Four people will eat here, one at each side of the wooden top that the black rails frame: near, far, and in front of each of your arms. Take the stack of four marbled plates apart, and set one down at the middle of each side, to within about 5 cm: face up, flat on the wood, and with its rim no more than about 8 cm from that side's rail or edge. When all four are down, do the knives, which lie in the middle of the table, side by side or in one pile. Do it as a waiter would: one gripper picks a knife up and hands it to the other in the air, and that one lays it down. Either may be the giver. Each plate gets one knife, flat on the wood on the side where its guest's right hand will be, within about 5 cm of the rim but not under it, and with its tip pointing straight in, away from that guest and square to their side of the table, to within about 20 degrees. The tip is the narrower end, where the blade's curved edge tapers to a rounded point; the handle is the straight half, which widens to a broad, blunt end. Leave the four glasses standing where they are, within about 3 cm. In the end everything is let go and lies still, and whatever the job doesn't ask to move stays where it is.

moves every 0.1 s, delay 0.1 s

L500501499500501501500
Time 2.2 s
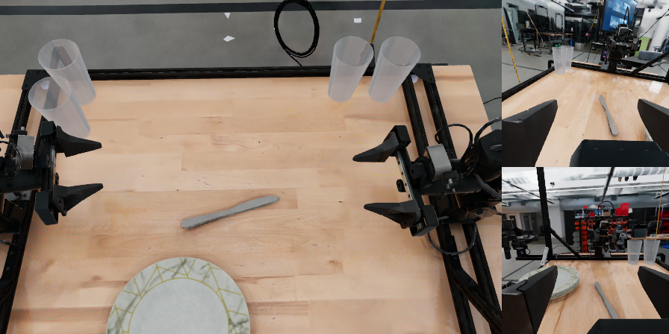C564 R543649315401490490490502599080 L436659326597511520521489403080

L502503497498502503500
L503505493496504506500
L504508489494506509500
L506511487492508512500
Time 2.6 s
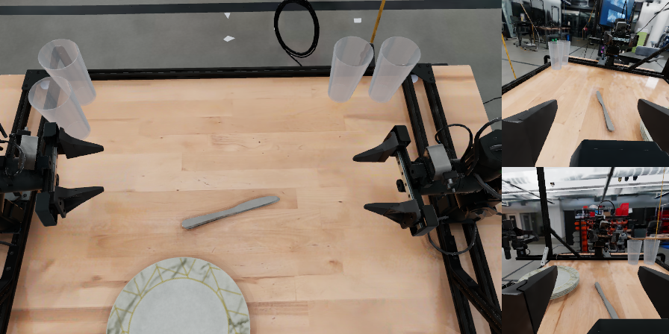C564 R543649315401490490490502599080 L437660324597519514517486402080

L507513484490509514500
L507514482488509516500
L507516480486510518500
L507517480484510520500
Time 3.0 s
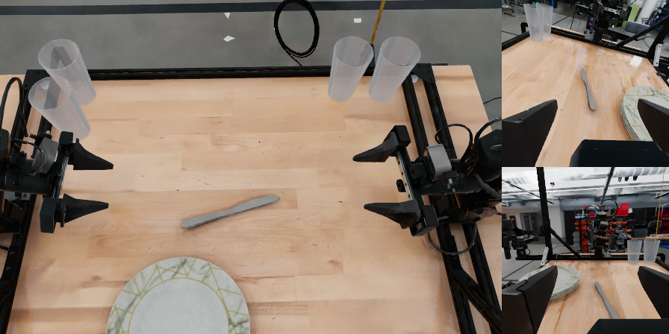C564 R543649315401490490490502599080 L440667316590543494508470405080

L507516478482510520500
L506517479482508521500
L506517479481507522500
L506516480480506522500
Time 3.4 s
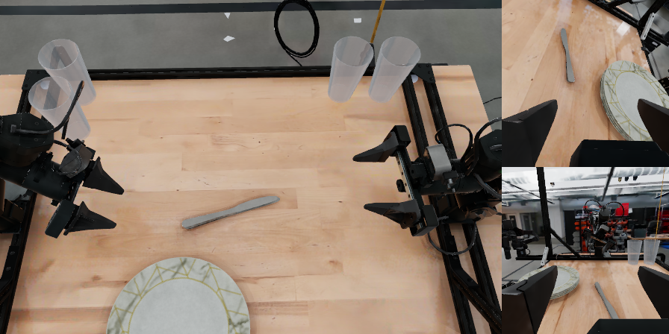C564 R543649315401490490490502599080 L442674307571563470510448415080

L506515481480505521500
L507514483480503520500
L506513485482502519500
L506511487483502517500
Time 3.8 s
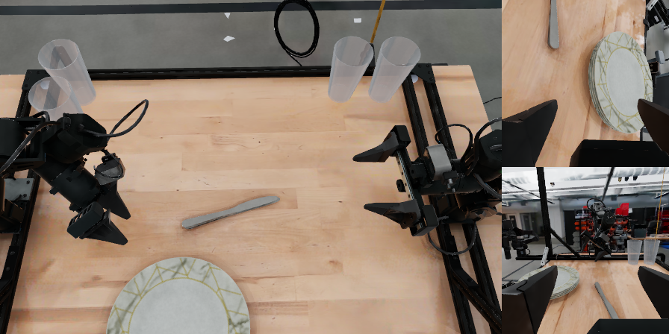C564 R543649315401490490490502599080 L445679301552569449524431431080

L505510489485501515500
L504508492488500513500
L503506494491500510500
L502504497495500506500
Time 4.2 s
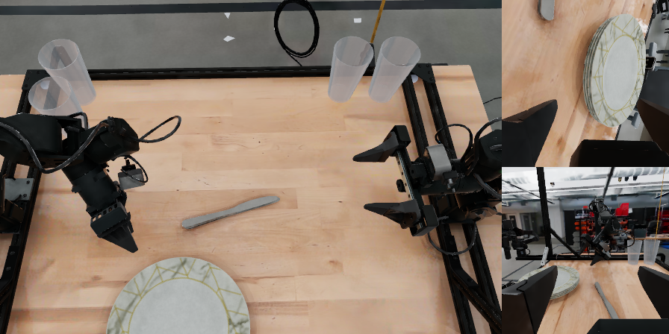C564 R543649315401490490490502599080 L446681298541567438534426442080

hold
hold
hold
hold
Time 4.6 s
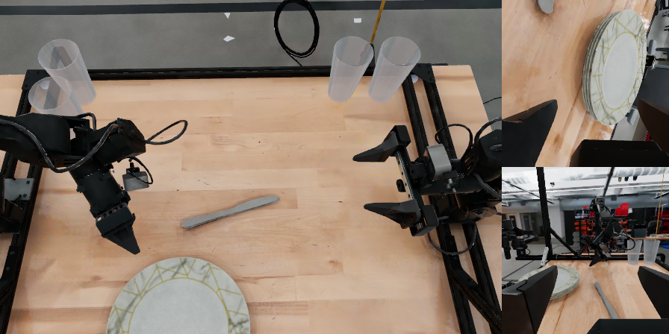C564 R543649315401490490490502599080 L446681298540567437535426443080

hold
L501504496500500500460
L503508493500500500460
L504509492500500500460
L503509493500499500472
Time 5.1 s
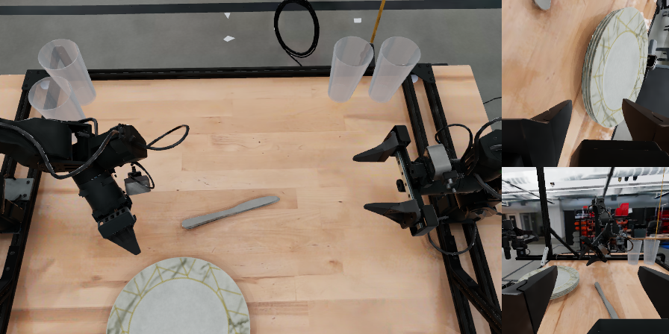C564 R543649315401490490490502599080 L447684295540567437535425443037

L502508493500500500484
L501505496500500500494
L501504496
L502505496
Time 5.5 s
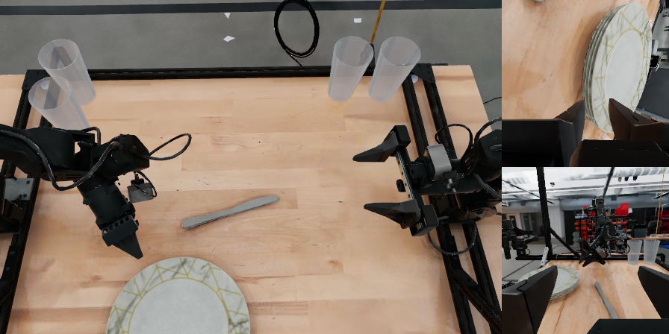C564 R543649315401490490490502599080 L448686294540567437535425443021

L502505495
L502505495
L501505496
L502504497
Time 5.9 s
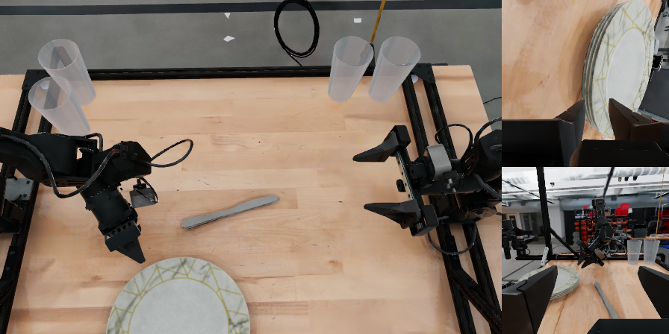C564 R543649315401490490490502599080 L449688292540567437535425443021

L501504497
L501504496
L501504496
L502504497
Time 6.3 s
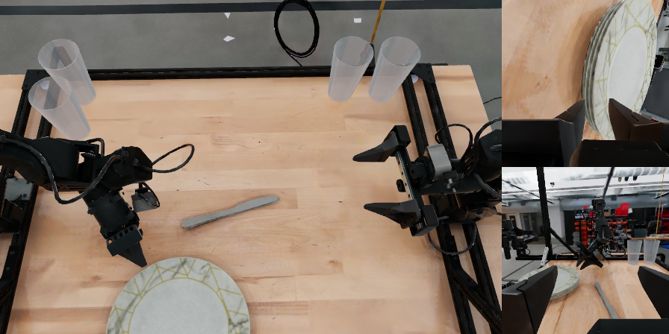C564 R543649315401490490490502599080 L450689290540567437535426443021

L501503498
L501503498
L502503498
L502503497
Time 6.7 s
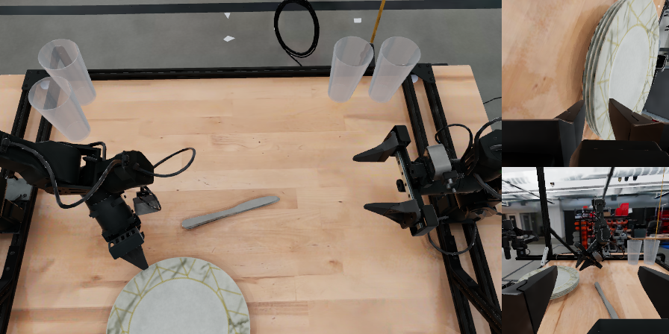C564 R543649315401490490490502599080 L450691289540567437535426443021

L502503497
L502503497
L501502498
hold
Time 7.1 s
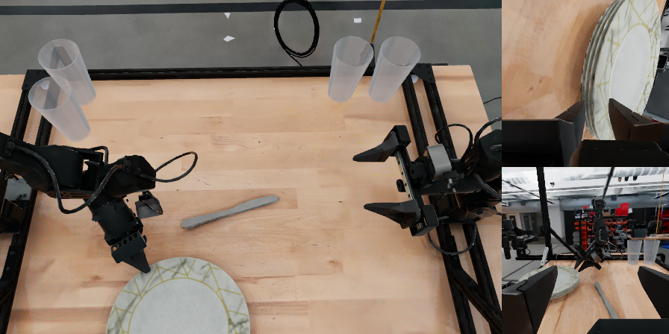C564 R543649315401490490490502599080 L451692288540567437535426443021

hold
hold
hold
R500500500500500500460 L500501500500500500479
R500500500500500500460 L500500500500500500479
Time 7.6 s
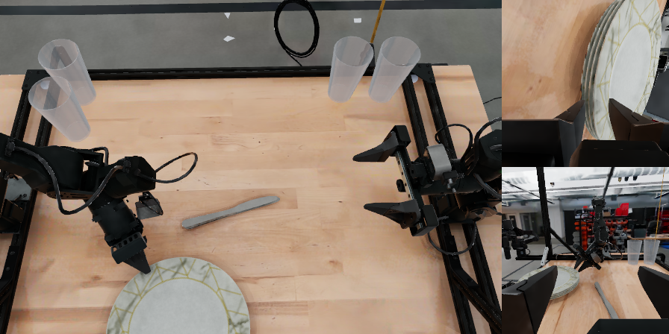C564 R543649315401490490490502599058 L451692288540567437535426443007

R500500500500500500460 L500500500500500500491
R500500500500500500473
R500500500500500500485
R500500500500500500495
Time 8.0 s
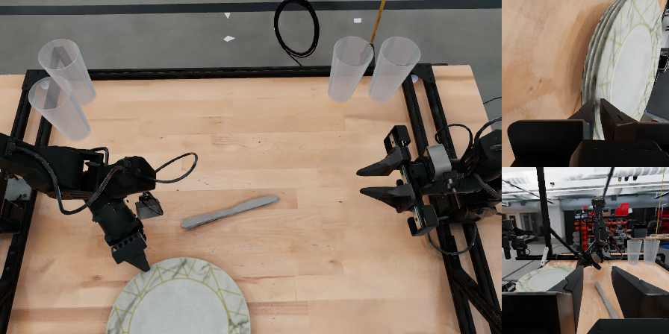C564 R543649315401490490490502599022 L451692288540567437535426443003

hold
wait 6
L497497506
L491491517
L486485524
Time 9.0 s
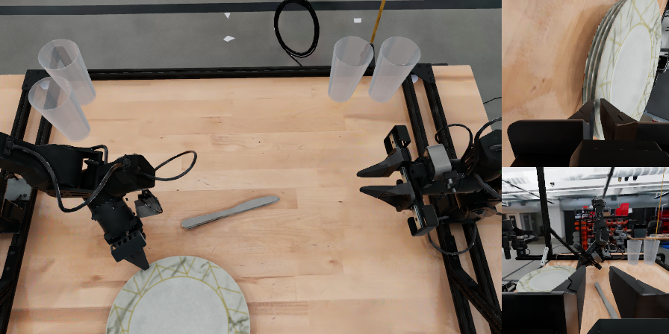C564 R543649315401490490490502599022 L449690291540567438536426443004

L487486519
L493492509
L499497501
hold
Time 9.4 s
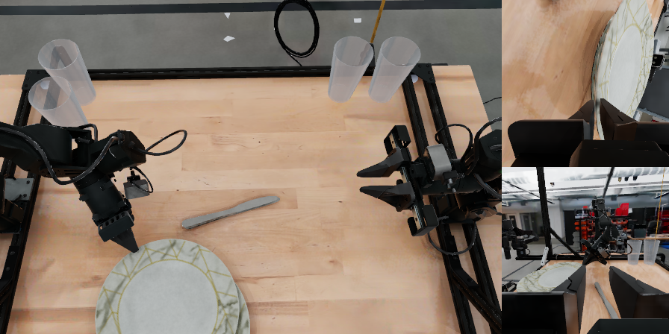C564 R543649315401490490490502599022 L446687296540567438535426443003

hold
hold
L500499500500500500524
L500499500500500500524
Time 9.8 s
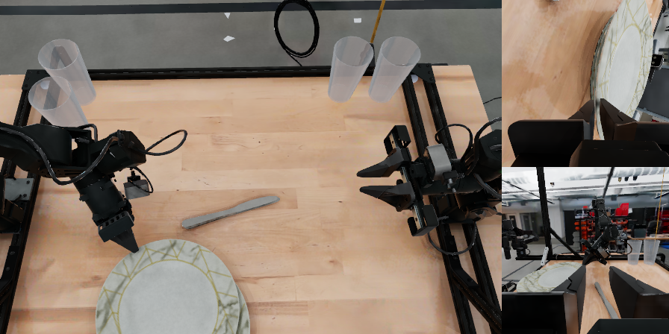C564 R543649315401490490490502599022 L446687296540567438535426443008

L500500500500500500518
hold
hold
hold
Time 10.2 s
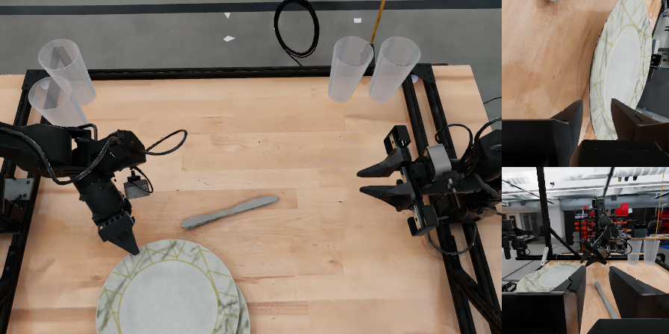C564 R543649315401490490490502599022 L446686296540567437535426443026

hold
L501501499
L502503499
L502504498
L501505497
L501505497
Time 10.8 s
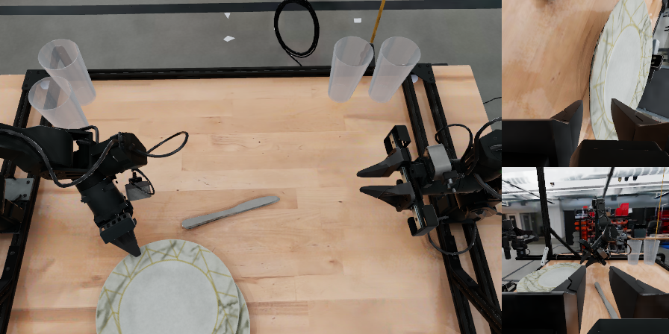C564 R543649315401490490490502599022 L447688295540567437535425443026

L501505497
L501504498
L500502499
hold
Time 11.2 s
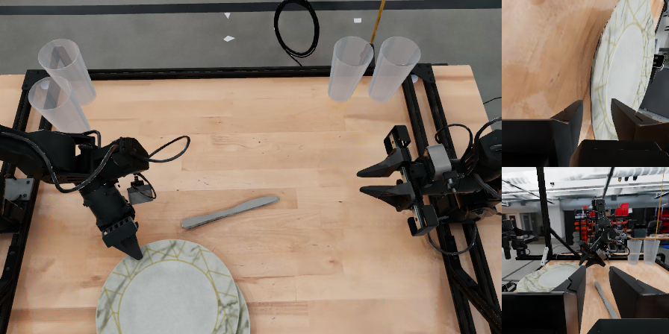C564 R543649315401490490490502599022 L447689294540567437535425443026

hold
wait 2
L500500499500500500474
L500500499499500500474
L500500500499500500486
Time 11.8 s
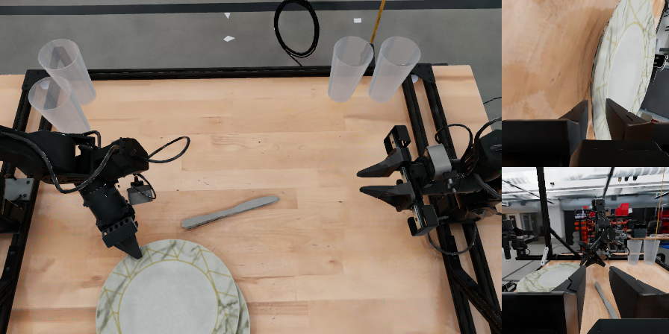C564 R543649315401490490490502599022 L447689294540567437535425443008

L500500500500500500494
L500497500498500499494
L500494500495500497494
L500489499491500495494
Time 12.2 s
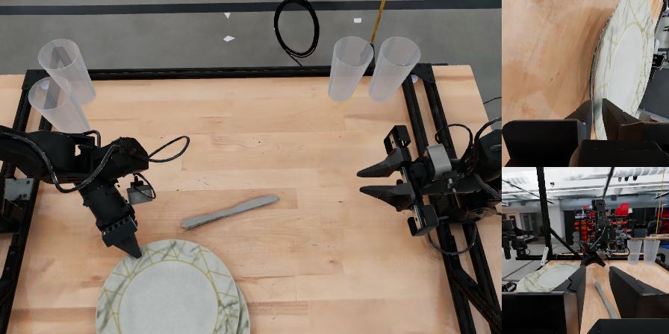C564 R543649315401490490490502599022 L447688294541564435534423446007

L500485499489501493494
L500485499489501493495
L500485499488500492496
L500485499488500492497
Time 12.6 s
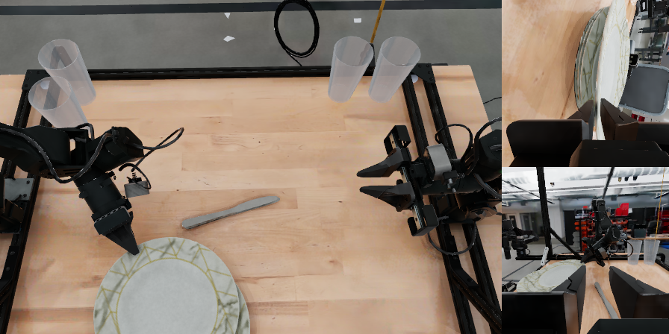C564 R543649315401490490490502599022 L447683294547550427525413457004

L500485500488500493498
L500484500489501493499
L500483500488501493499
L500484499489501493499
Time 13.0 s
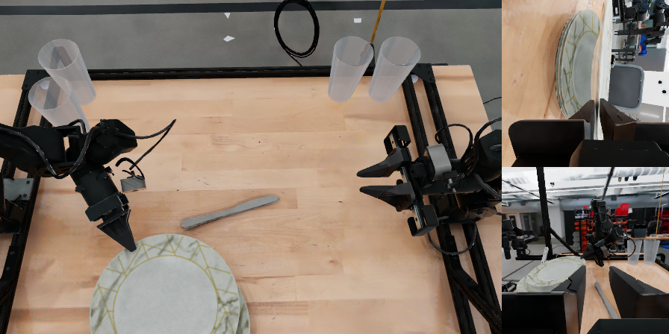C564 R543649315401490490490502599022 L447676294552530420515405474003

L499491499493500496499
L500497500
hold
hold
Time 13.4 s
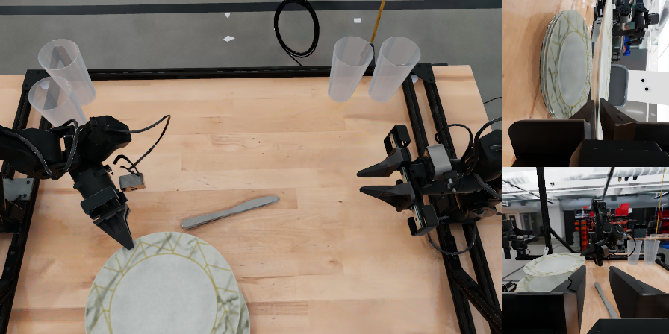C564 R543649315401490490490502599022 L447675294553526419514403478003

hold
L504499501
L515498505501498501499
L529498511503495502499
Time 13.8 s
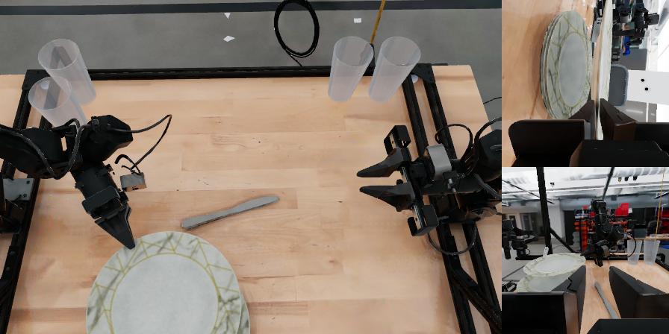C564 R543649315401490490490502599022 L451674295554527420514404477003

L544498517505492503499
L556500522505489504499
L566501526505487504499
L573503529504485503499
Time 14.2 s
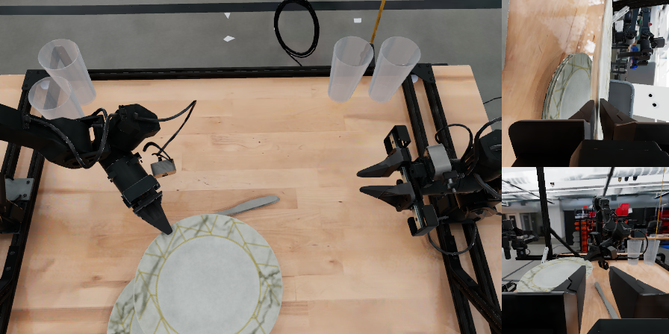C564 R543649315401490490490502599022 L474675305563536431524407474003

L577505531504483503499
L578507532503482503499
L575508531502482502499
L570510530501482500499
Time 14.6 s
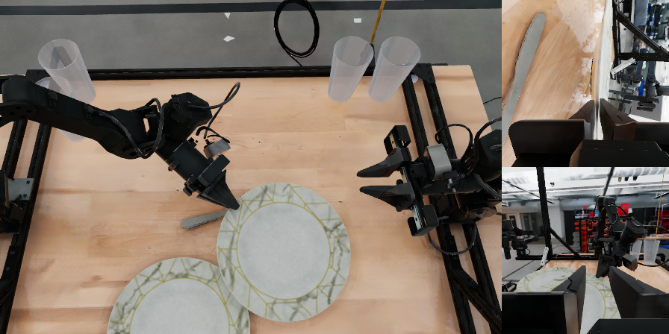C564 R543649315401490490490502599022 L504680318576541450534409477003

L563510528501483499499
L554510524500485499499
L543508519499488499499
L532506514499491499499
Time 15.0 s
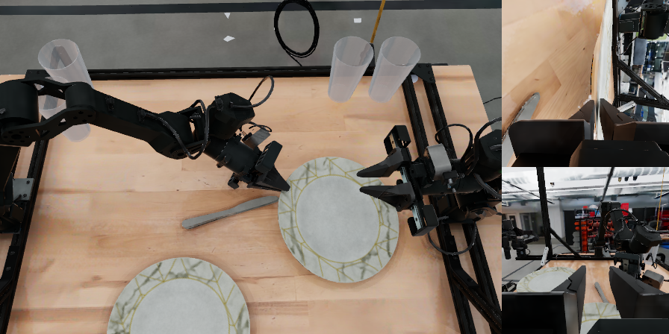C564 R543649315401490490490502599022 L522685327584542465538409483003

L519503509500494499499
L508500504
L502499501
hold
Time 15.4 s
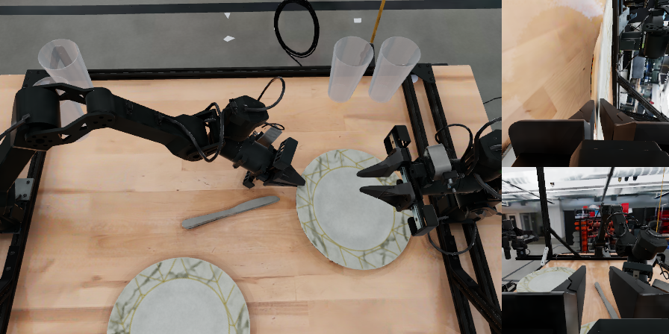C564 R543649315401490490490502599022 L527686329586541469539409485003

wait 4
L501501501500500501499
L503506501501500505499
L505511501503499508499
L505516501505499512499
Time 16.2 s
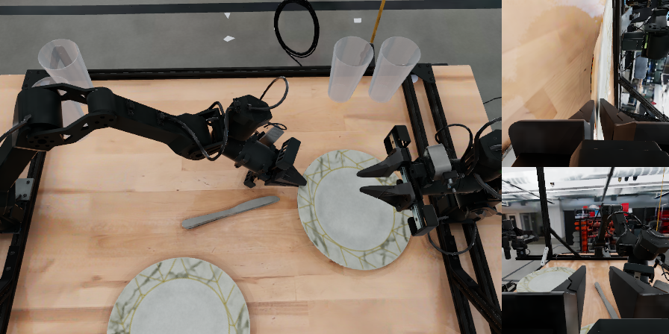C564 R543649315401490490490502599022 L528686329584545469542411484003

L502521501506499515499
L499523500506499517498
L495525499506500518500
L494520499506500516500
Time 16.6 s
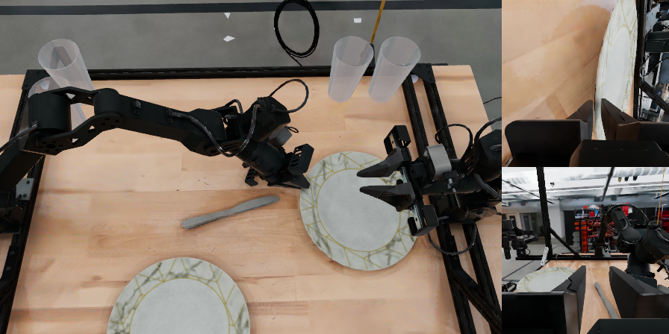C564 R543649315401490490490502599022 L529693329571565474561424477007

L493516499504500513495
L494512499503500508494
L496509499501500504494
L497507500
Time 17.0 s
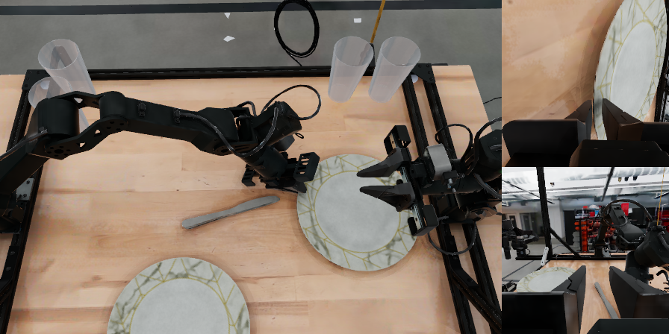C564 R543649315401490490490502599022 L528696329566572476567430474008

L498506500
L498505500
L498506500
L498506500
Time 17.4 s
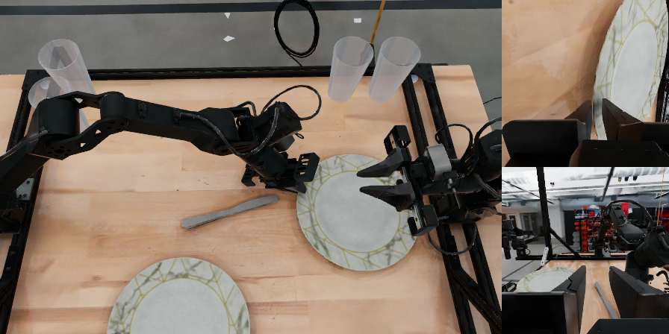C564 R543649315401490490490502599022 L528696329566572476567430474008

L498504500
L499503500
L499503500
hold
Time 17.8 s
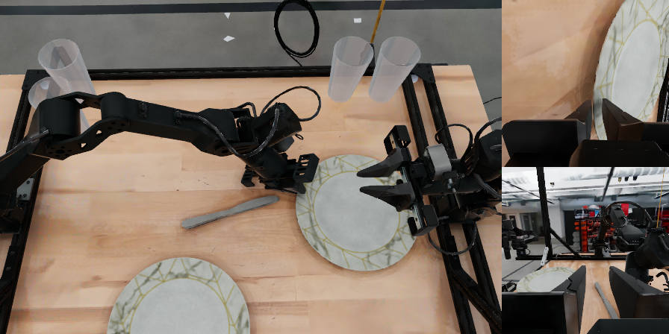C564 R543649315401490490490502599022 L528697329565572476567431474008

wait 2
L500500500500500500514
L500500500500501500514
L500500500500500500512
L501497499
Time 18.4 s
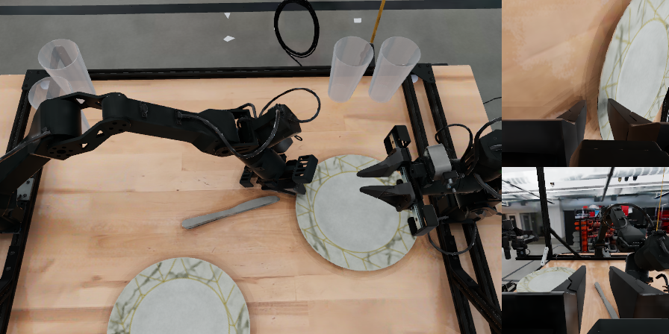C564 R543649315401490490490502599022 L527698329564573476568432474021

hold
L501498500
L501498500
L499497501
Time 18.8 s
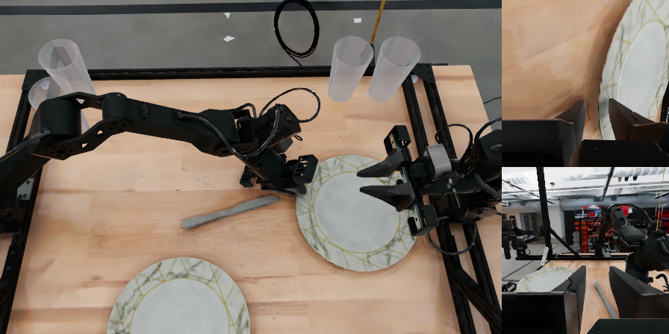C564 R543649315401490490490502599022 L527698329564573476568432474021

L497495501
L493493502
L491491503
L492489504
L494488502
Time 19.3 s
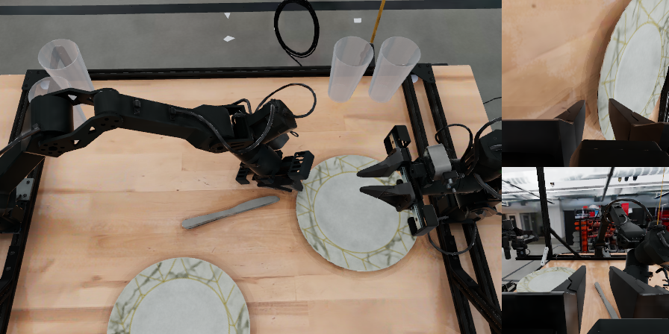C564 R543649315401490490490502599022 L524694330564573477569432474021

L496486501
L498485500
L499484499
L500484500
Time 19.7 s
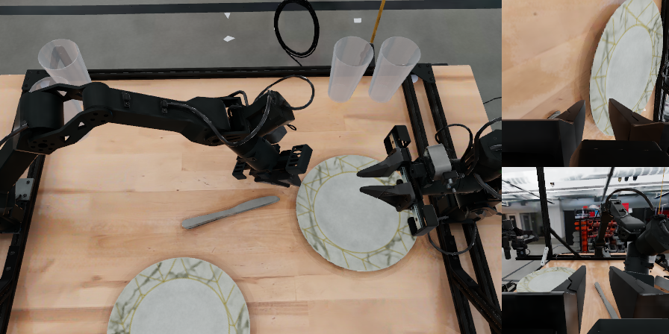C564 R543649315401490490490502599022 L523689330564573477569432474021

L500486499
L500492499
L500498499
hold
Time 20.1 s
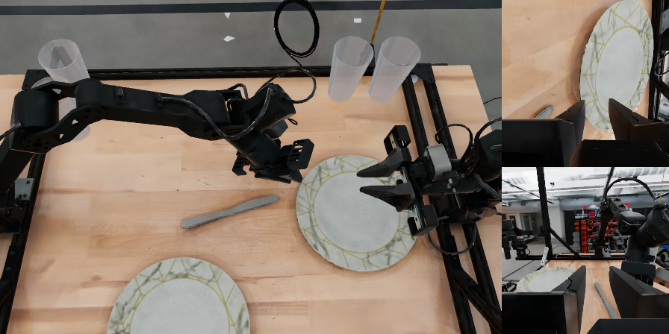C564 R543649315401490490490502599022 L523686330564573477568432474021

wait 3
L498497495
L493492482500502501500
L486485462
L477479445501503501500
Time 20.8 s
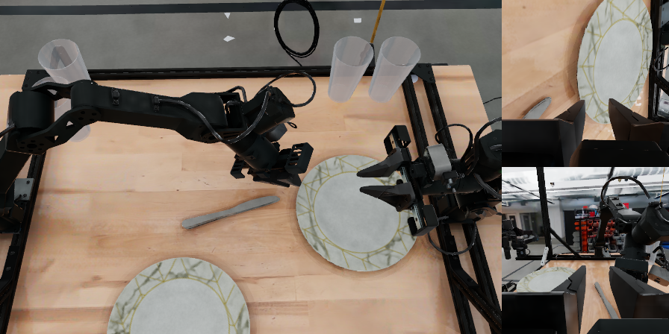C564 R543649315401490490490502599022 L520681320563574475568432473021

L466477435501504500500
L456474430500504500500
L446475429500504500500
L438478433499504500500
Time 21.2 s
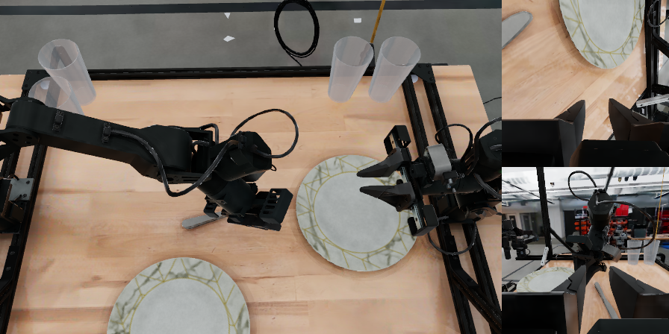C564 R543649315401490490490502599022 L505672295561574472567433468021

L432483440499505499500
L431488451499504499500
L433492461499503499500
L440497471499503499500
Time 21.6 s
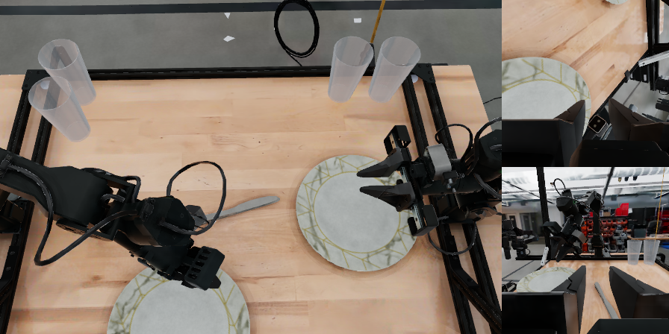C564 R543649315401490490490502599022 L478666273561573468563431464021

L450499480498503498500
L463501488
L478500494
L491500498
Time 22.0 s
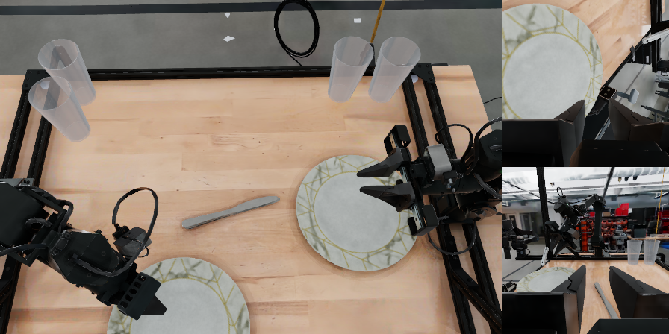C564 R543649315401490490490502599022 L463665266561571465561429464021

L498500500
hold
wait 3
R499500499503500499500
R497499497507499497500
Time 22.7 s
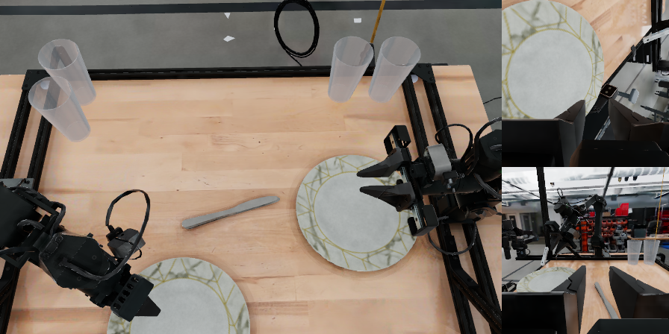C564 R543649315401491490490501599022 L462665267561571465561429464021

R495498495511498496500
R493498495514498495500
R491498493516497494500
R489498491519496494500
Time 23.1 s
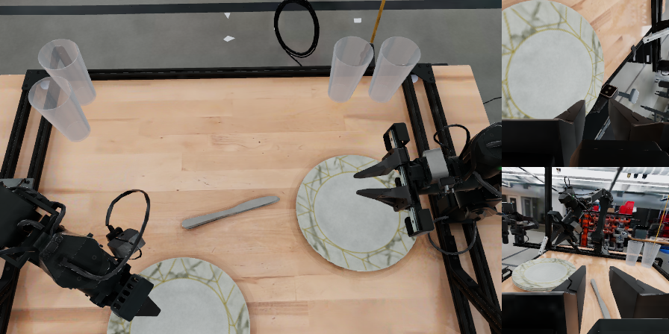C564 R540648313401499487487483598022 L462665267561571465561429464021

R486499489521495493500
R483501488523494493500
R481502487525492493500
R478505486527491493500
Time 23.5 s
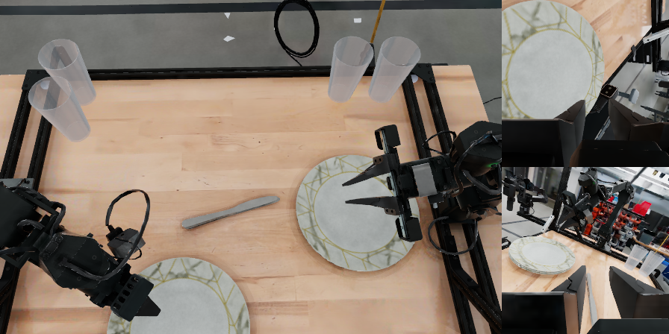C564 R534648308403513480476455586022 L462665267561571465561430464021

R475507485527490493500
R472511483527488493500
R471514482526487493500
R470518480526485493500
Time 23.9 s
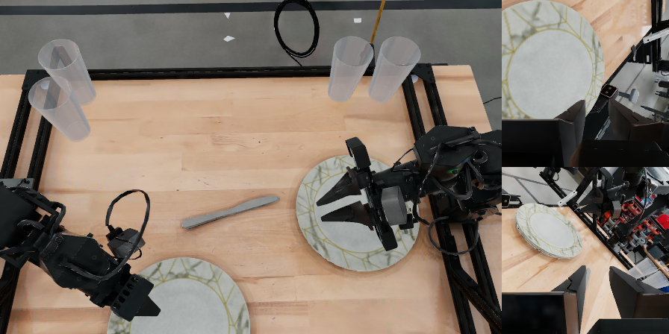C564 R522655300411535472455429554022 L462665267561571465561430464021

R470521480526485494500
R471525480525484495500
R472529480524483496500
R473530481522483496500
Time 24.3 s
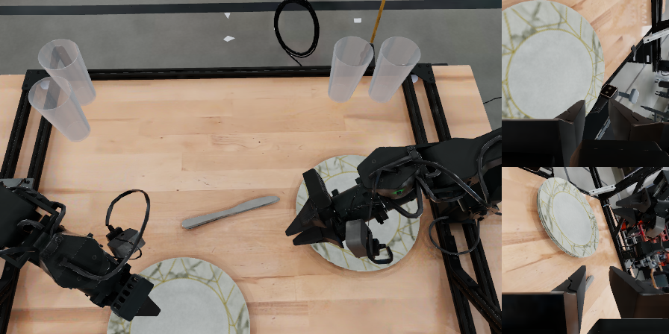C564 R513664293419549468443420520022 L462665267561571465561430464021

R476532481520483496500
R479531482518484497500
R482532484516485497500
R485529485514487498500
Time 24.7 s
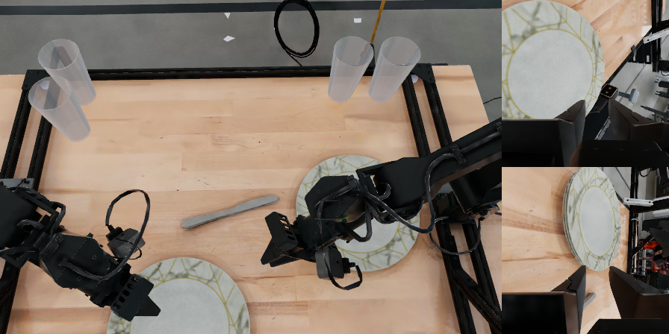C564 R504678285431562464439423483022 L462665267561571465561430464021

R488526487511488498500
R491522490509490499500
R494517493506493499500
R497510496504496499500
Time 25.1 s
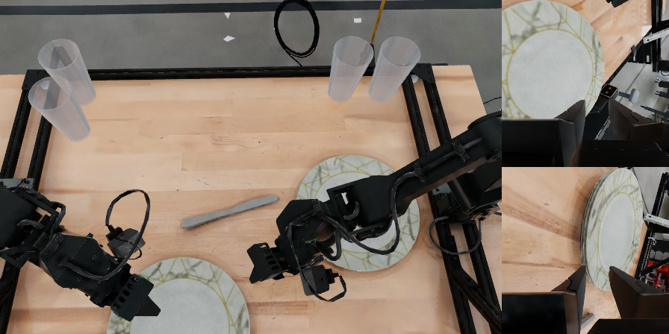C564 R501686282436567463441426468022 L462665267561571465561430464021

R499504498
hold
hold
hold
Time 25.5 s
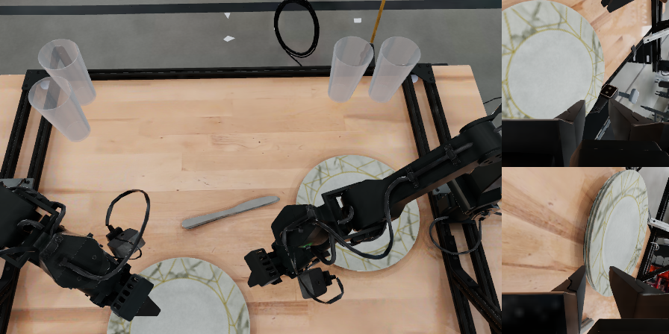C564 R501687281437568463441427466022 L462665267561571465561430464021

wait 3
R493508497
R480522493
R477526491
R487515495
R496503498
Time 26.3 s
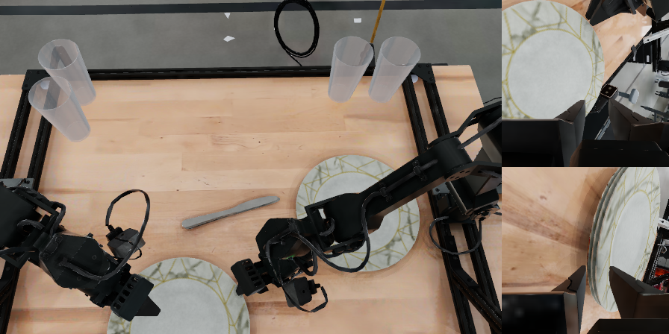C564 R495695279437568463441427466022 L462665267561571465561430464021

hold
hold
hold
hold
R500500500500500500479
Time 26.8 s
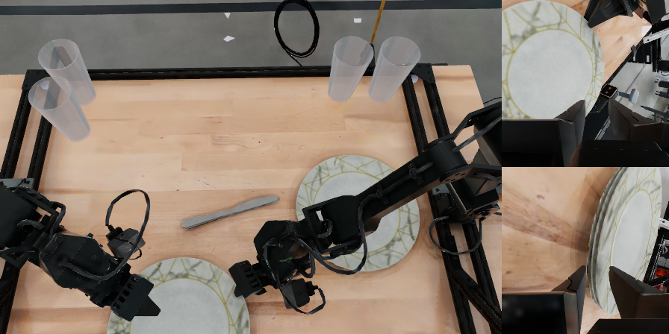C564 R494695278437568463441427466022 L462665267561571465561430464021

R500500500500500500479
R500500500500500500490
hold
hold
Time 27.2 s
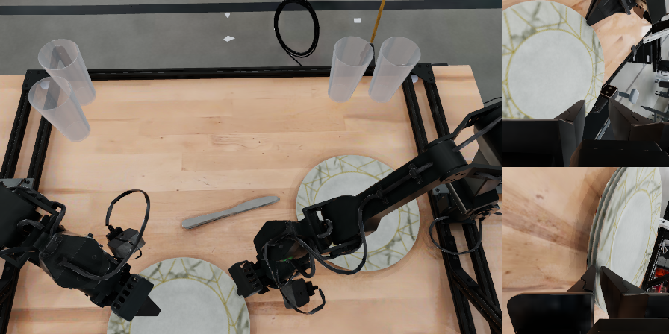C564 R494695278437568463441427466004 L462665267561571465561430464021

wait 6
R508494505
R523485513
R528483515
R516490508
R503496502
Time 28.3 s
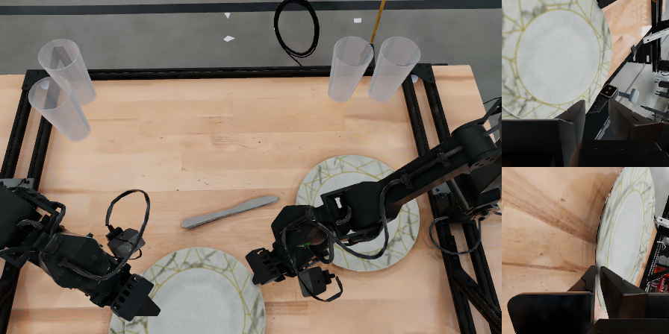C564 R503690283437569463440427466003 L462665267561571465561430464021

R499498500
R499497499
R499498499
R499498499
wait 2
R500499499500500501524
R500499500500500500524
R501500500500500500518
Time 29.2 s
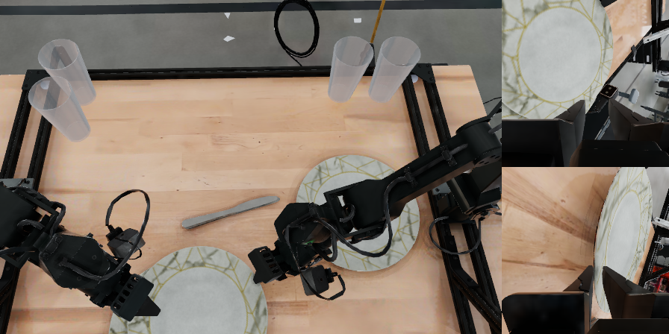C564 R502689283436568463442426466024 L462665267561571465561430464021

hold
hold
hold
hold
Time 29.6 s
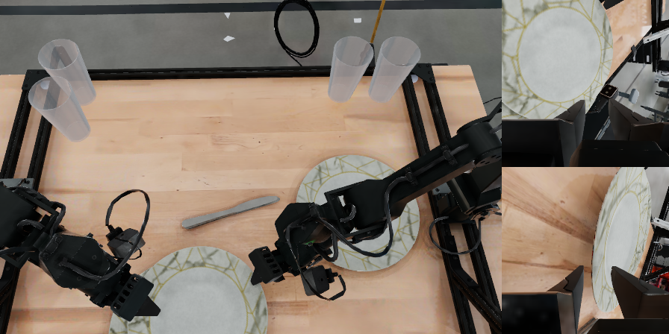C564 R502690283437568463441427466026 L462665267561571465561430464021

R498502500
R497504499
R497505498
R497504498
R497504498
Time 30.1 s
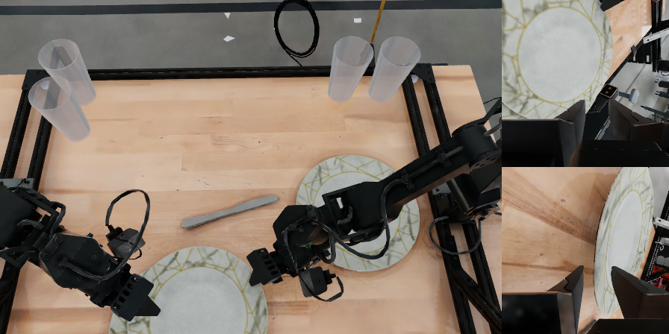C564 R501691282437568463441427466026 L462665267561571465561430464021

R497504498
R498503498
hold
hold
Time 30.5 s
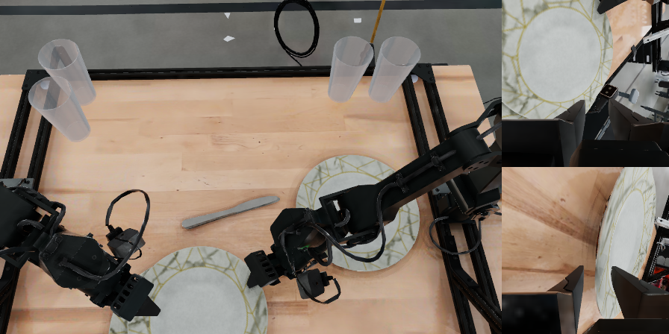C564 R501692282437568463441427466026 L462665267561571465561430464021

hold
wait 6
R500499500499500500474
R500499500499500500474
R500500500500500500486
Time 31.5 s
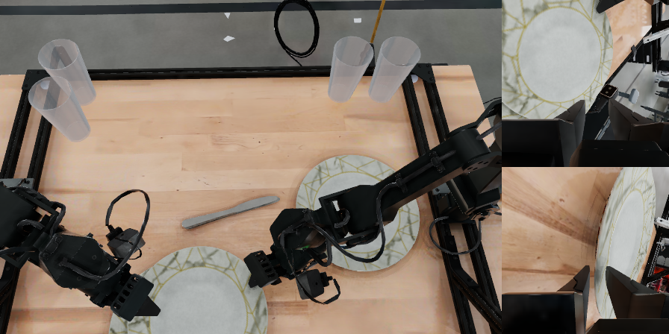C564 R500692282436568463441426466009 L462665267561571465561430464021

R500500500500500500492
R500497500499500503492
R500494500497500505492
R500487500494500511493
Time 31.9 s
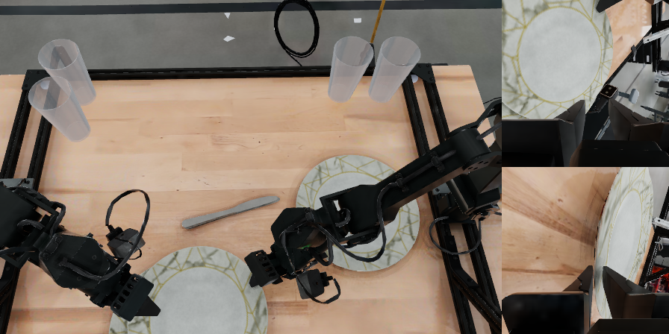C564 R500690282433563461445423468007 L462665267561571465561430464021

R500480499492500516493
R501478500491500518494
R500476500490499518500
R500477500490499518500
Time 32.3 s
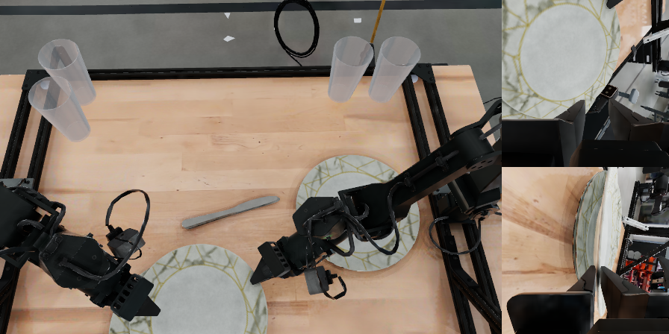C564 R500682282421541454465409480003 L462665267561571465561430464021

R500478500490500517500
R500485499494500511500
R500493500498500504498
hold
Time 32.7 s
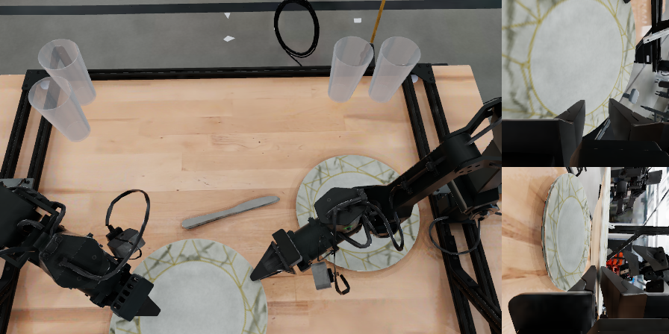C564 R500677281417527452476404487003 L462665267561571465561430464021

hold
R499497499
R499497500
R500498499
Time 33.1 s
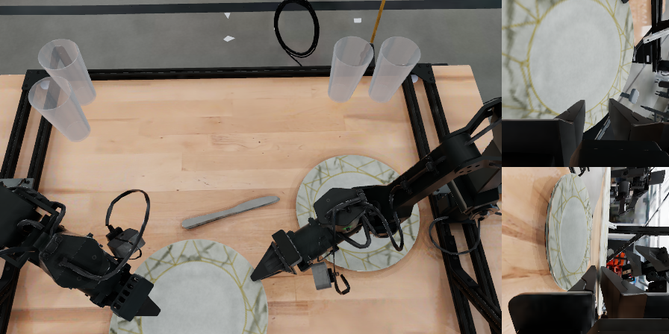C564 R500678281417528452476404486003 L462665267561571465561430464021

hold
hold
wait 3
R496500503
R483502510501502499498
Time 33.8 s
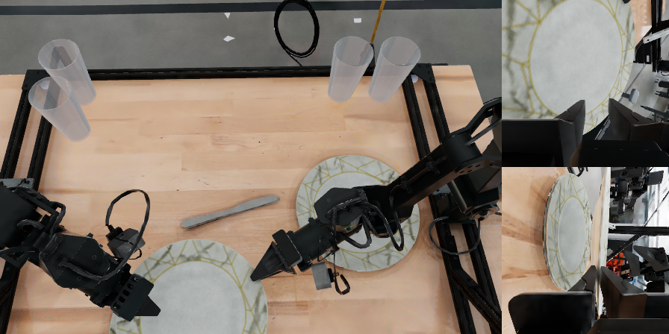C564 R499677281417527452476404487003 L462665267561571465561430464021

R467503519502505498498
R454505529502507497498
R447507540502508496498
R444509550502509495498
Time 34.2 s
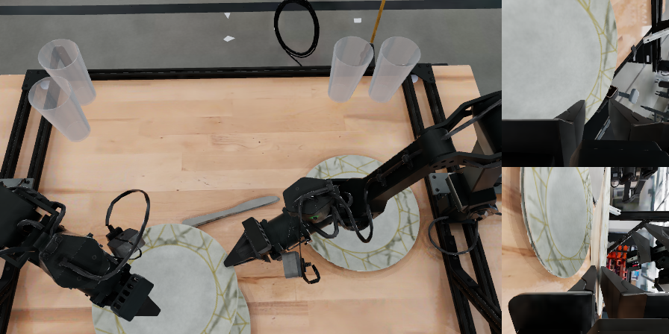C564 R480680295414532461470405487003 L462665267561571465561430464021

R445510556503510495498
R449511560502510495498
R457511560501508495498
R466510554501507495498
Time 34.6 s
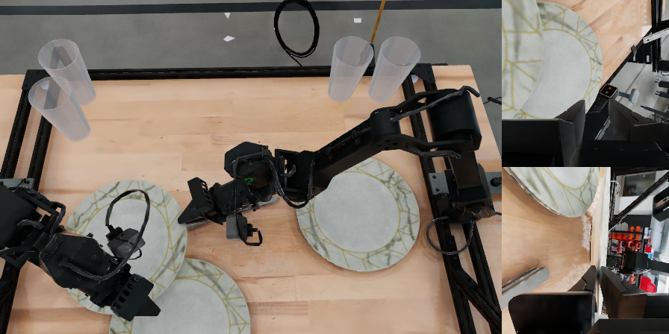C564 R460685318412540473462408489003 L462665267561571465561430464021

R476509543501505497498
R486505526500503498498
R495503510
hold
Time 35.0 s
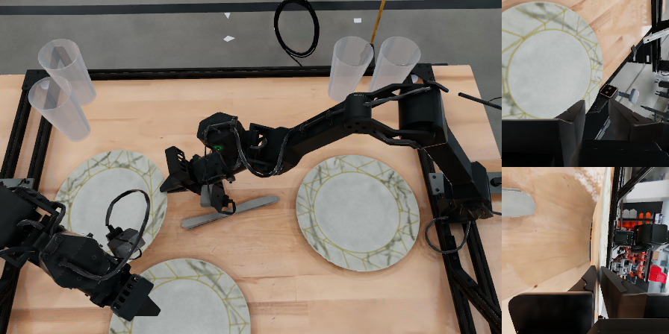C564 R455687327412542477459409490003 L462665267561571465561430464021

hold
hold
hold
R500503500501500499498
R498507500501501495498
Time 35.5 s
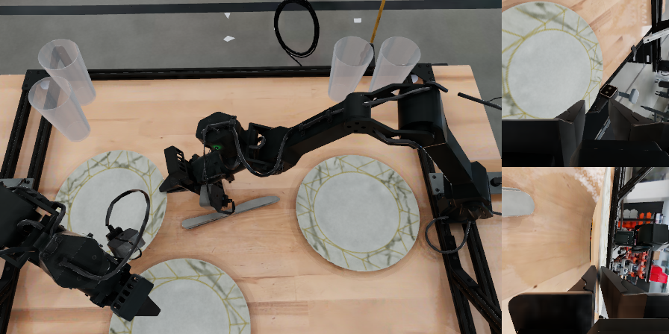C564 R455687327413542477459409490003 L462665267561571465561430464021

R496512500502501491498
R495515501503501488498
R498521501503500484498
R501524500504500482497
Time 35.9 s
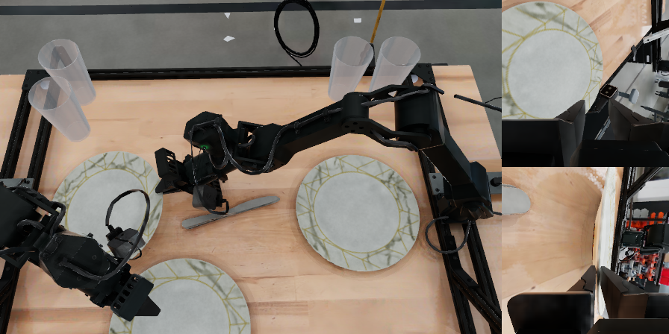C564 R453690327419554479447416487005 L462665267561571465561430464021

R504523500504500482500
R506519499503500484495
R506515500503500487494
R506512500502500491493
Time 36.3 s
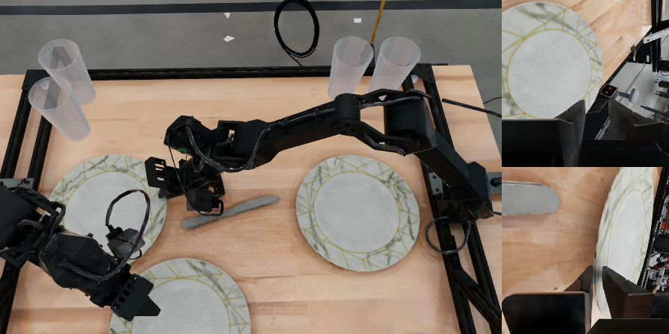C564 R454697326432571482431430483008 L462665267561571465561430464021

R504508500501500496493
R502506501
R502506500
R502505500
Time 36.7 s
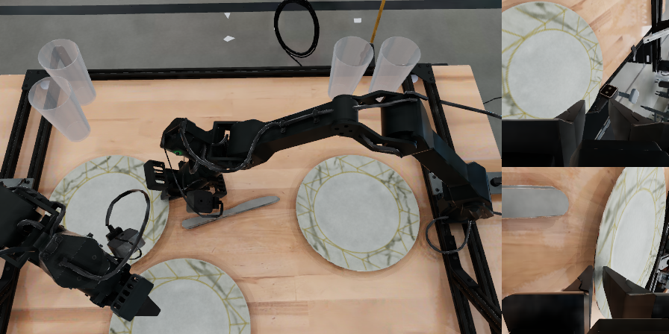C564 R455697326434573482430431482008 L462665267561571465561430464021

R502505500
R502504499
R501503500
R501502500
hold
R501501500500500499514
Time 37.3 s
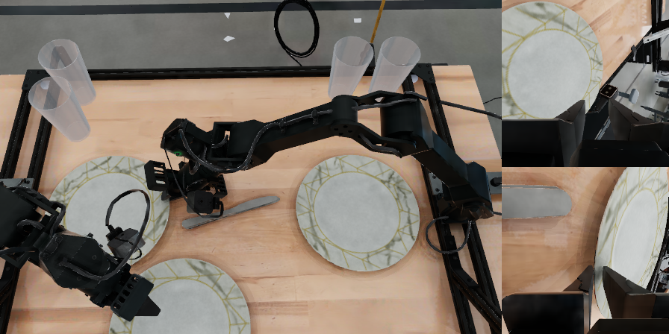C564 R455698326434573482429432482009 L462665267561571465561430464021

R500500500500500500513
R499499500500500500511
R498497500
R499498500
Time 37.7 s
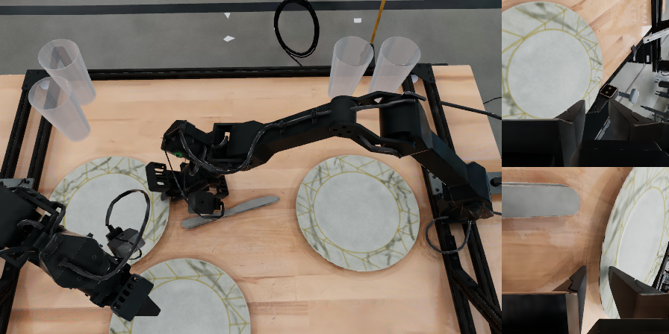C564 R456699327435574483428433482021 L462665267561571465561430464021

hold
hold
R502498500
R504495500
R507492501
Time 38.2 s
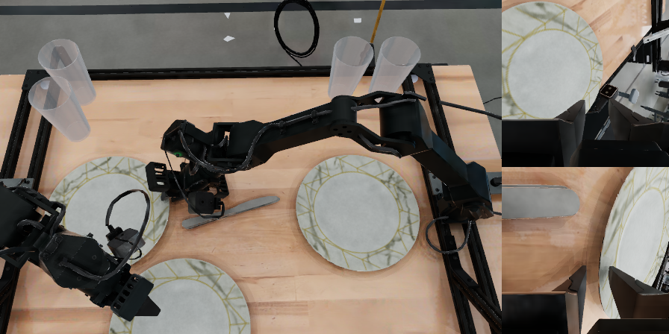C564 R456698327435574482428433482021 L462665267561571465561430464021

R508491503
R507489502
R507488501
R504479500
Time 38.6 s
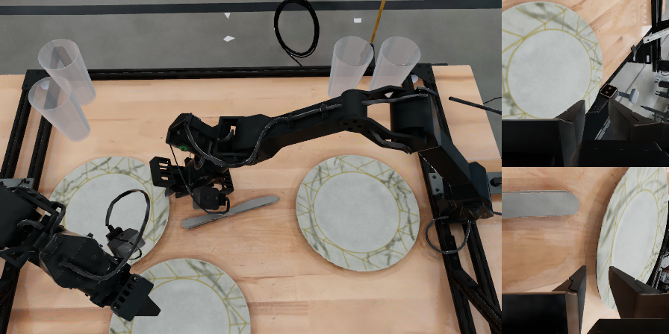C564 R459694328435574483428433482021 L462665267561571465561430464021

R502470500
R501478500
R500491500
hold
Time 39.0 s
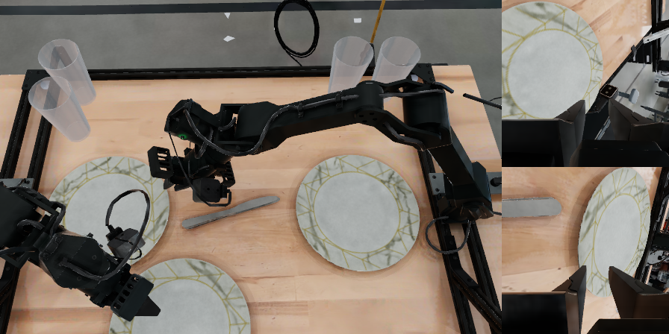C564 R459687328435574482428433482021 L462665267561571465561430464021

hold
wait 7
R503501495500498500500
R510502481500494501500
R520505462500488501500
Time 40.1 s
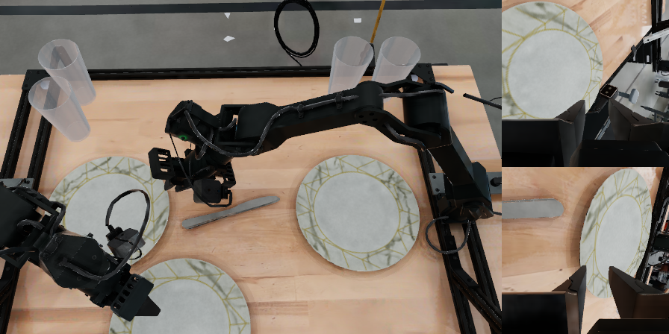C564 R462687323436574479429433479021 L462665267561571465561430464021

R531505448499483502500
R541506441499480503500
R549508440498479503500
R552509444498479503500
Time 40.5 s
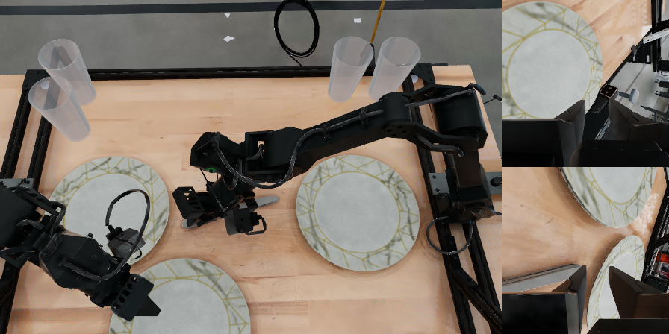C564 R477689303440571463439430464021 L462665267561571465561430464021

R550507452498481503500
R542505465499485503500
R527504479499491502500
R511502492499496501500
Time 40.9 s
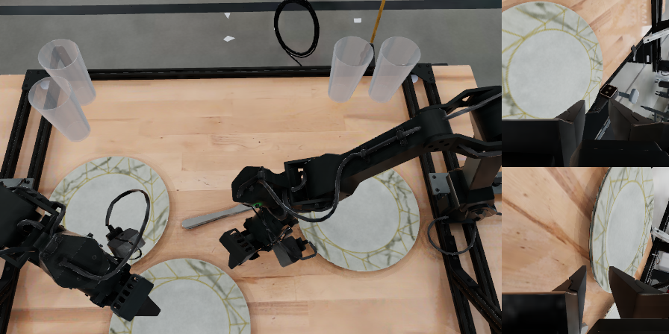C564 R494691288447568449451427454021 L462665267561571465561430464021

R503500498
hold
hold
hold
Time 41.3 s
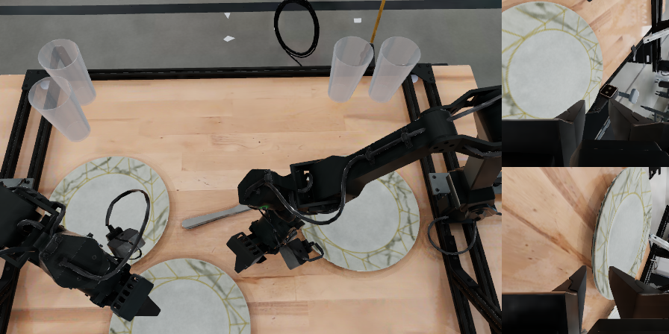C564 R495691288447567448451426454021 L462665267561571465561430464021

hold
R495505496
R487515488
R484517485
R491511492
R497503499
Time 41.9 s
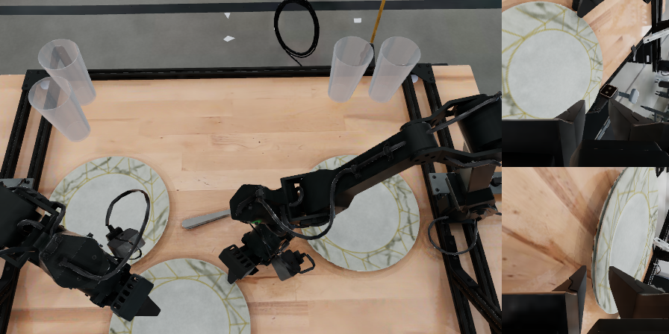C564 R491696284448567448451426453021 L462665267561571465561430464021

hold
hold
hold
R500500500500501500479
R500500500500501500479
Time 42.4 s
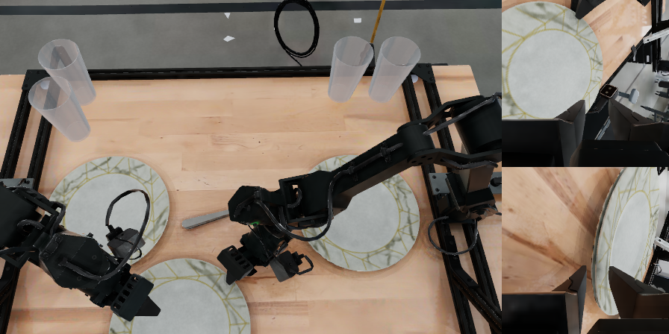C564 R491696284447567448451426454010 L462665267561571465561430464021

R500501500500500500490
hold
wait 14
R507494507
R521486519
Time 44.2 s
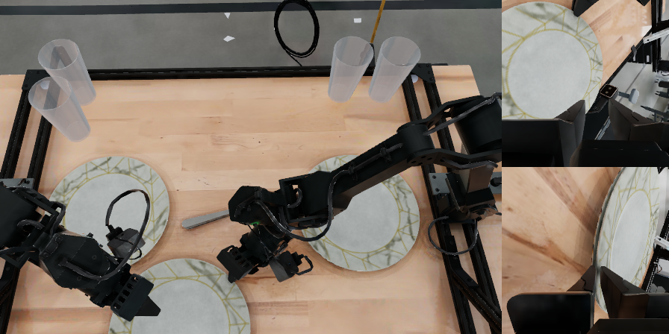C564 R491696285447567448451426454004 L462665267561571465561430464021

R524483521
R514490511
R504497502
hold
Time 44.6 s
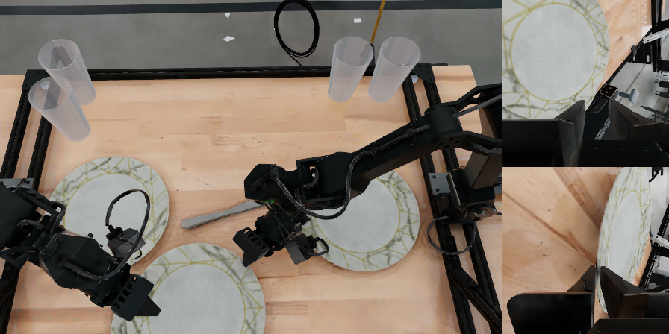C564 R497691290447568449451426454004 L462665267561571465561430464021

hold
hold
R500499500500500500523
R500499500500500500523
R499499500501500500518
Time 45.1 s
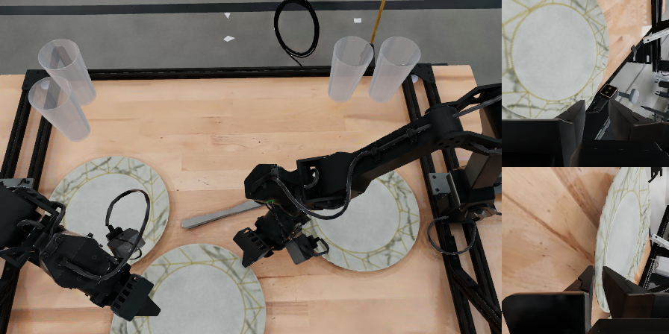C564 R497691290447567448451426454024 L462665267561571465561430464021

hold
hold
hold
hold
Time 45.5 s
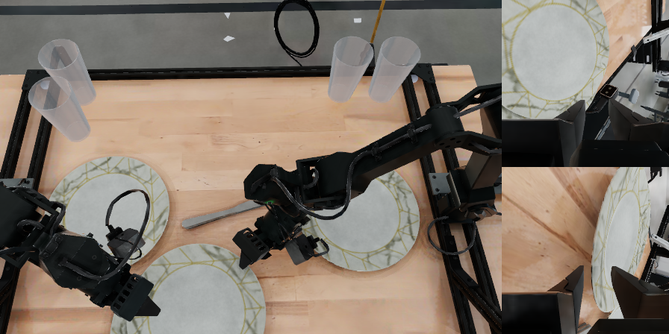C564 R497691290447568449451426453026 L462665267561571465561430464021

R499502499
R498504498
R497505498
R497504497
R498504497
R498505497
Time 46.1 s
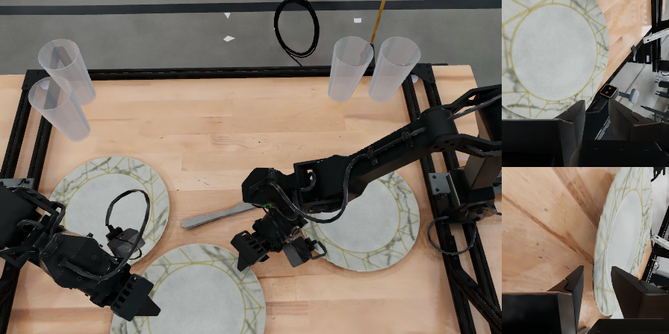C564 R496693289447568449451426453026 L462665267561571465561430464021

R499503499
hold
hold
hold
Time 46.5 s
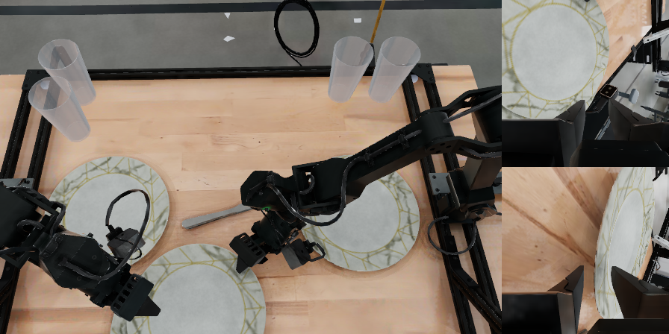C564 R496693289447568449451426453026 L462665267561571465561430464021

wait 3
R500500500499500500474
R499499500499500500474
R499500500500500500486
R500500500500500500493
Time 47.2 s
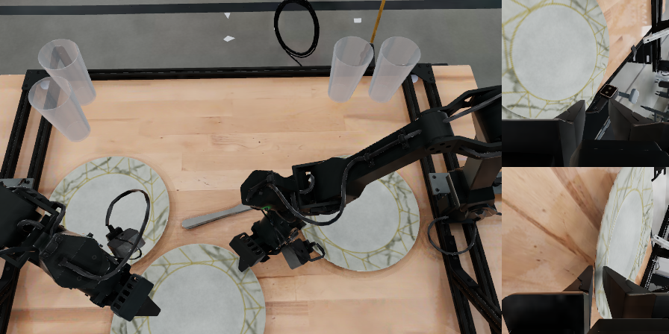C564 R495693289447567448451426454008 L462665267561571465561430464021

R501497499498500502493
R500495500496500504493
R500488499492500509493
R500480499488499513493
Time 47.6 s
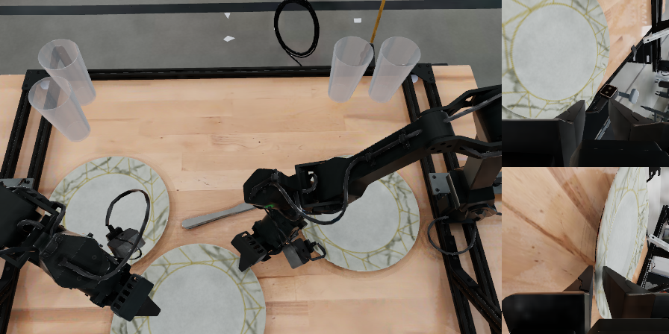C564 R496691289444562445455421458007 L462665267561571465561430464021

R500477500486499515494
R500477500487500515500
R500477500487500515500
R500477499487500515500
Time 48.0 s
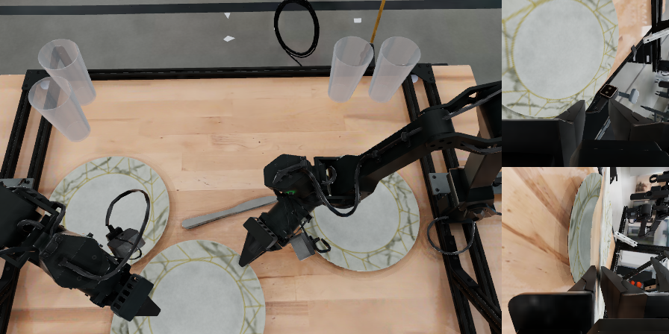C564 R495683288433538436472407475003 L462665267561571465561430464021

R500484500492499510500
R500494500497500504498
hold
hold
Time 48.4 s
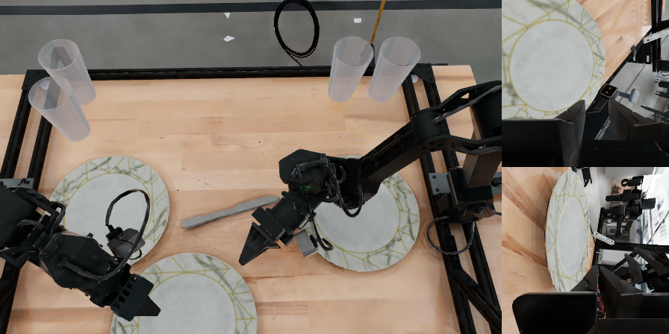C564 R495678288430526433481403482000 L462665267561571465561430464021

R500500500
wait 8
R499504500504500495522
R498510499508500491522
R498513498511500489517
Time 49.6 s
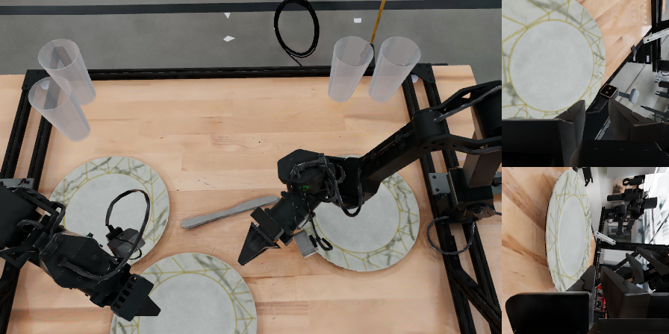C564 R495681288433537435473407475021 L462665267561571465561430464021

R498513499511501489500
R498513499510501488500
R498513499510501488500
R498512499511500489500
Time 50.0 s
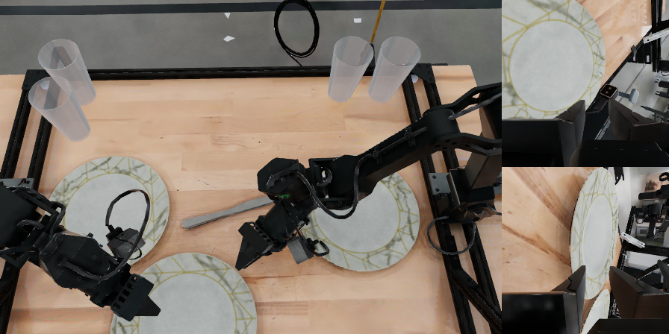C564 R495686288439554442460416464022 L462665267561571465561430464021

R498513499511500489500
R498513499511500488500
R498513498511500488500
R498507499506500493500
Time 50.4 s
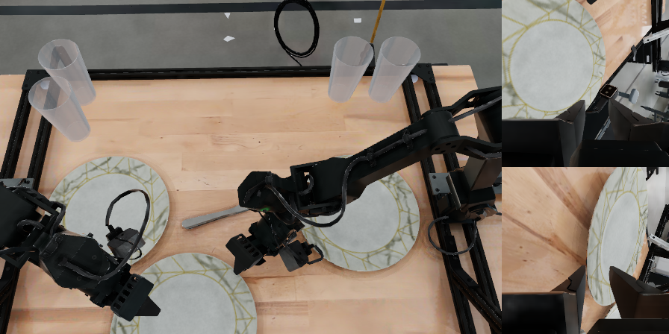C564 R494692287451573452447431450022 L462665267561571465561430464021

R497506498502500498500
R496506498
R496506497
R498504499
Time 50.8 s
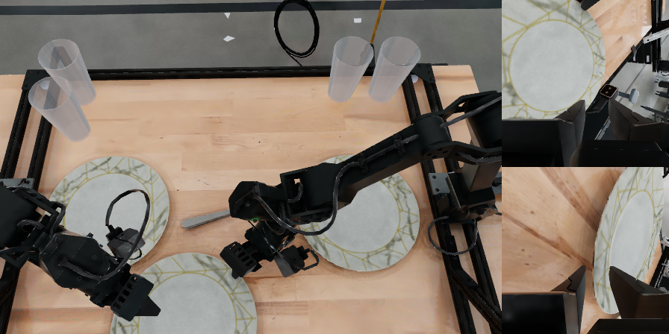C564 R493694286452573452447432449022 L462665267561571465561430464021

R498502499
R497501498
R497503498
R497503497
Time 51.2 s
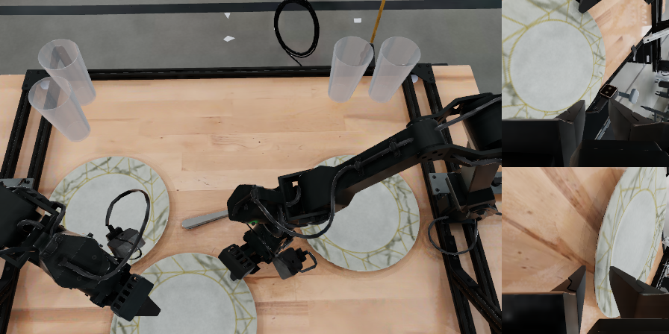C564 R493696285451573452447432449022 L462665267561571465561430464021

R496504498
R497502499
hold
hold
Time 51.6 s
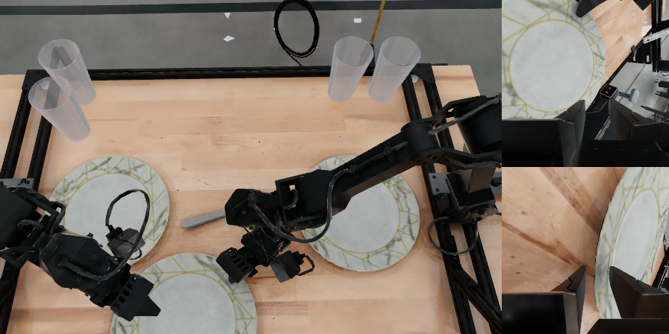C564 R492696285451573453447432449022 L462665267561571465561430464021

hold
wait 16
R500500500501500500478
R500499500500500500478
R499499500500500500489
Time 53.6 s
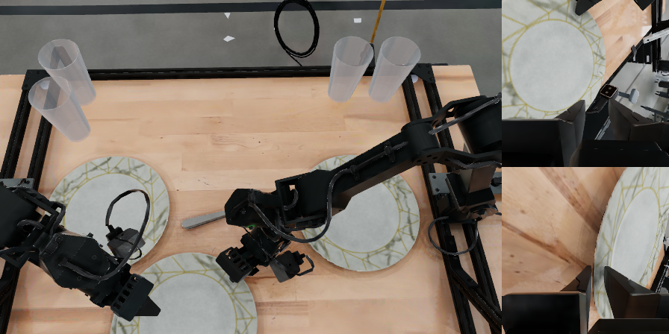C564 R492696285451573453447432449011 L462665267561571465561430464021

R501501500500500499490
R500497499498500503490
R500495499495500506490
R500491500491500510490
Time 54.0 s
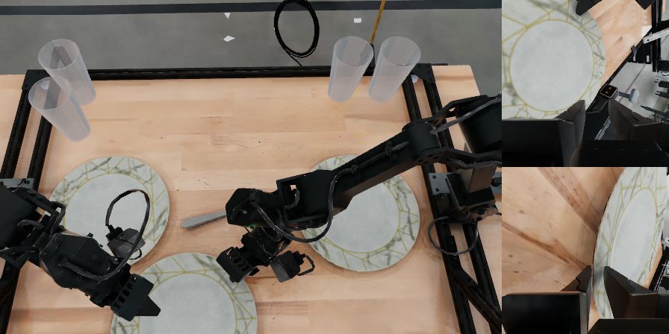C564 R492695285447568450451427453010 L462665267561571465561430464021

R500487500488499513491
R500482500487499514492
R500479500487500514493
R500474499486500515495
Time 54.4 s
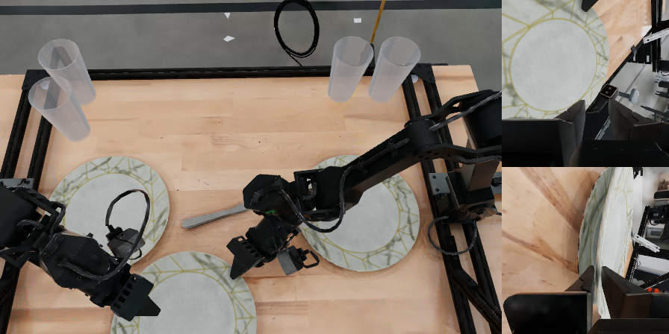C564 R491688284436547439466412468004 L462665267561571465561430464021

R500470500486500515500
R501475499489499512500
R500481499492499509500
R500489500496500505500
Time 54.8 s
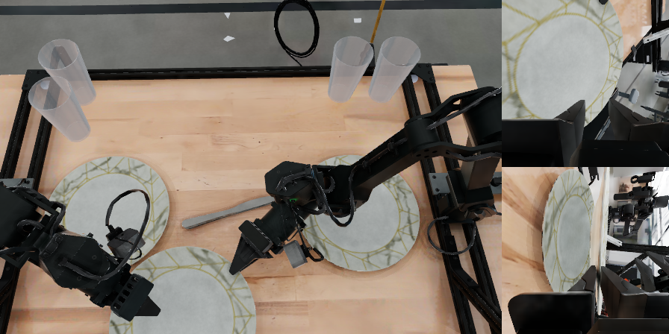C564 R491679284431528433479404481003 L462665267561571465561430464021

R500496500
hold
R499498500
hold
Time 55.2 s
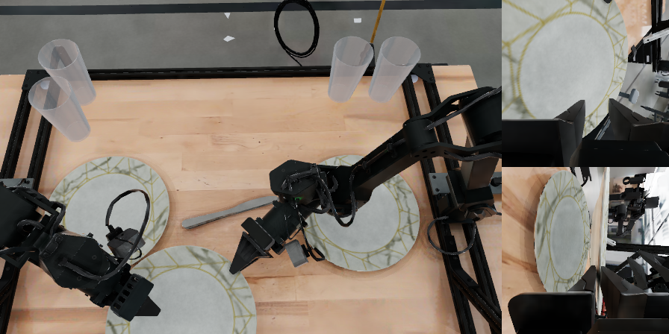C564 R491679284431527434479404482003 L462665267561571465561430464021

R499498500
R499499507500501500498
R500499526500506500498
R502501551501511499498
R507502573501516499498
R514503588502521498498
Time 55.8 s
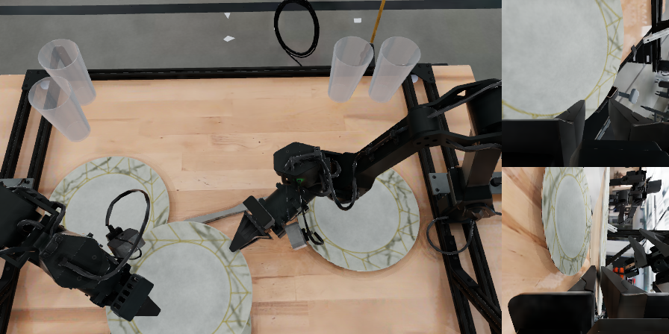C564 R491679302422529444476404484003 L462665267561571465561430464021

R524505596502524497498
R534505596501525497498
R543505591501525498498
R549506580500523497498
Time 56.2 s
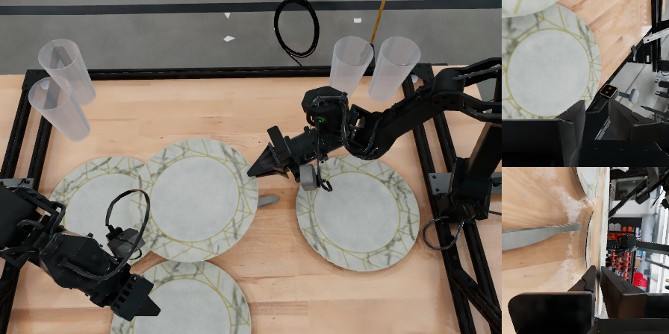C564 R505680345408533478468405493003 L462665267561571465561430464021

R550507566500521497498
R546506552500519498498
R536504536500514499498
R522502520500508499498
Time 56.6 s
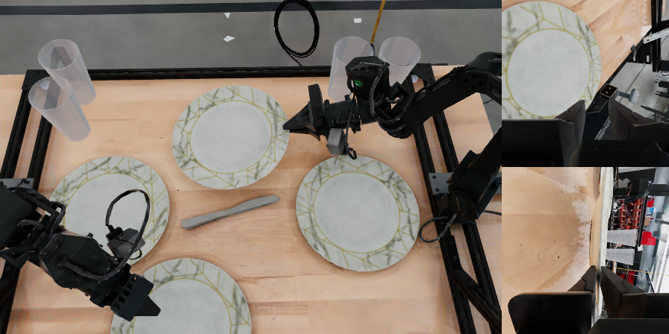C564 R521682365406535500465406501003 L462665267561571465561430464021

R509501507
R502501501
hold
hold
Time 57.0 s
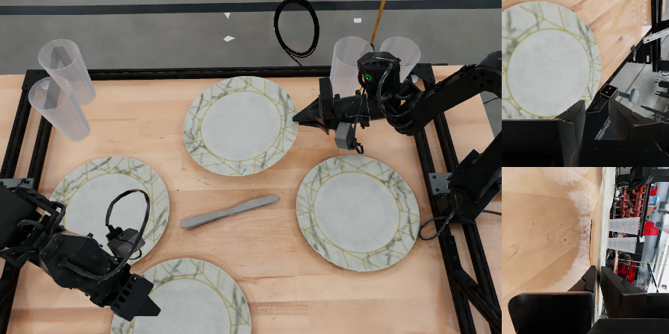C564 R522682365407535501465406501003 L462665267561571465561430464021

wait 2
R499502500499500499498
R498507502499501495498
R496514503499502490498
R496521504498502486498
R497524503498501483498
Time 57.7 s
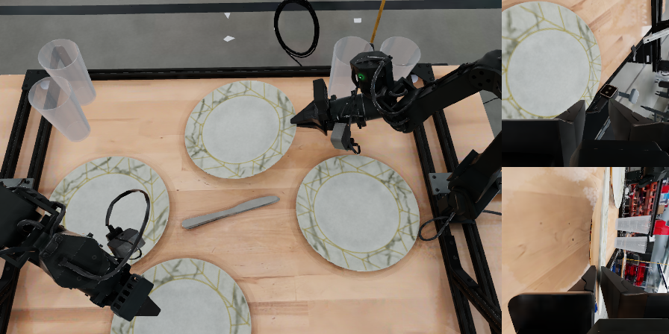C564 R521687366411546502454411503003 L462665267561571465561430464021

R499525501499500481498
R504527498499500479497
R506523497499500480500
R507517497499499484494
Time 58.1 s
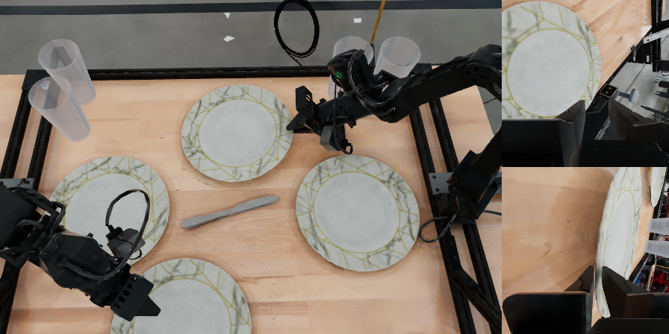C564 R521695366425567501433425502008 L462665267561571465561430464021

R506512497500499490493
R504507498500500495492
R502504499
R502503499
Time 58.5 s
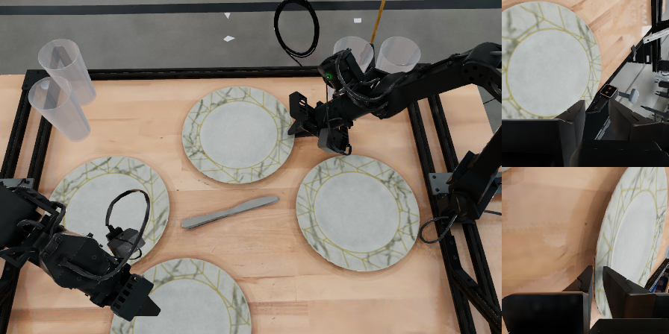C564 R522698366431573500427431501009 L462665267561571465561430464021

R502503499
R502503499
R502503499
R501502499
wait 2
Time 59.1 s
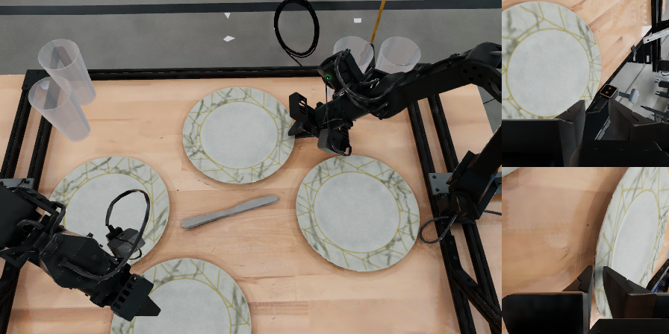C564 R522698365432573500427432501009 L462665267561571465561430464021

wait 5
R500500500500500500514
R500500500500500500513
R499499500500500500510
R499498500
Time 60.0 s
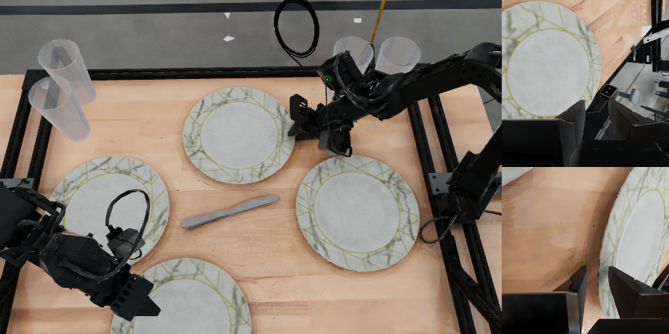C564 R523699365433574500426433502021 L462665267561571465561430464021

R499498501
hold
R501497500
R503495500
R507493500
R509491500
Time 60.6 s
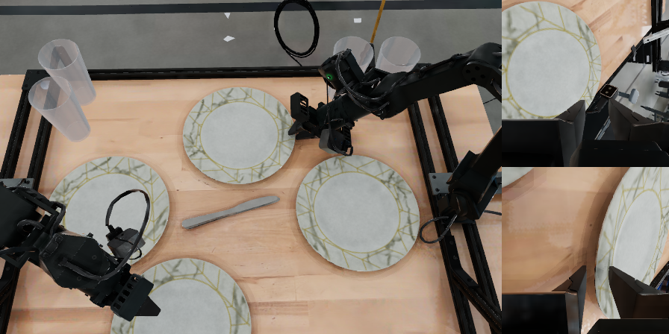C564 R524697365433574501426433502021 L462665267561571465561430464021

R508490499
R507489499
R504479499
R502470500
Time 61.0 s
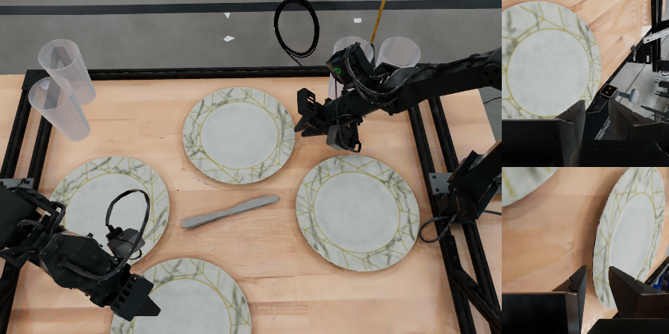C564 R527690365433574501426433503021 L462665267561571465561430464021

R501479500
R501493500
hold
hold
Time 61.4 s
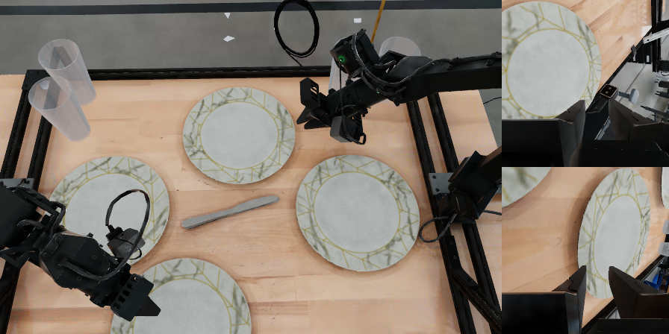C564 R527686365433574500426433502021 L462665267561571465561430464021

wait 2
L498503499
L491509497500498502500
L481519495500494505500
L472527495501490506500
L466532497501488505500
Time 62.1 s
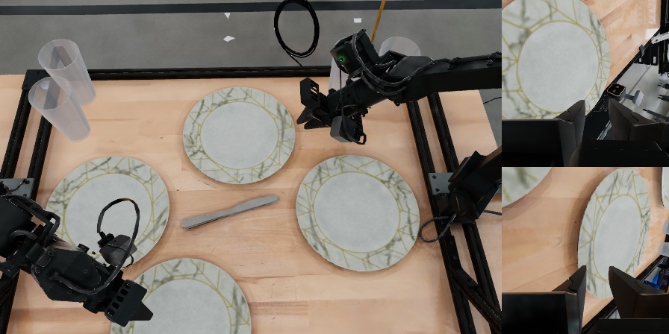C564 R527686365433574500426433502021 L454674265560575472568434469021

L463533500501487503500
L462532504501486502500
L464528508501487500500
L468524511500488498500
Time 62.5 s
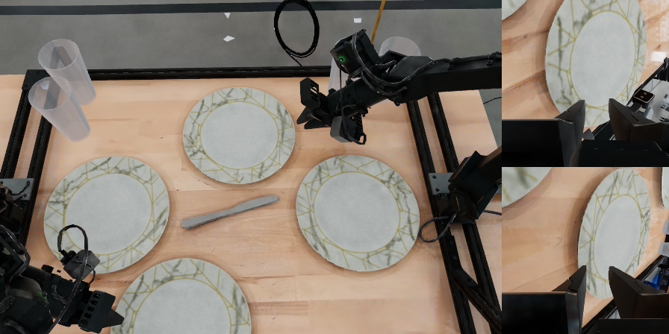C564 R527687365433574500426433502021 L439685266563576484574435481021

L474519511500490497500
L481513509499493497500
L489507506499496497500
L496502503
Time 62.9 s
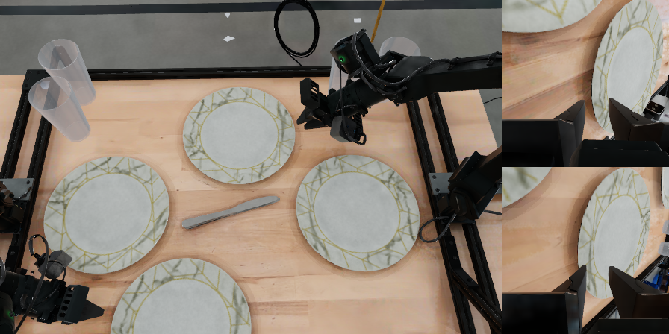C564 R527687365433574500426433502021 L432690269567574489572432487021

hold
hold
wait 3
L506505497
L519515493
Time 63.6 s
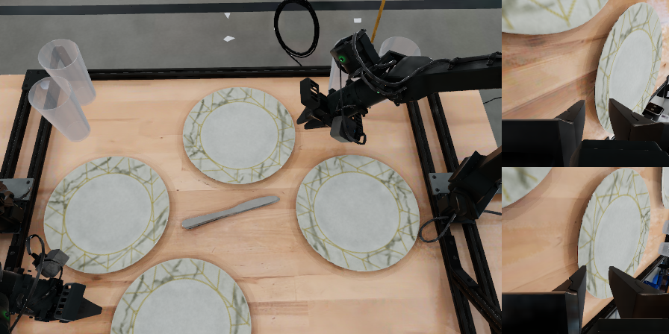C564 R527687365433574500426433502021 L433691269567573490572432487021

L528524492
L525521494
L512510497
L502502499
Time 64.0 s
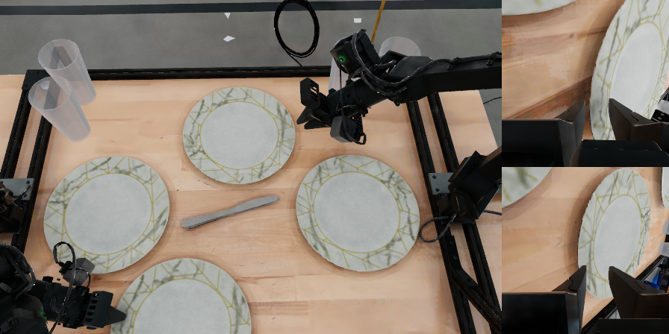C564 R527687365433574500426433502021 L441698267567573489572432487021

hold
hold
hold
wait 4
L500500500500500500479
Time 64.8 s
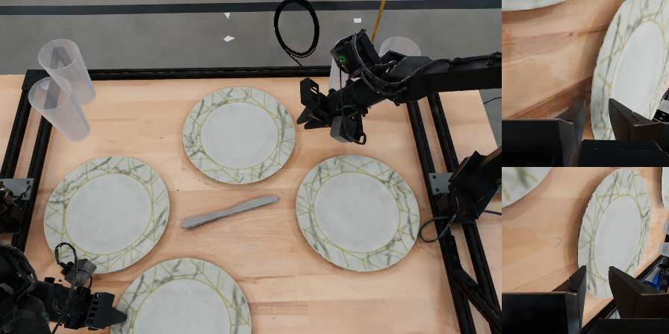C564 R527687365433574500426433502021 L441698267567573489572432487017

L501500500500500500479
L500500500500500500489
L500500500500500500489
L500497500499500496489
L501494500499500492490
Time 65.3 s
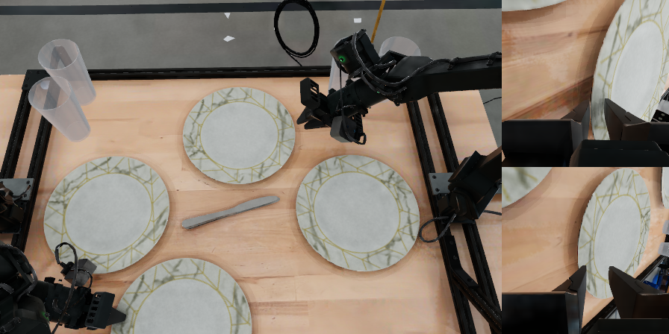C564 R527687365433574500426433502021 L441697267568572489571431488012

L501490500498499486490
L501486500496499482490
L500485500497500487492
L501483500499500493494
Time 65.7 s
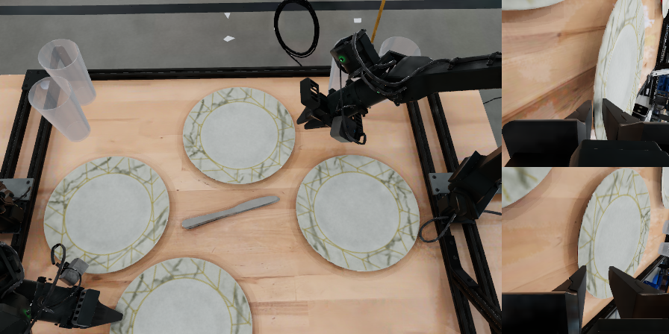C564 R527687365433574500426433502021 L442691267582556487555417491006

L500484501500500497495
L500485500500500497500
L501484500499500497500
L500484500499500497497
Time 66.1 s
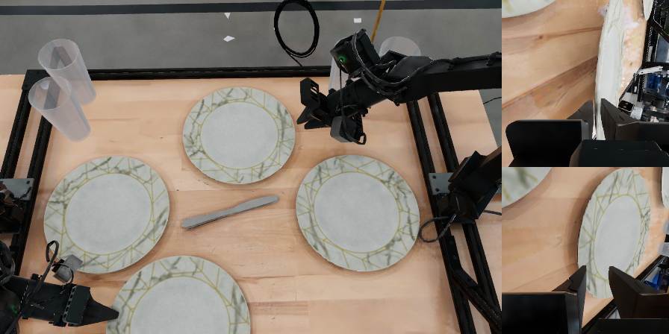C564 R527687365433574501426433502021 L442686267584553487552415491004

L500484500500500497497
L500486500500500497498
L501485500
L501484500499500498499
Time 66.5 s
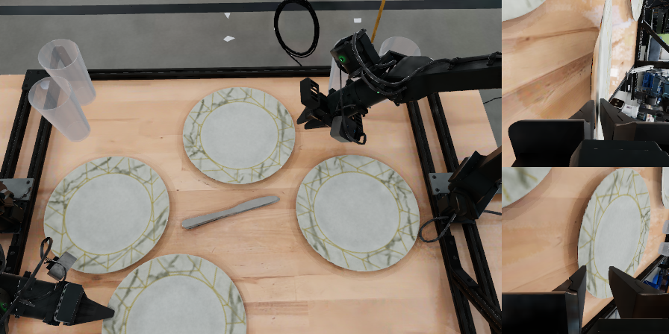C564 R527687365433574501426433502021 L441681267585551486550414490003

L501483500
L500483500
L501482499500500498499
L501483499
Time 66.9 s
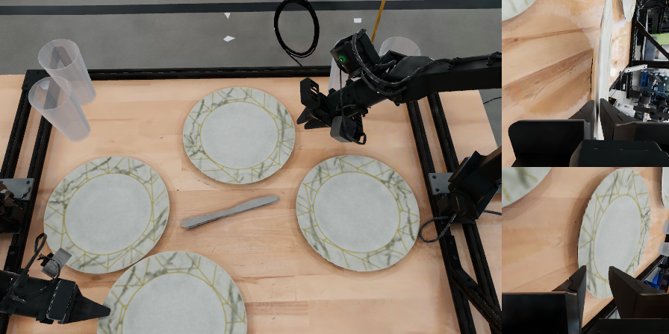C564 R527687365433574501426433502021 L441676267586550486549413490003

L501483500499500497499
L501484500
L500484500
L500483500499499498499
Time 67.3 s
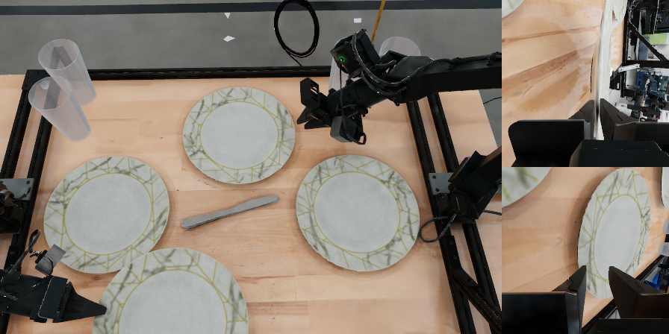C564 R527687365433574501426433502021 L442670267587548486547412491003

L501483500
L501490500
L501495500
L501498500
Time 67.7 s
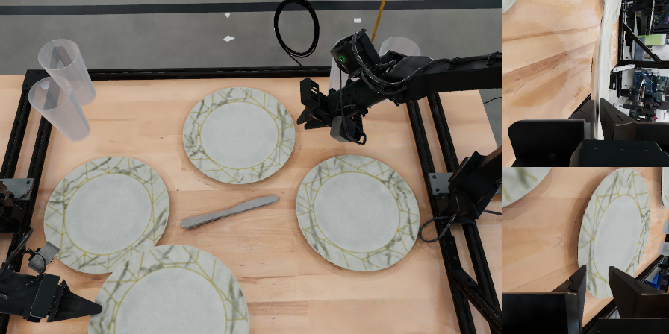C564 R527687365433574501426433502021 L442666267587547486546412491003

L501498500
L500498500
L500498499
L501498499
L502499499
L507502498500496500499
L513506497500490501499
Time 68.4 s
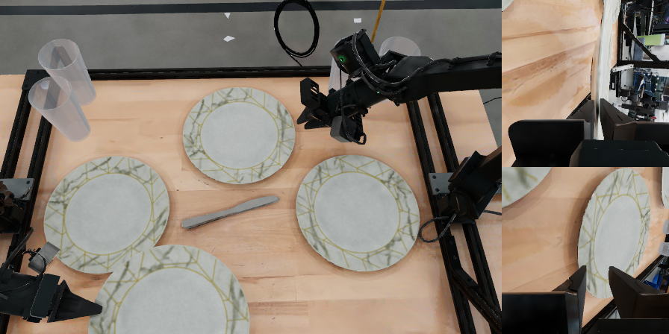C564 R527687365433574501426433502021 L444666266588546489546411492003

L519510495500486501499
L524513493500483501499
L526518493500482500499
L526523493500481498499
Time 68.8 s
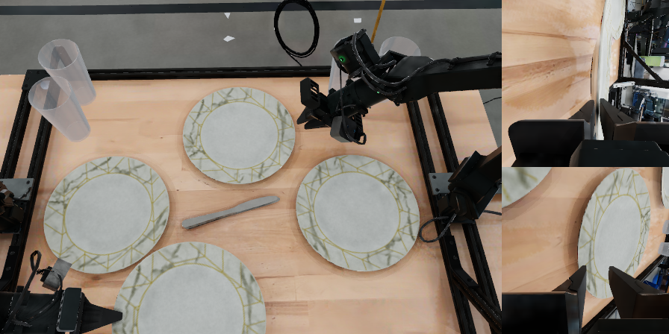C564 R527687365433574501426433502021 L453673264588547510547412504003

L525526494501482497499
L523527495501484497499
L519525497501486496499
L514521498501490497499
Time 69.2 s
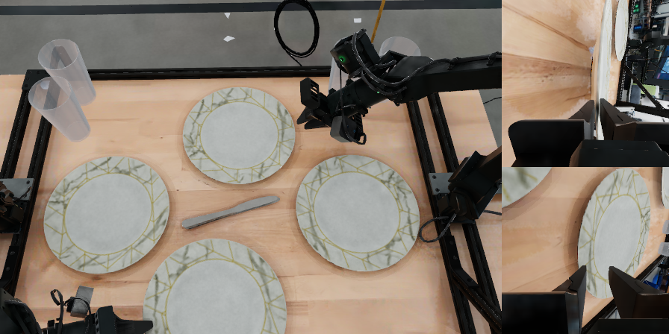C564 R527687365433574501426433502021 L462683262586543529541410512003

L508513500501494498499
L503505500
hold
hold
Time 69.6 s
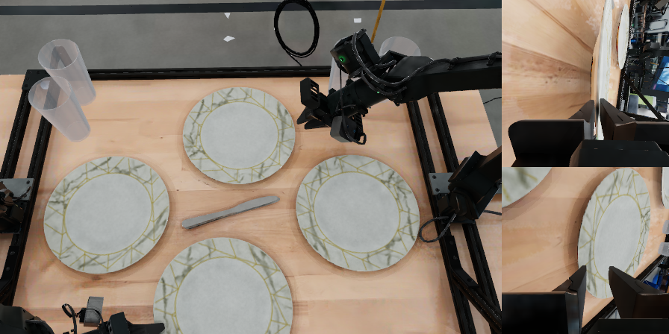C564 R527687365433574501426433502021 L463686262585542532540409513003

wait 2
L501503500499500502499
L502511499497501508499
L503519499495501516499
L502524498493501521498
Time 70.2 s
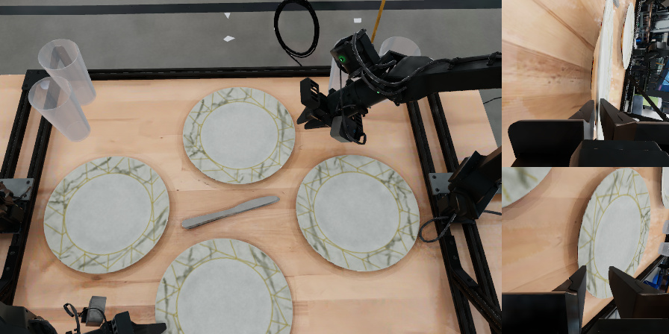C564 R527687365433574501426433502021 L465689262579553530550415517005

L498528499492501523498
L495525501493500521500
L496515500495500514494
L497508500498500507493
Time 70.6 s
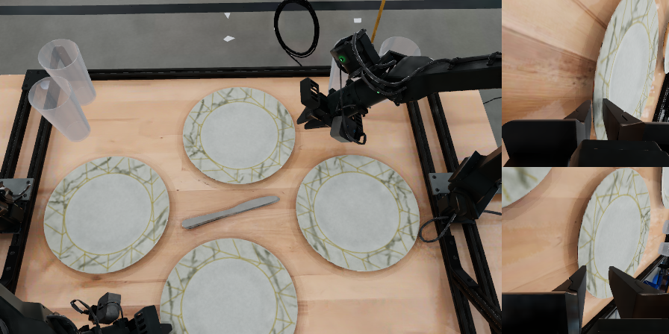C564 R527687365433574501426433502021 L464696263565571525567430524009

L498505501500500503492
L498503500500500501492
L498503500
L498503501
L498503500
L499503501
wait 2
L499501500500500501514
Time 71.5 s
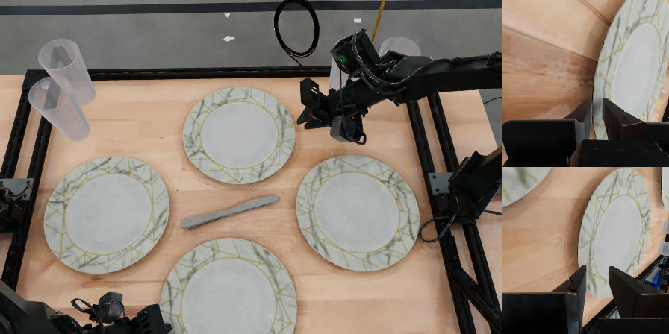C564 R527687365433574501426433502021 L464697263564572525568431525009

L499500500500500500513
L500500499500500500510
L502498500
L501498499
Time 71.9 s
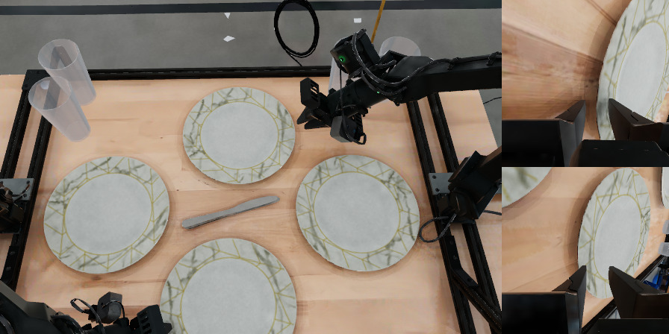C564 R527687365433574501426433502021 L463698262563574524570433525021

hold
L499497499
L497495499
L494492498
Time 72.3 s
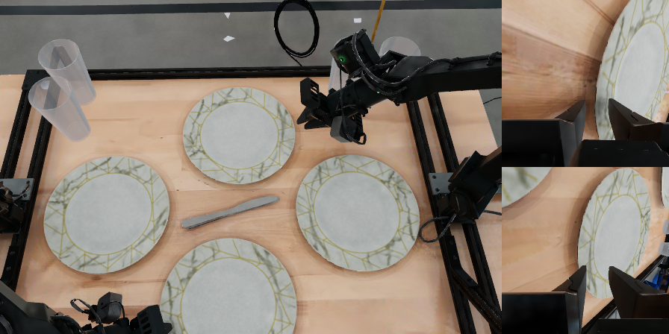C564 R527687365433574501426433502021 L462697262563574525570432524021

L492491498
L493489497
L494488498
L497485499
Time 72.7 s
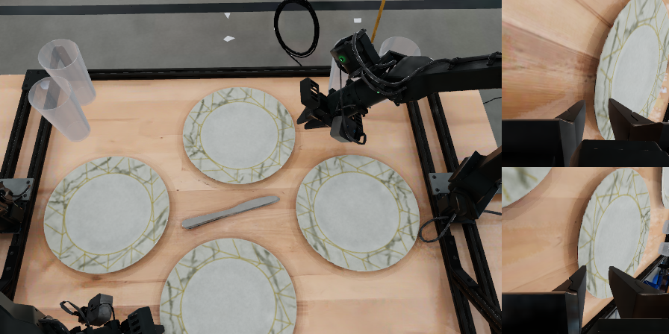C564 R527687365433574501426433502021 L460693261563574525569432525021

L498485500
L499485500
L499485500
L500486500
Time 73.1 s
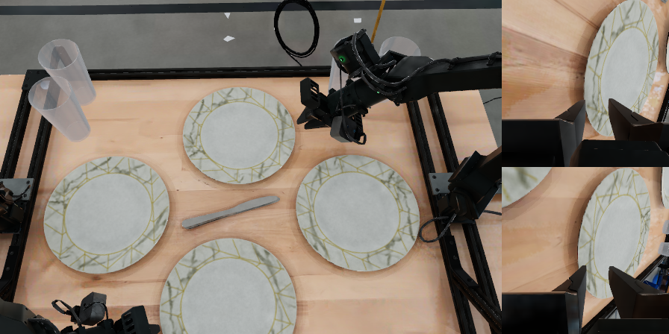C564 R527687365433574501426433502021 L459687261563574525569432524021

L501492500
L500497500
L500499500
hold
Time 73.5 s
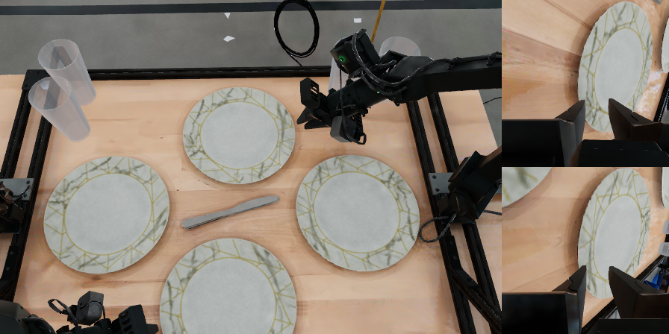C564 R527687365433574501426433502021 L459685261563574525569432524021

L500500500
L501500502501501501500
L503501504502503501500
L504501506503504502500
L504502507504505503500
L505502509505506503500
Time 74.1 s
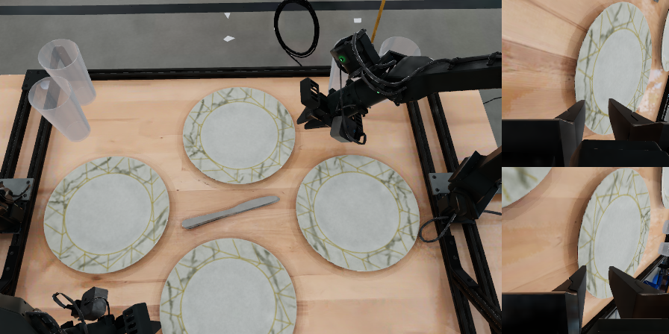C564 R527687365433574501426433502021 L461686264562574524573434517021

L506502511506507504500
L507502513507508504500
L507503514507509505500
L508503515508510505500
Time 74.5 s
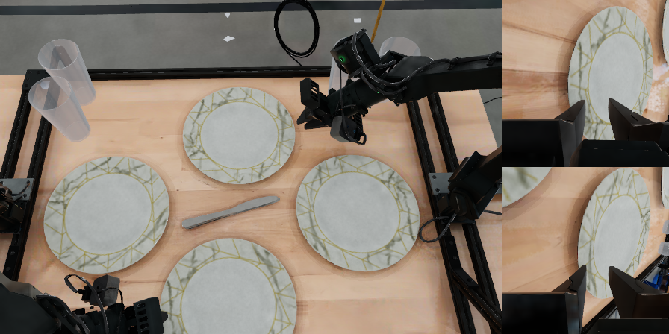C564 R527687365433574501426433502021 L463687269560576524578438503021

L509502515508511505500
L509502517509511505500
L508502518509512505500
L508502519509513505500
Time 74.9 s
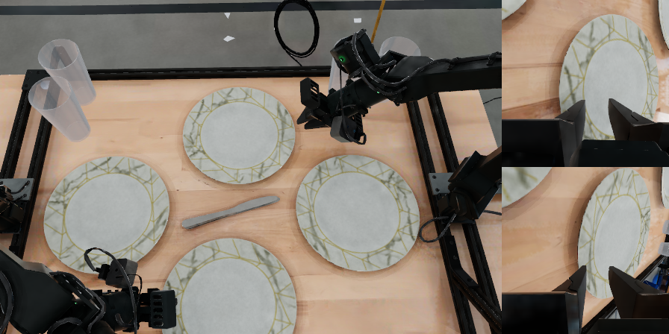C564 R527687365433574501426433502021 L466688275558578524581444486021

L508503520509514505500
L508502521510514504500
L508502521510515504500
L508501522510515504500
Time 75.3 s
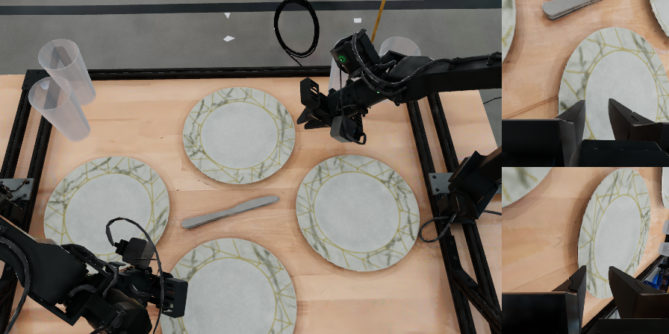C564 R527687365433574501426433502021 L469689284557579522579454460021

L507502522510515505500
L506501522511515504500
L506501521511516503500
L505501522510516503500
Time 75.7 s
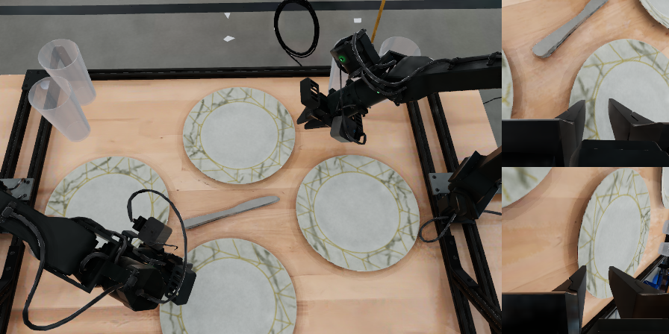C564 R527687365433574501426433502021 L471690292557579521572464440021

L504501522510515503500
L504500522510514503500
L503500520511515502500
L502500519510514502500
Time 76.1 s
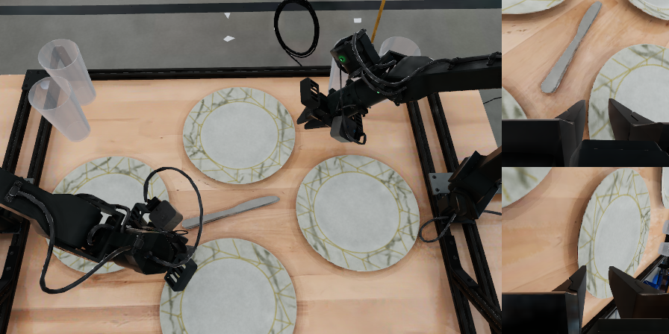C564 R527687365433574501426433502021 L472690302558579519557477421021

L502500519510513502500
L502499518509513501500
L502500517509512501500
L501499515508511501500
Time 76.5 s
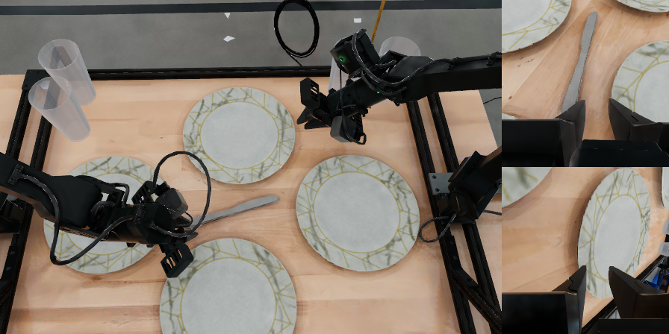C564 R527687365433574501426433502021 L472690308559578518544488411021

L501499514507510501500
L500499513507509501500
L500499510506508500500
L500500509505506500500
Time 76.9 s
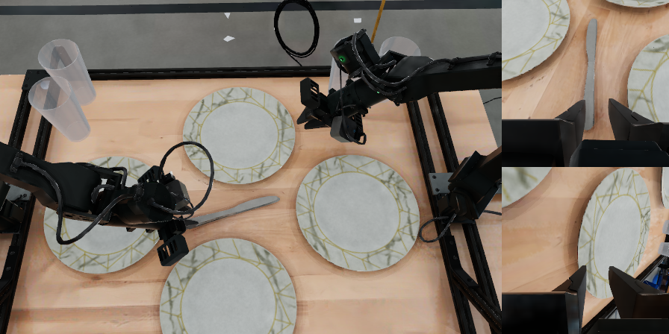C564 R527687365433574501426433502021 L472690314561577518531497405021

L501499507504505500500
L500499506503504500500
L500500503
hold
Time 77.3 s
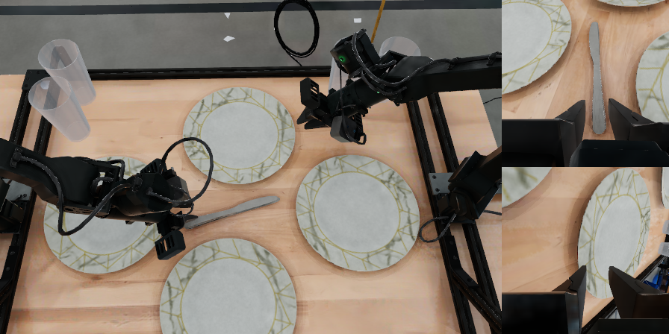C564 R527687365433574501426433502021 L472690316562577518527501404021

hold
hold
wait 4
L508505501
L526517503501498500500
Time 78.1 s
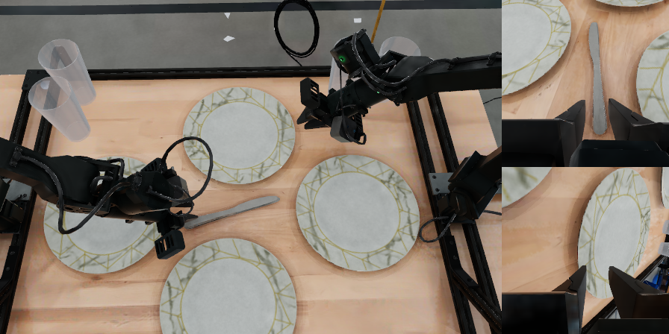C564 R527687365433574501426433502021 L473690316561577517527501404021

L540528506501497500500
L535526506
L517514504
L504504501
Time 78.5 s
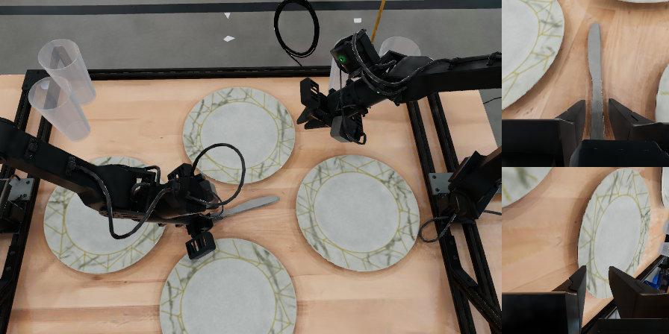C564 R527687365433574501426433502021 L485700318561577520530501405021

hold
hold
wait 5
L500500500500500500488
L500499500500500500488
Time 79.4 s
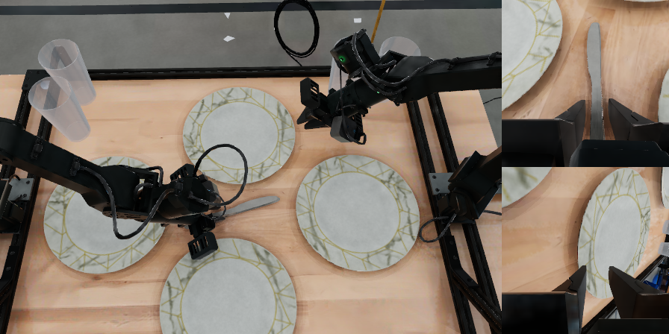C564 R527687365433574501426433502021 L485700318561577520529501404016

L500499500500500500493
hold
hold
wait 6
R500499500500499500513 L500500500500500500490
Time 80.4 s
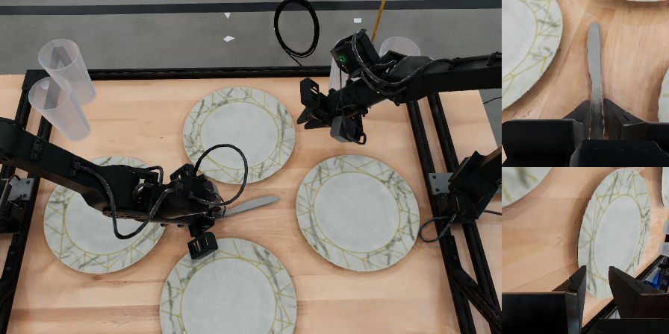C564 R527687365433574501426433502021 L485700318561577520529501404011

R500497500500500500513 L500500500500500500490
R500496500500500500509 L500494500500501500491
R500496500 L500488500500502500491
R500496500 L500486500500503500491
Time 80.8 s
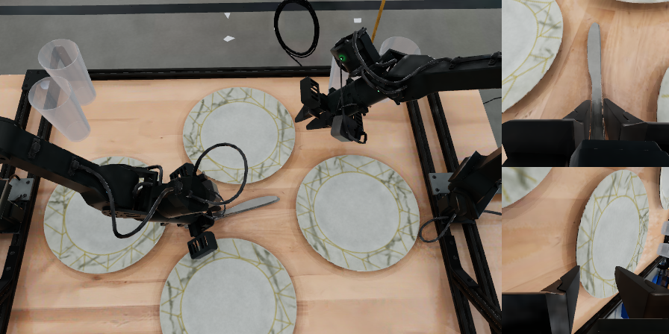C564 R527685365433574500426433502034 L485697319561577519528501404010

R499495500 L500488502500508500491
R500495500 L500489503500512500491
R500497500 L500491502500511500491
R500497500 L499493501500510500491
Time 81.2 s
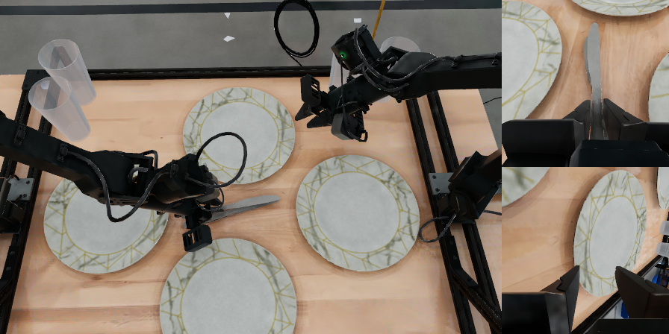C564 R527684365433574500426433502034 L485693319563577510515501401010

R500497501 L499492501500510500491
R500497500 L499492502500511500491
R500498500 L500495500500507500491
R500498500 L500494500500506500491
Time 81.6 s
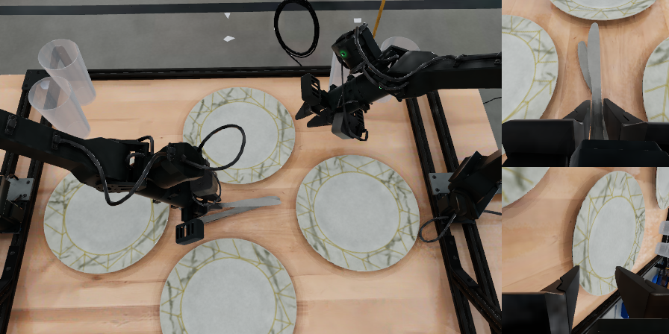C564 R527683365433574500426433502034 L484690320564577502502501400010

R500498500 L500494501501507500491
R499497500 L500494502501507500491
R500497501 L500494501500507500491
R500498501 L499495501500506500491
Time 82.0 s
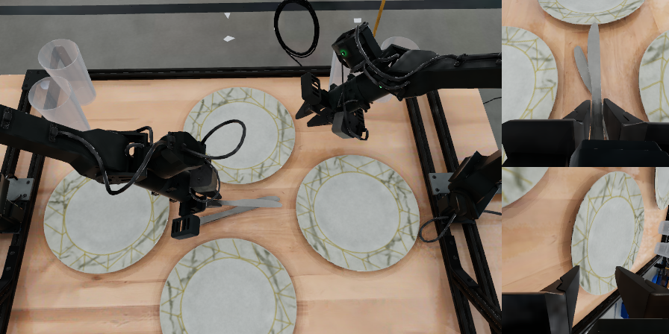C564 R527683365433574500426433502034 L484688321564577496493501400010

R500498501 L500495501500506500491
R500498499 L500495501500506500491
R500498500 L500496500500506500491
R500498500 L500496501500506500491
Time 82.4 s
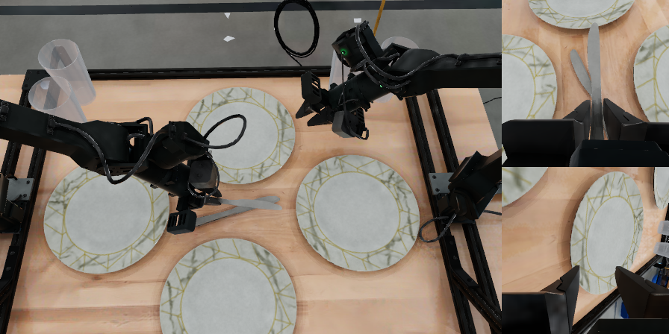C564 R527682365433574500426433502034 L484686321563577491485501401010

R500498501 L500495501500506500491
R500498500 L500495501500505500491
R500498500 L499496501500505500491
R500498500 L499495501500506500491
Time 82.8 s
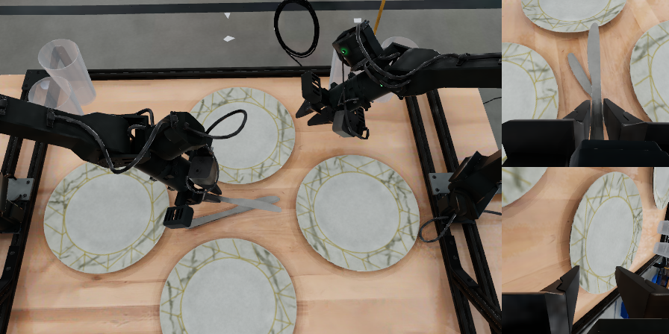C564 R527682365433574500426433502034 L484684322562577486478500403010

R500498501 L500495501500506500491
L500497500500503500491
hold
hold
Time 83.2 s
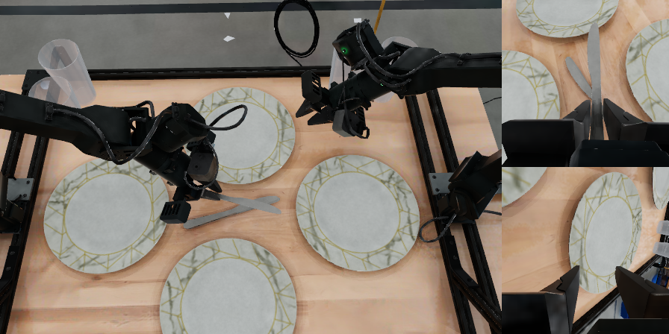C564 R527681365433574500426433502034 L484683322562577483474500404010

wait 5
R499500500
R499500499499501500500
R497500497497503499500
R496500496495505498500
R495500495493506498500
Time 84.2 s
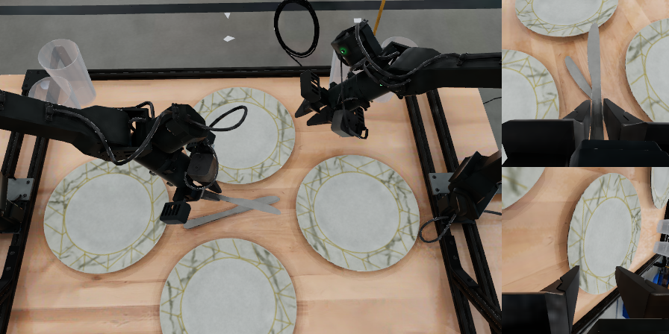C564 R526681364434575500425434506034 L484683322562577483474500404010

R494501493491507498500
R492500492491508497500
R492500491490509496500
R491500490489510496500
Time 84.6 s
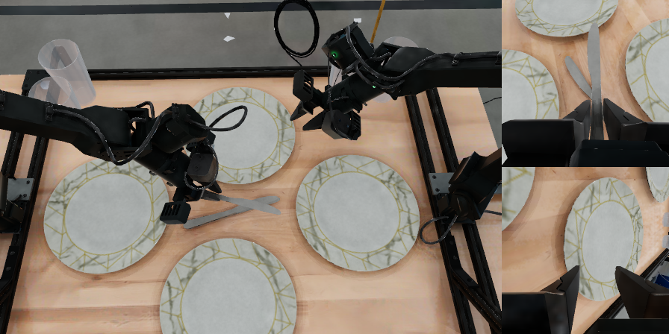C564 R523681361437578498424439522034 L484683322562577483474500404010

R491500488488512496500
R490500486488513495500
R490499486488514495500
R490499485487515495500
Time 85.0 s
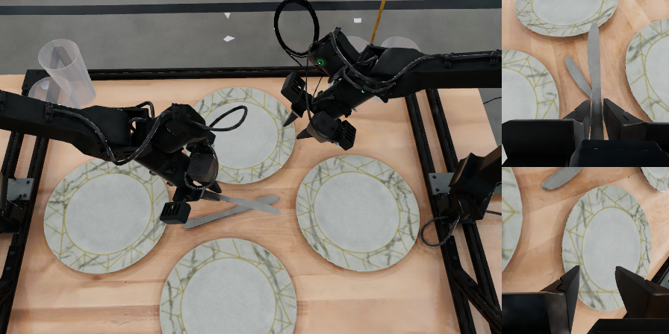C564 R519681356442581496426449544034 L484683322562577483474500404010

R489499484488515494500
R489499482488516494500
R490499482488517494500
R491499481488518494500
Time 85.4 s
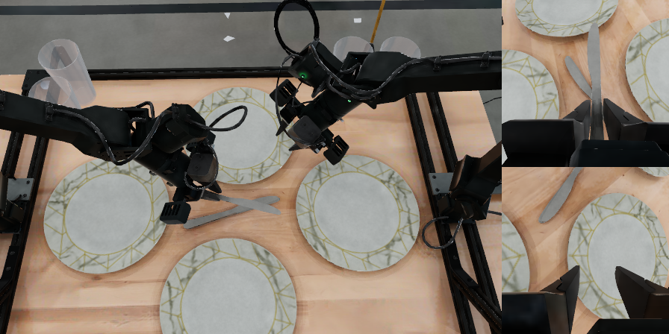C564 R516680349449586495435465567034 L484683322562577483474500404010

R491499480489518494500
R491498479490518494500
R492497479491518494500
R493497479491519494500
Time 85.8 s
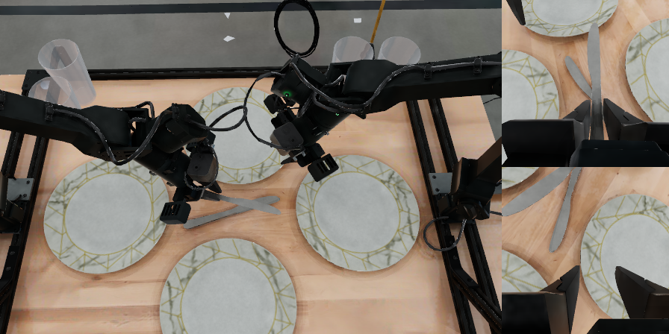C564 R512679341455589496452480585034 L484683322562577483474500404010

R494497479492519495500
R494497479493519495500
R495497479494518495500
R495496480494517496500
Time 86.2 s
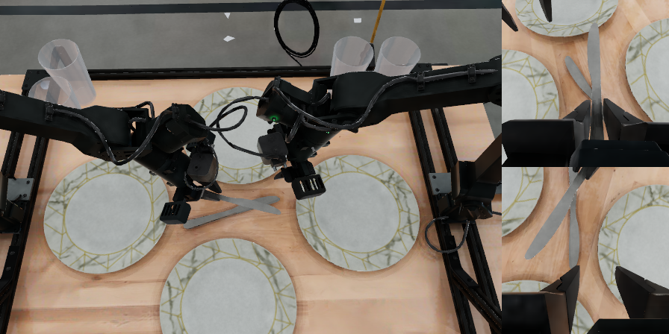C564 R510678332462593499478492597034 L484683322562577483474500404010

R496497480495517496500
R497497481496517497500
R497497481496516497500
R498497483497515498500
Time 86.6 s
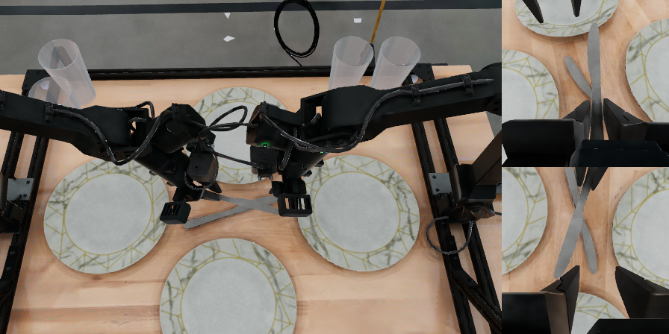C564 R509676324467594503500497600034 L484683322562577483474500404010

R499497484497514498500
R499498486498512498500
R499497487498511499500
R499497489499510500500
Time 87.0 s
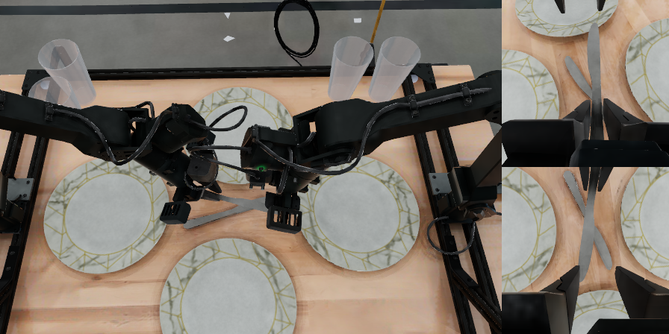C564 R509675319469595506515499599034 L484683322562577483474500404010

R500498491499508500500
R500499493499506499500
R499499495499505499500
R500500497500503500500
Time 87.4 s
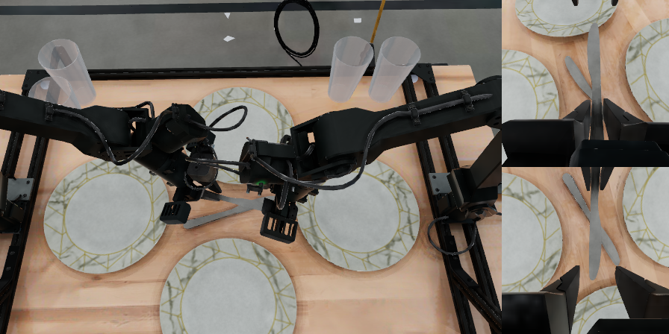C564 R509675316471595508524500597034 L484683322562577483474500404010

hold
hold
hold
hold
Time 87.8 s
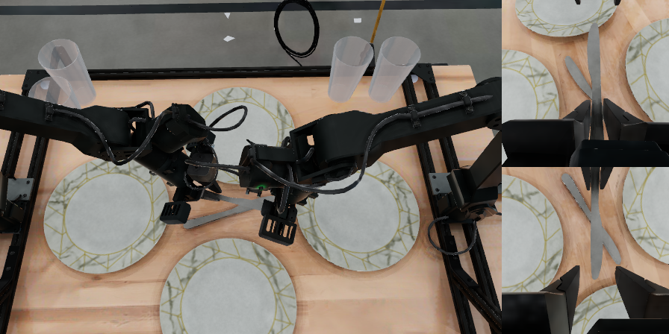C564 R509675316470595508525499597034 L484683322562577483474500404010

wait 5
R496511501
R491532503
R491539505
R496523503
R498505500
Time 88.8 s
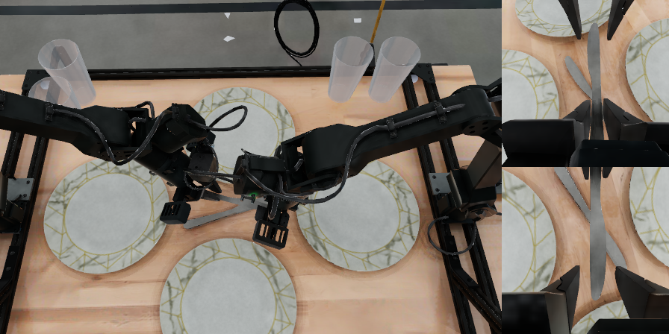C564 R507686317470595509525499597034 L484683322562577483474500404010

hold
hold
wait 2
R500500500499500500466
R500500500500500500466
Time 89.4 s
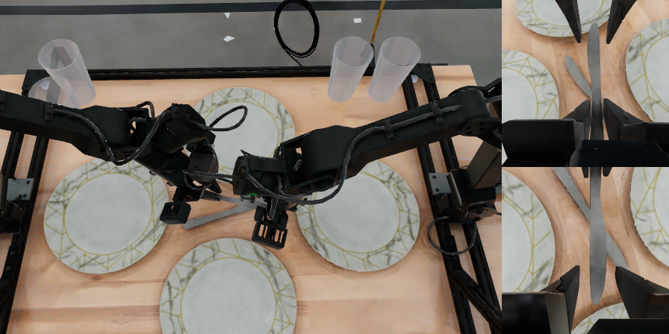C564 R506686317470595508525499597022 L484683322562577483474500404010

R500500500500500500479
R500500500500500500487
R501500500500500499487
R500500500500500500487
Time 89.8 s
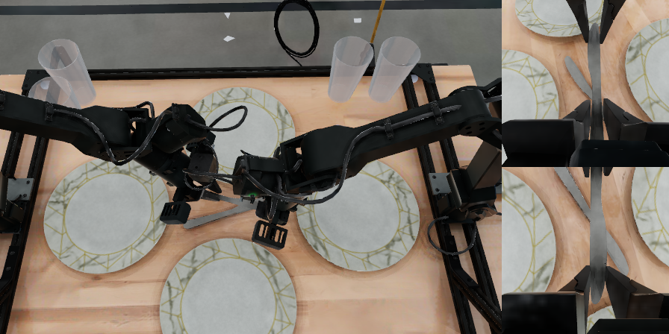C564 R506686317470595508525500597014 L484683322562577483474500404010

hold
hold
hold
hold
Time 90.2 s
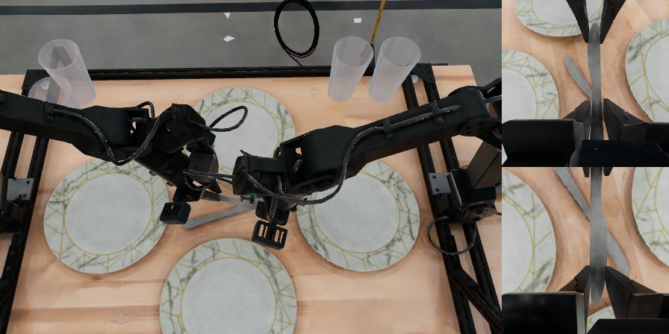C564 R506686317470595508525500597014 L484683322562577483474500404010

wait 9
L500500500500500500517
L500500500500500500517
L500500500500500500514
hold
hold
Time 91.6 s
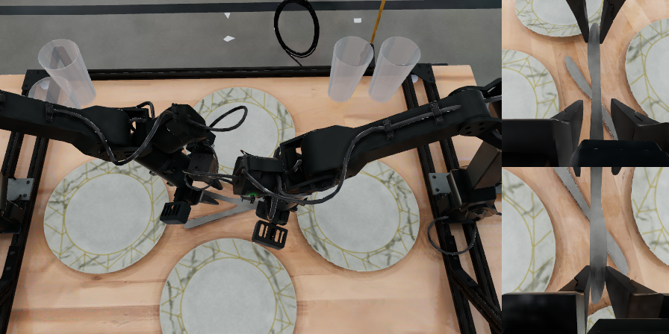C564 R507686317470595508525500597014 L484683322562577483474500404026

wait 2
L496496501
L493491502
L490489503
L490489502
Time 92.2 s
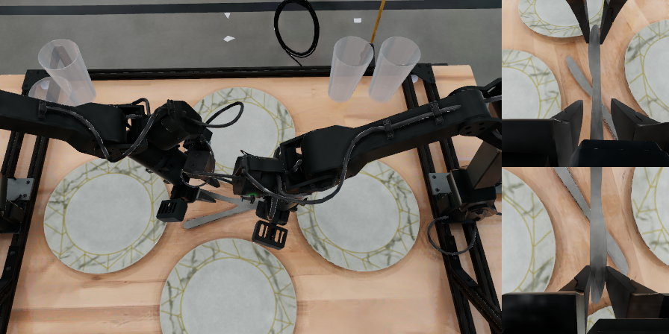C564 R507686317470595508525500597014 L482680322562577484474500403026

L490489503
L493492502
L497496501
hold
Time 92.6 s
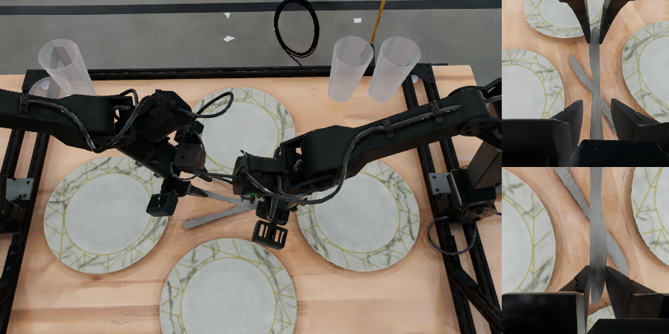C564 R507686317470595508525500597014 L479677323562577484474500403026

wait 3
R500500501500501500490
R500500502499503500490
R502500504498506499490
R503501506498510498490
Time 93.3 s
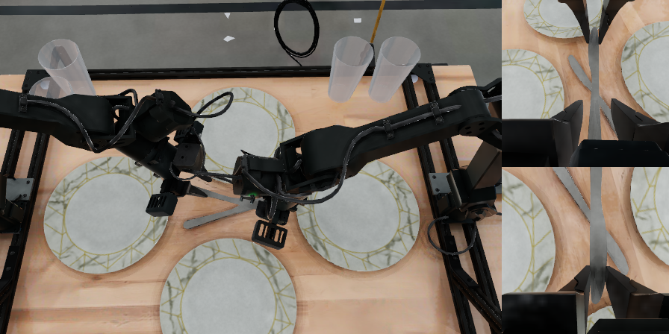C564 R507686318472596508530500595014 L479677323562577484474500403026

R503501508497512498490
R504501510496515498490
R506501512496518498490
R507502513496521498490
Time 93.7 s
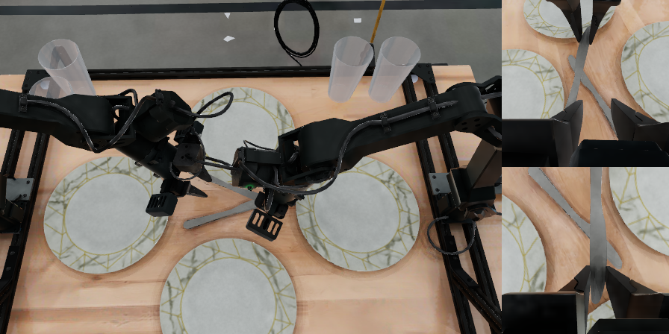C564 R509686322477597510551503586014 L479677323562577483474500403026

R508502514495523498490
R509502515495525497490
R510503516495527497490
R511501517496528497490
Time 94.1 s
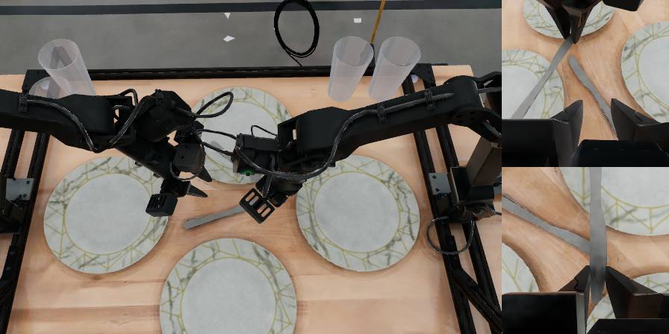C564 R512687328483598512574505567014 L479677323562577483474500403026

R512501517496530497490
R512501517496531497490
R513501517496532497490
R514501518497534497490
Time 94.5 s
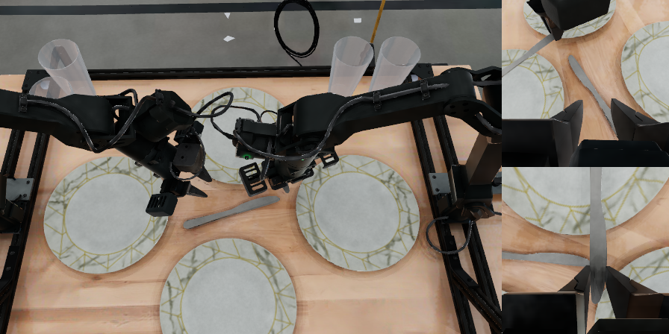C564 R517687335493599513595503530014 L479677323562577483474500403026

R514500518497534496490
R515500517498534496490
R515499517499535497490
R516499516499534497490
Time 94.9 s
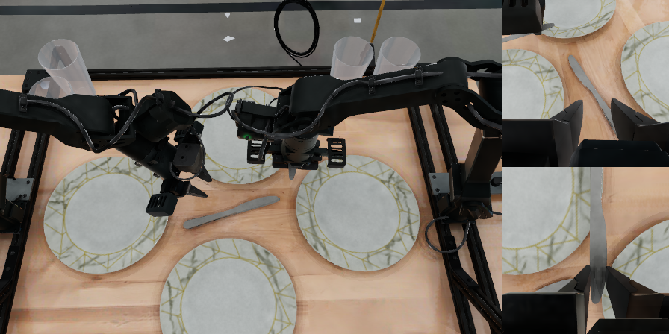C564 R523687341504599512598498482014 L479677323562577483474500403026

R515498516500534497490
R516499515501533496490
R516499513501533496490
R516498512501532496490
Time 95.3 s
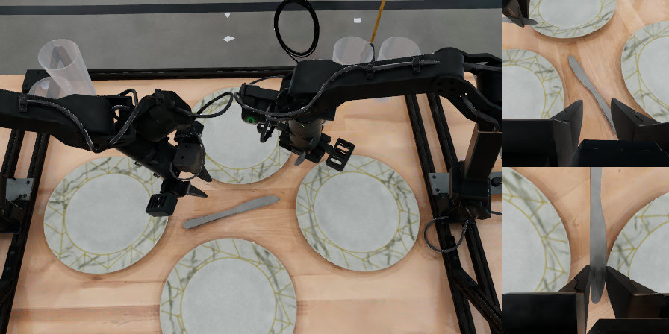C564 R530686348515598509576495435014 L479677323562577483474500403026

R516498512502531496490
R515498511502530496490
R514498511502528496490
R513497510503526496490
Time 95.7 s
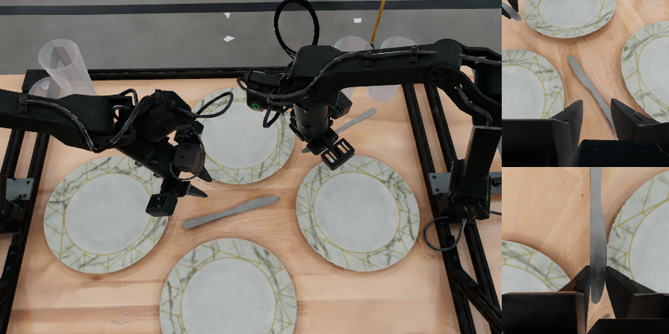C564 R536684352523597505544494410014 L479677323562577483474500403026

R513497508503524496490
R512498507503522496490
R510498506503520497490
R509499505502518497490
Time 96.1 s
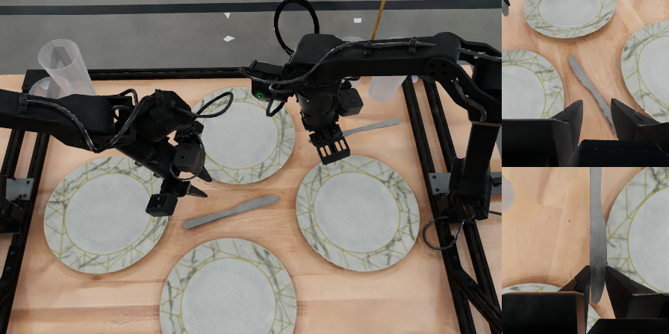C564 R540683355529596502516498401014 L479677323562577483474500403026

R507498505502515498490
R506498504502511498490
R504499502501508498490
R502500501501505499490
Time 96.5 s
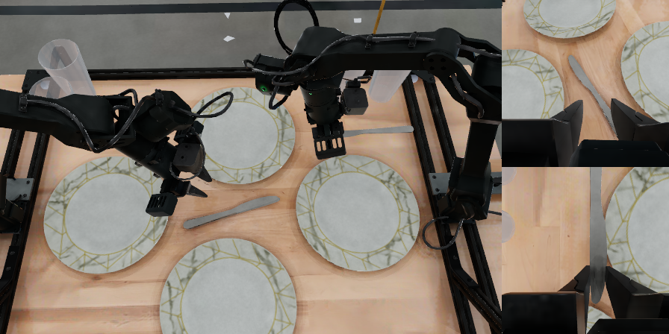C564 R542683356532595500503499400014 L479677323562577483474500403026

hold
hold
hold
hold
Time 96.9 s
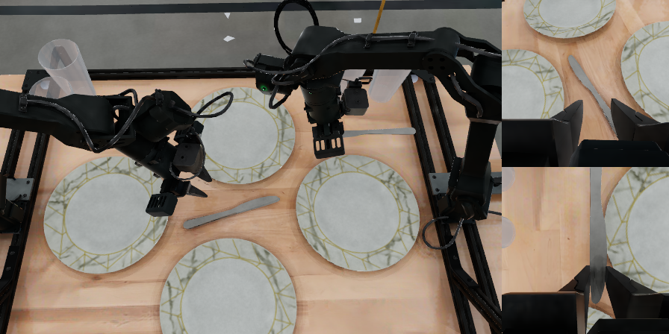C564 R542683356532595500501500400014 L479677323562577483474500403026

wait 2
R499511501
R497538502
R499559500
R502551499
R502524499
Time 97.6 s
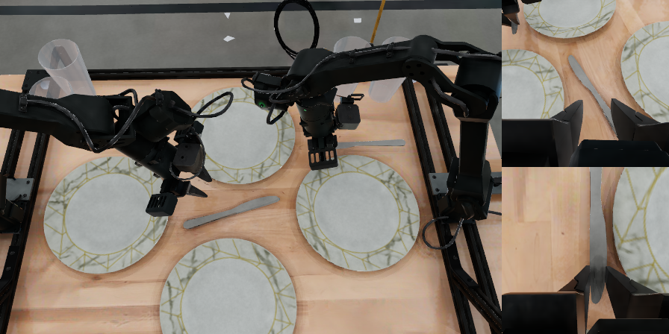C564 R542701356532595501501500400014 L479677323562577483474500403026

R501505499
hold
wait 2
L501503499500499500500
L504512499500493502500
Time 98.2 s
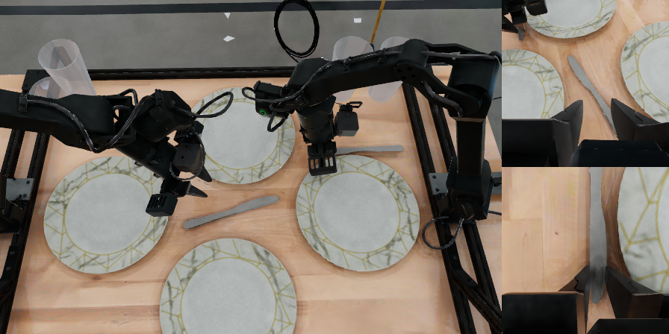C564 R543701356532595500501500400014 L480678323562577484475500403026

L508522498500487503500
L512530498500481503500
L512534496500477503500
L510534494500476501500
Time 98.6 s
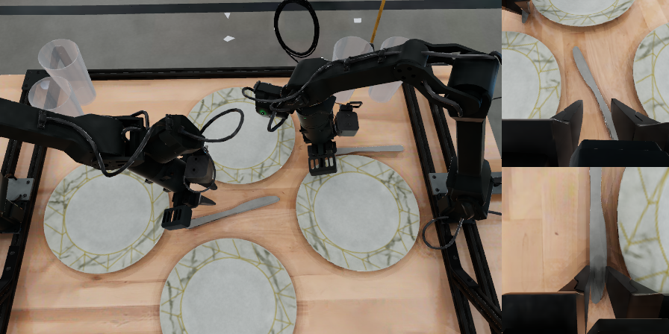C564 R543701356532595500501500400014 L484690321561579501501500400026

L508532495500476499500
L505527495500478497500
L503520495500483496500
L501513498500489497500
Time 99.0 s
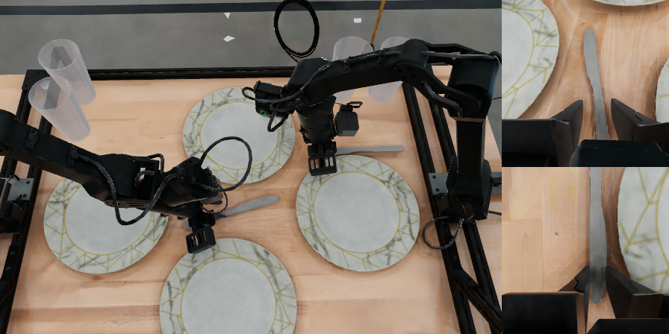C564 R543701356532595500501500400014 L486700319561577518528501404026

L501505500500496499500
hold
hold
hold
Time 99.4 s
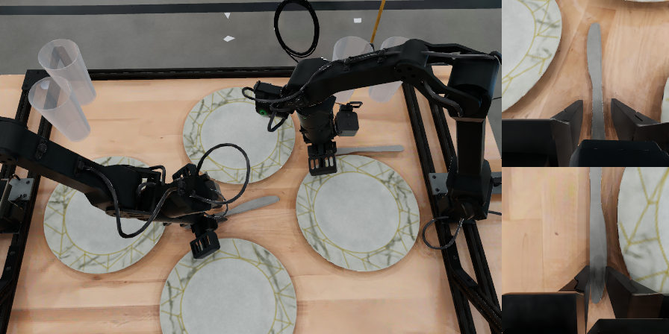C564 R543701356532595500501500400014 L486700319561577519529501404026

hold
L500500500500500500483
L500500500500499500483
L500500500500500500489
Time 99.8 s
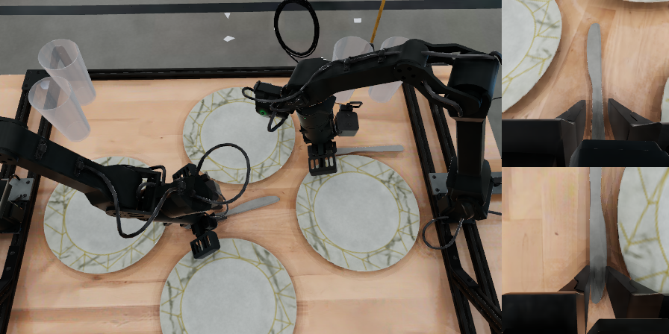C564 R543701356532595500501500400014 L486700319561577519529501404011

hold
hold
hold
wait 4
R499500500500499500522 L500500500500500500490
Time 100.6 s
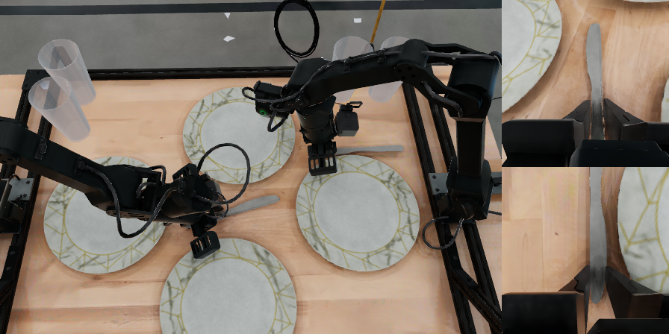C564 R543701356532595500501500400014 L486700319561577519529501404010

R500500500499500500521 L500500500500500500490
R500500500500500500517 L500500500500500500492
hold
hold
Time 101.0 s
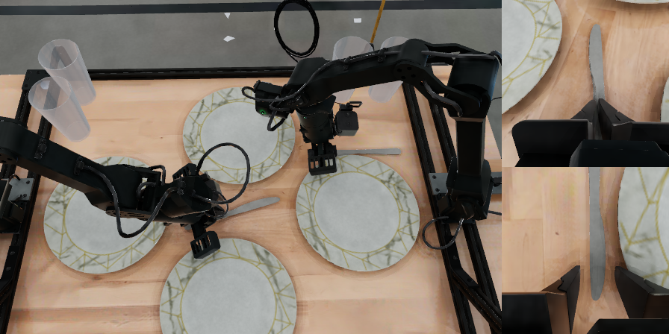C564 R543701356532595500501500400033 L486700319561577519529501404000

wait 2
R500498500 L500495500
R500495501 L500490500
R500491500 L500486501500505500500
R500489500 L500485501500510500500
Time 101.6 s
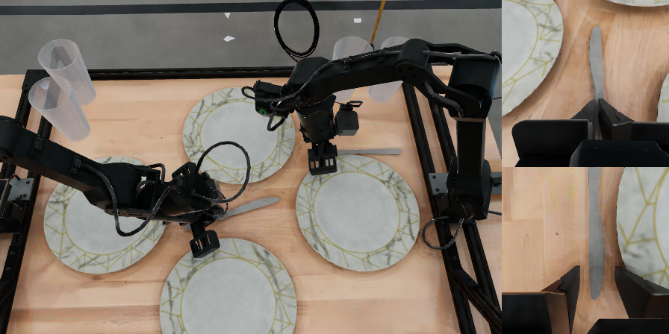C564 R543700356532595500501500400033 L486697319561577519528501404000

R500490500 L500488501501510500500
R500491500500499500500 L500489501501511500500
R500490500500497501500 L501488502500513499500
R500489500500492502500 L501487502500515499500
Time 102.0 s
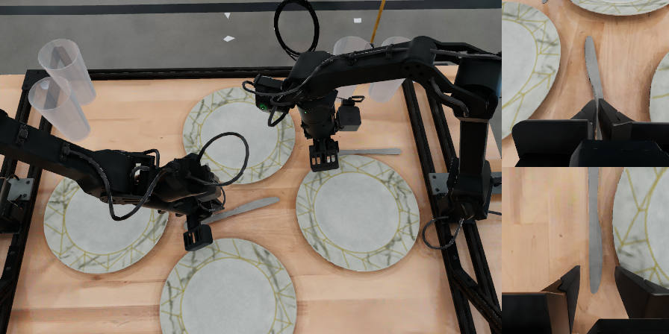C564 R543695356531595501504500400033 L485692320564577506509501400000

R499489501500489502500 L500487502500515500500
R500489500499487502500 L500486502501515500500
R500489500499487502500 L500486502501515500500
R500489500500486503500 L500486502501515499500
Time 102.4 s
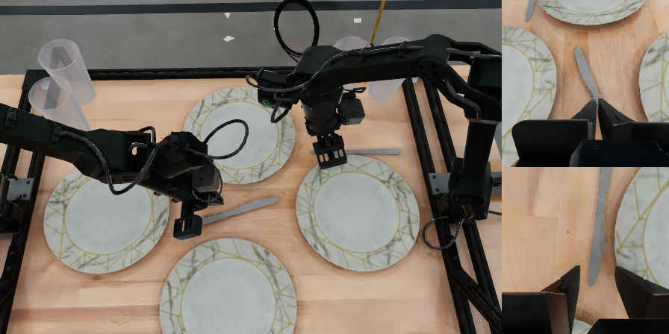C564 R542691356528596505519499402033 L485688321564577495491501400000

R501490500500486503500 L499487502500515500500
R500492500500489502500 L500490501500512500500
R500493500500492501500 L500492501500508500500
R500497500500496501500 L500495500500504500500
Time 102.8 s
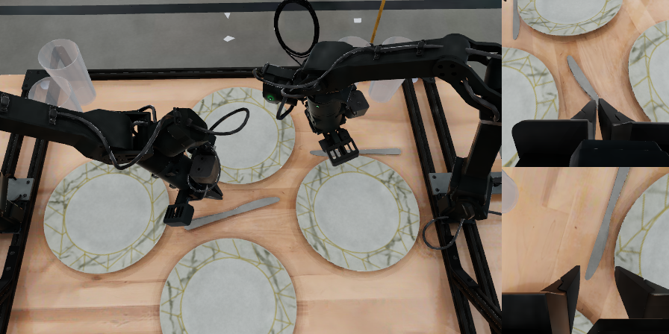C564 R543688356524597508534499406033 L485684322562577485475501403000

L500498500
hold
hold
hold
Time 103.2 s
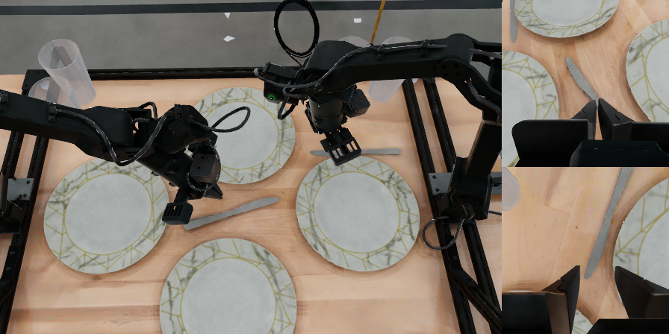C564 R543688357524597509536500407033 L485683321561577483474500404000

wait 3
L500505499500494499522
L500509499500488499522
L500513498500485500517
L499513498499485500500
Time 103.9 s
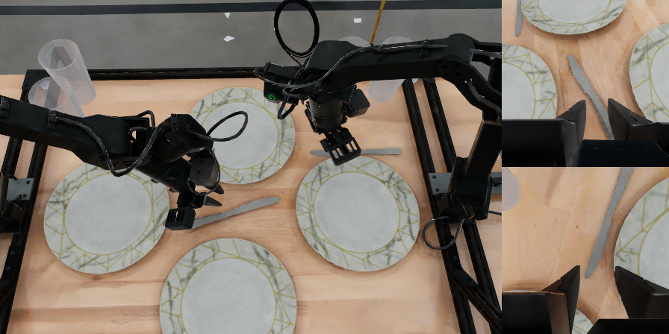C564 R543688357524597509536500407033 L485686321564577492486501401022

L499513497499486500500
L499513497499486501500
L499508499500491501500
L499507499500492500500
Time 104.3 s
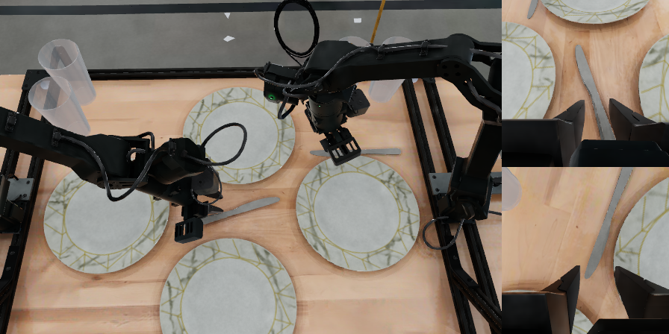C564 R543688357524597509536500407033 L485690320564577503504501400022

L499508499500491500500
L500508498500491500500
L499508499499491500500
L499508498499492500500
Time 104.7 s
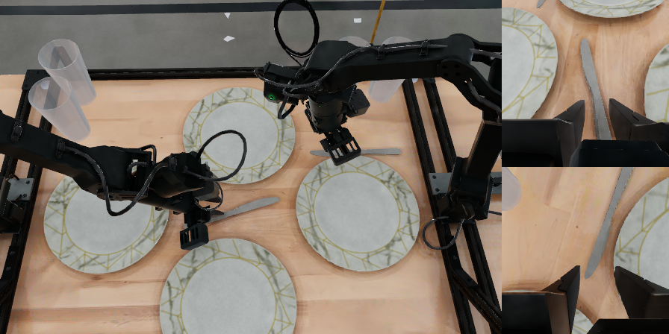C564 R543688357524597509536500407033 L485693319563577510515501401022

L499508499500492500500
L500506500500493500500
L499506499500494501500
L500505499500495500500
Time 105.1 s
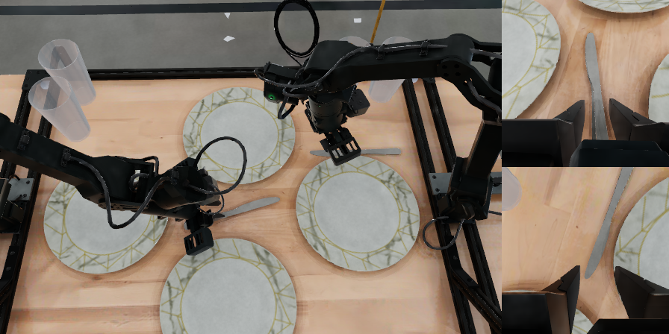C564 R543688357524597509536500407033 L485696318562577517525501403022

L499505499500495500500
L499506499500495500500
L499506500500495501500
L499504500500497501500
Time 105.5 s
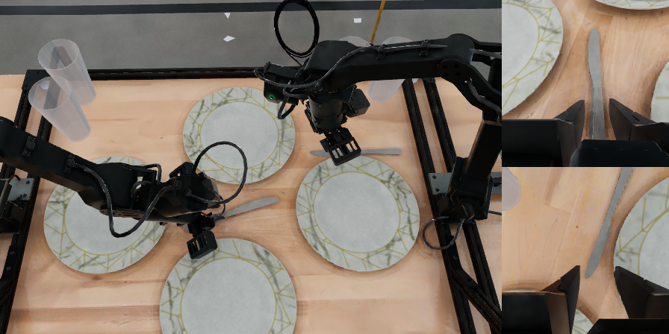C564 R543688357524597509536500407033 L485698318560577521531501405022

L500503500
L500504500
L500506500
L500506500
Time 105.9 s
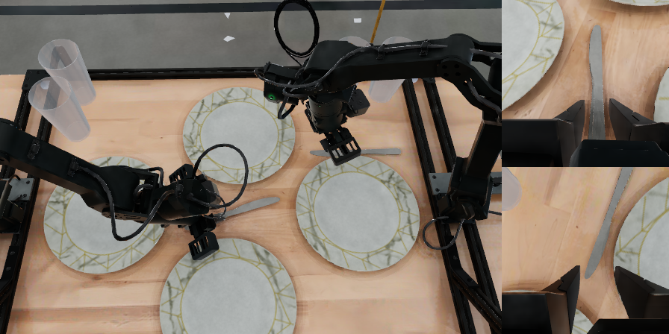C564 R543688357524597509536500407033 L485699318560577521532501405022

L499506500
L499504500
L499503500
L500501501
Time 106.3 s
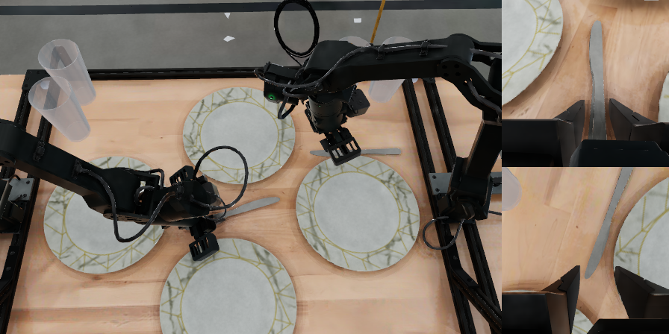C564 R543688357524597509536500407033 L485701318560577521532501405022

L500500500
hold
hold
L500501500500500500487
L500500500500500500487
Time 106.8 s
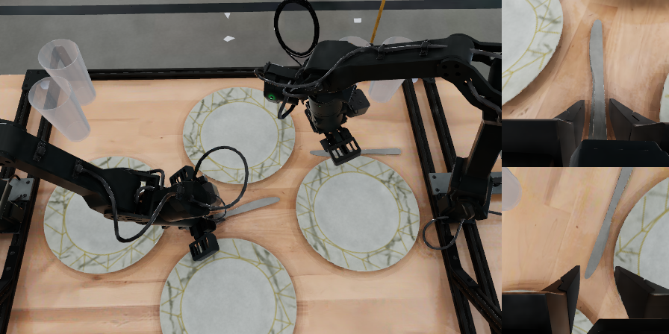C564 R543688357524597509536500407033 L485701318560577521532501405014

L499500500500500500492
hold
hold
hold
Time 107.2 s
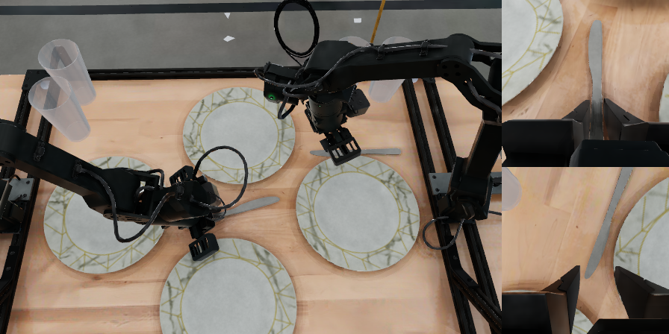C564 R543688357524597509536500407033 L484701318560577521532501405011

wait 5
L500500500500500500490
L500500500500499500490
L500500500500500500491
L501500500500500500491
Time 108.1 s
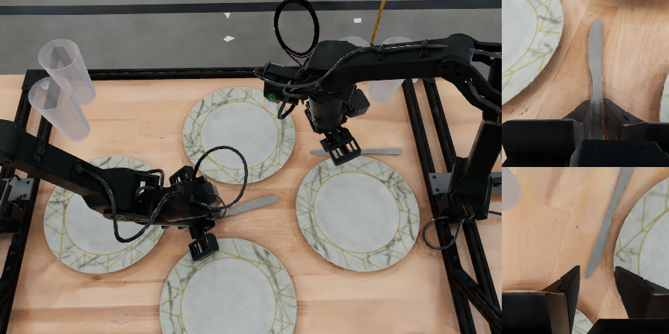C564 R543688357524597509536500407033 L484701318560577521532501405011

L501500500500500500491
L500494500
L500488500
L500485500
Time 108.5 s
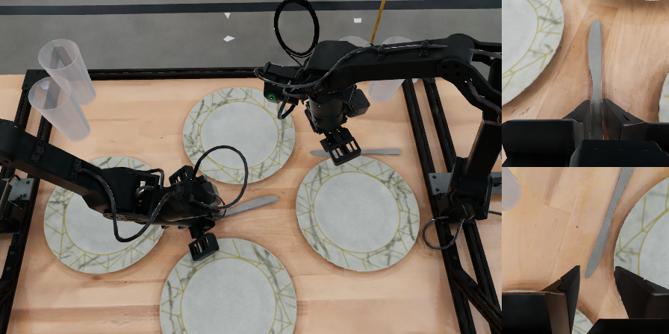C564 R543688357524597509536500407033 L484698318560577521532501405011

L500485501
L500484501
L500484500
L500484500
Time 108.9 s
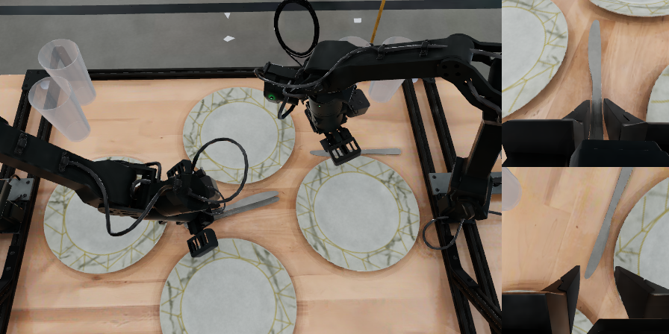C564 R543688357524597509536500407033 L484692318560577521532501405011

L500488500
L500494499
hold
hold
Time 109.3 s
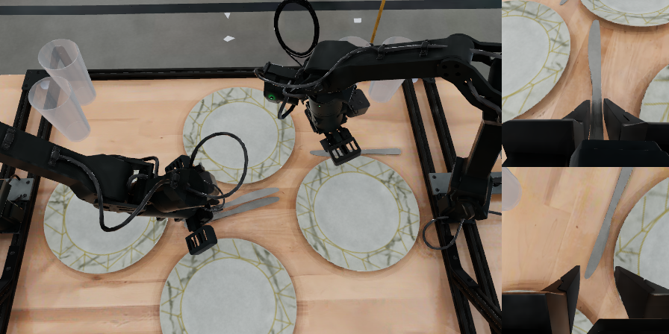C564 R543688357524597509536500407033 L484690318560577521532501405011

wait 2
R499500500
R498500499500498500500
R498500499499495500500
R497500498498493500500
R495500498498491501500
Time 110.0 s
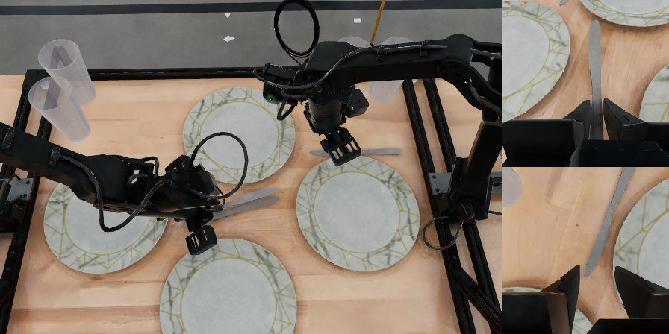C564 R542688356523597509542498409033 L484690318560577521532501405011

R494501497498488502500
R493501496497486502500
R493501495497484502500
R492500495497482502500
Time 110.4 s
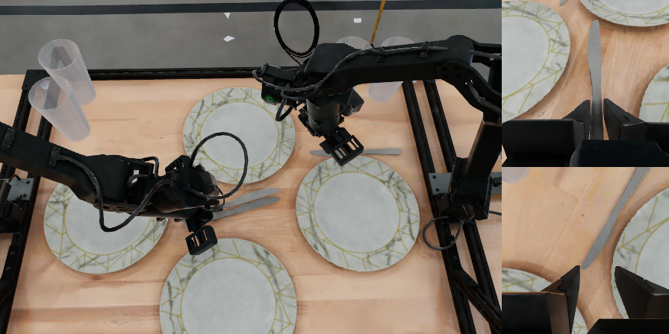C564 R539688355519598508559496419033 L484690318560577521532501405011

R491501494497480502500
R490500494496479502500
R490501493496477502500
R489500493497476502500
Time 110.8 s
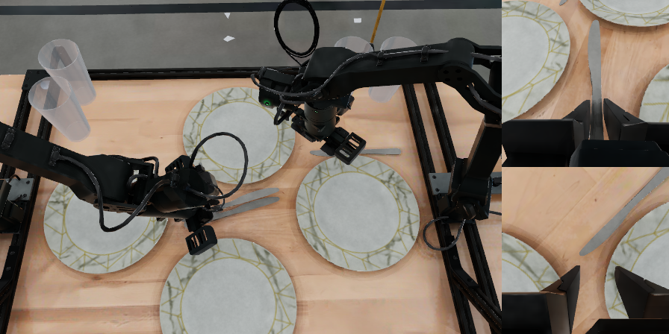C564 R536688352515599507578493437033 L484690318560577521532501405011

R489501492497474503500
R488500492497473503500
R488500492497472503500
R487500491498472503500
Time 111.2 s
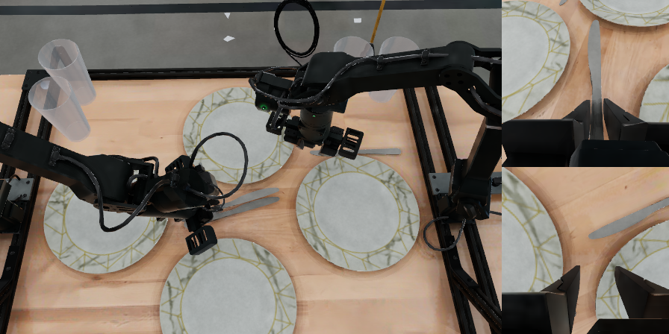C564 R532689349508599506595494470033 L484690318560577521532501405011

R487500491498471504500
R488499490498469504500
R488499490499469504500
R488499490500469504500
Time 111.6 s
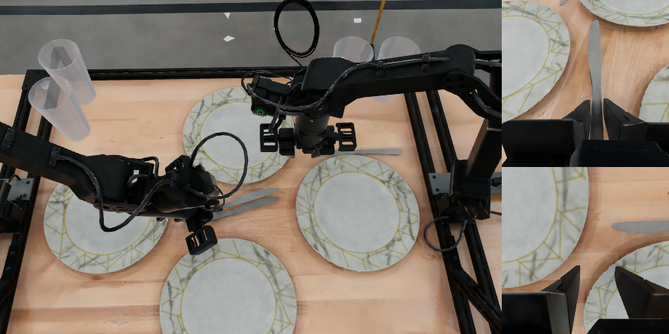C564 R526689345499600504599500517033 L484690318560577521532501405011

R488499489500469504500
R488499489500469504500
R488499489501469504500
R488498489502469504500
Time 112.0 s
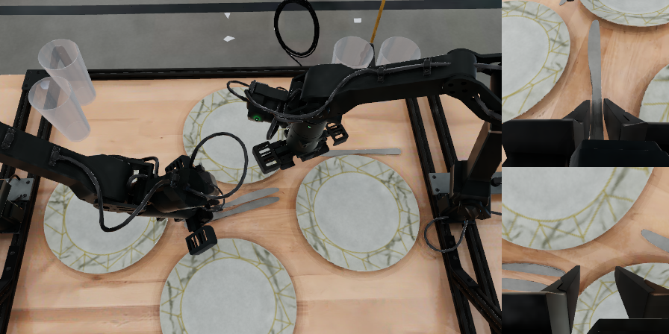C564 R521688341492600502582506557033 L484690318560577521532501405011

R489498488502469504500
R488498489502470505500
R489498489502471505500
R490498489503471505500
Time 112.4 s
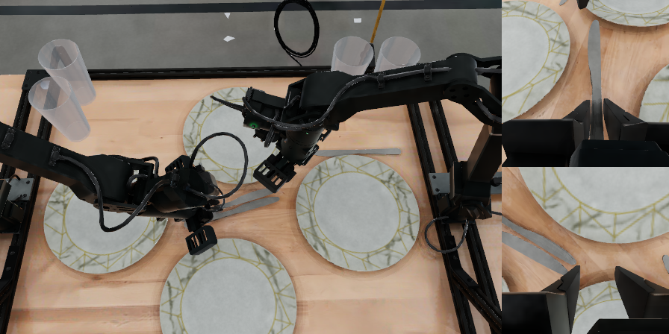C564 R516688337485599499552509585033 L484690318560577521532501405011

R490497489503472505500
R491498490503474505500
R491498490503475505500
R492498490504476505500
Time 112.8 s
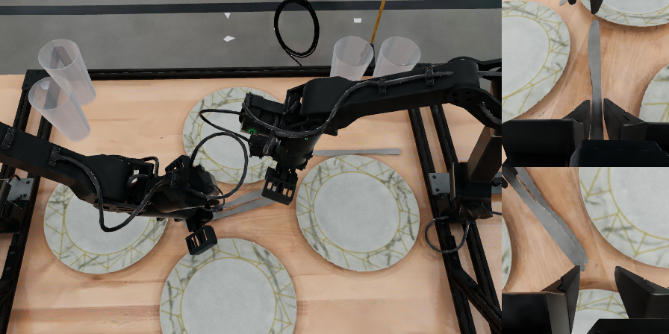C564 R513687333479598495517509598033 L484690318560577521532501405011

R492497491504477504500
R493497491503479504500
R493498492503481504500
R495499492503483504500
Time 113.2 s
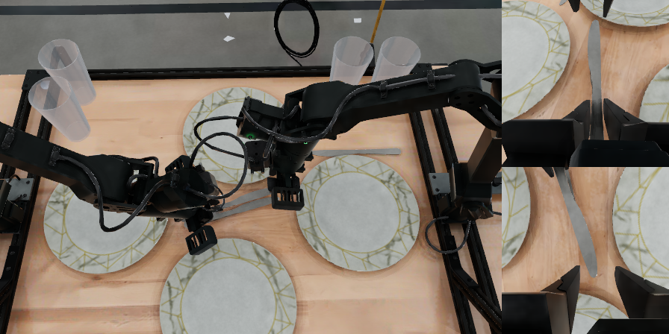C564 R510686329475597492491506599033 L484690318560577521532501405011

R495498493503484504500
R496498494503487503500
R496498496503489503500
R497499496502491502500
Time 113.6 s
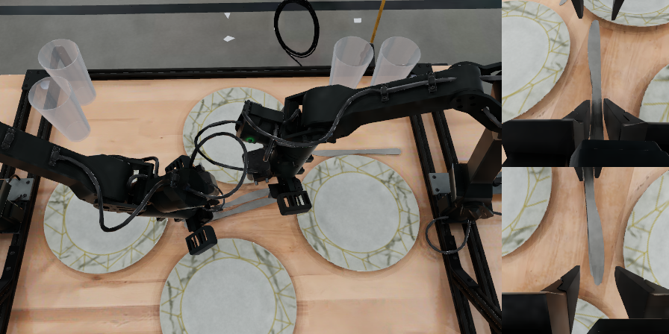C564 R508685327472596490471501596033 L484690318560577521532501405011

R498499497501494501500
R499500498500497501500
hold
hold
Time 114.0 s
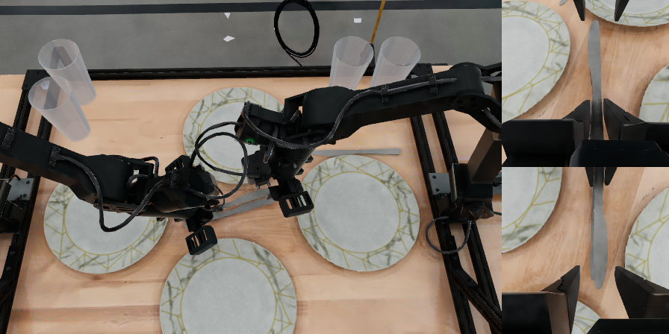C564 R508685326471595489467501594033 L484690318560577521532501405011

hold
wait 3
R497507501
R492519503
R491523503
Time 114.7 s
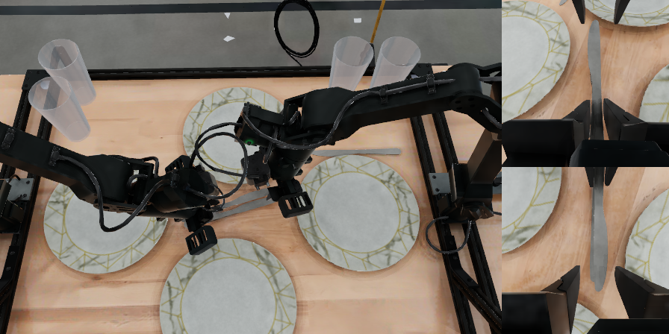C564 R506688326471595489467501594033 L484690318560577521532501405011

R495513502
R499503500
hold
hold
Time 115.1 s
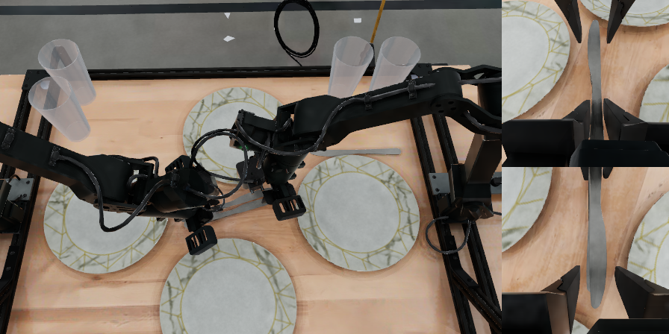C564 R505692327471595489467501594033 L484690318560577521532501405010

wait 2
R500500500501500500467
R500500501501500500467
R500500501500500500480
R500500500500500500487
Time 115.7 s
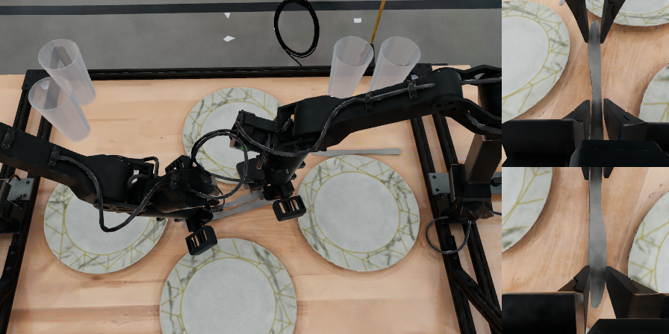C564 R505692327471595489467501594014 L484690318560577521532501405011

R500500500500500500487
R500500500500500500487
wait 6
L500500501500500500517
L500500500500500500517
L500500500500500500514
hold
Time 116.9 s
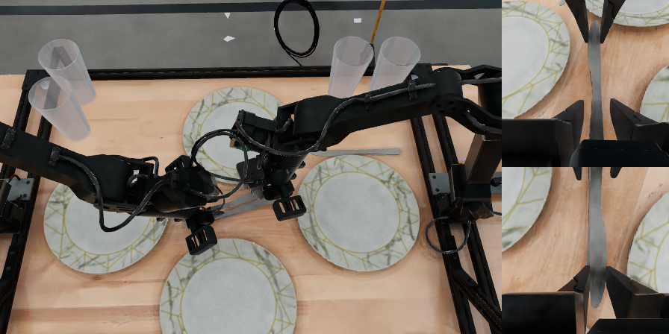C564 R505692327471595489467500594014 L484690318560577521532501405026

hold
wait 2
L496496499
L492491497
L490489497
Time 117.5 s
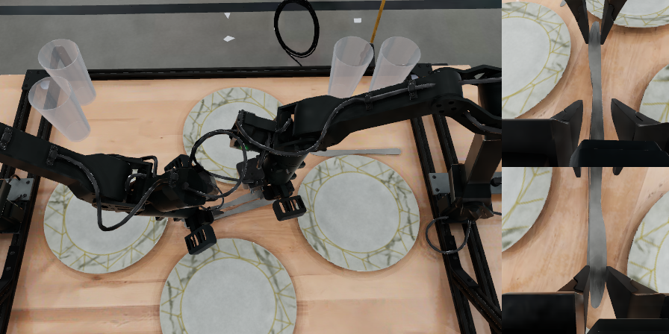C564 R505692327471595489467500594014 L483688318560577521532501405026

L490489497
L490489497
L493492499
L497498499
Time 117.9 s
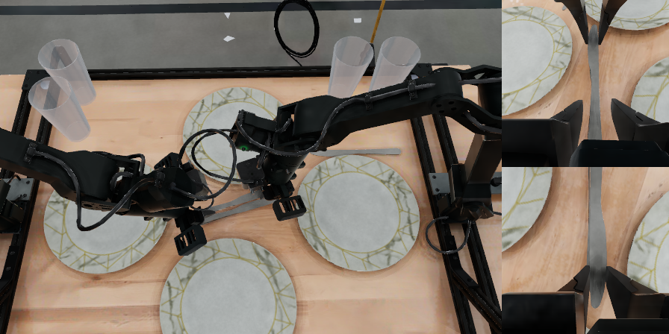C564 R505692327471595489467500594014 L480683316560577521532501405026

hold
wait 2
R501501496500497499490
R503501486501491499490
R506502474501482499490
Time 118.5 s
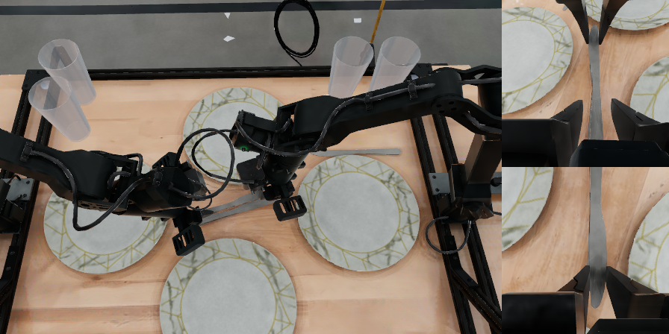C564 R506692325472595489462500593014 L480683316560577521532501405026

R511504462501473499490
R516504455501467499490
R521504450501463499490
R524503448501460499490
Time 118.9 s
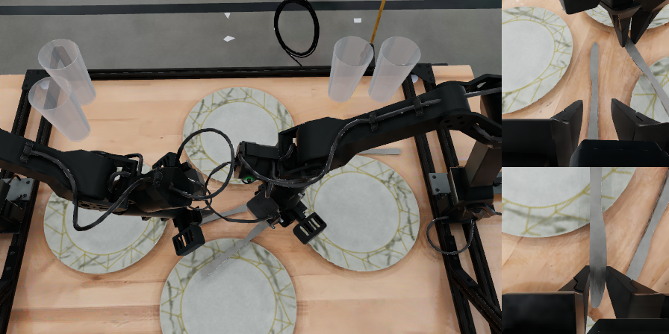C564 R513693306482596478422500563014 L480683316560577521532501405026

R528503450500460499490
R529502453499461500490
R528502460499465501490
R525502467499470501490
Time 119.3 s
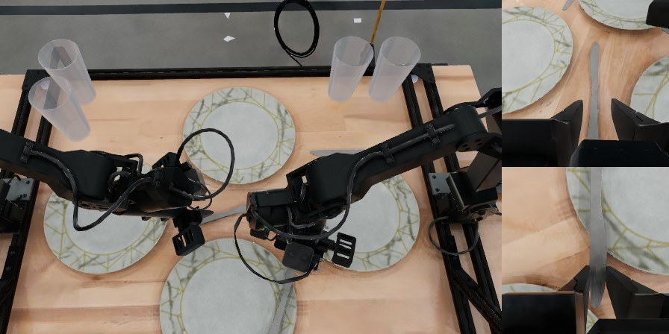C564 R525694288496595471401501516014 L480684316560577521532501405026

R520502476499477500490
R513501486499486500490
R506500494499495500490
R502500499
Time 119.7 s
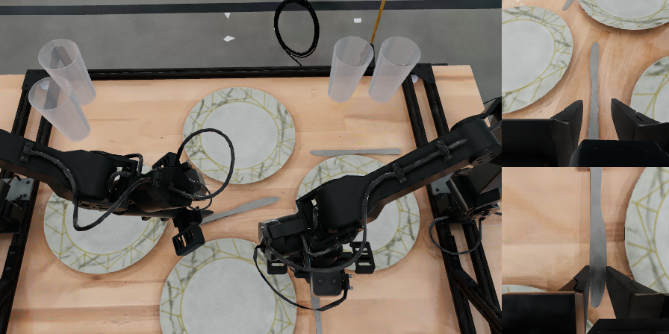C564 R530694283501595469400501499014 L480684316560577521532501405026

hold
hold
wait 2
R499509499
R498524499
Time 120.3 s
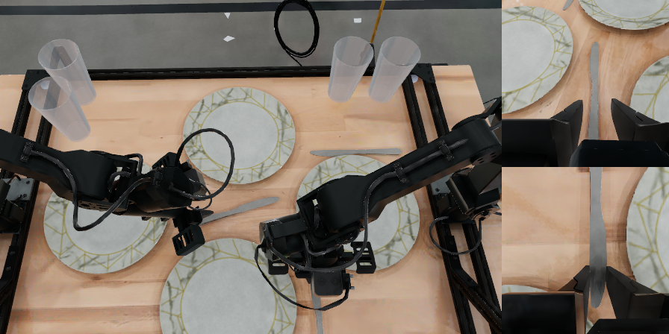C564 R530695283501595469400501499014 L480684317560577521532501405026

R500528500
R501516501
R500504500
hold
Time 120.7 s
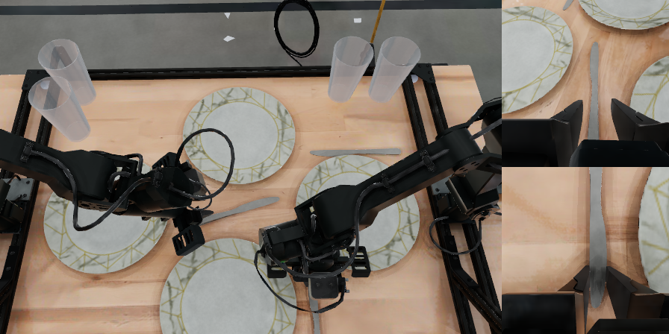C564 R530702283501595469400501499014 L480684317560577521532501405026

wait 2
R500500500501500500514 L495496500500504503508
R500500500500500500513 L490493500499509507508
R500500500500500500510 L492494500499507506505
R500495500 L494495499499506505500
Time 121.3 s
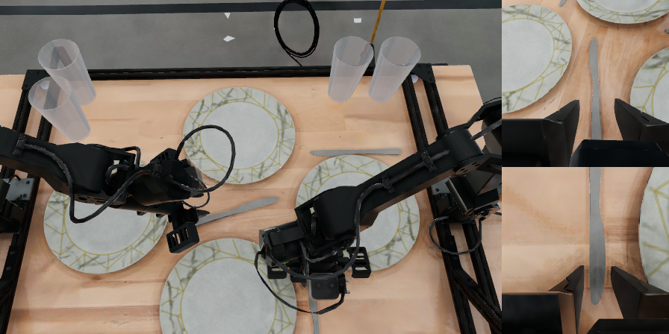C564 R530702283501595469400501499026 L477681316556581515524502403033

R500490500 L493494500500505505500
R500487500 L493493500500506505500
R500488500 L494494499499506504500
R500490500 L495495500499505504500
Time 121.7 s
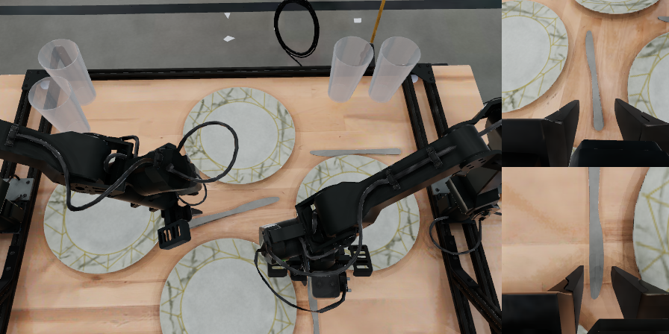C564 R530697283501595469400501499026 L474679316552585510517502401033

R500490500 L495496500499505504500
R500491500 L495495500500505503500
R500492500 L496495499499504503500
R499493500 L496496499499504503500
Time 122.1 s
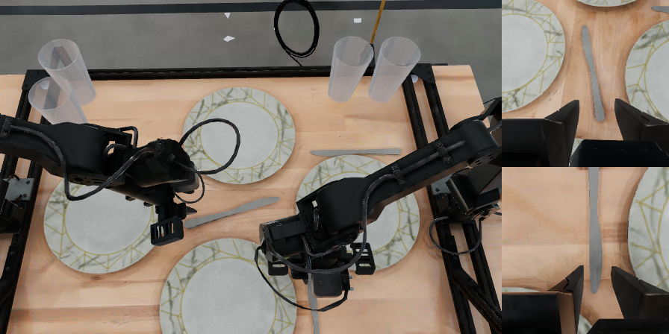C564 R530694283501595469400501499026 L472678316548587507511502401033

R500494501 L496497500500503502500
R500494500 L497498500500503502500
R500494500 L498497500500503502500
R499494500 L498497500500502502500
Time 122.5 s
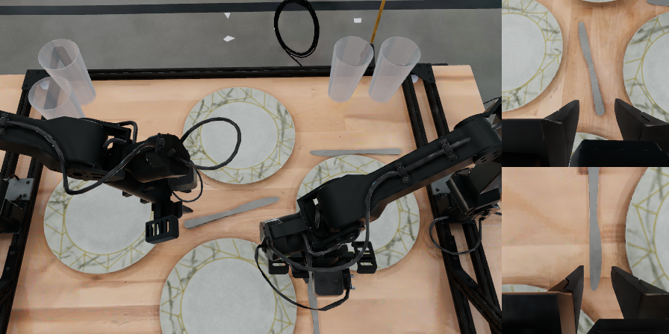C564 R530692283501595469400501499026 L471676316546589505507502400033

R499494500 L497498500499502502500
R500495500 L498498499
R500496500 L498498500499502502500
R500495500 L497497499500503502500
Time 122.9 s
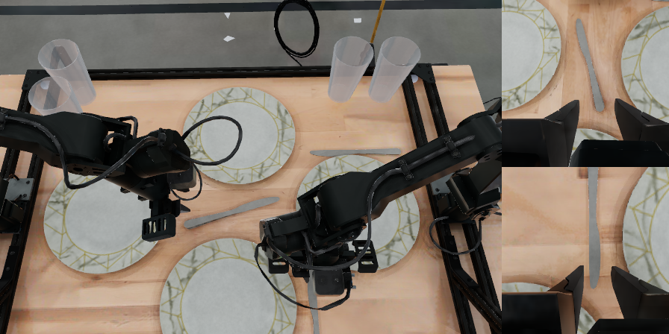C564 R530691283501595469400501499026 L470676316544590503505501400033

R499494500 L497497500500503502500
R500494500 L497498500500503502500
R500495500 L498497500500503502500
R500495500 L498497500
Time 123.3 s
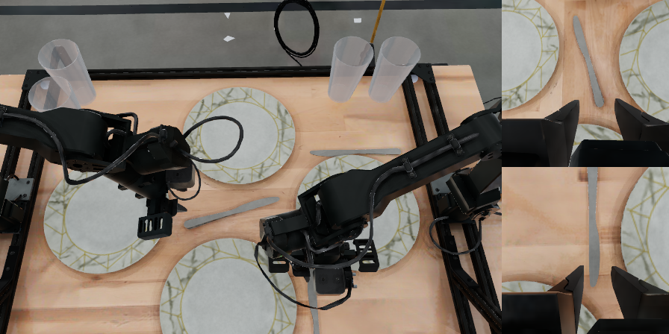C564 R530689283501595469400501499026 L469675316541591501500501400033

R500497500 L499498500
hold
hold
hold
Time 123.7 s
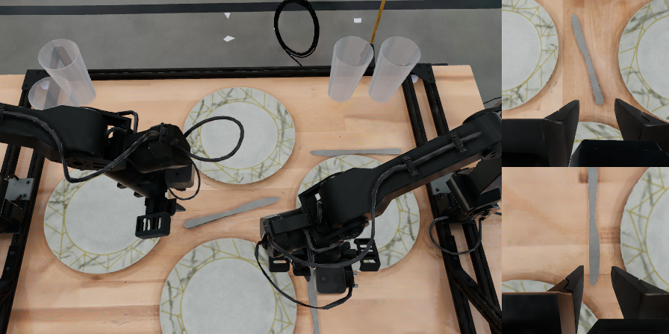C564 R529688284500595469400501502026 L468675316541591501500501400033

R497500503500502500500
R490502509499509502500
R483505518497519504500
R477507528495528505500
R474507536493534506500
R472506543492538507500
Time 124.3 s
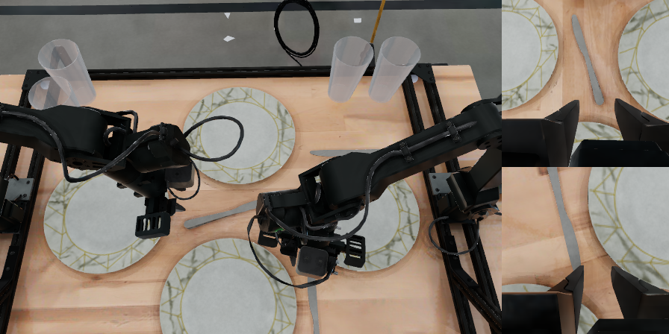C564 R519691296480592466409495541026 L468674316541591501500501400033

R474505548490540508500
R478503550489540509500
R483501551488538509500
R488499548489534509500
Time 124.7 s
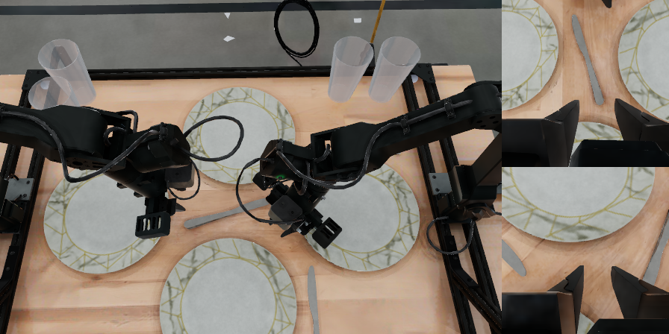C564 R510692315452583473445495583026 L468674316541591501500501400033

R493498541490528508500
R496497530492521506500
R499498519495513503500
R500499507498505501500
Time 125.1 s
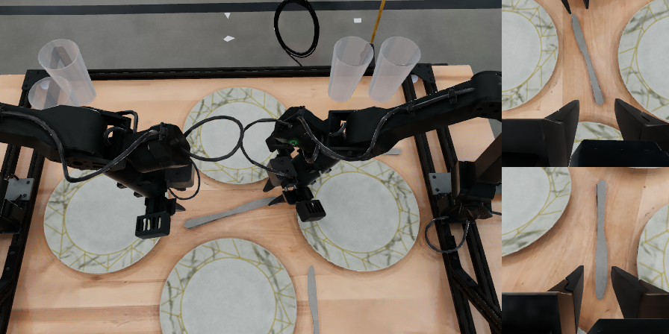C564 R508691326440577480469500595026 L468674316541591501500501400033

R501501501
hold
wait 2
R496503499
R483509498
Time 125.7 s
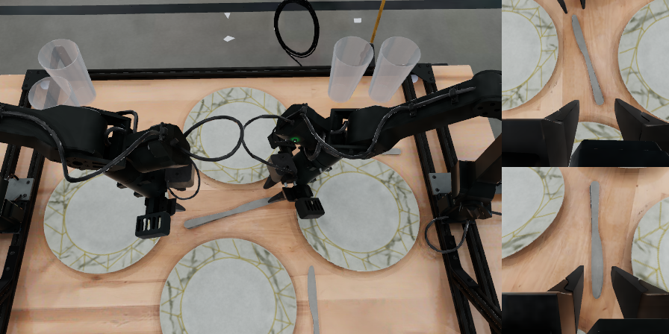C564 R507692326440577480468500595026 L468674316541591501500501400033

R468515494
R462521491
R465523490
R476517493499501501500
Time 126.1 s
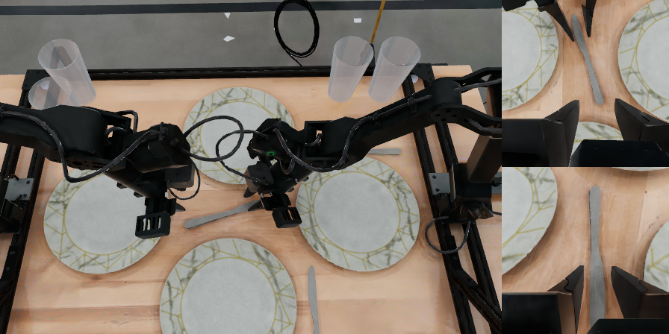C564 R494700322440577480468500595026 L468674316541591501500501400033

R489507497
R498502500
hold
hold
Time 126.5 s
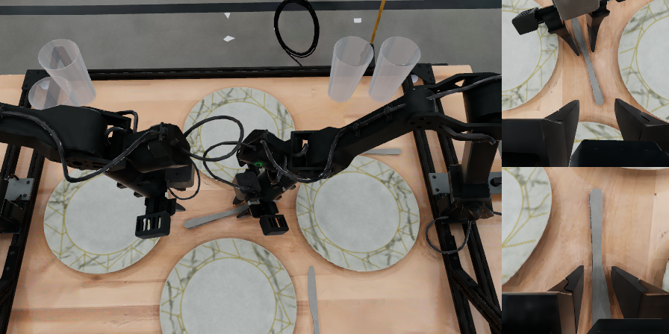C564 R492701322439577480469501595026 L468674316541591501500501400033

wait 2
R500500500500500500483
R500500500500500500483
R500500500500500500490
hold
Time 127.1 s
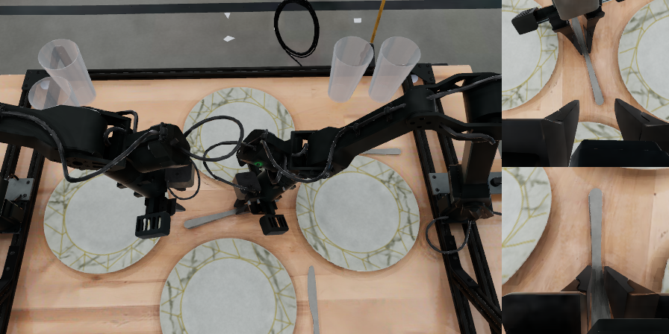C564 R492701322439577480469501595011 L468674316541591501500501400033

hold
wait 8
R500500500500500500490
R500500500500500500490
R500500500500500500491
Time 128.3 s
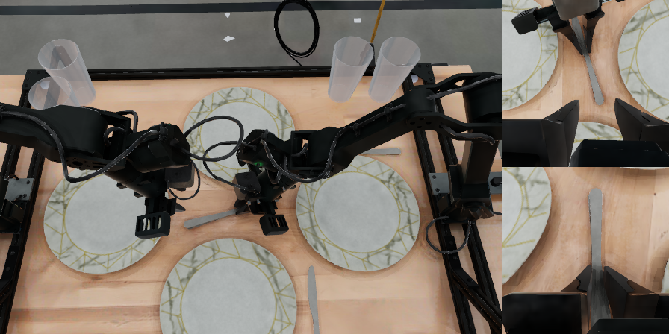C564 R492701322439577480469501595011 L468674316541591501500501400033

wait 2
R501488500
R500475500
R499468501
R500469502
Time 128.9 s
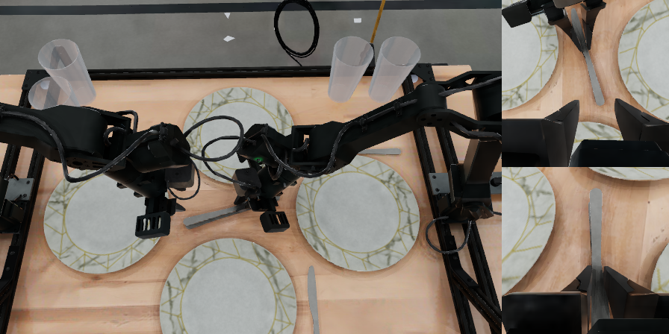C564 R492694322439577480469501595010 L468674316541591501500501400033

R500481501
R499493500
hold
hold
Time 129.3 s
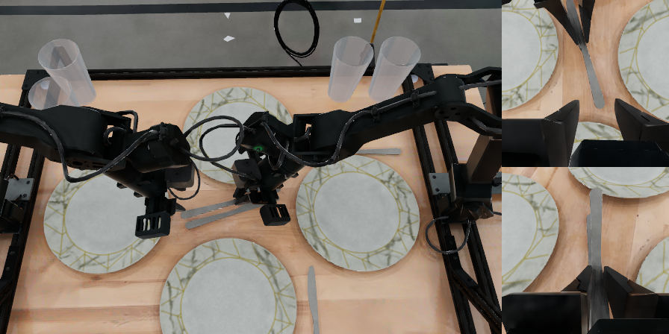C564 R492689322439577480470501595010 L468674316541591501500501400033

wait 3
L501504500499498502500
L504517499498491504500
L507530498498484506500
L506537497499480507500
L505536499500481506500
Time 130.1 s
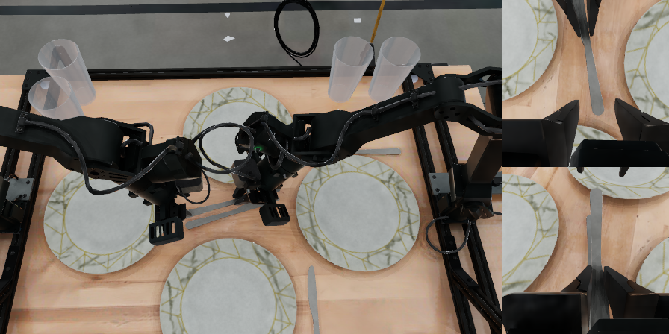C564 R492689322439577480470501595010 L470684316533594505518499402033

L503524499500487504500
L501511500500494502500
L500502500
hold
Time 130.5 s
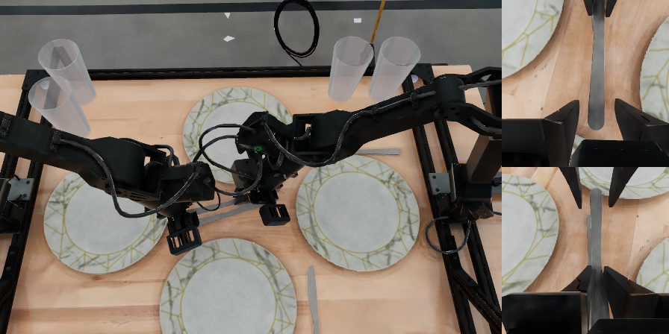C564 R492689322439577480470501595010 L471690315529595509529500404033

hold
hold
L500500500500500500467
L500500500500500500467
L500500500500500500479
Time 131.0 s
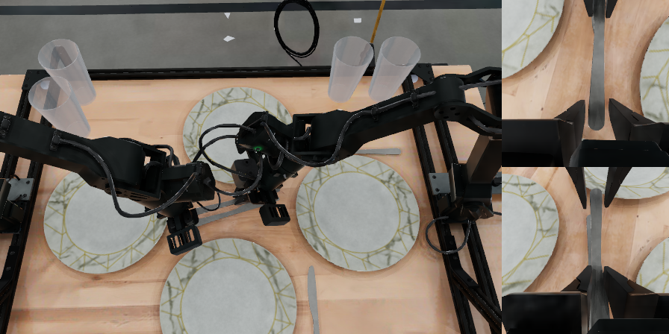C564 R492689322439577480469501595010 L471690315529595509529500404012

L500500500500500500490
L500500499500500500490
L500500500500500500490
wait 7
R500500500501500500517
R500500501500500500517
R500499500500500500513
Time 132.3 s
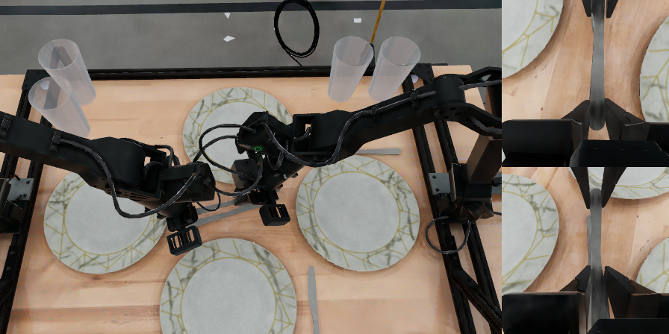C564 R492689322439577480469500595025 L471690315529595509529500404012

hold
hold
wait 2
R510488503
R520476506
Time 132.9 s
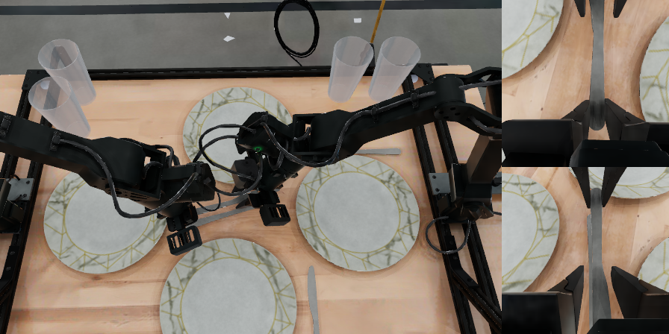C564 R493688322439577480469501595026 L471690315529595509529500404012

R516483505
R506495501
hold
hold
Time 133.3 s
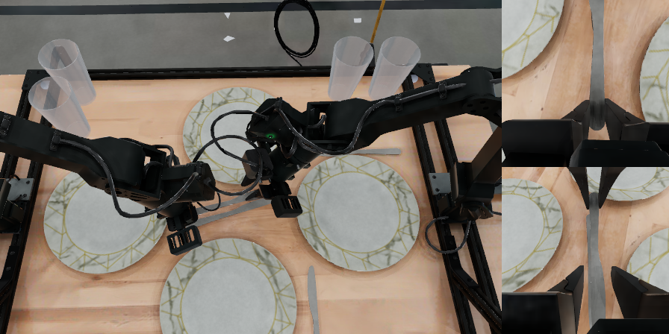C564 R497683324439577480470500595026 L471690315529595509529500404012

L497500496
L490499485499501500490
L480498470499503501490
L468497458499505501490
L457497452500506501490
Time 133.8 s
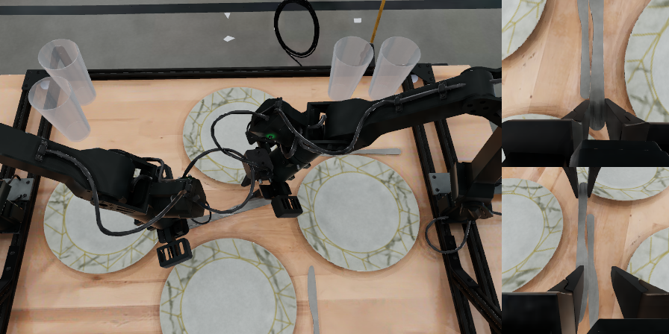C564 R497683324439577480469501595026 L462689302529596507524500403012

L447499451500506502490
L439500454500507501490
L433502461500508501490
L432505471500508501490
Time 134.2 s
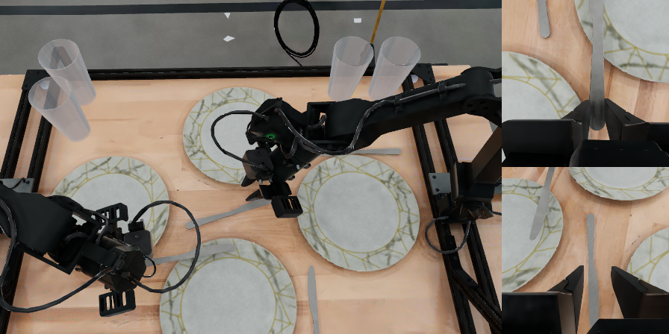C564 R497683324439577480469501595026 L441689286528596505515500401012

L434507481500508500490
L438508489500508500490
L445509497500507499490
L455509502500506499490
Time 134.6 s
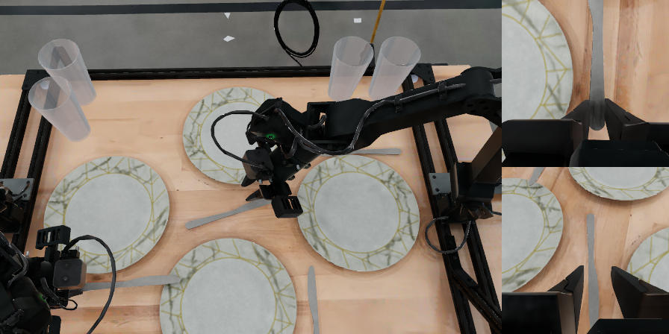C564 R497683324439577480469501595026 L414692280529596502504501400012

L465509505500505499490
L475507505500504500490
L486504504
L495501502
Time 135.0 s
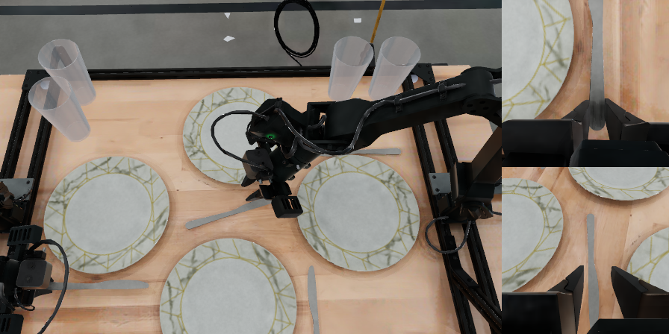C564 R497683324439577480469501595026 L406694281530596500499501400012

hold
hold
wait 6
L500509499
L500524499
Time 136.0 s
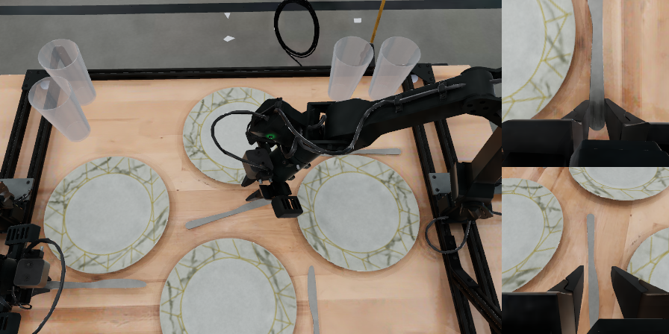C564 R497683324439577480469501595026 L405695282530596501499501400012

L500528500
L500515500
L500504499
hold
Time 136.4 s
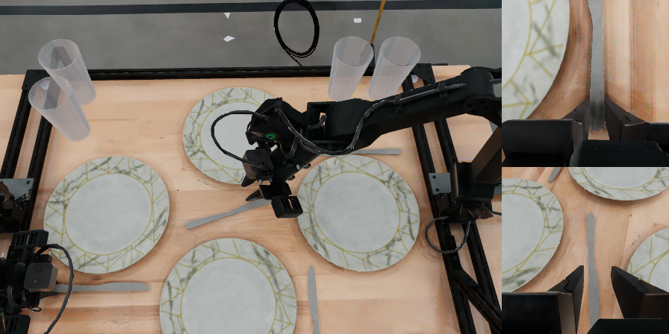C564 R497683324439577480469501595026 L405702282530596501499501400012

hold
hold
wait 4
R495512499
R485539496500499500500
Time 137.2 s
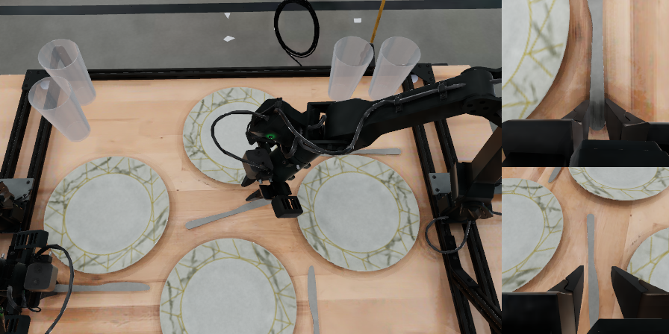C564 R496687323439577480469500595026 L405702281530596501499501400012

R481560492
R487553492500498500500
R495526496
R498505499
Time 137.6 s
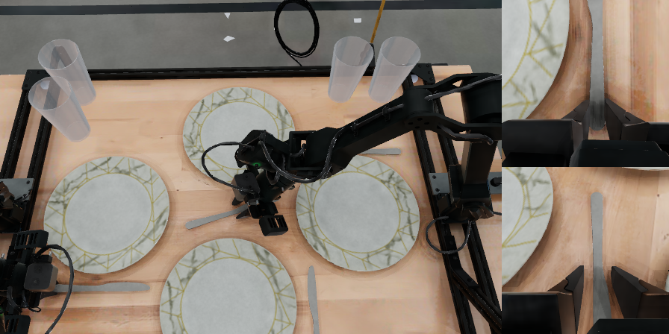C564 R492702321440577479467501595026 L405702281530596501499501400012

R495499501
R497501501
R501502500
hold
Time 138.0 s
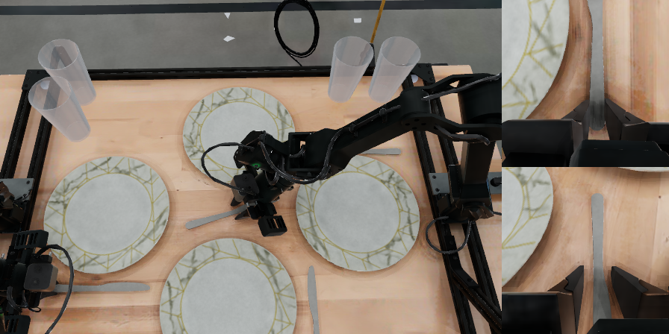C564 R491702321439576478467500594026 L405702281530596501499501400012

hold
R501501500500501499474 L500500500500500499524
R501502500500500499474 L500500501500500499524
R500501499500500499486 L500500501500500500519
R500501500500500500491
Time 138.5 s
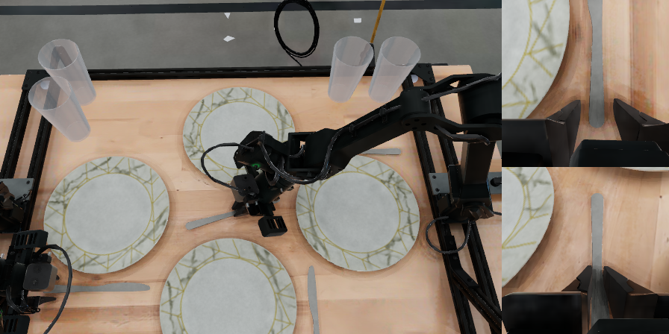C564 R491702321439576478467501594010 L405702282530595501500501400034

R500500500500500500491
R501501500500500500491
hold
L500498500
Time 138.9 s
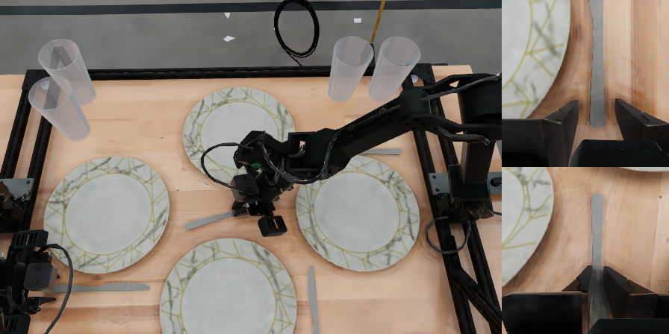C564 R491702321439576478467501594010 L405702282530595501500501400034

L500497500
R500497500 L500495500
R500495501 L500493500
R500490500500504500491 L500492500
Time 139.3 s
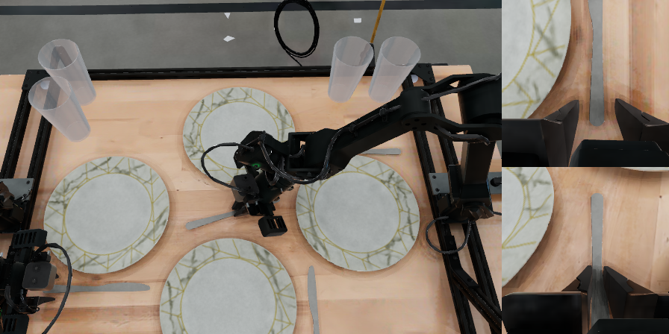C564 R492702321440577479468501595010 L405700281530595500499501400034

R499486499500508500491 L500491500
R498485500500508501491 L500493501
R498486500500511501491 L500493500500502500500
R498485500500515501491 L499493501
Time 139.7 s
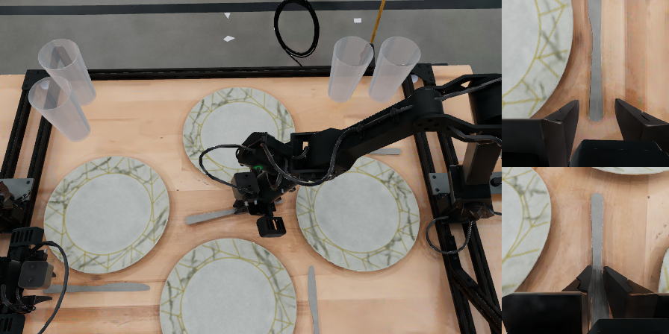C564 R492697321438577488481500598010 L406697281530595500498501400034

R499485499499518501491 L500492500500505501500
R498485500499518501491 L499493500500508502500
R499485500499519501491 L500493500500509502500
R498484500500519501491 L499492500501509502500
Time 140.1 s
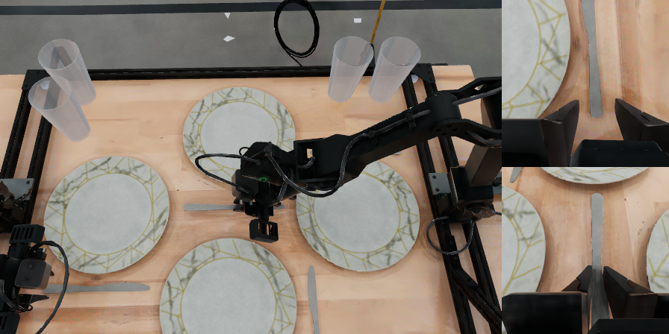C564 R492693321437578502504500600010 L405694281528596497489500401034

R498484500500518501491 L499492500501510502500
R498485500499518501491 L499492500500510501500
R499485500499518501491 L500493500500510502500
R499485500499518501491 L500492500501510502500
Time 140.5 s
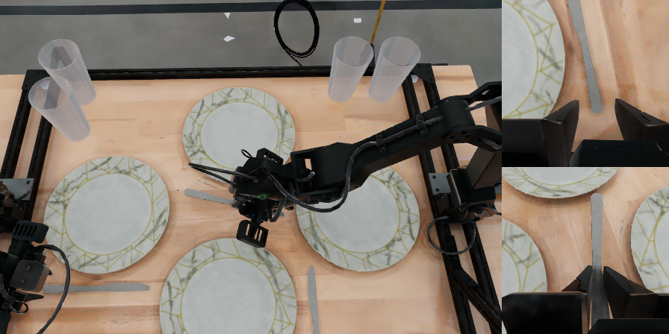C564 R492688322440578519529499596010 L405691282526596494477500403034

R499484500500518501491 L500493500501510502500
R498485499500518501491 L499493500501510502500
R499491500499511501491 L499496500500506501500
R498495500499504502491
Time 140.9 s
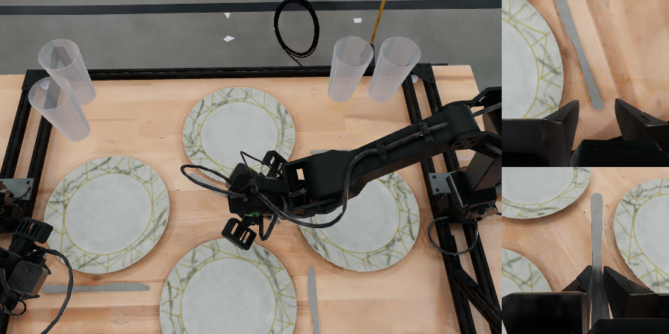C564 R492684322445577533550499587010 L405688282522597492464500407034

R499498500
R499498500
R499498499
R499497500
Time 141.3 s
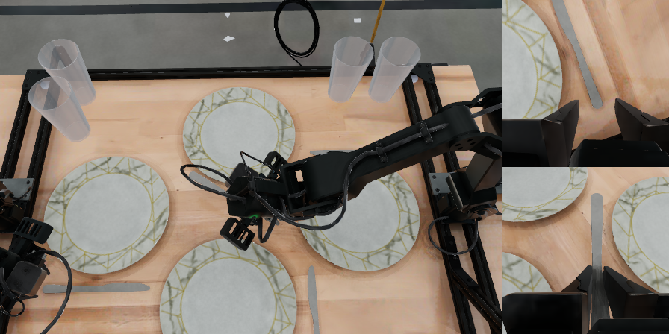C564 R492684322445577532549499587010 L405688282522597492465500406034

R499498499
hold
hold
hold
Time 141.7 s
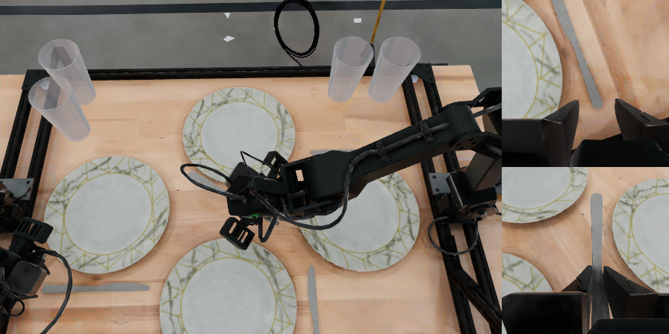C564 R492683322444577532549499587010 L405688282522597492465500406034

L502499500
L506497500
L512494498501501501500
L518492498
L525490498501502502500
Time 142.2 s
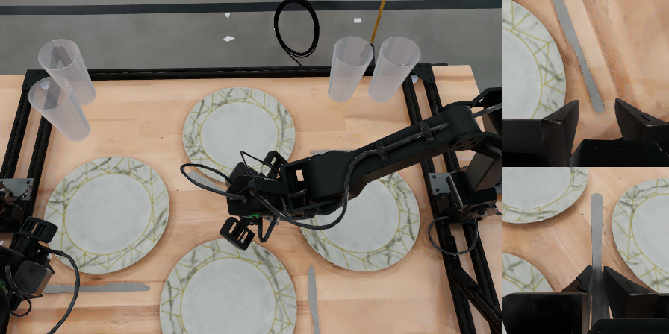C564 R492683322444577532549499587010 L410686281522597492464501407034

L532489501500503502500
L538487503500503501500
L543488508500503501500
L549488513499504501500
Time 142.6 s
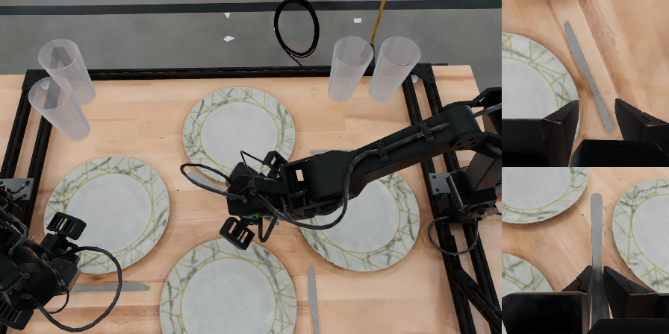C564 R492683322444577532549499587010 L424682283519598492461500408034

L552489520499504500500
L554490527498504499500
L554492535498504499500
L552493542498504498500
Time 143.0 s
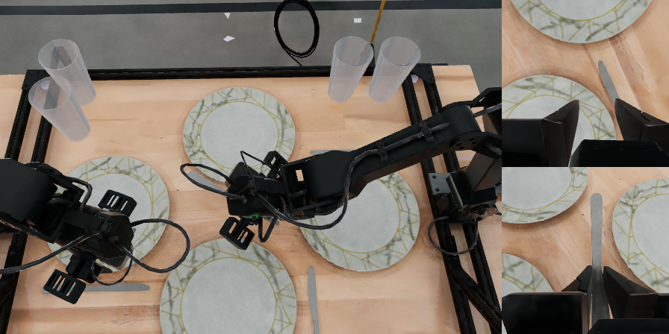C564 R492683322444577532549499587010 L448678297519597488456497410034

L548494547499504497500
L542496551499503496500
L536497552499503496500
L530499551500503496500
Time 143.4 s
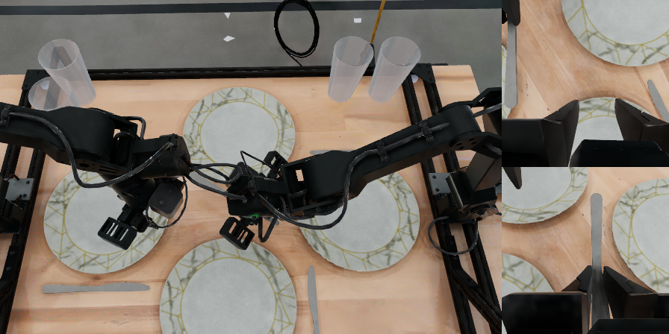C564 R492683322444577532549499587010 L463677318523596485452498412034

L524500547500503496500
L517500540500502496500
L512500529500501497500
L507500518
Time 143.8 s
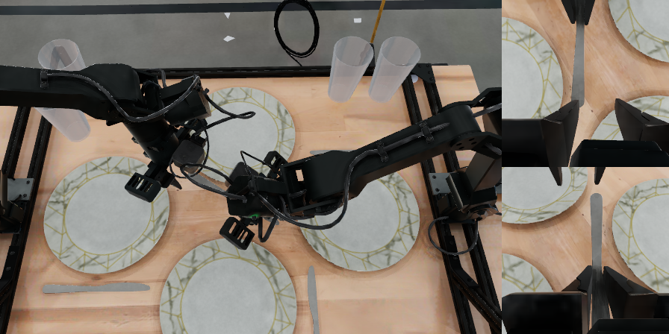C564 R492683322444577532549499587010 L469677331526595485450500414034

L503500507
hold
hold
hold
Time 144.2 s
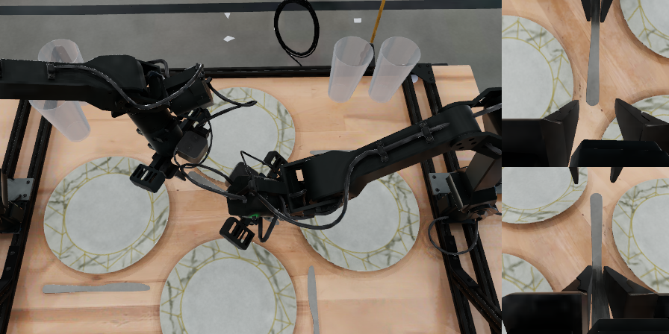C564 R492683322444577532549499587010 L469677333527595484450500413034

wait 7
L503507499
L508520500
L508523499
L504514500
L501503500
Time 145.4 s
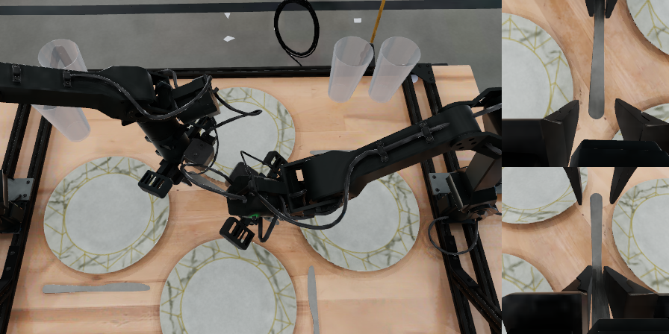C564 R492683322444577532549499587010 L472684333527595484449500414034

hold
hold
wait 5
L499501500500500500466
L500500500500500500466
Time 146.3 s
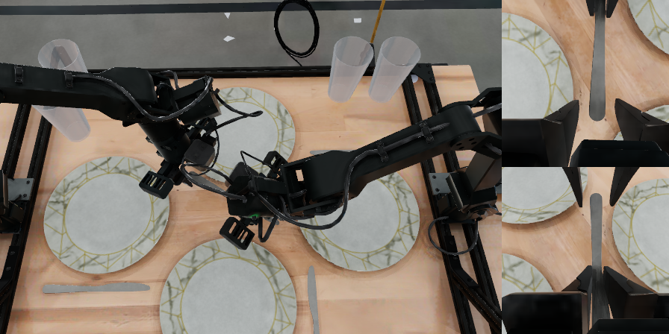C564 R492683322444577532549499587010 L472684333527595484449500414017

L500500500500500500479
L501500500500500500490
L500501500500500500490
L500500500500500500490
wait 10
R500500500500500500517
R500500500500500500517
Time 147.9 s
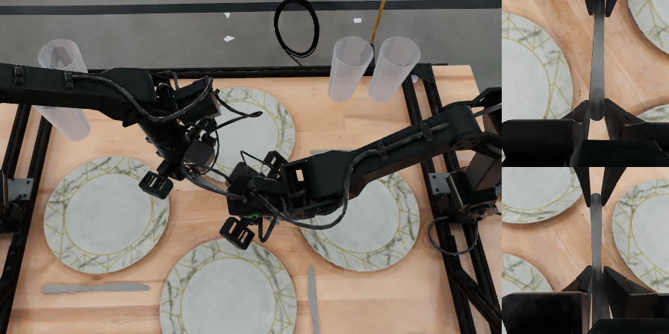C564 R492683322444577532549499587012 L472684333527595484449500414012

R500500500500500500514
hold
hold
hold
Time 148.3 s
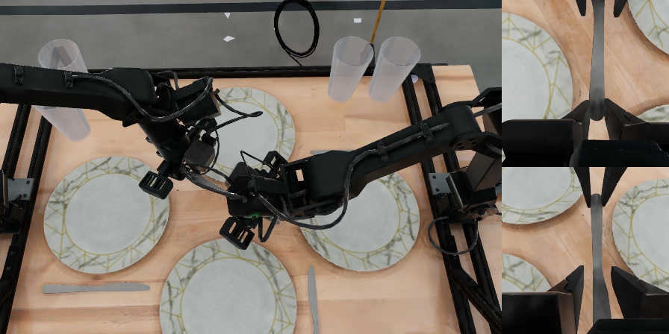C564 R492682321444577532549499587026 L472684333527595484449500414012

hold
R509488495
R518476490
R514482492
R505494497
hold
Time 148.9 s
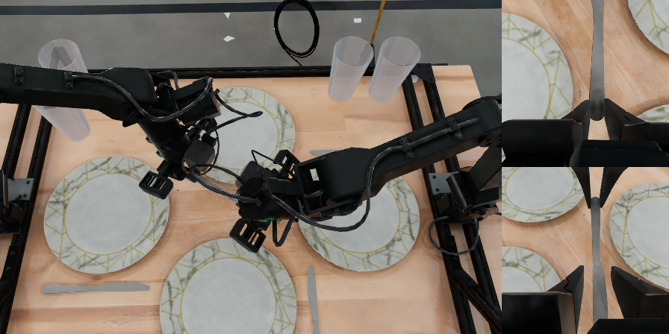C564 R496677319444577532549500587026 L472684333527595484449500414012

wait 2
L500500501500501500490
L500501504501503500490
L501501509502504501490
L501501514502507501490
L500502518503509502490
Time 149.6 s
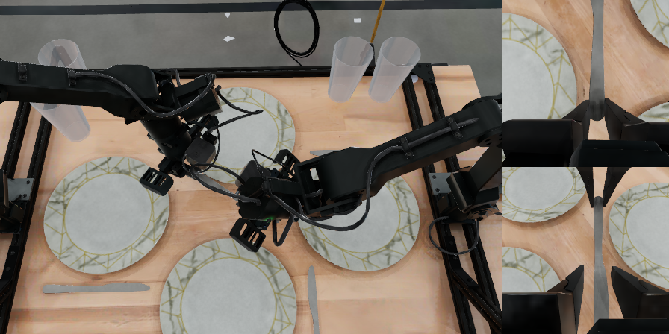C564 R496677319444577532549500587026 L472684337525596485444501417012

L500502521503511502490
L500503524503513502490
L498504528503514503490
L497504530503515503490
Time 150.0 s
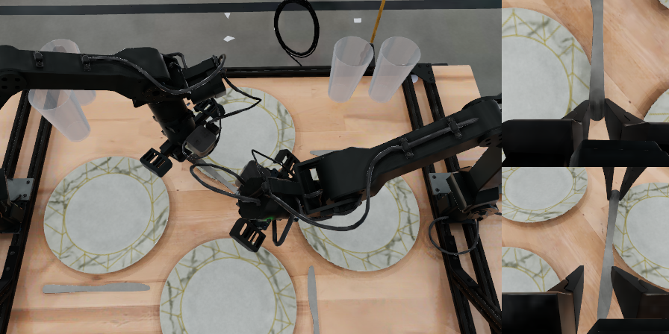C564 R496677319444577532549500587026 L472685346520597484432502427012

L496504532502517502490
L494505533502518502490
L493505534501518502490
L491505534500518502490
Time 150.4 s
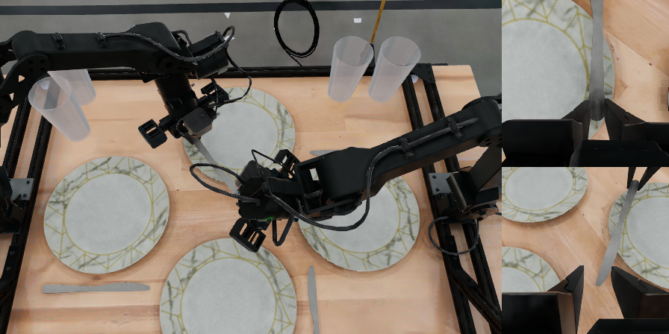C564 R496677319444577532549500587026 L469687359513598482417501445012

L489506534500519502490
L487507533499518502490
L486506531498518501490
L485506529498517500490
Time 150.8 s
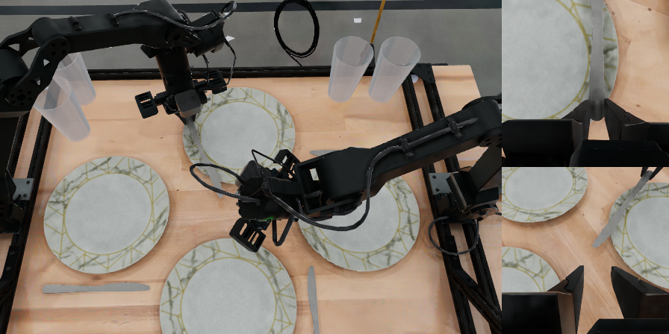C564 R496677319444577532549500587026 L464690374506597477405499470011

L484506527497516500490
L484506524497515500490
L485505522497514499490
L486505518497513499490
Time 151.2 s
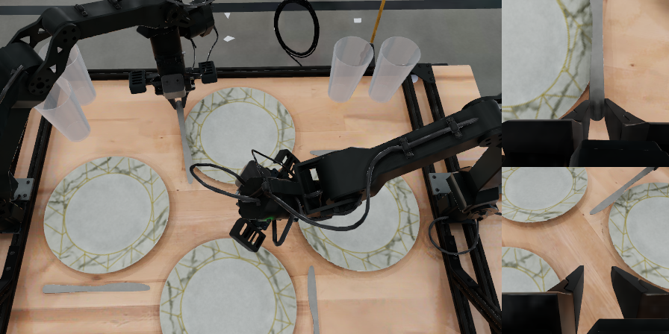C564 R496677319444577532549500587026 L458692384503596472401500489011

L488504516497510499490
L490503512498508499490
L493503509498506499490
L495502505499504500490
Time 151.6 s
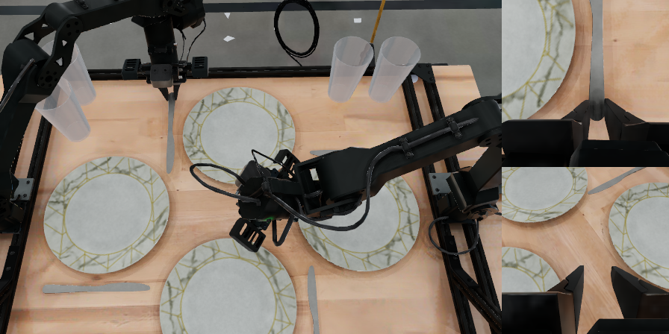C564 R496677319444577532549500587026 L454694388501595469400501499012

L498501502
hold
hold
hold
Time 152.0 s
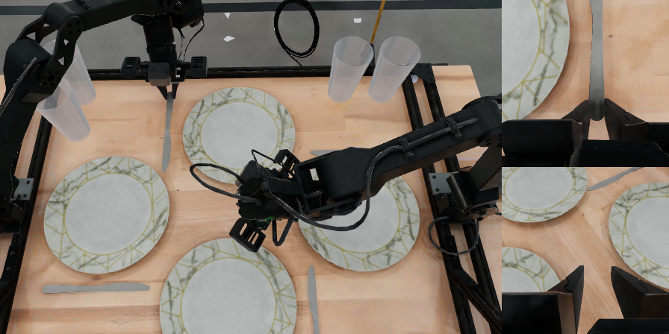C564 R496677319444577532549500587026 L454694389501595469400501501012

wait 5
L500507500
L500524501
L500528500
L500516501
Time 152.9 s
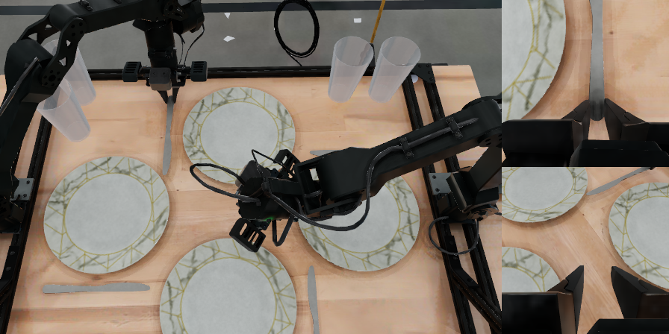C564 R496677319444577532549500587026 L454701389501595469400501500011

L500504500
hold
hold
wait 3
L500499500500500500516
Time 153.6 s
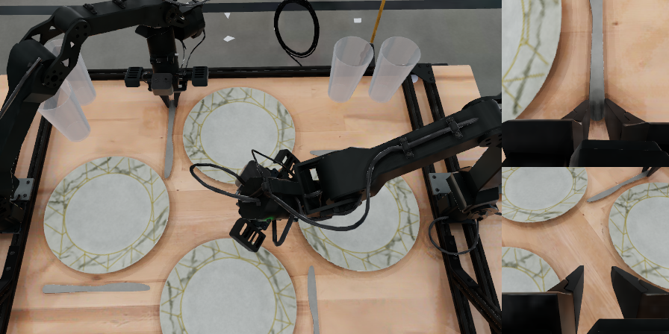C564 R496677319444577532549500587026 L454702389501595469400501500011

L500500500500500500516
L500501500500500500513
hold
hold
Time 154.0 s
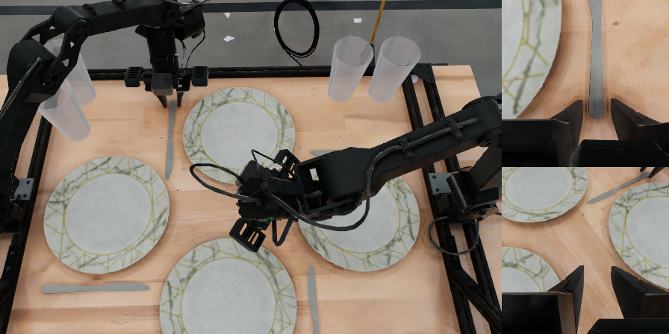C564 R496677319444577532549500587026 L454702389501595469400501500026

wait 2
L500497500
L500494500
L501489500
L501486500
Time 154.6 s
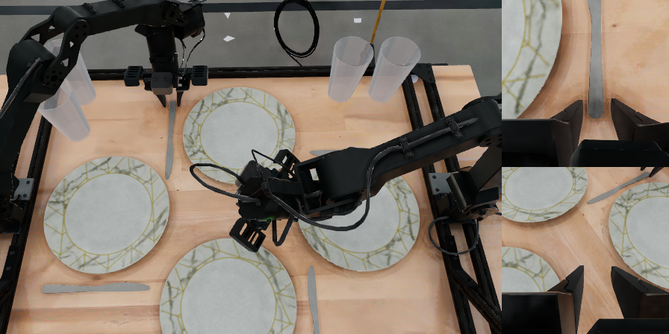C564 R496677319444577532549500587026 L454699389501595469400501500026

L500484500
L499484500
L500484499
L501484500
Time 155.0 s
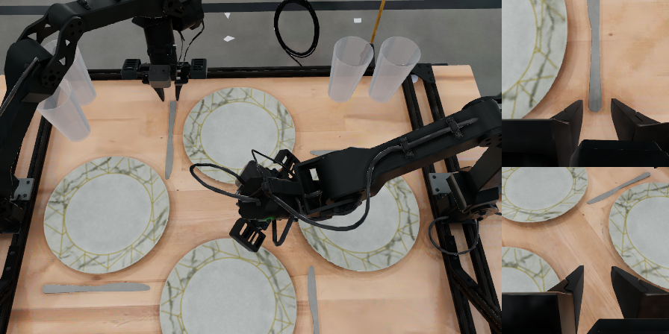C564 R496677319444577532549500587026 L454693389501595469400501500026

L500488500
L500488500
L500487500
L501490500
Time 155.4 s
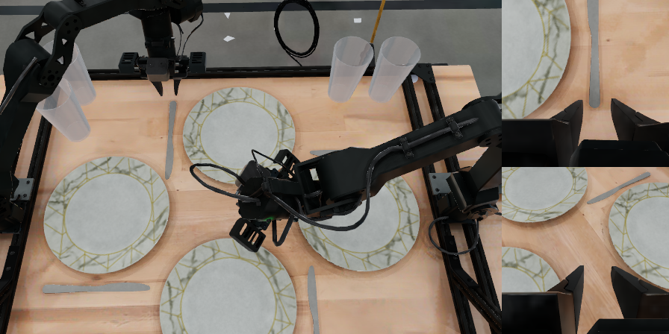C564 R496677319444577532549500587026 L454689389501595469400501501026

L500496500
hold
hold
hold
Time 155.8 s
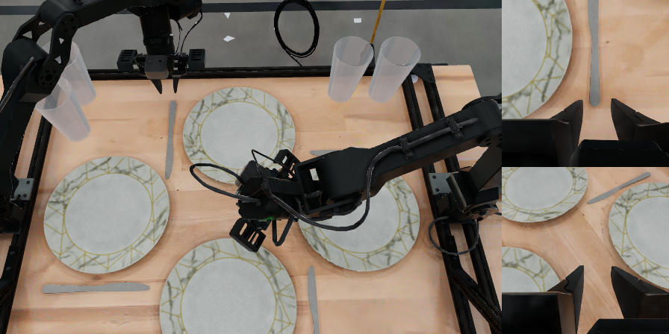C564 R496677319444577532549500587026 L454688389501595470400501500026

hold
hold
hold
hold
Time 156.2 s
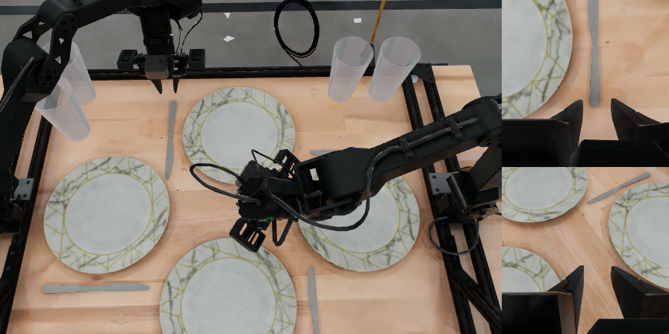C564 R496677319444577532549500587026 L454688389501595470400501500026

hold
hold
hold
hold
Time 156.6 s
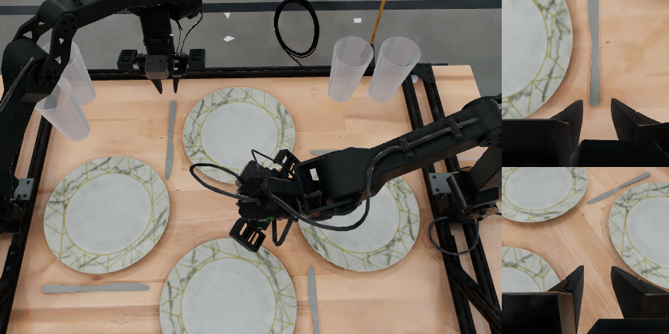C564 R496677319444577532549500587026 L454688389501595470400501500026

hold
hold
hold
hold
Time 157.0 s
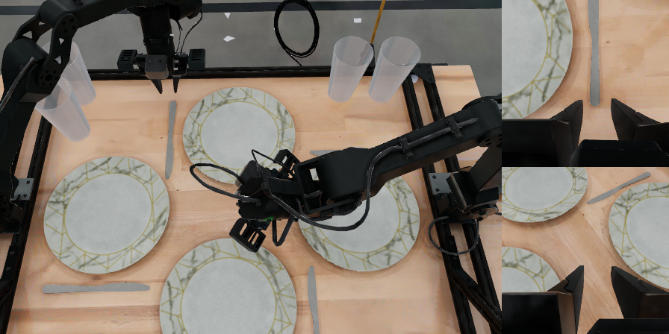C564 R496677319444577532549500587026 L454688389501595470400501500026

done
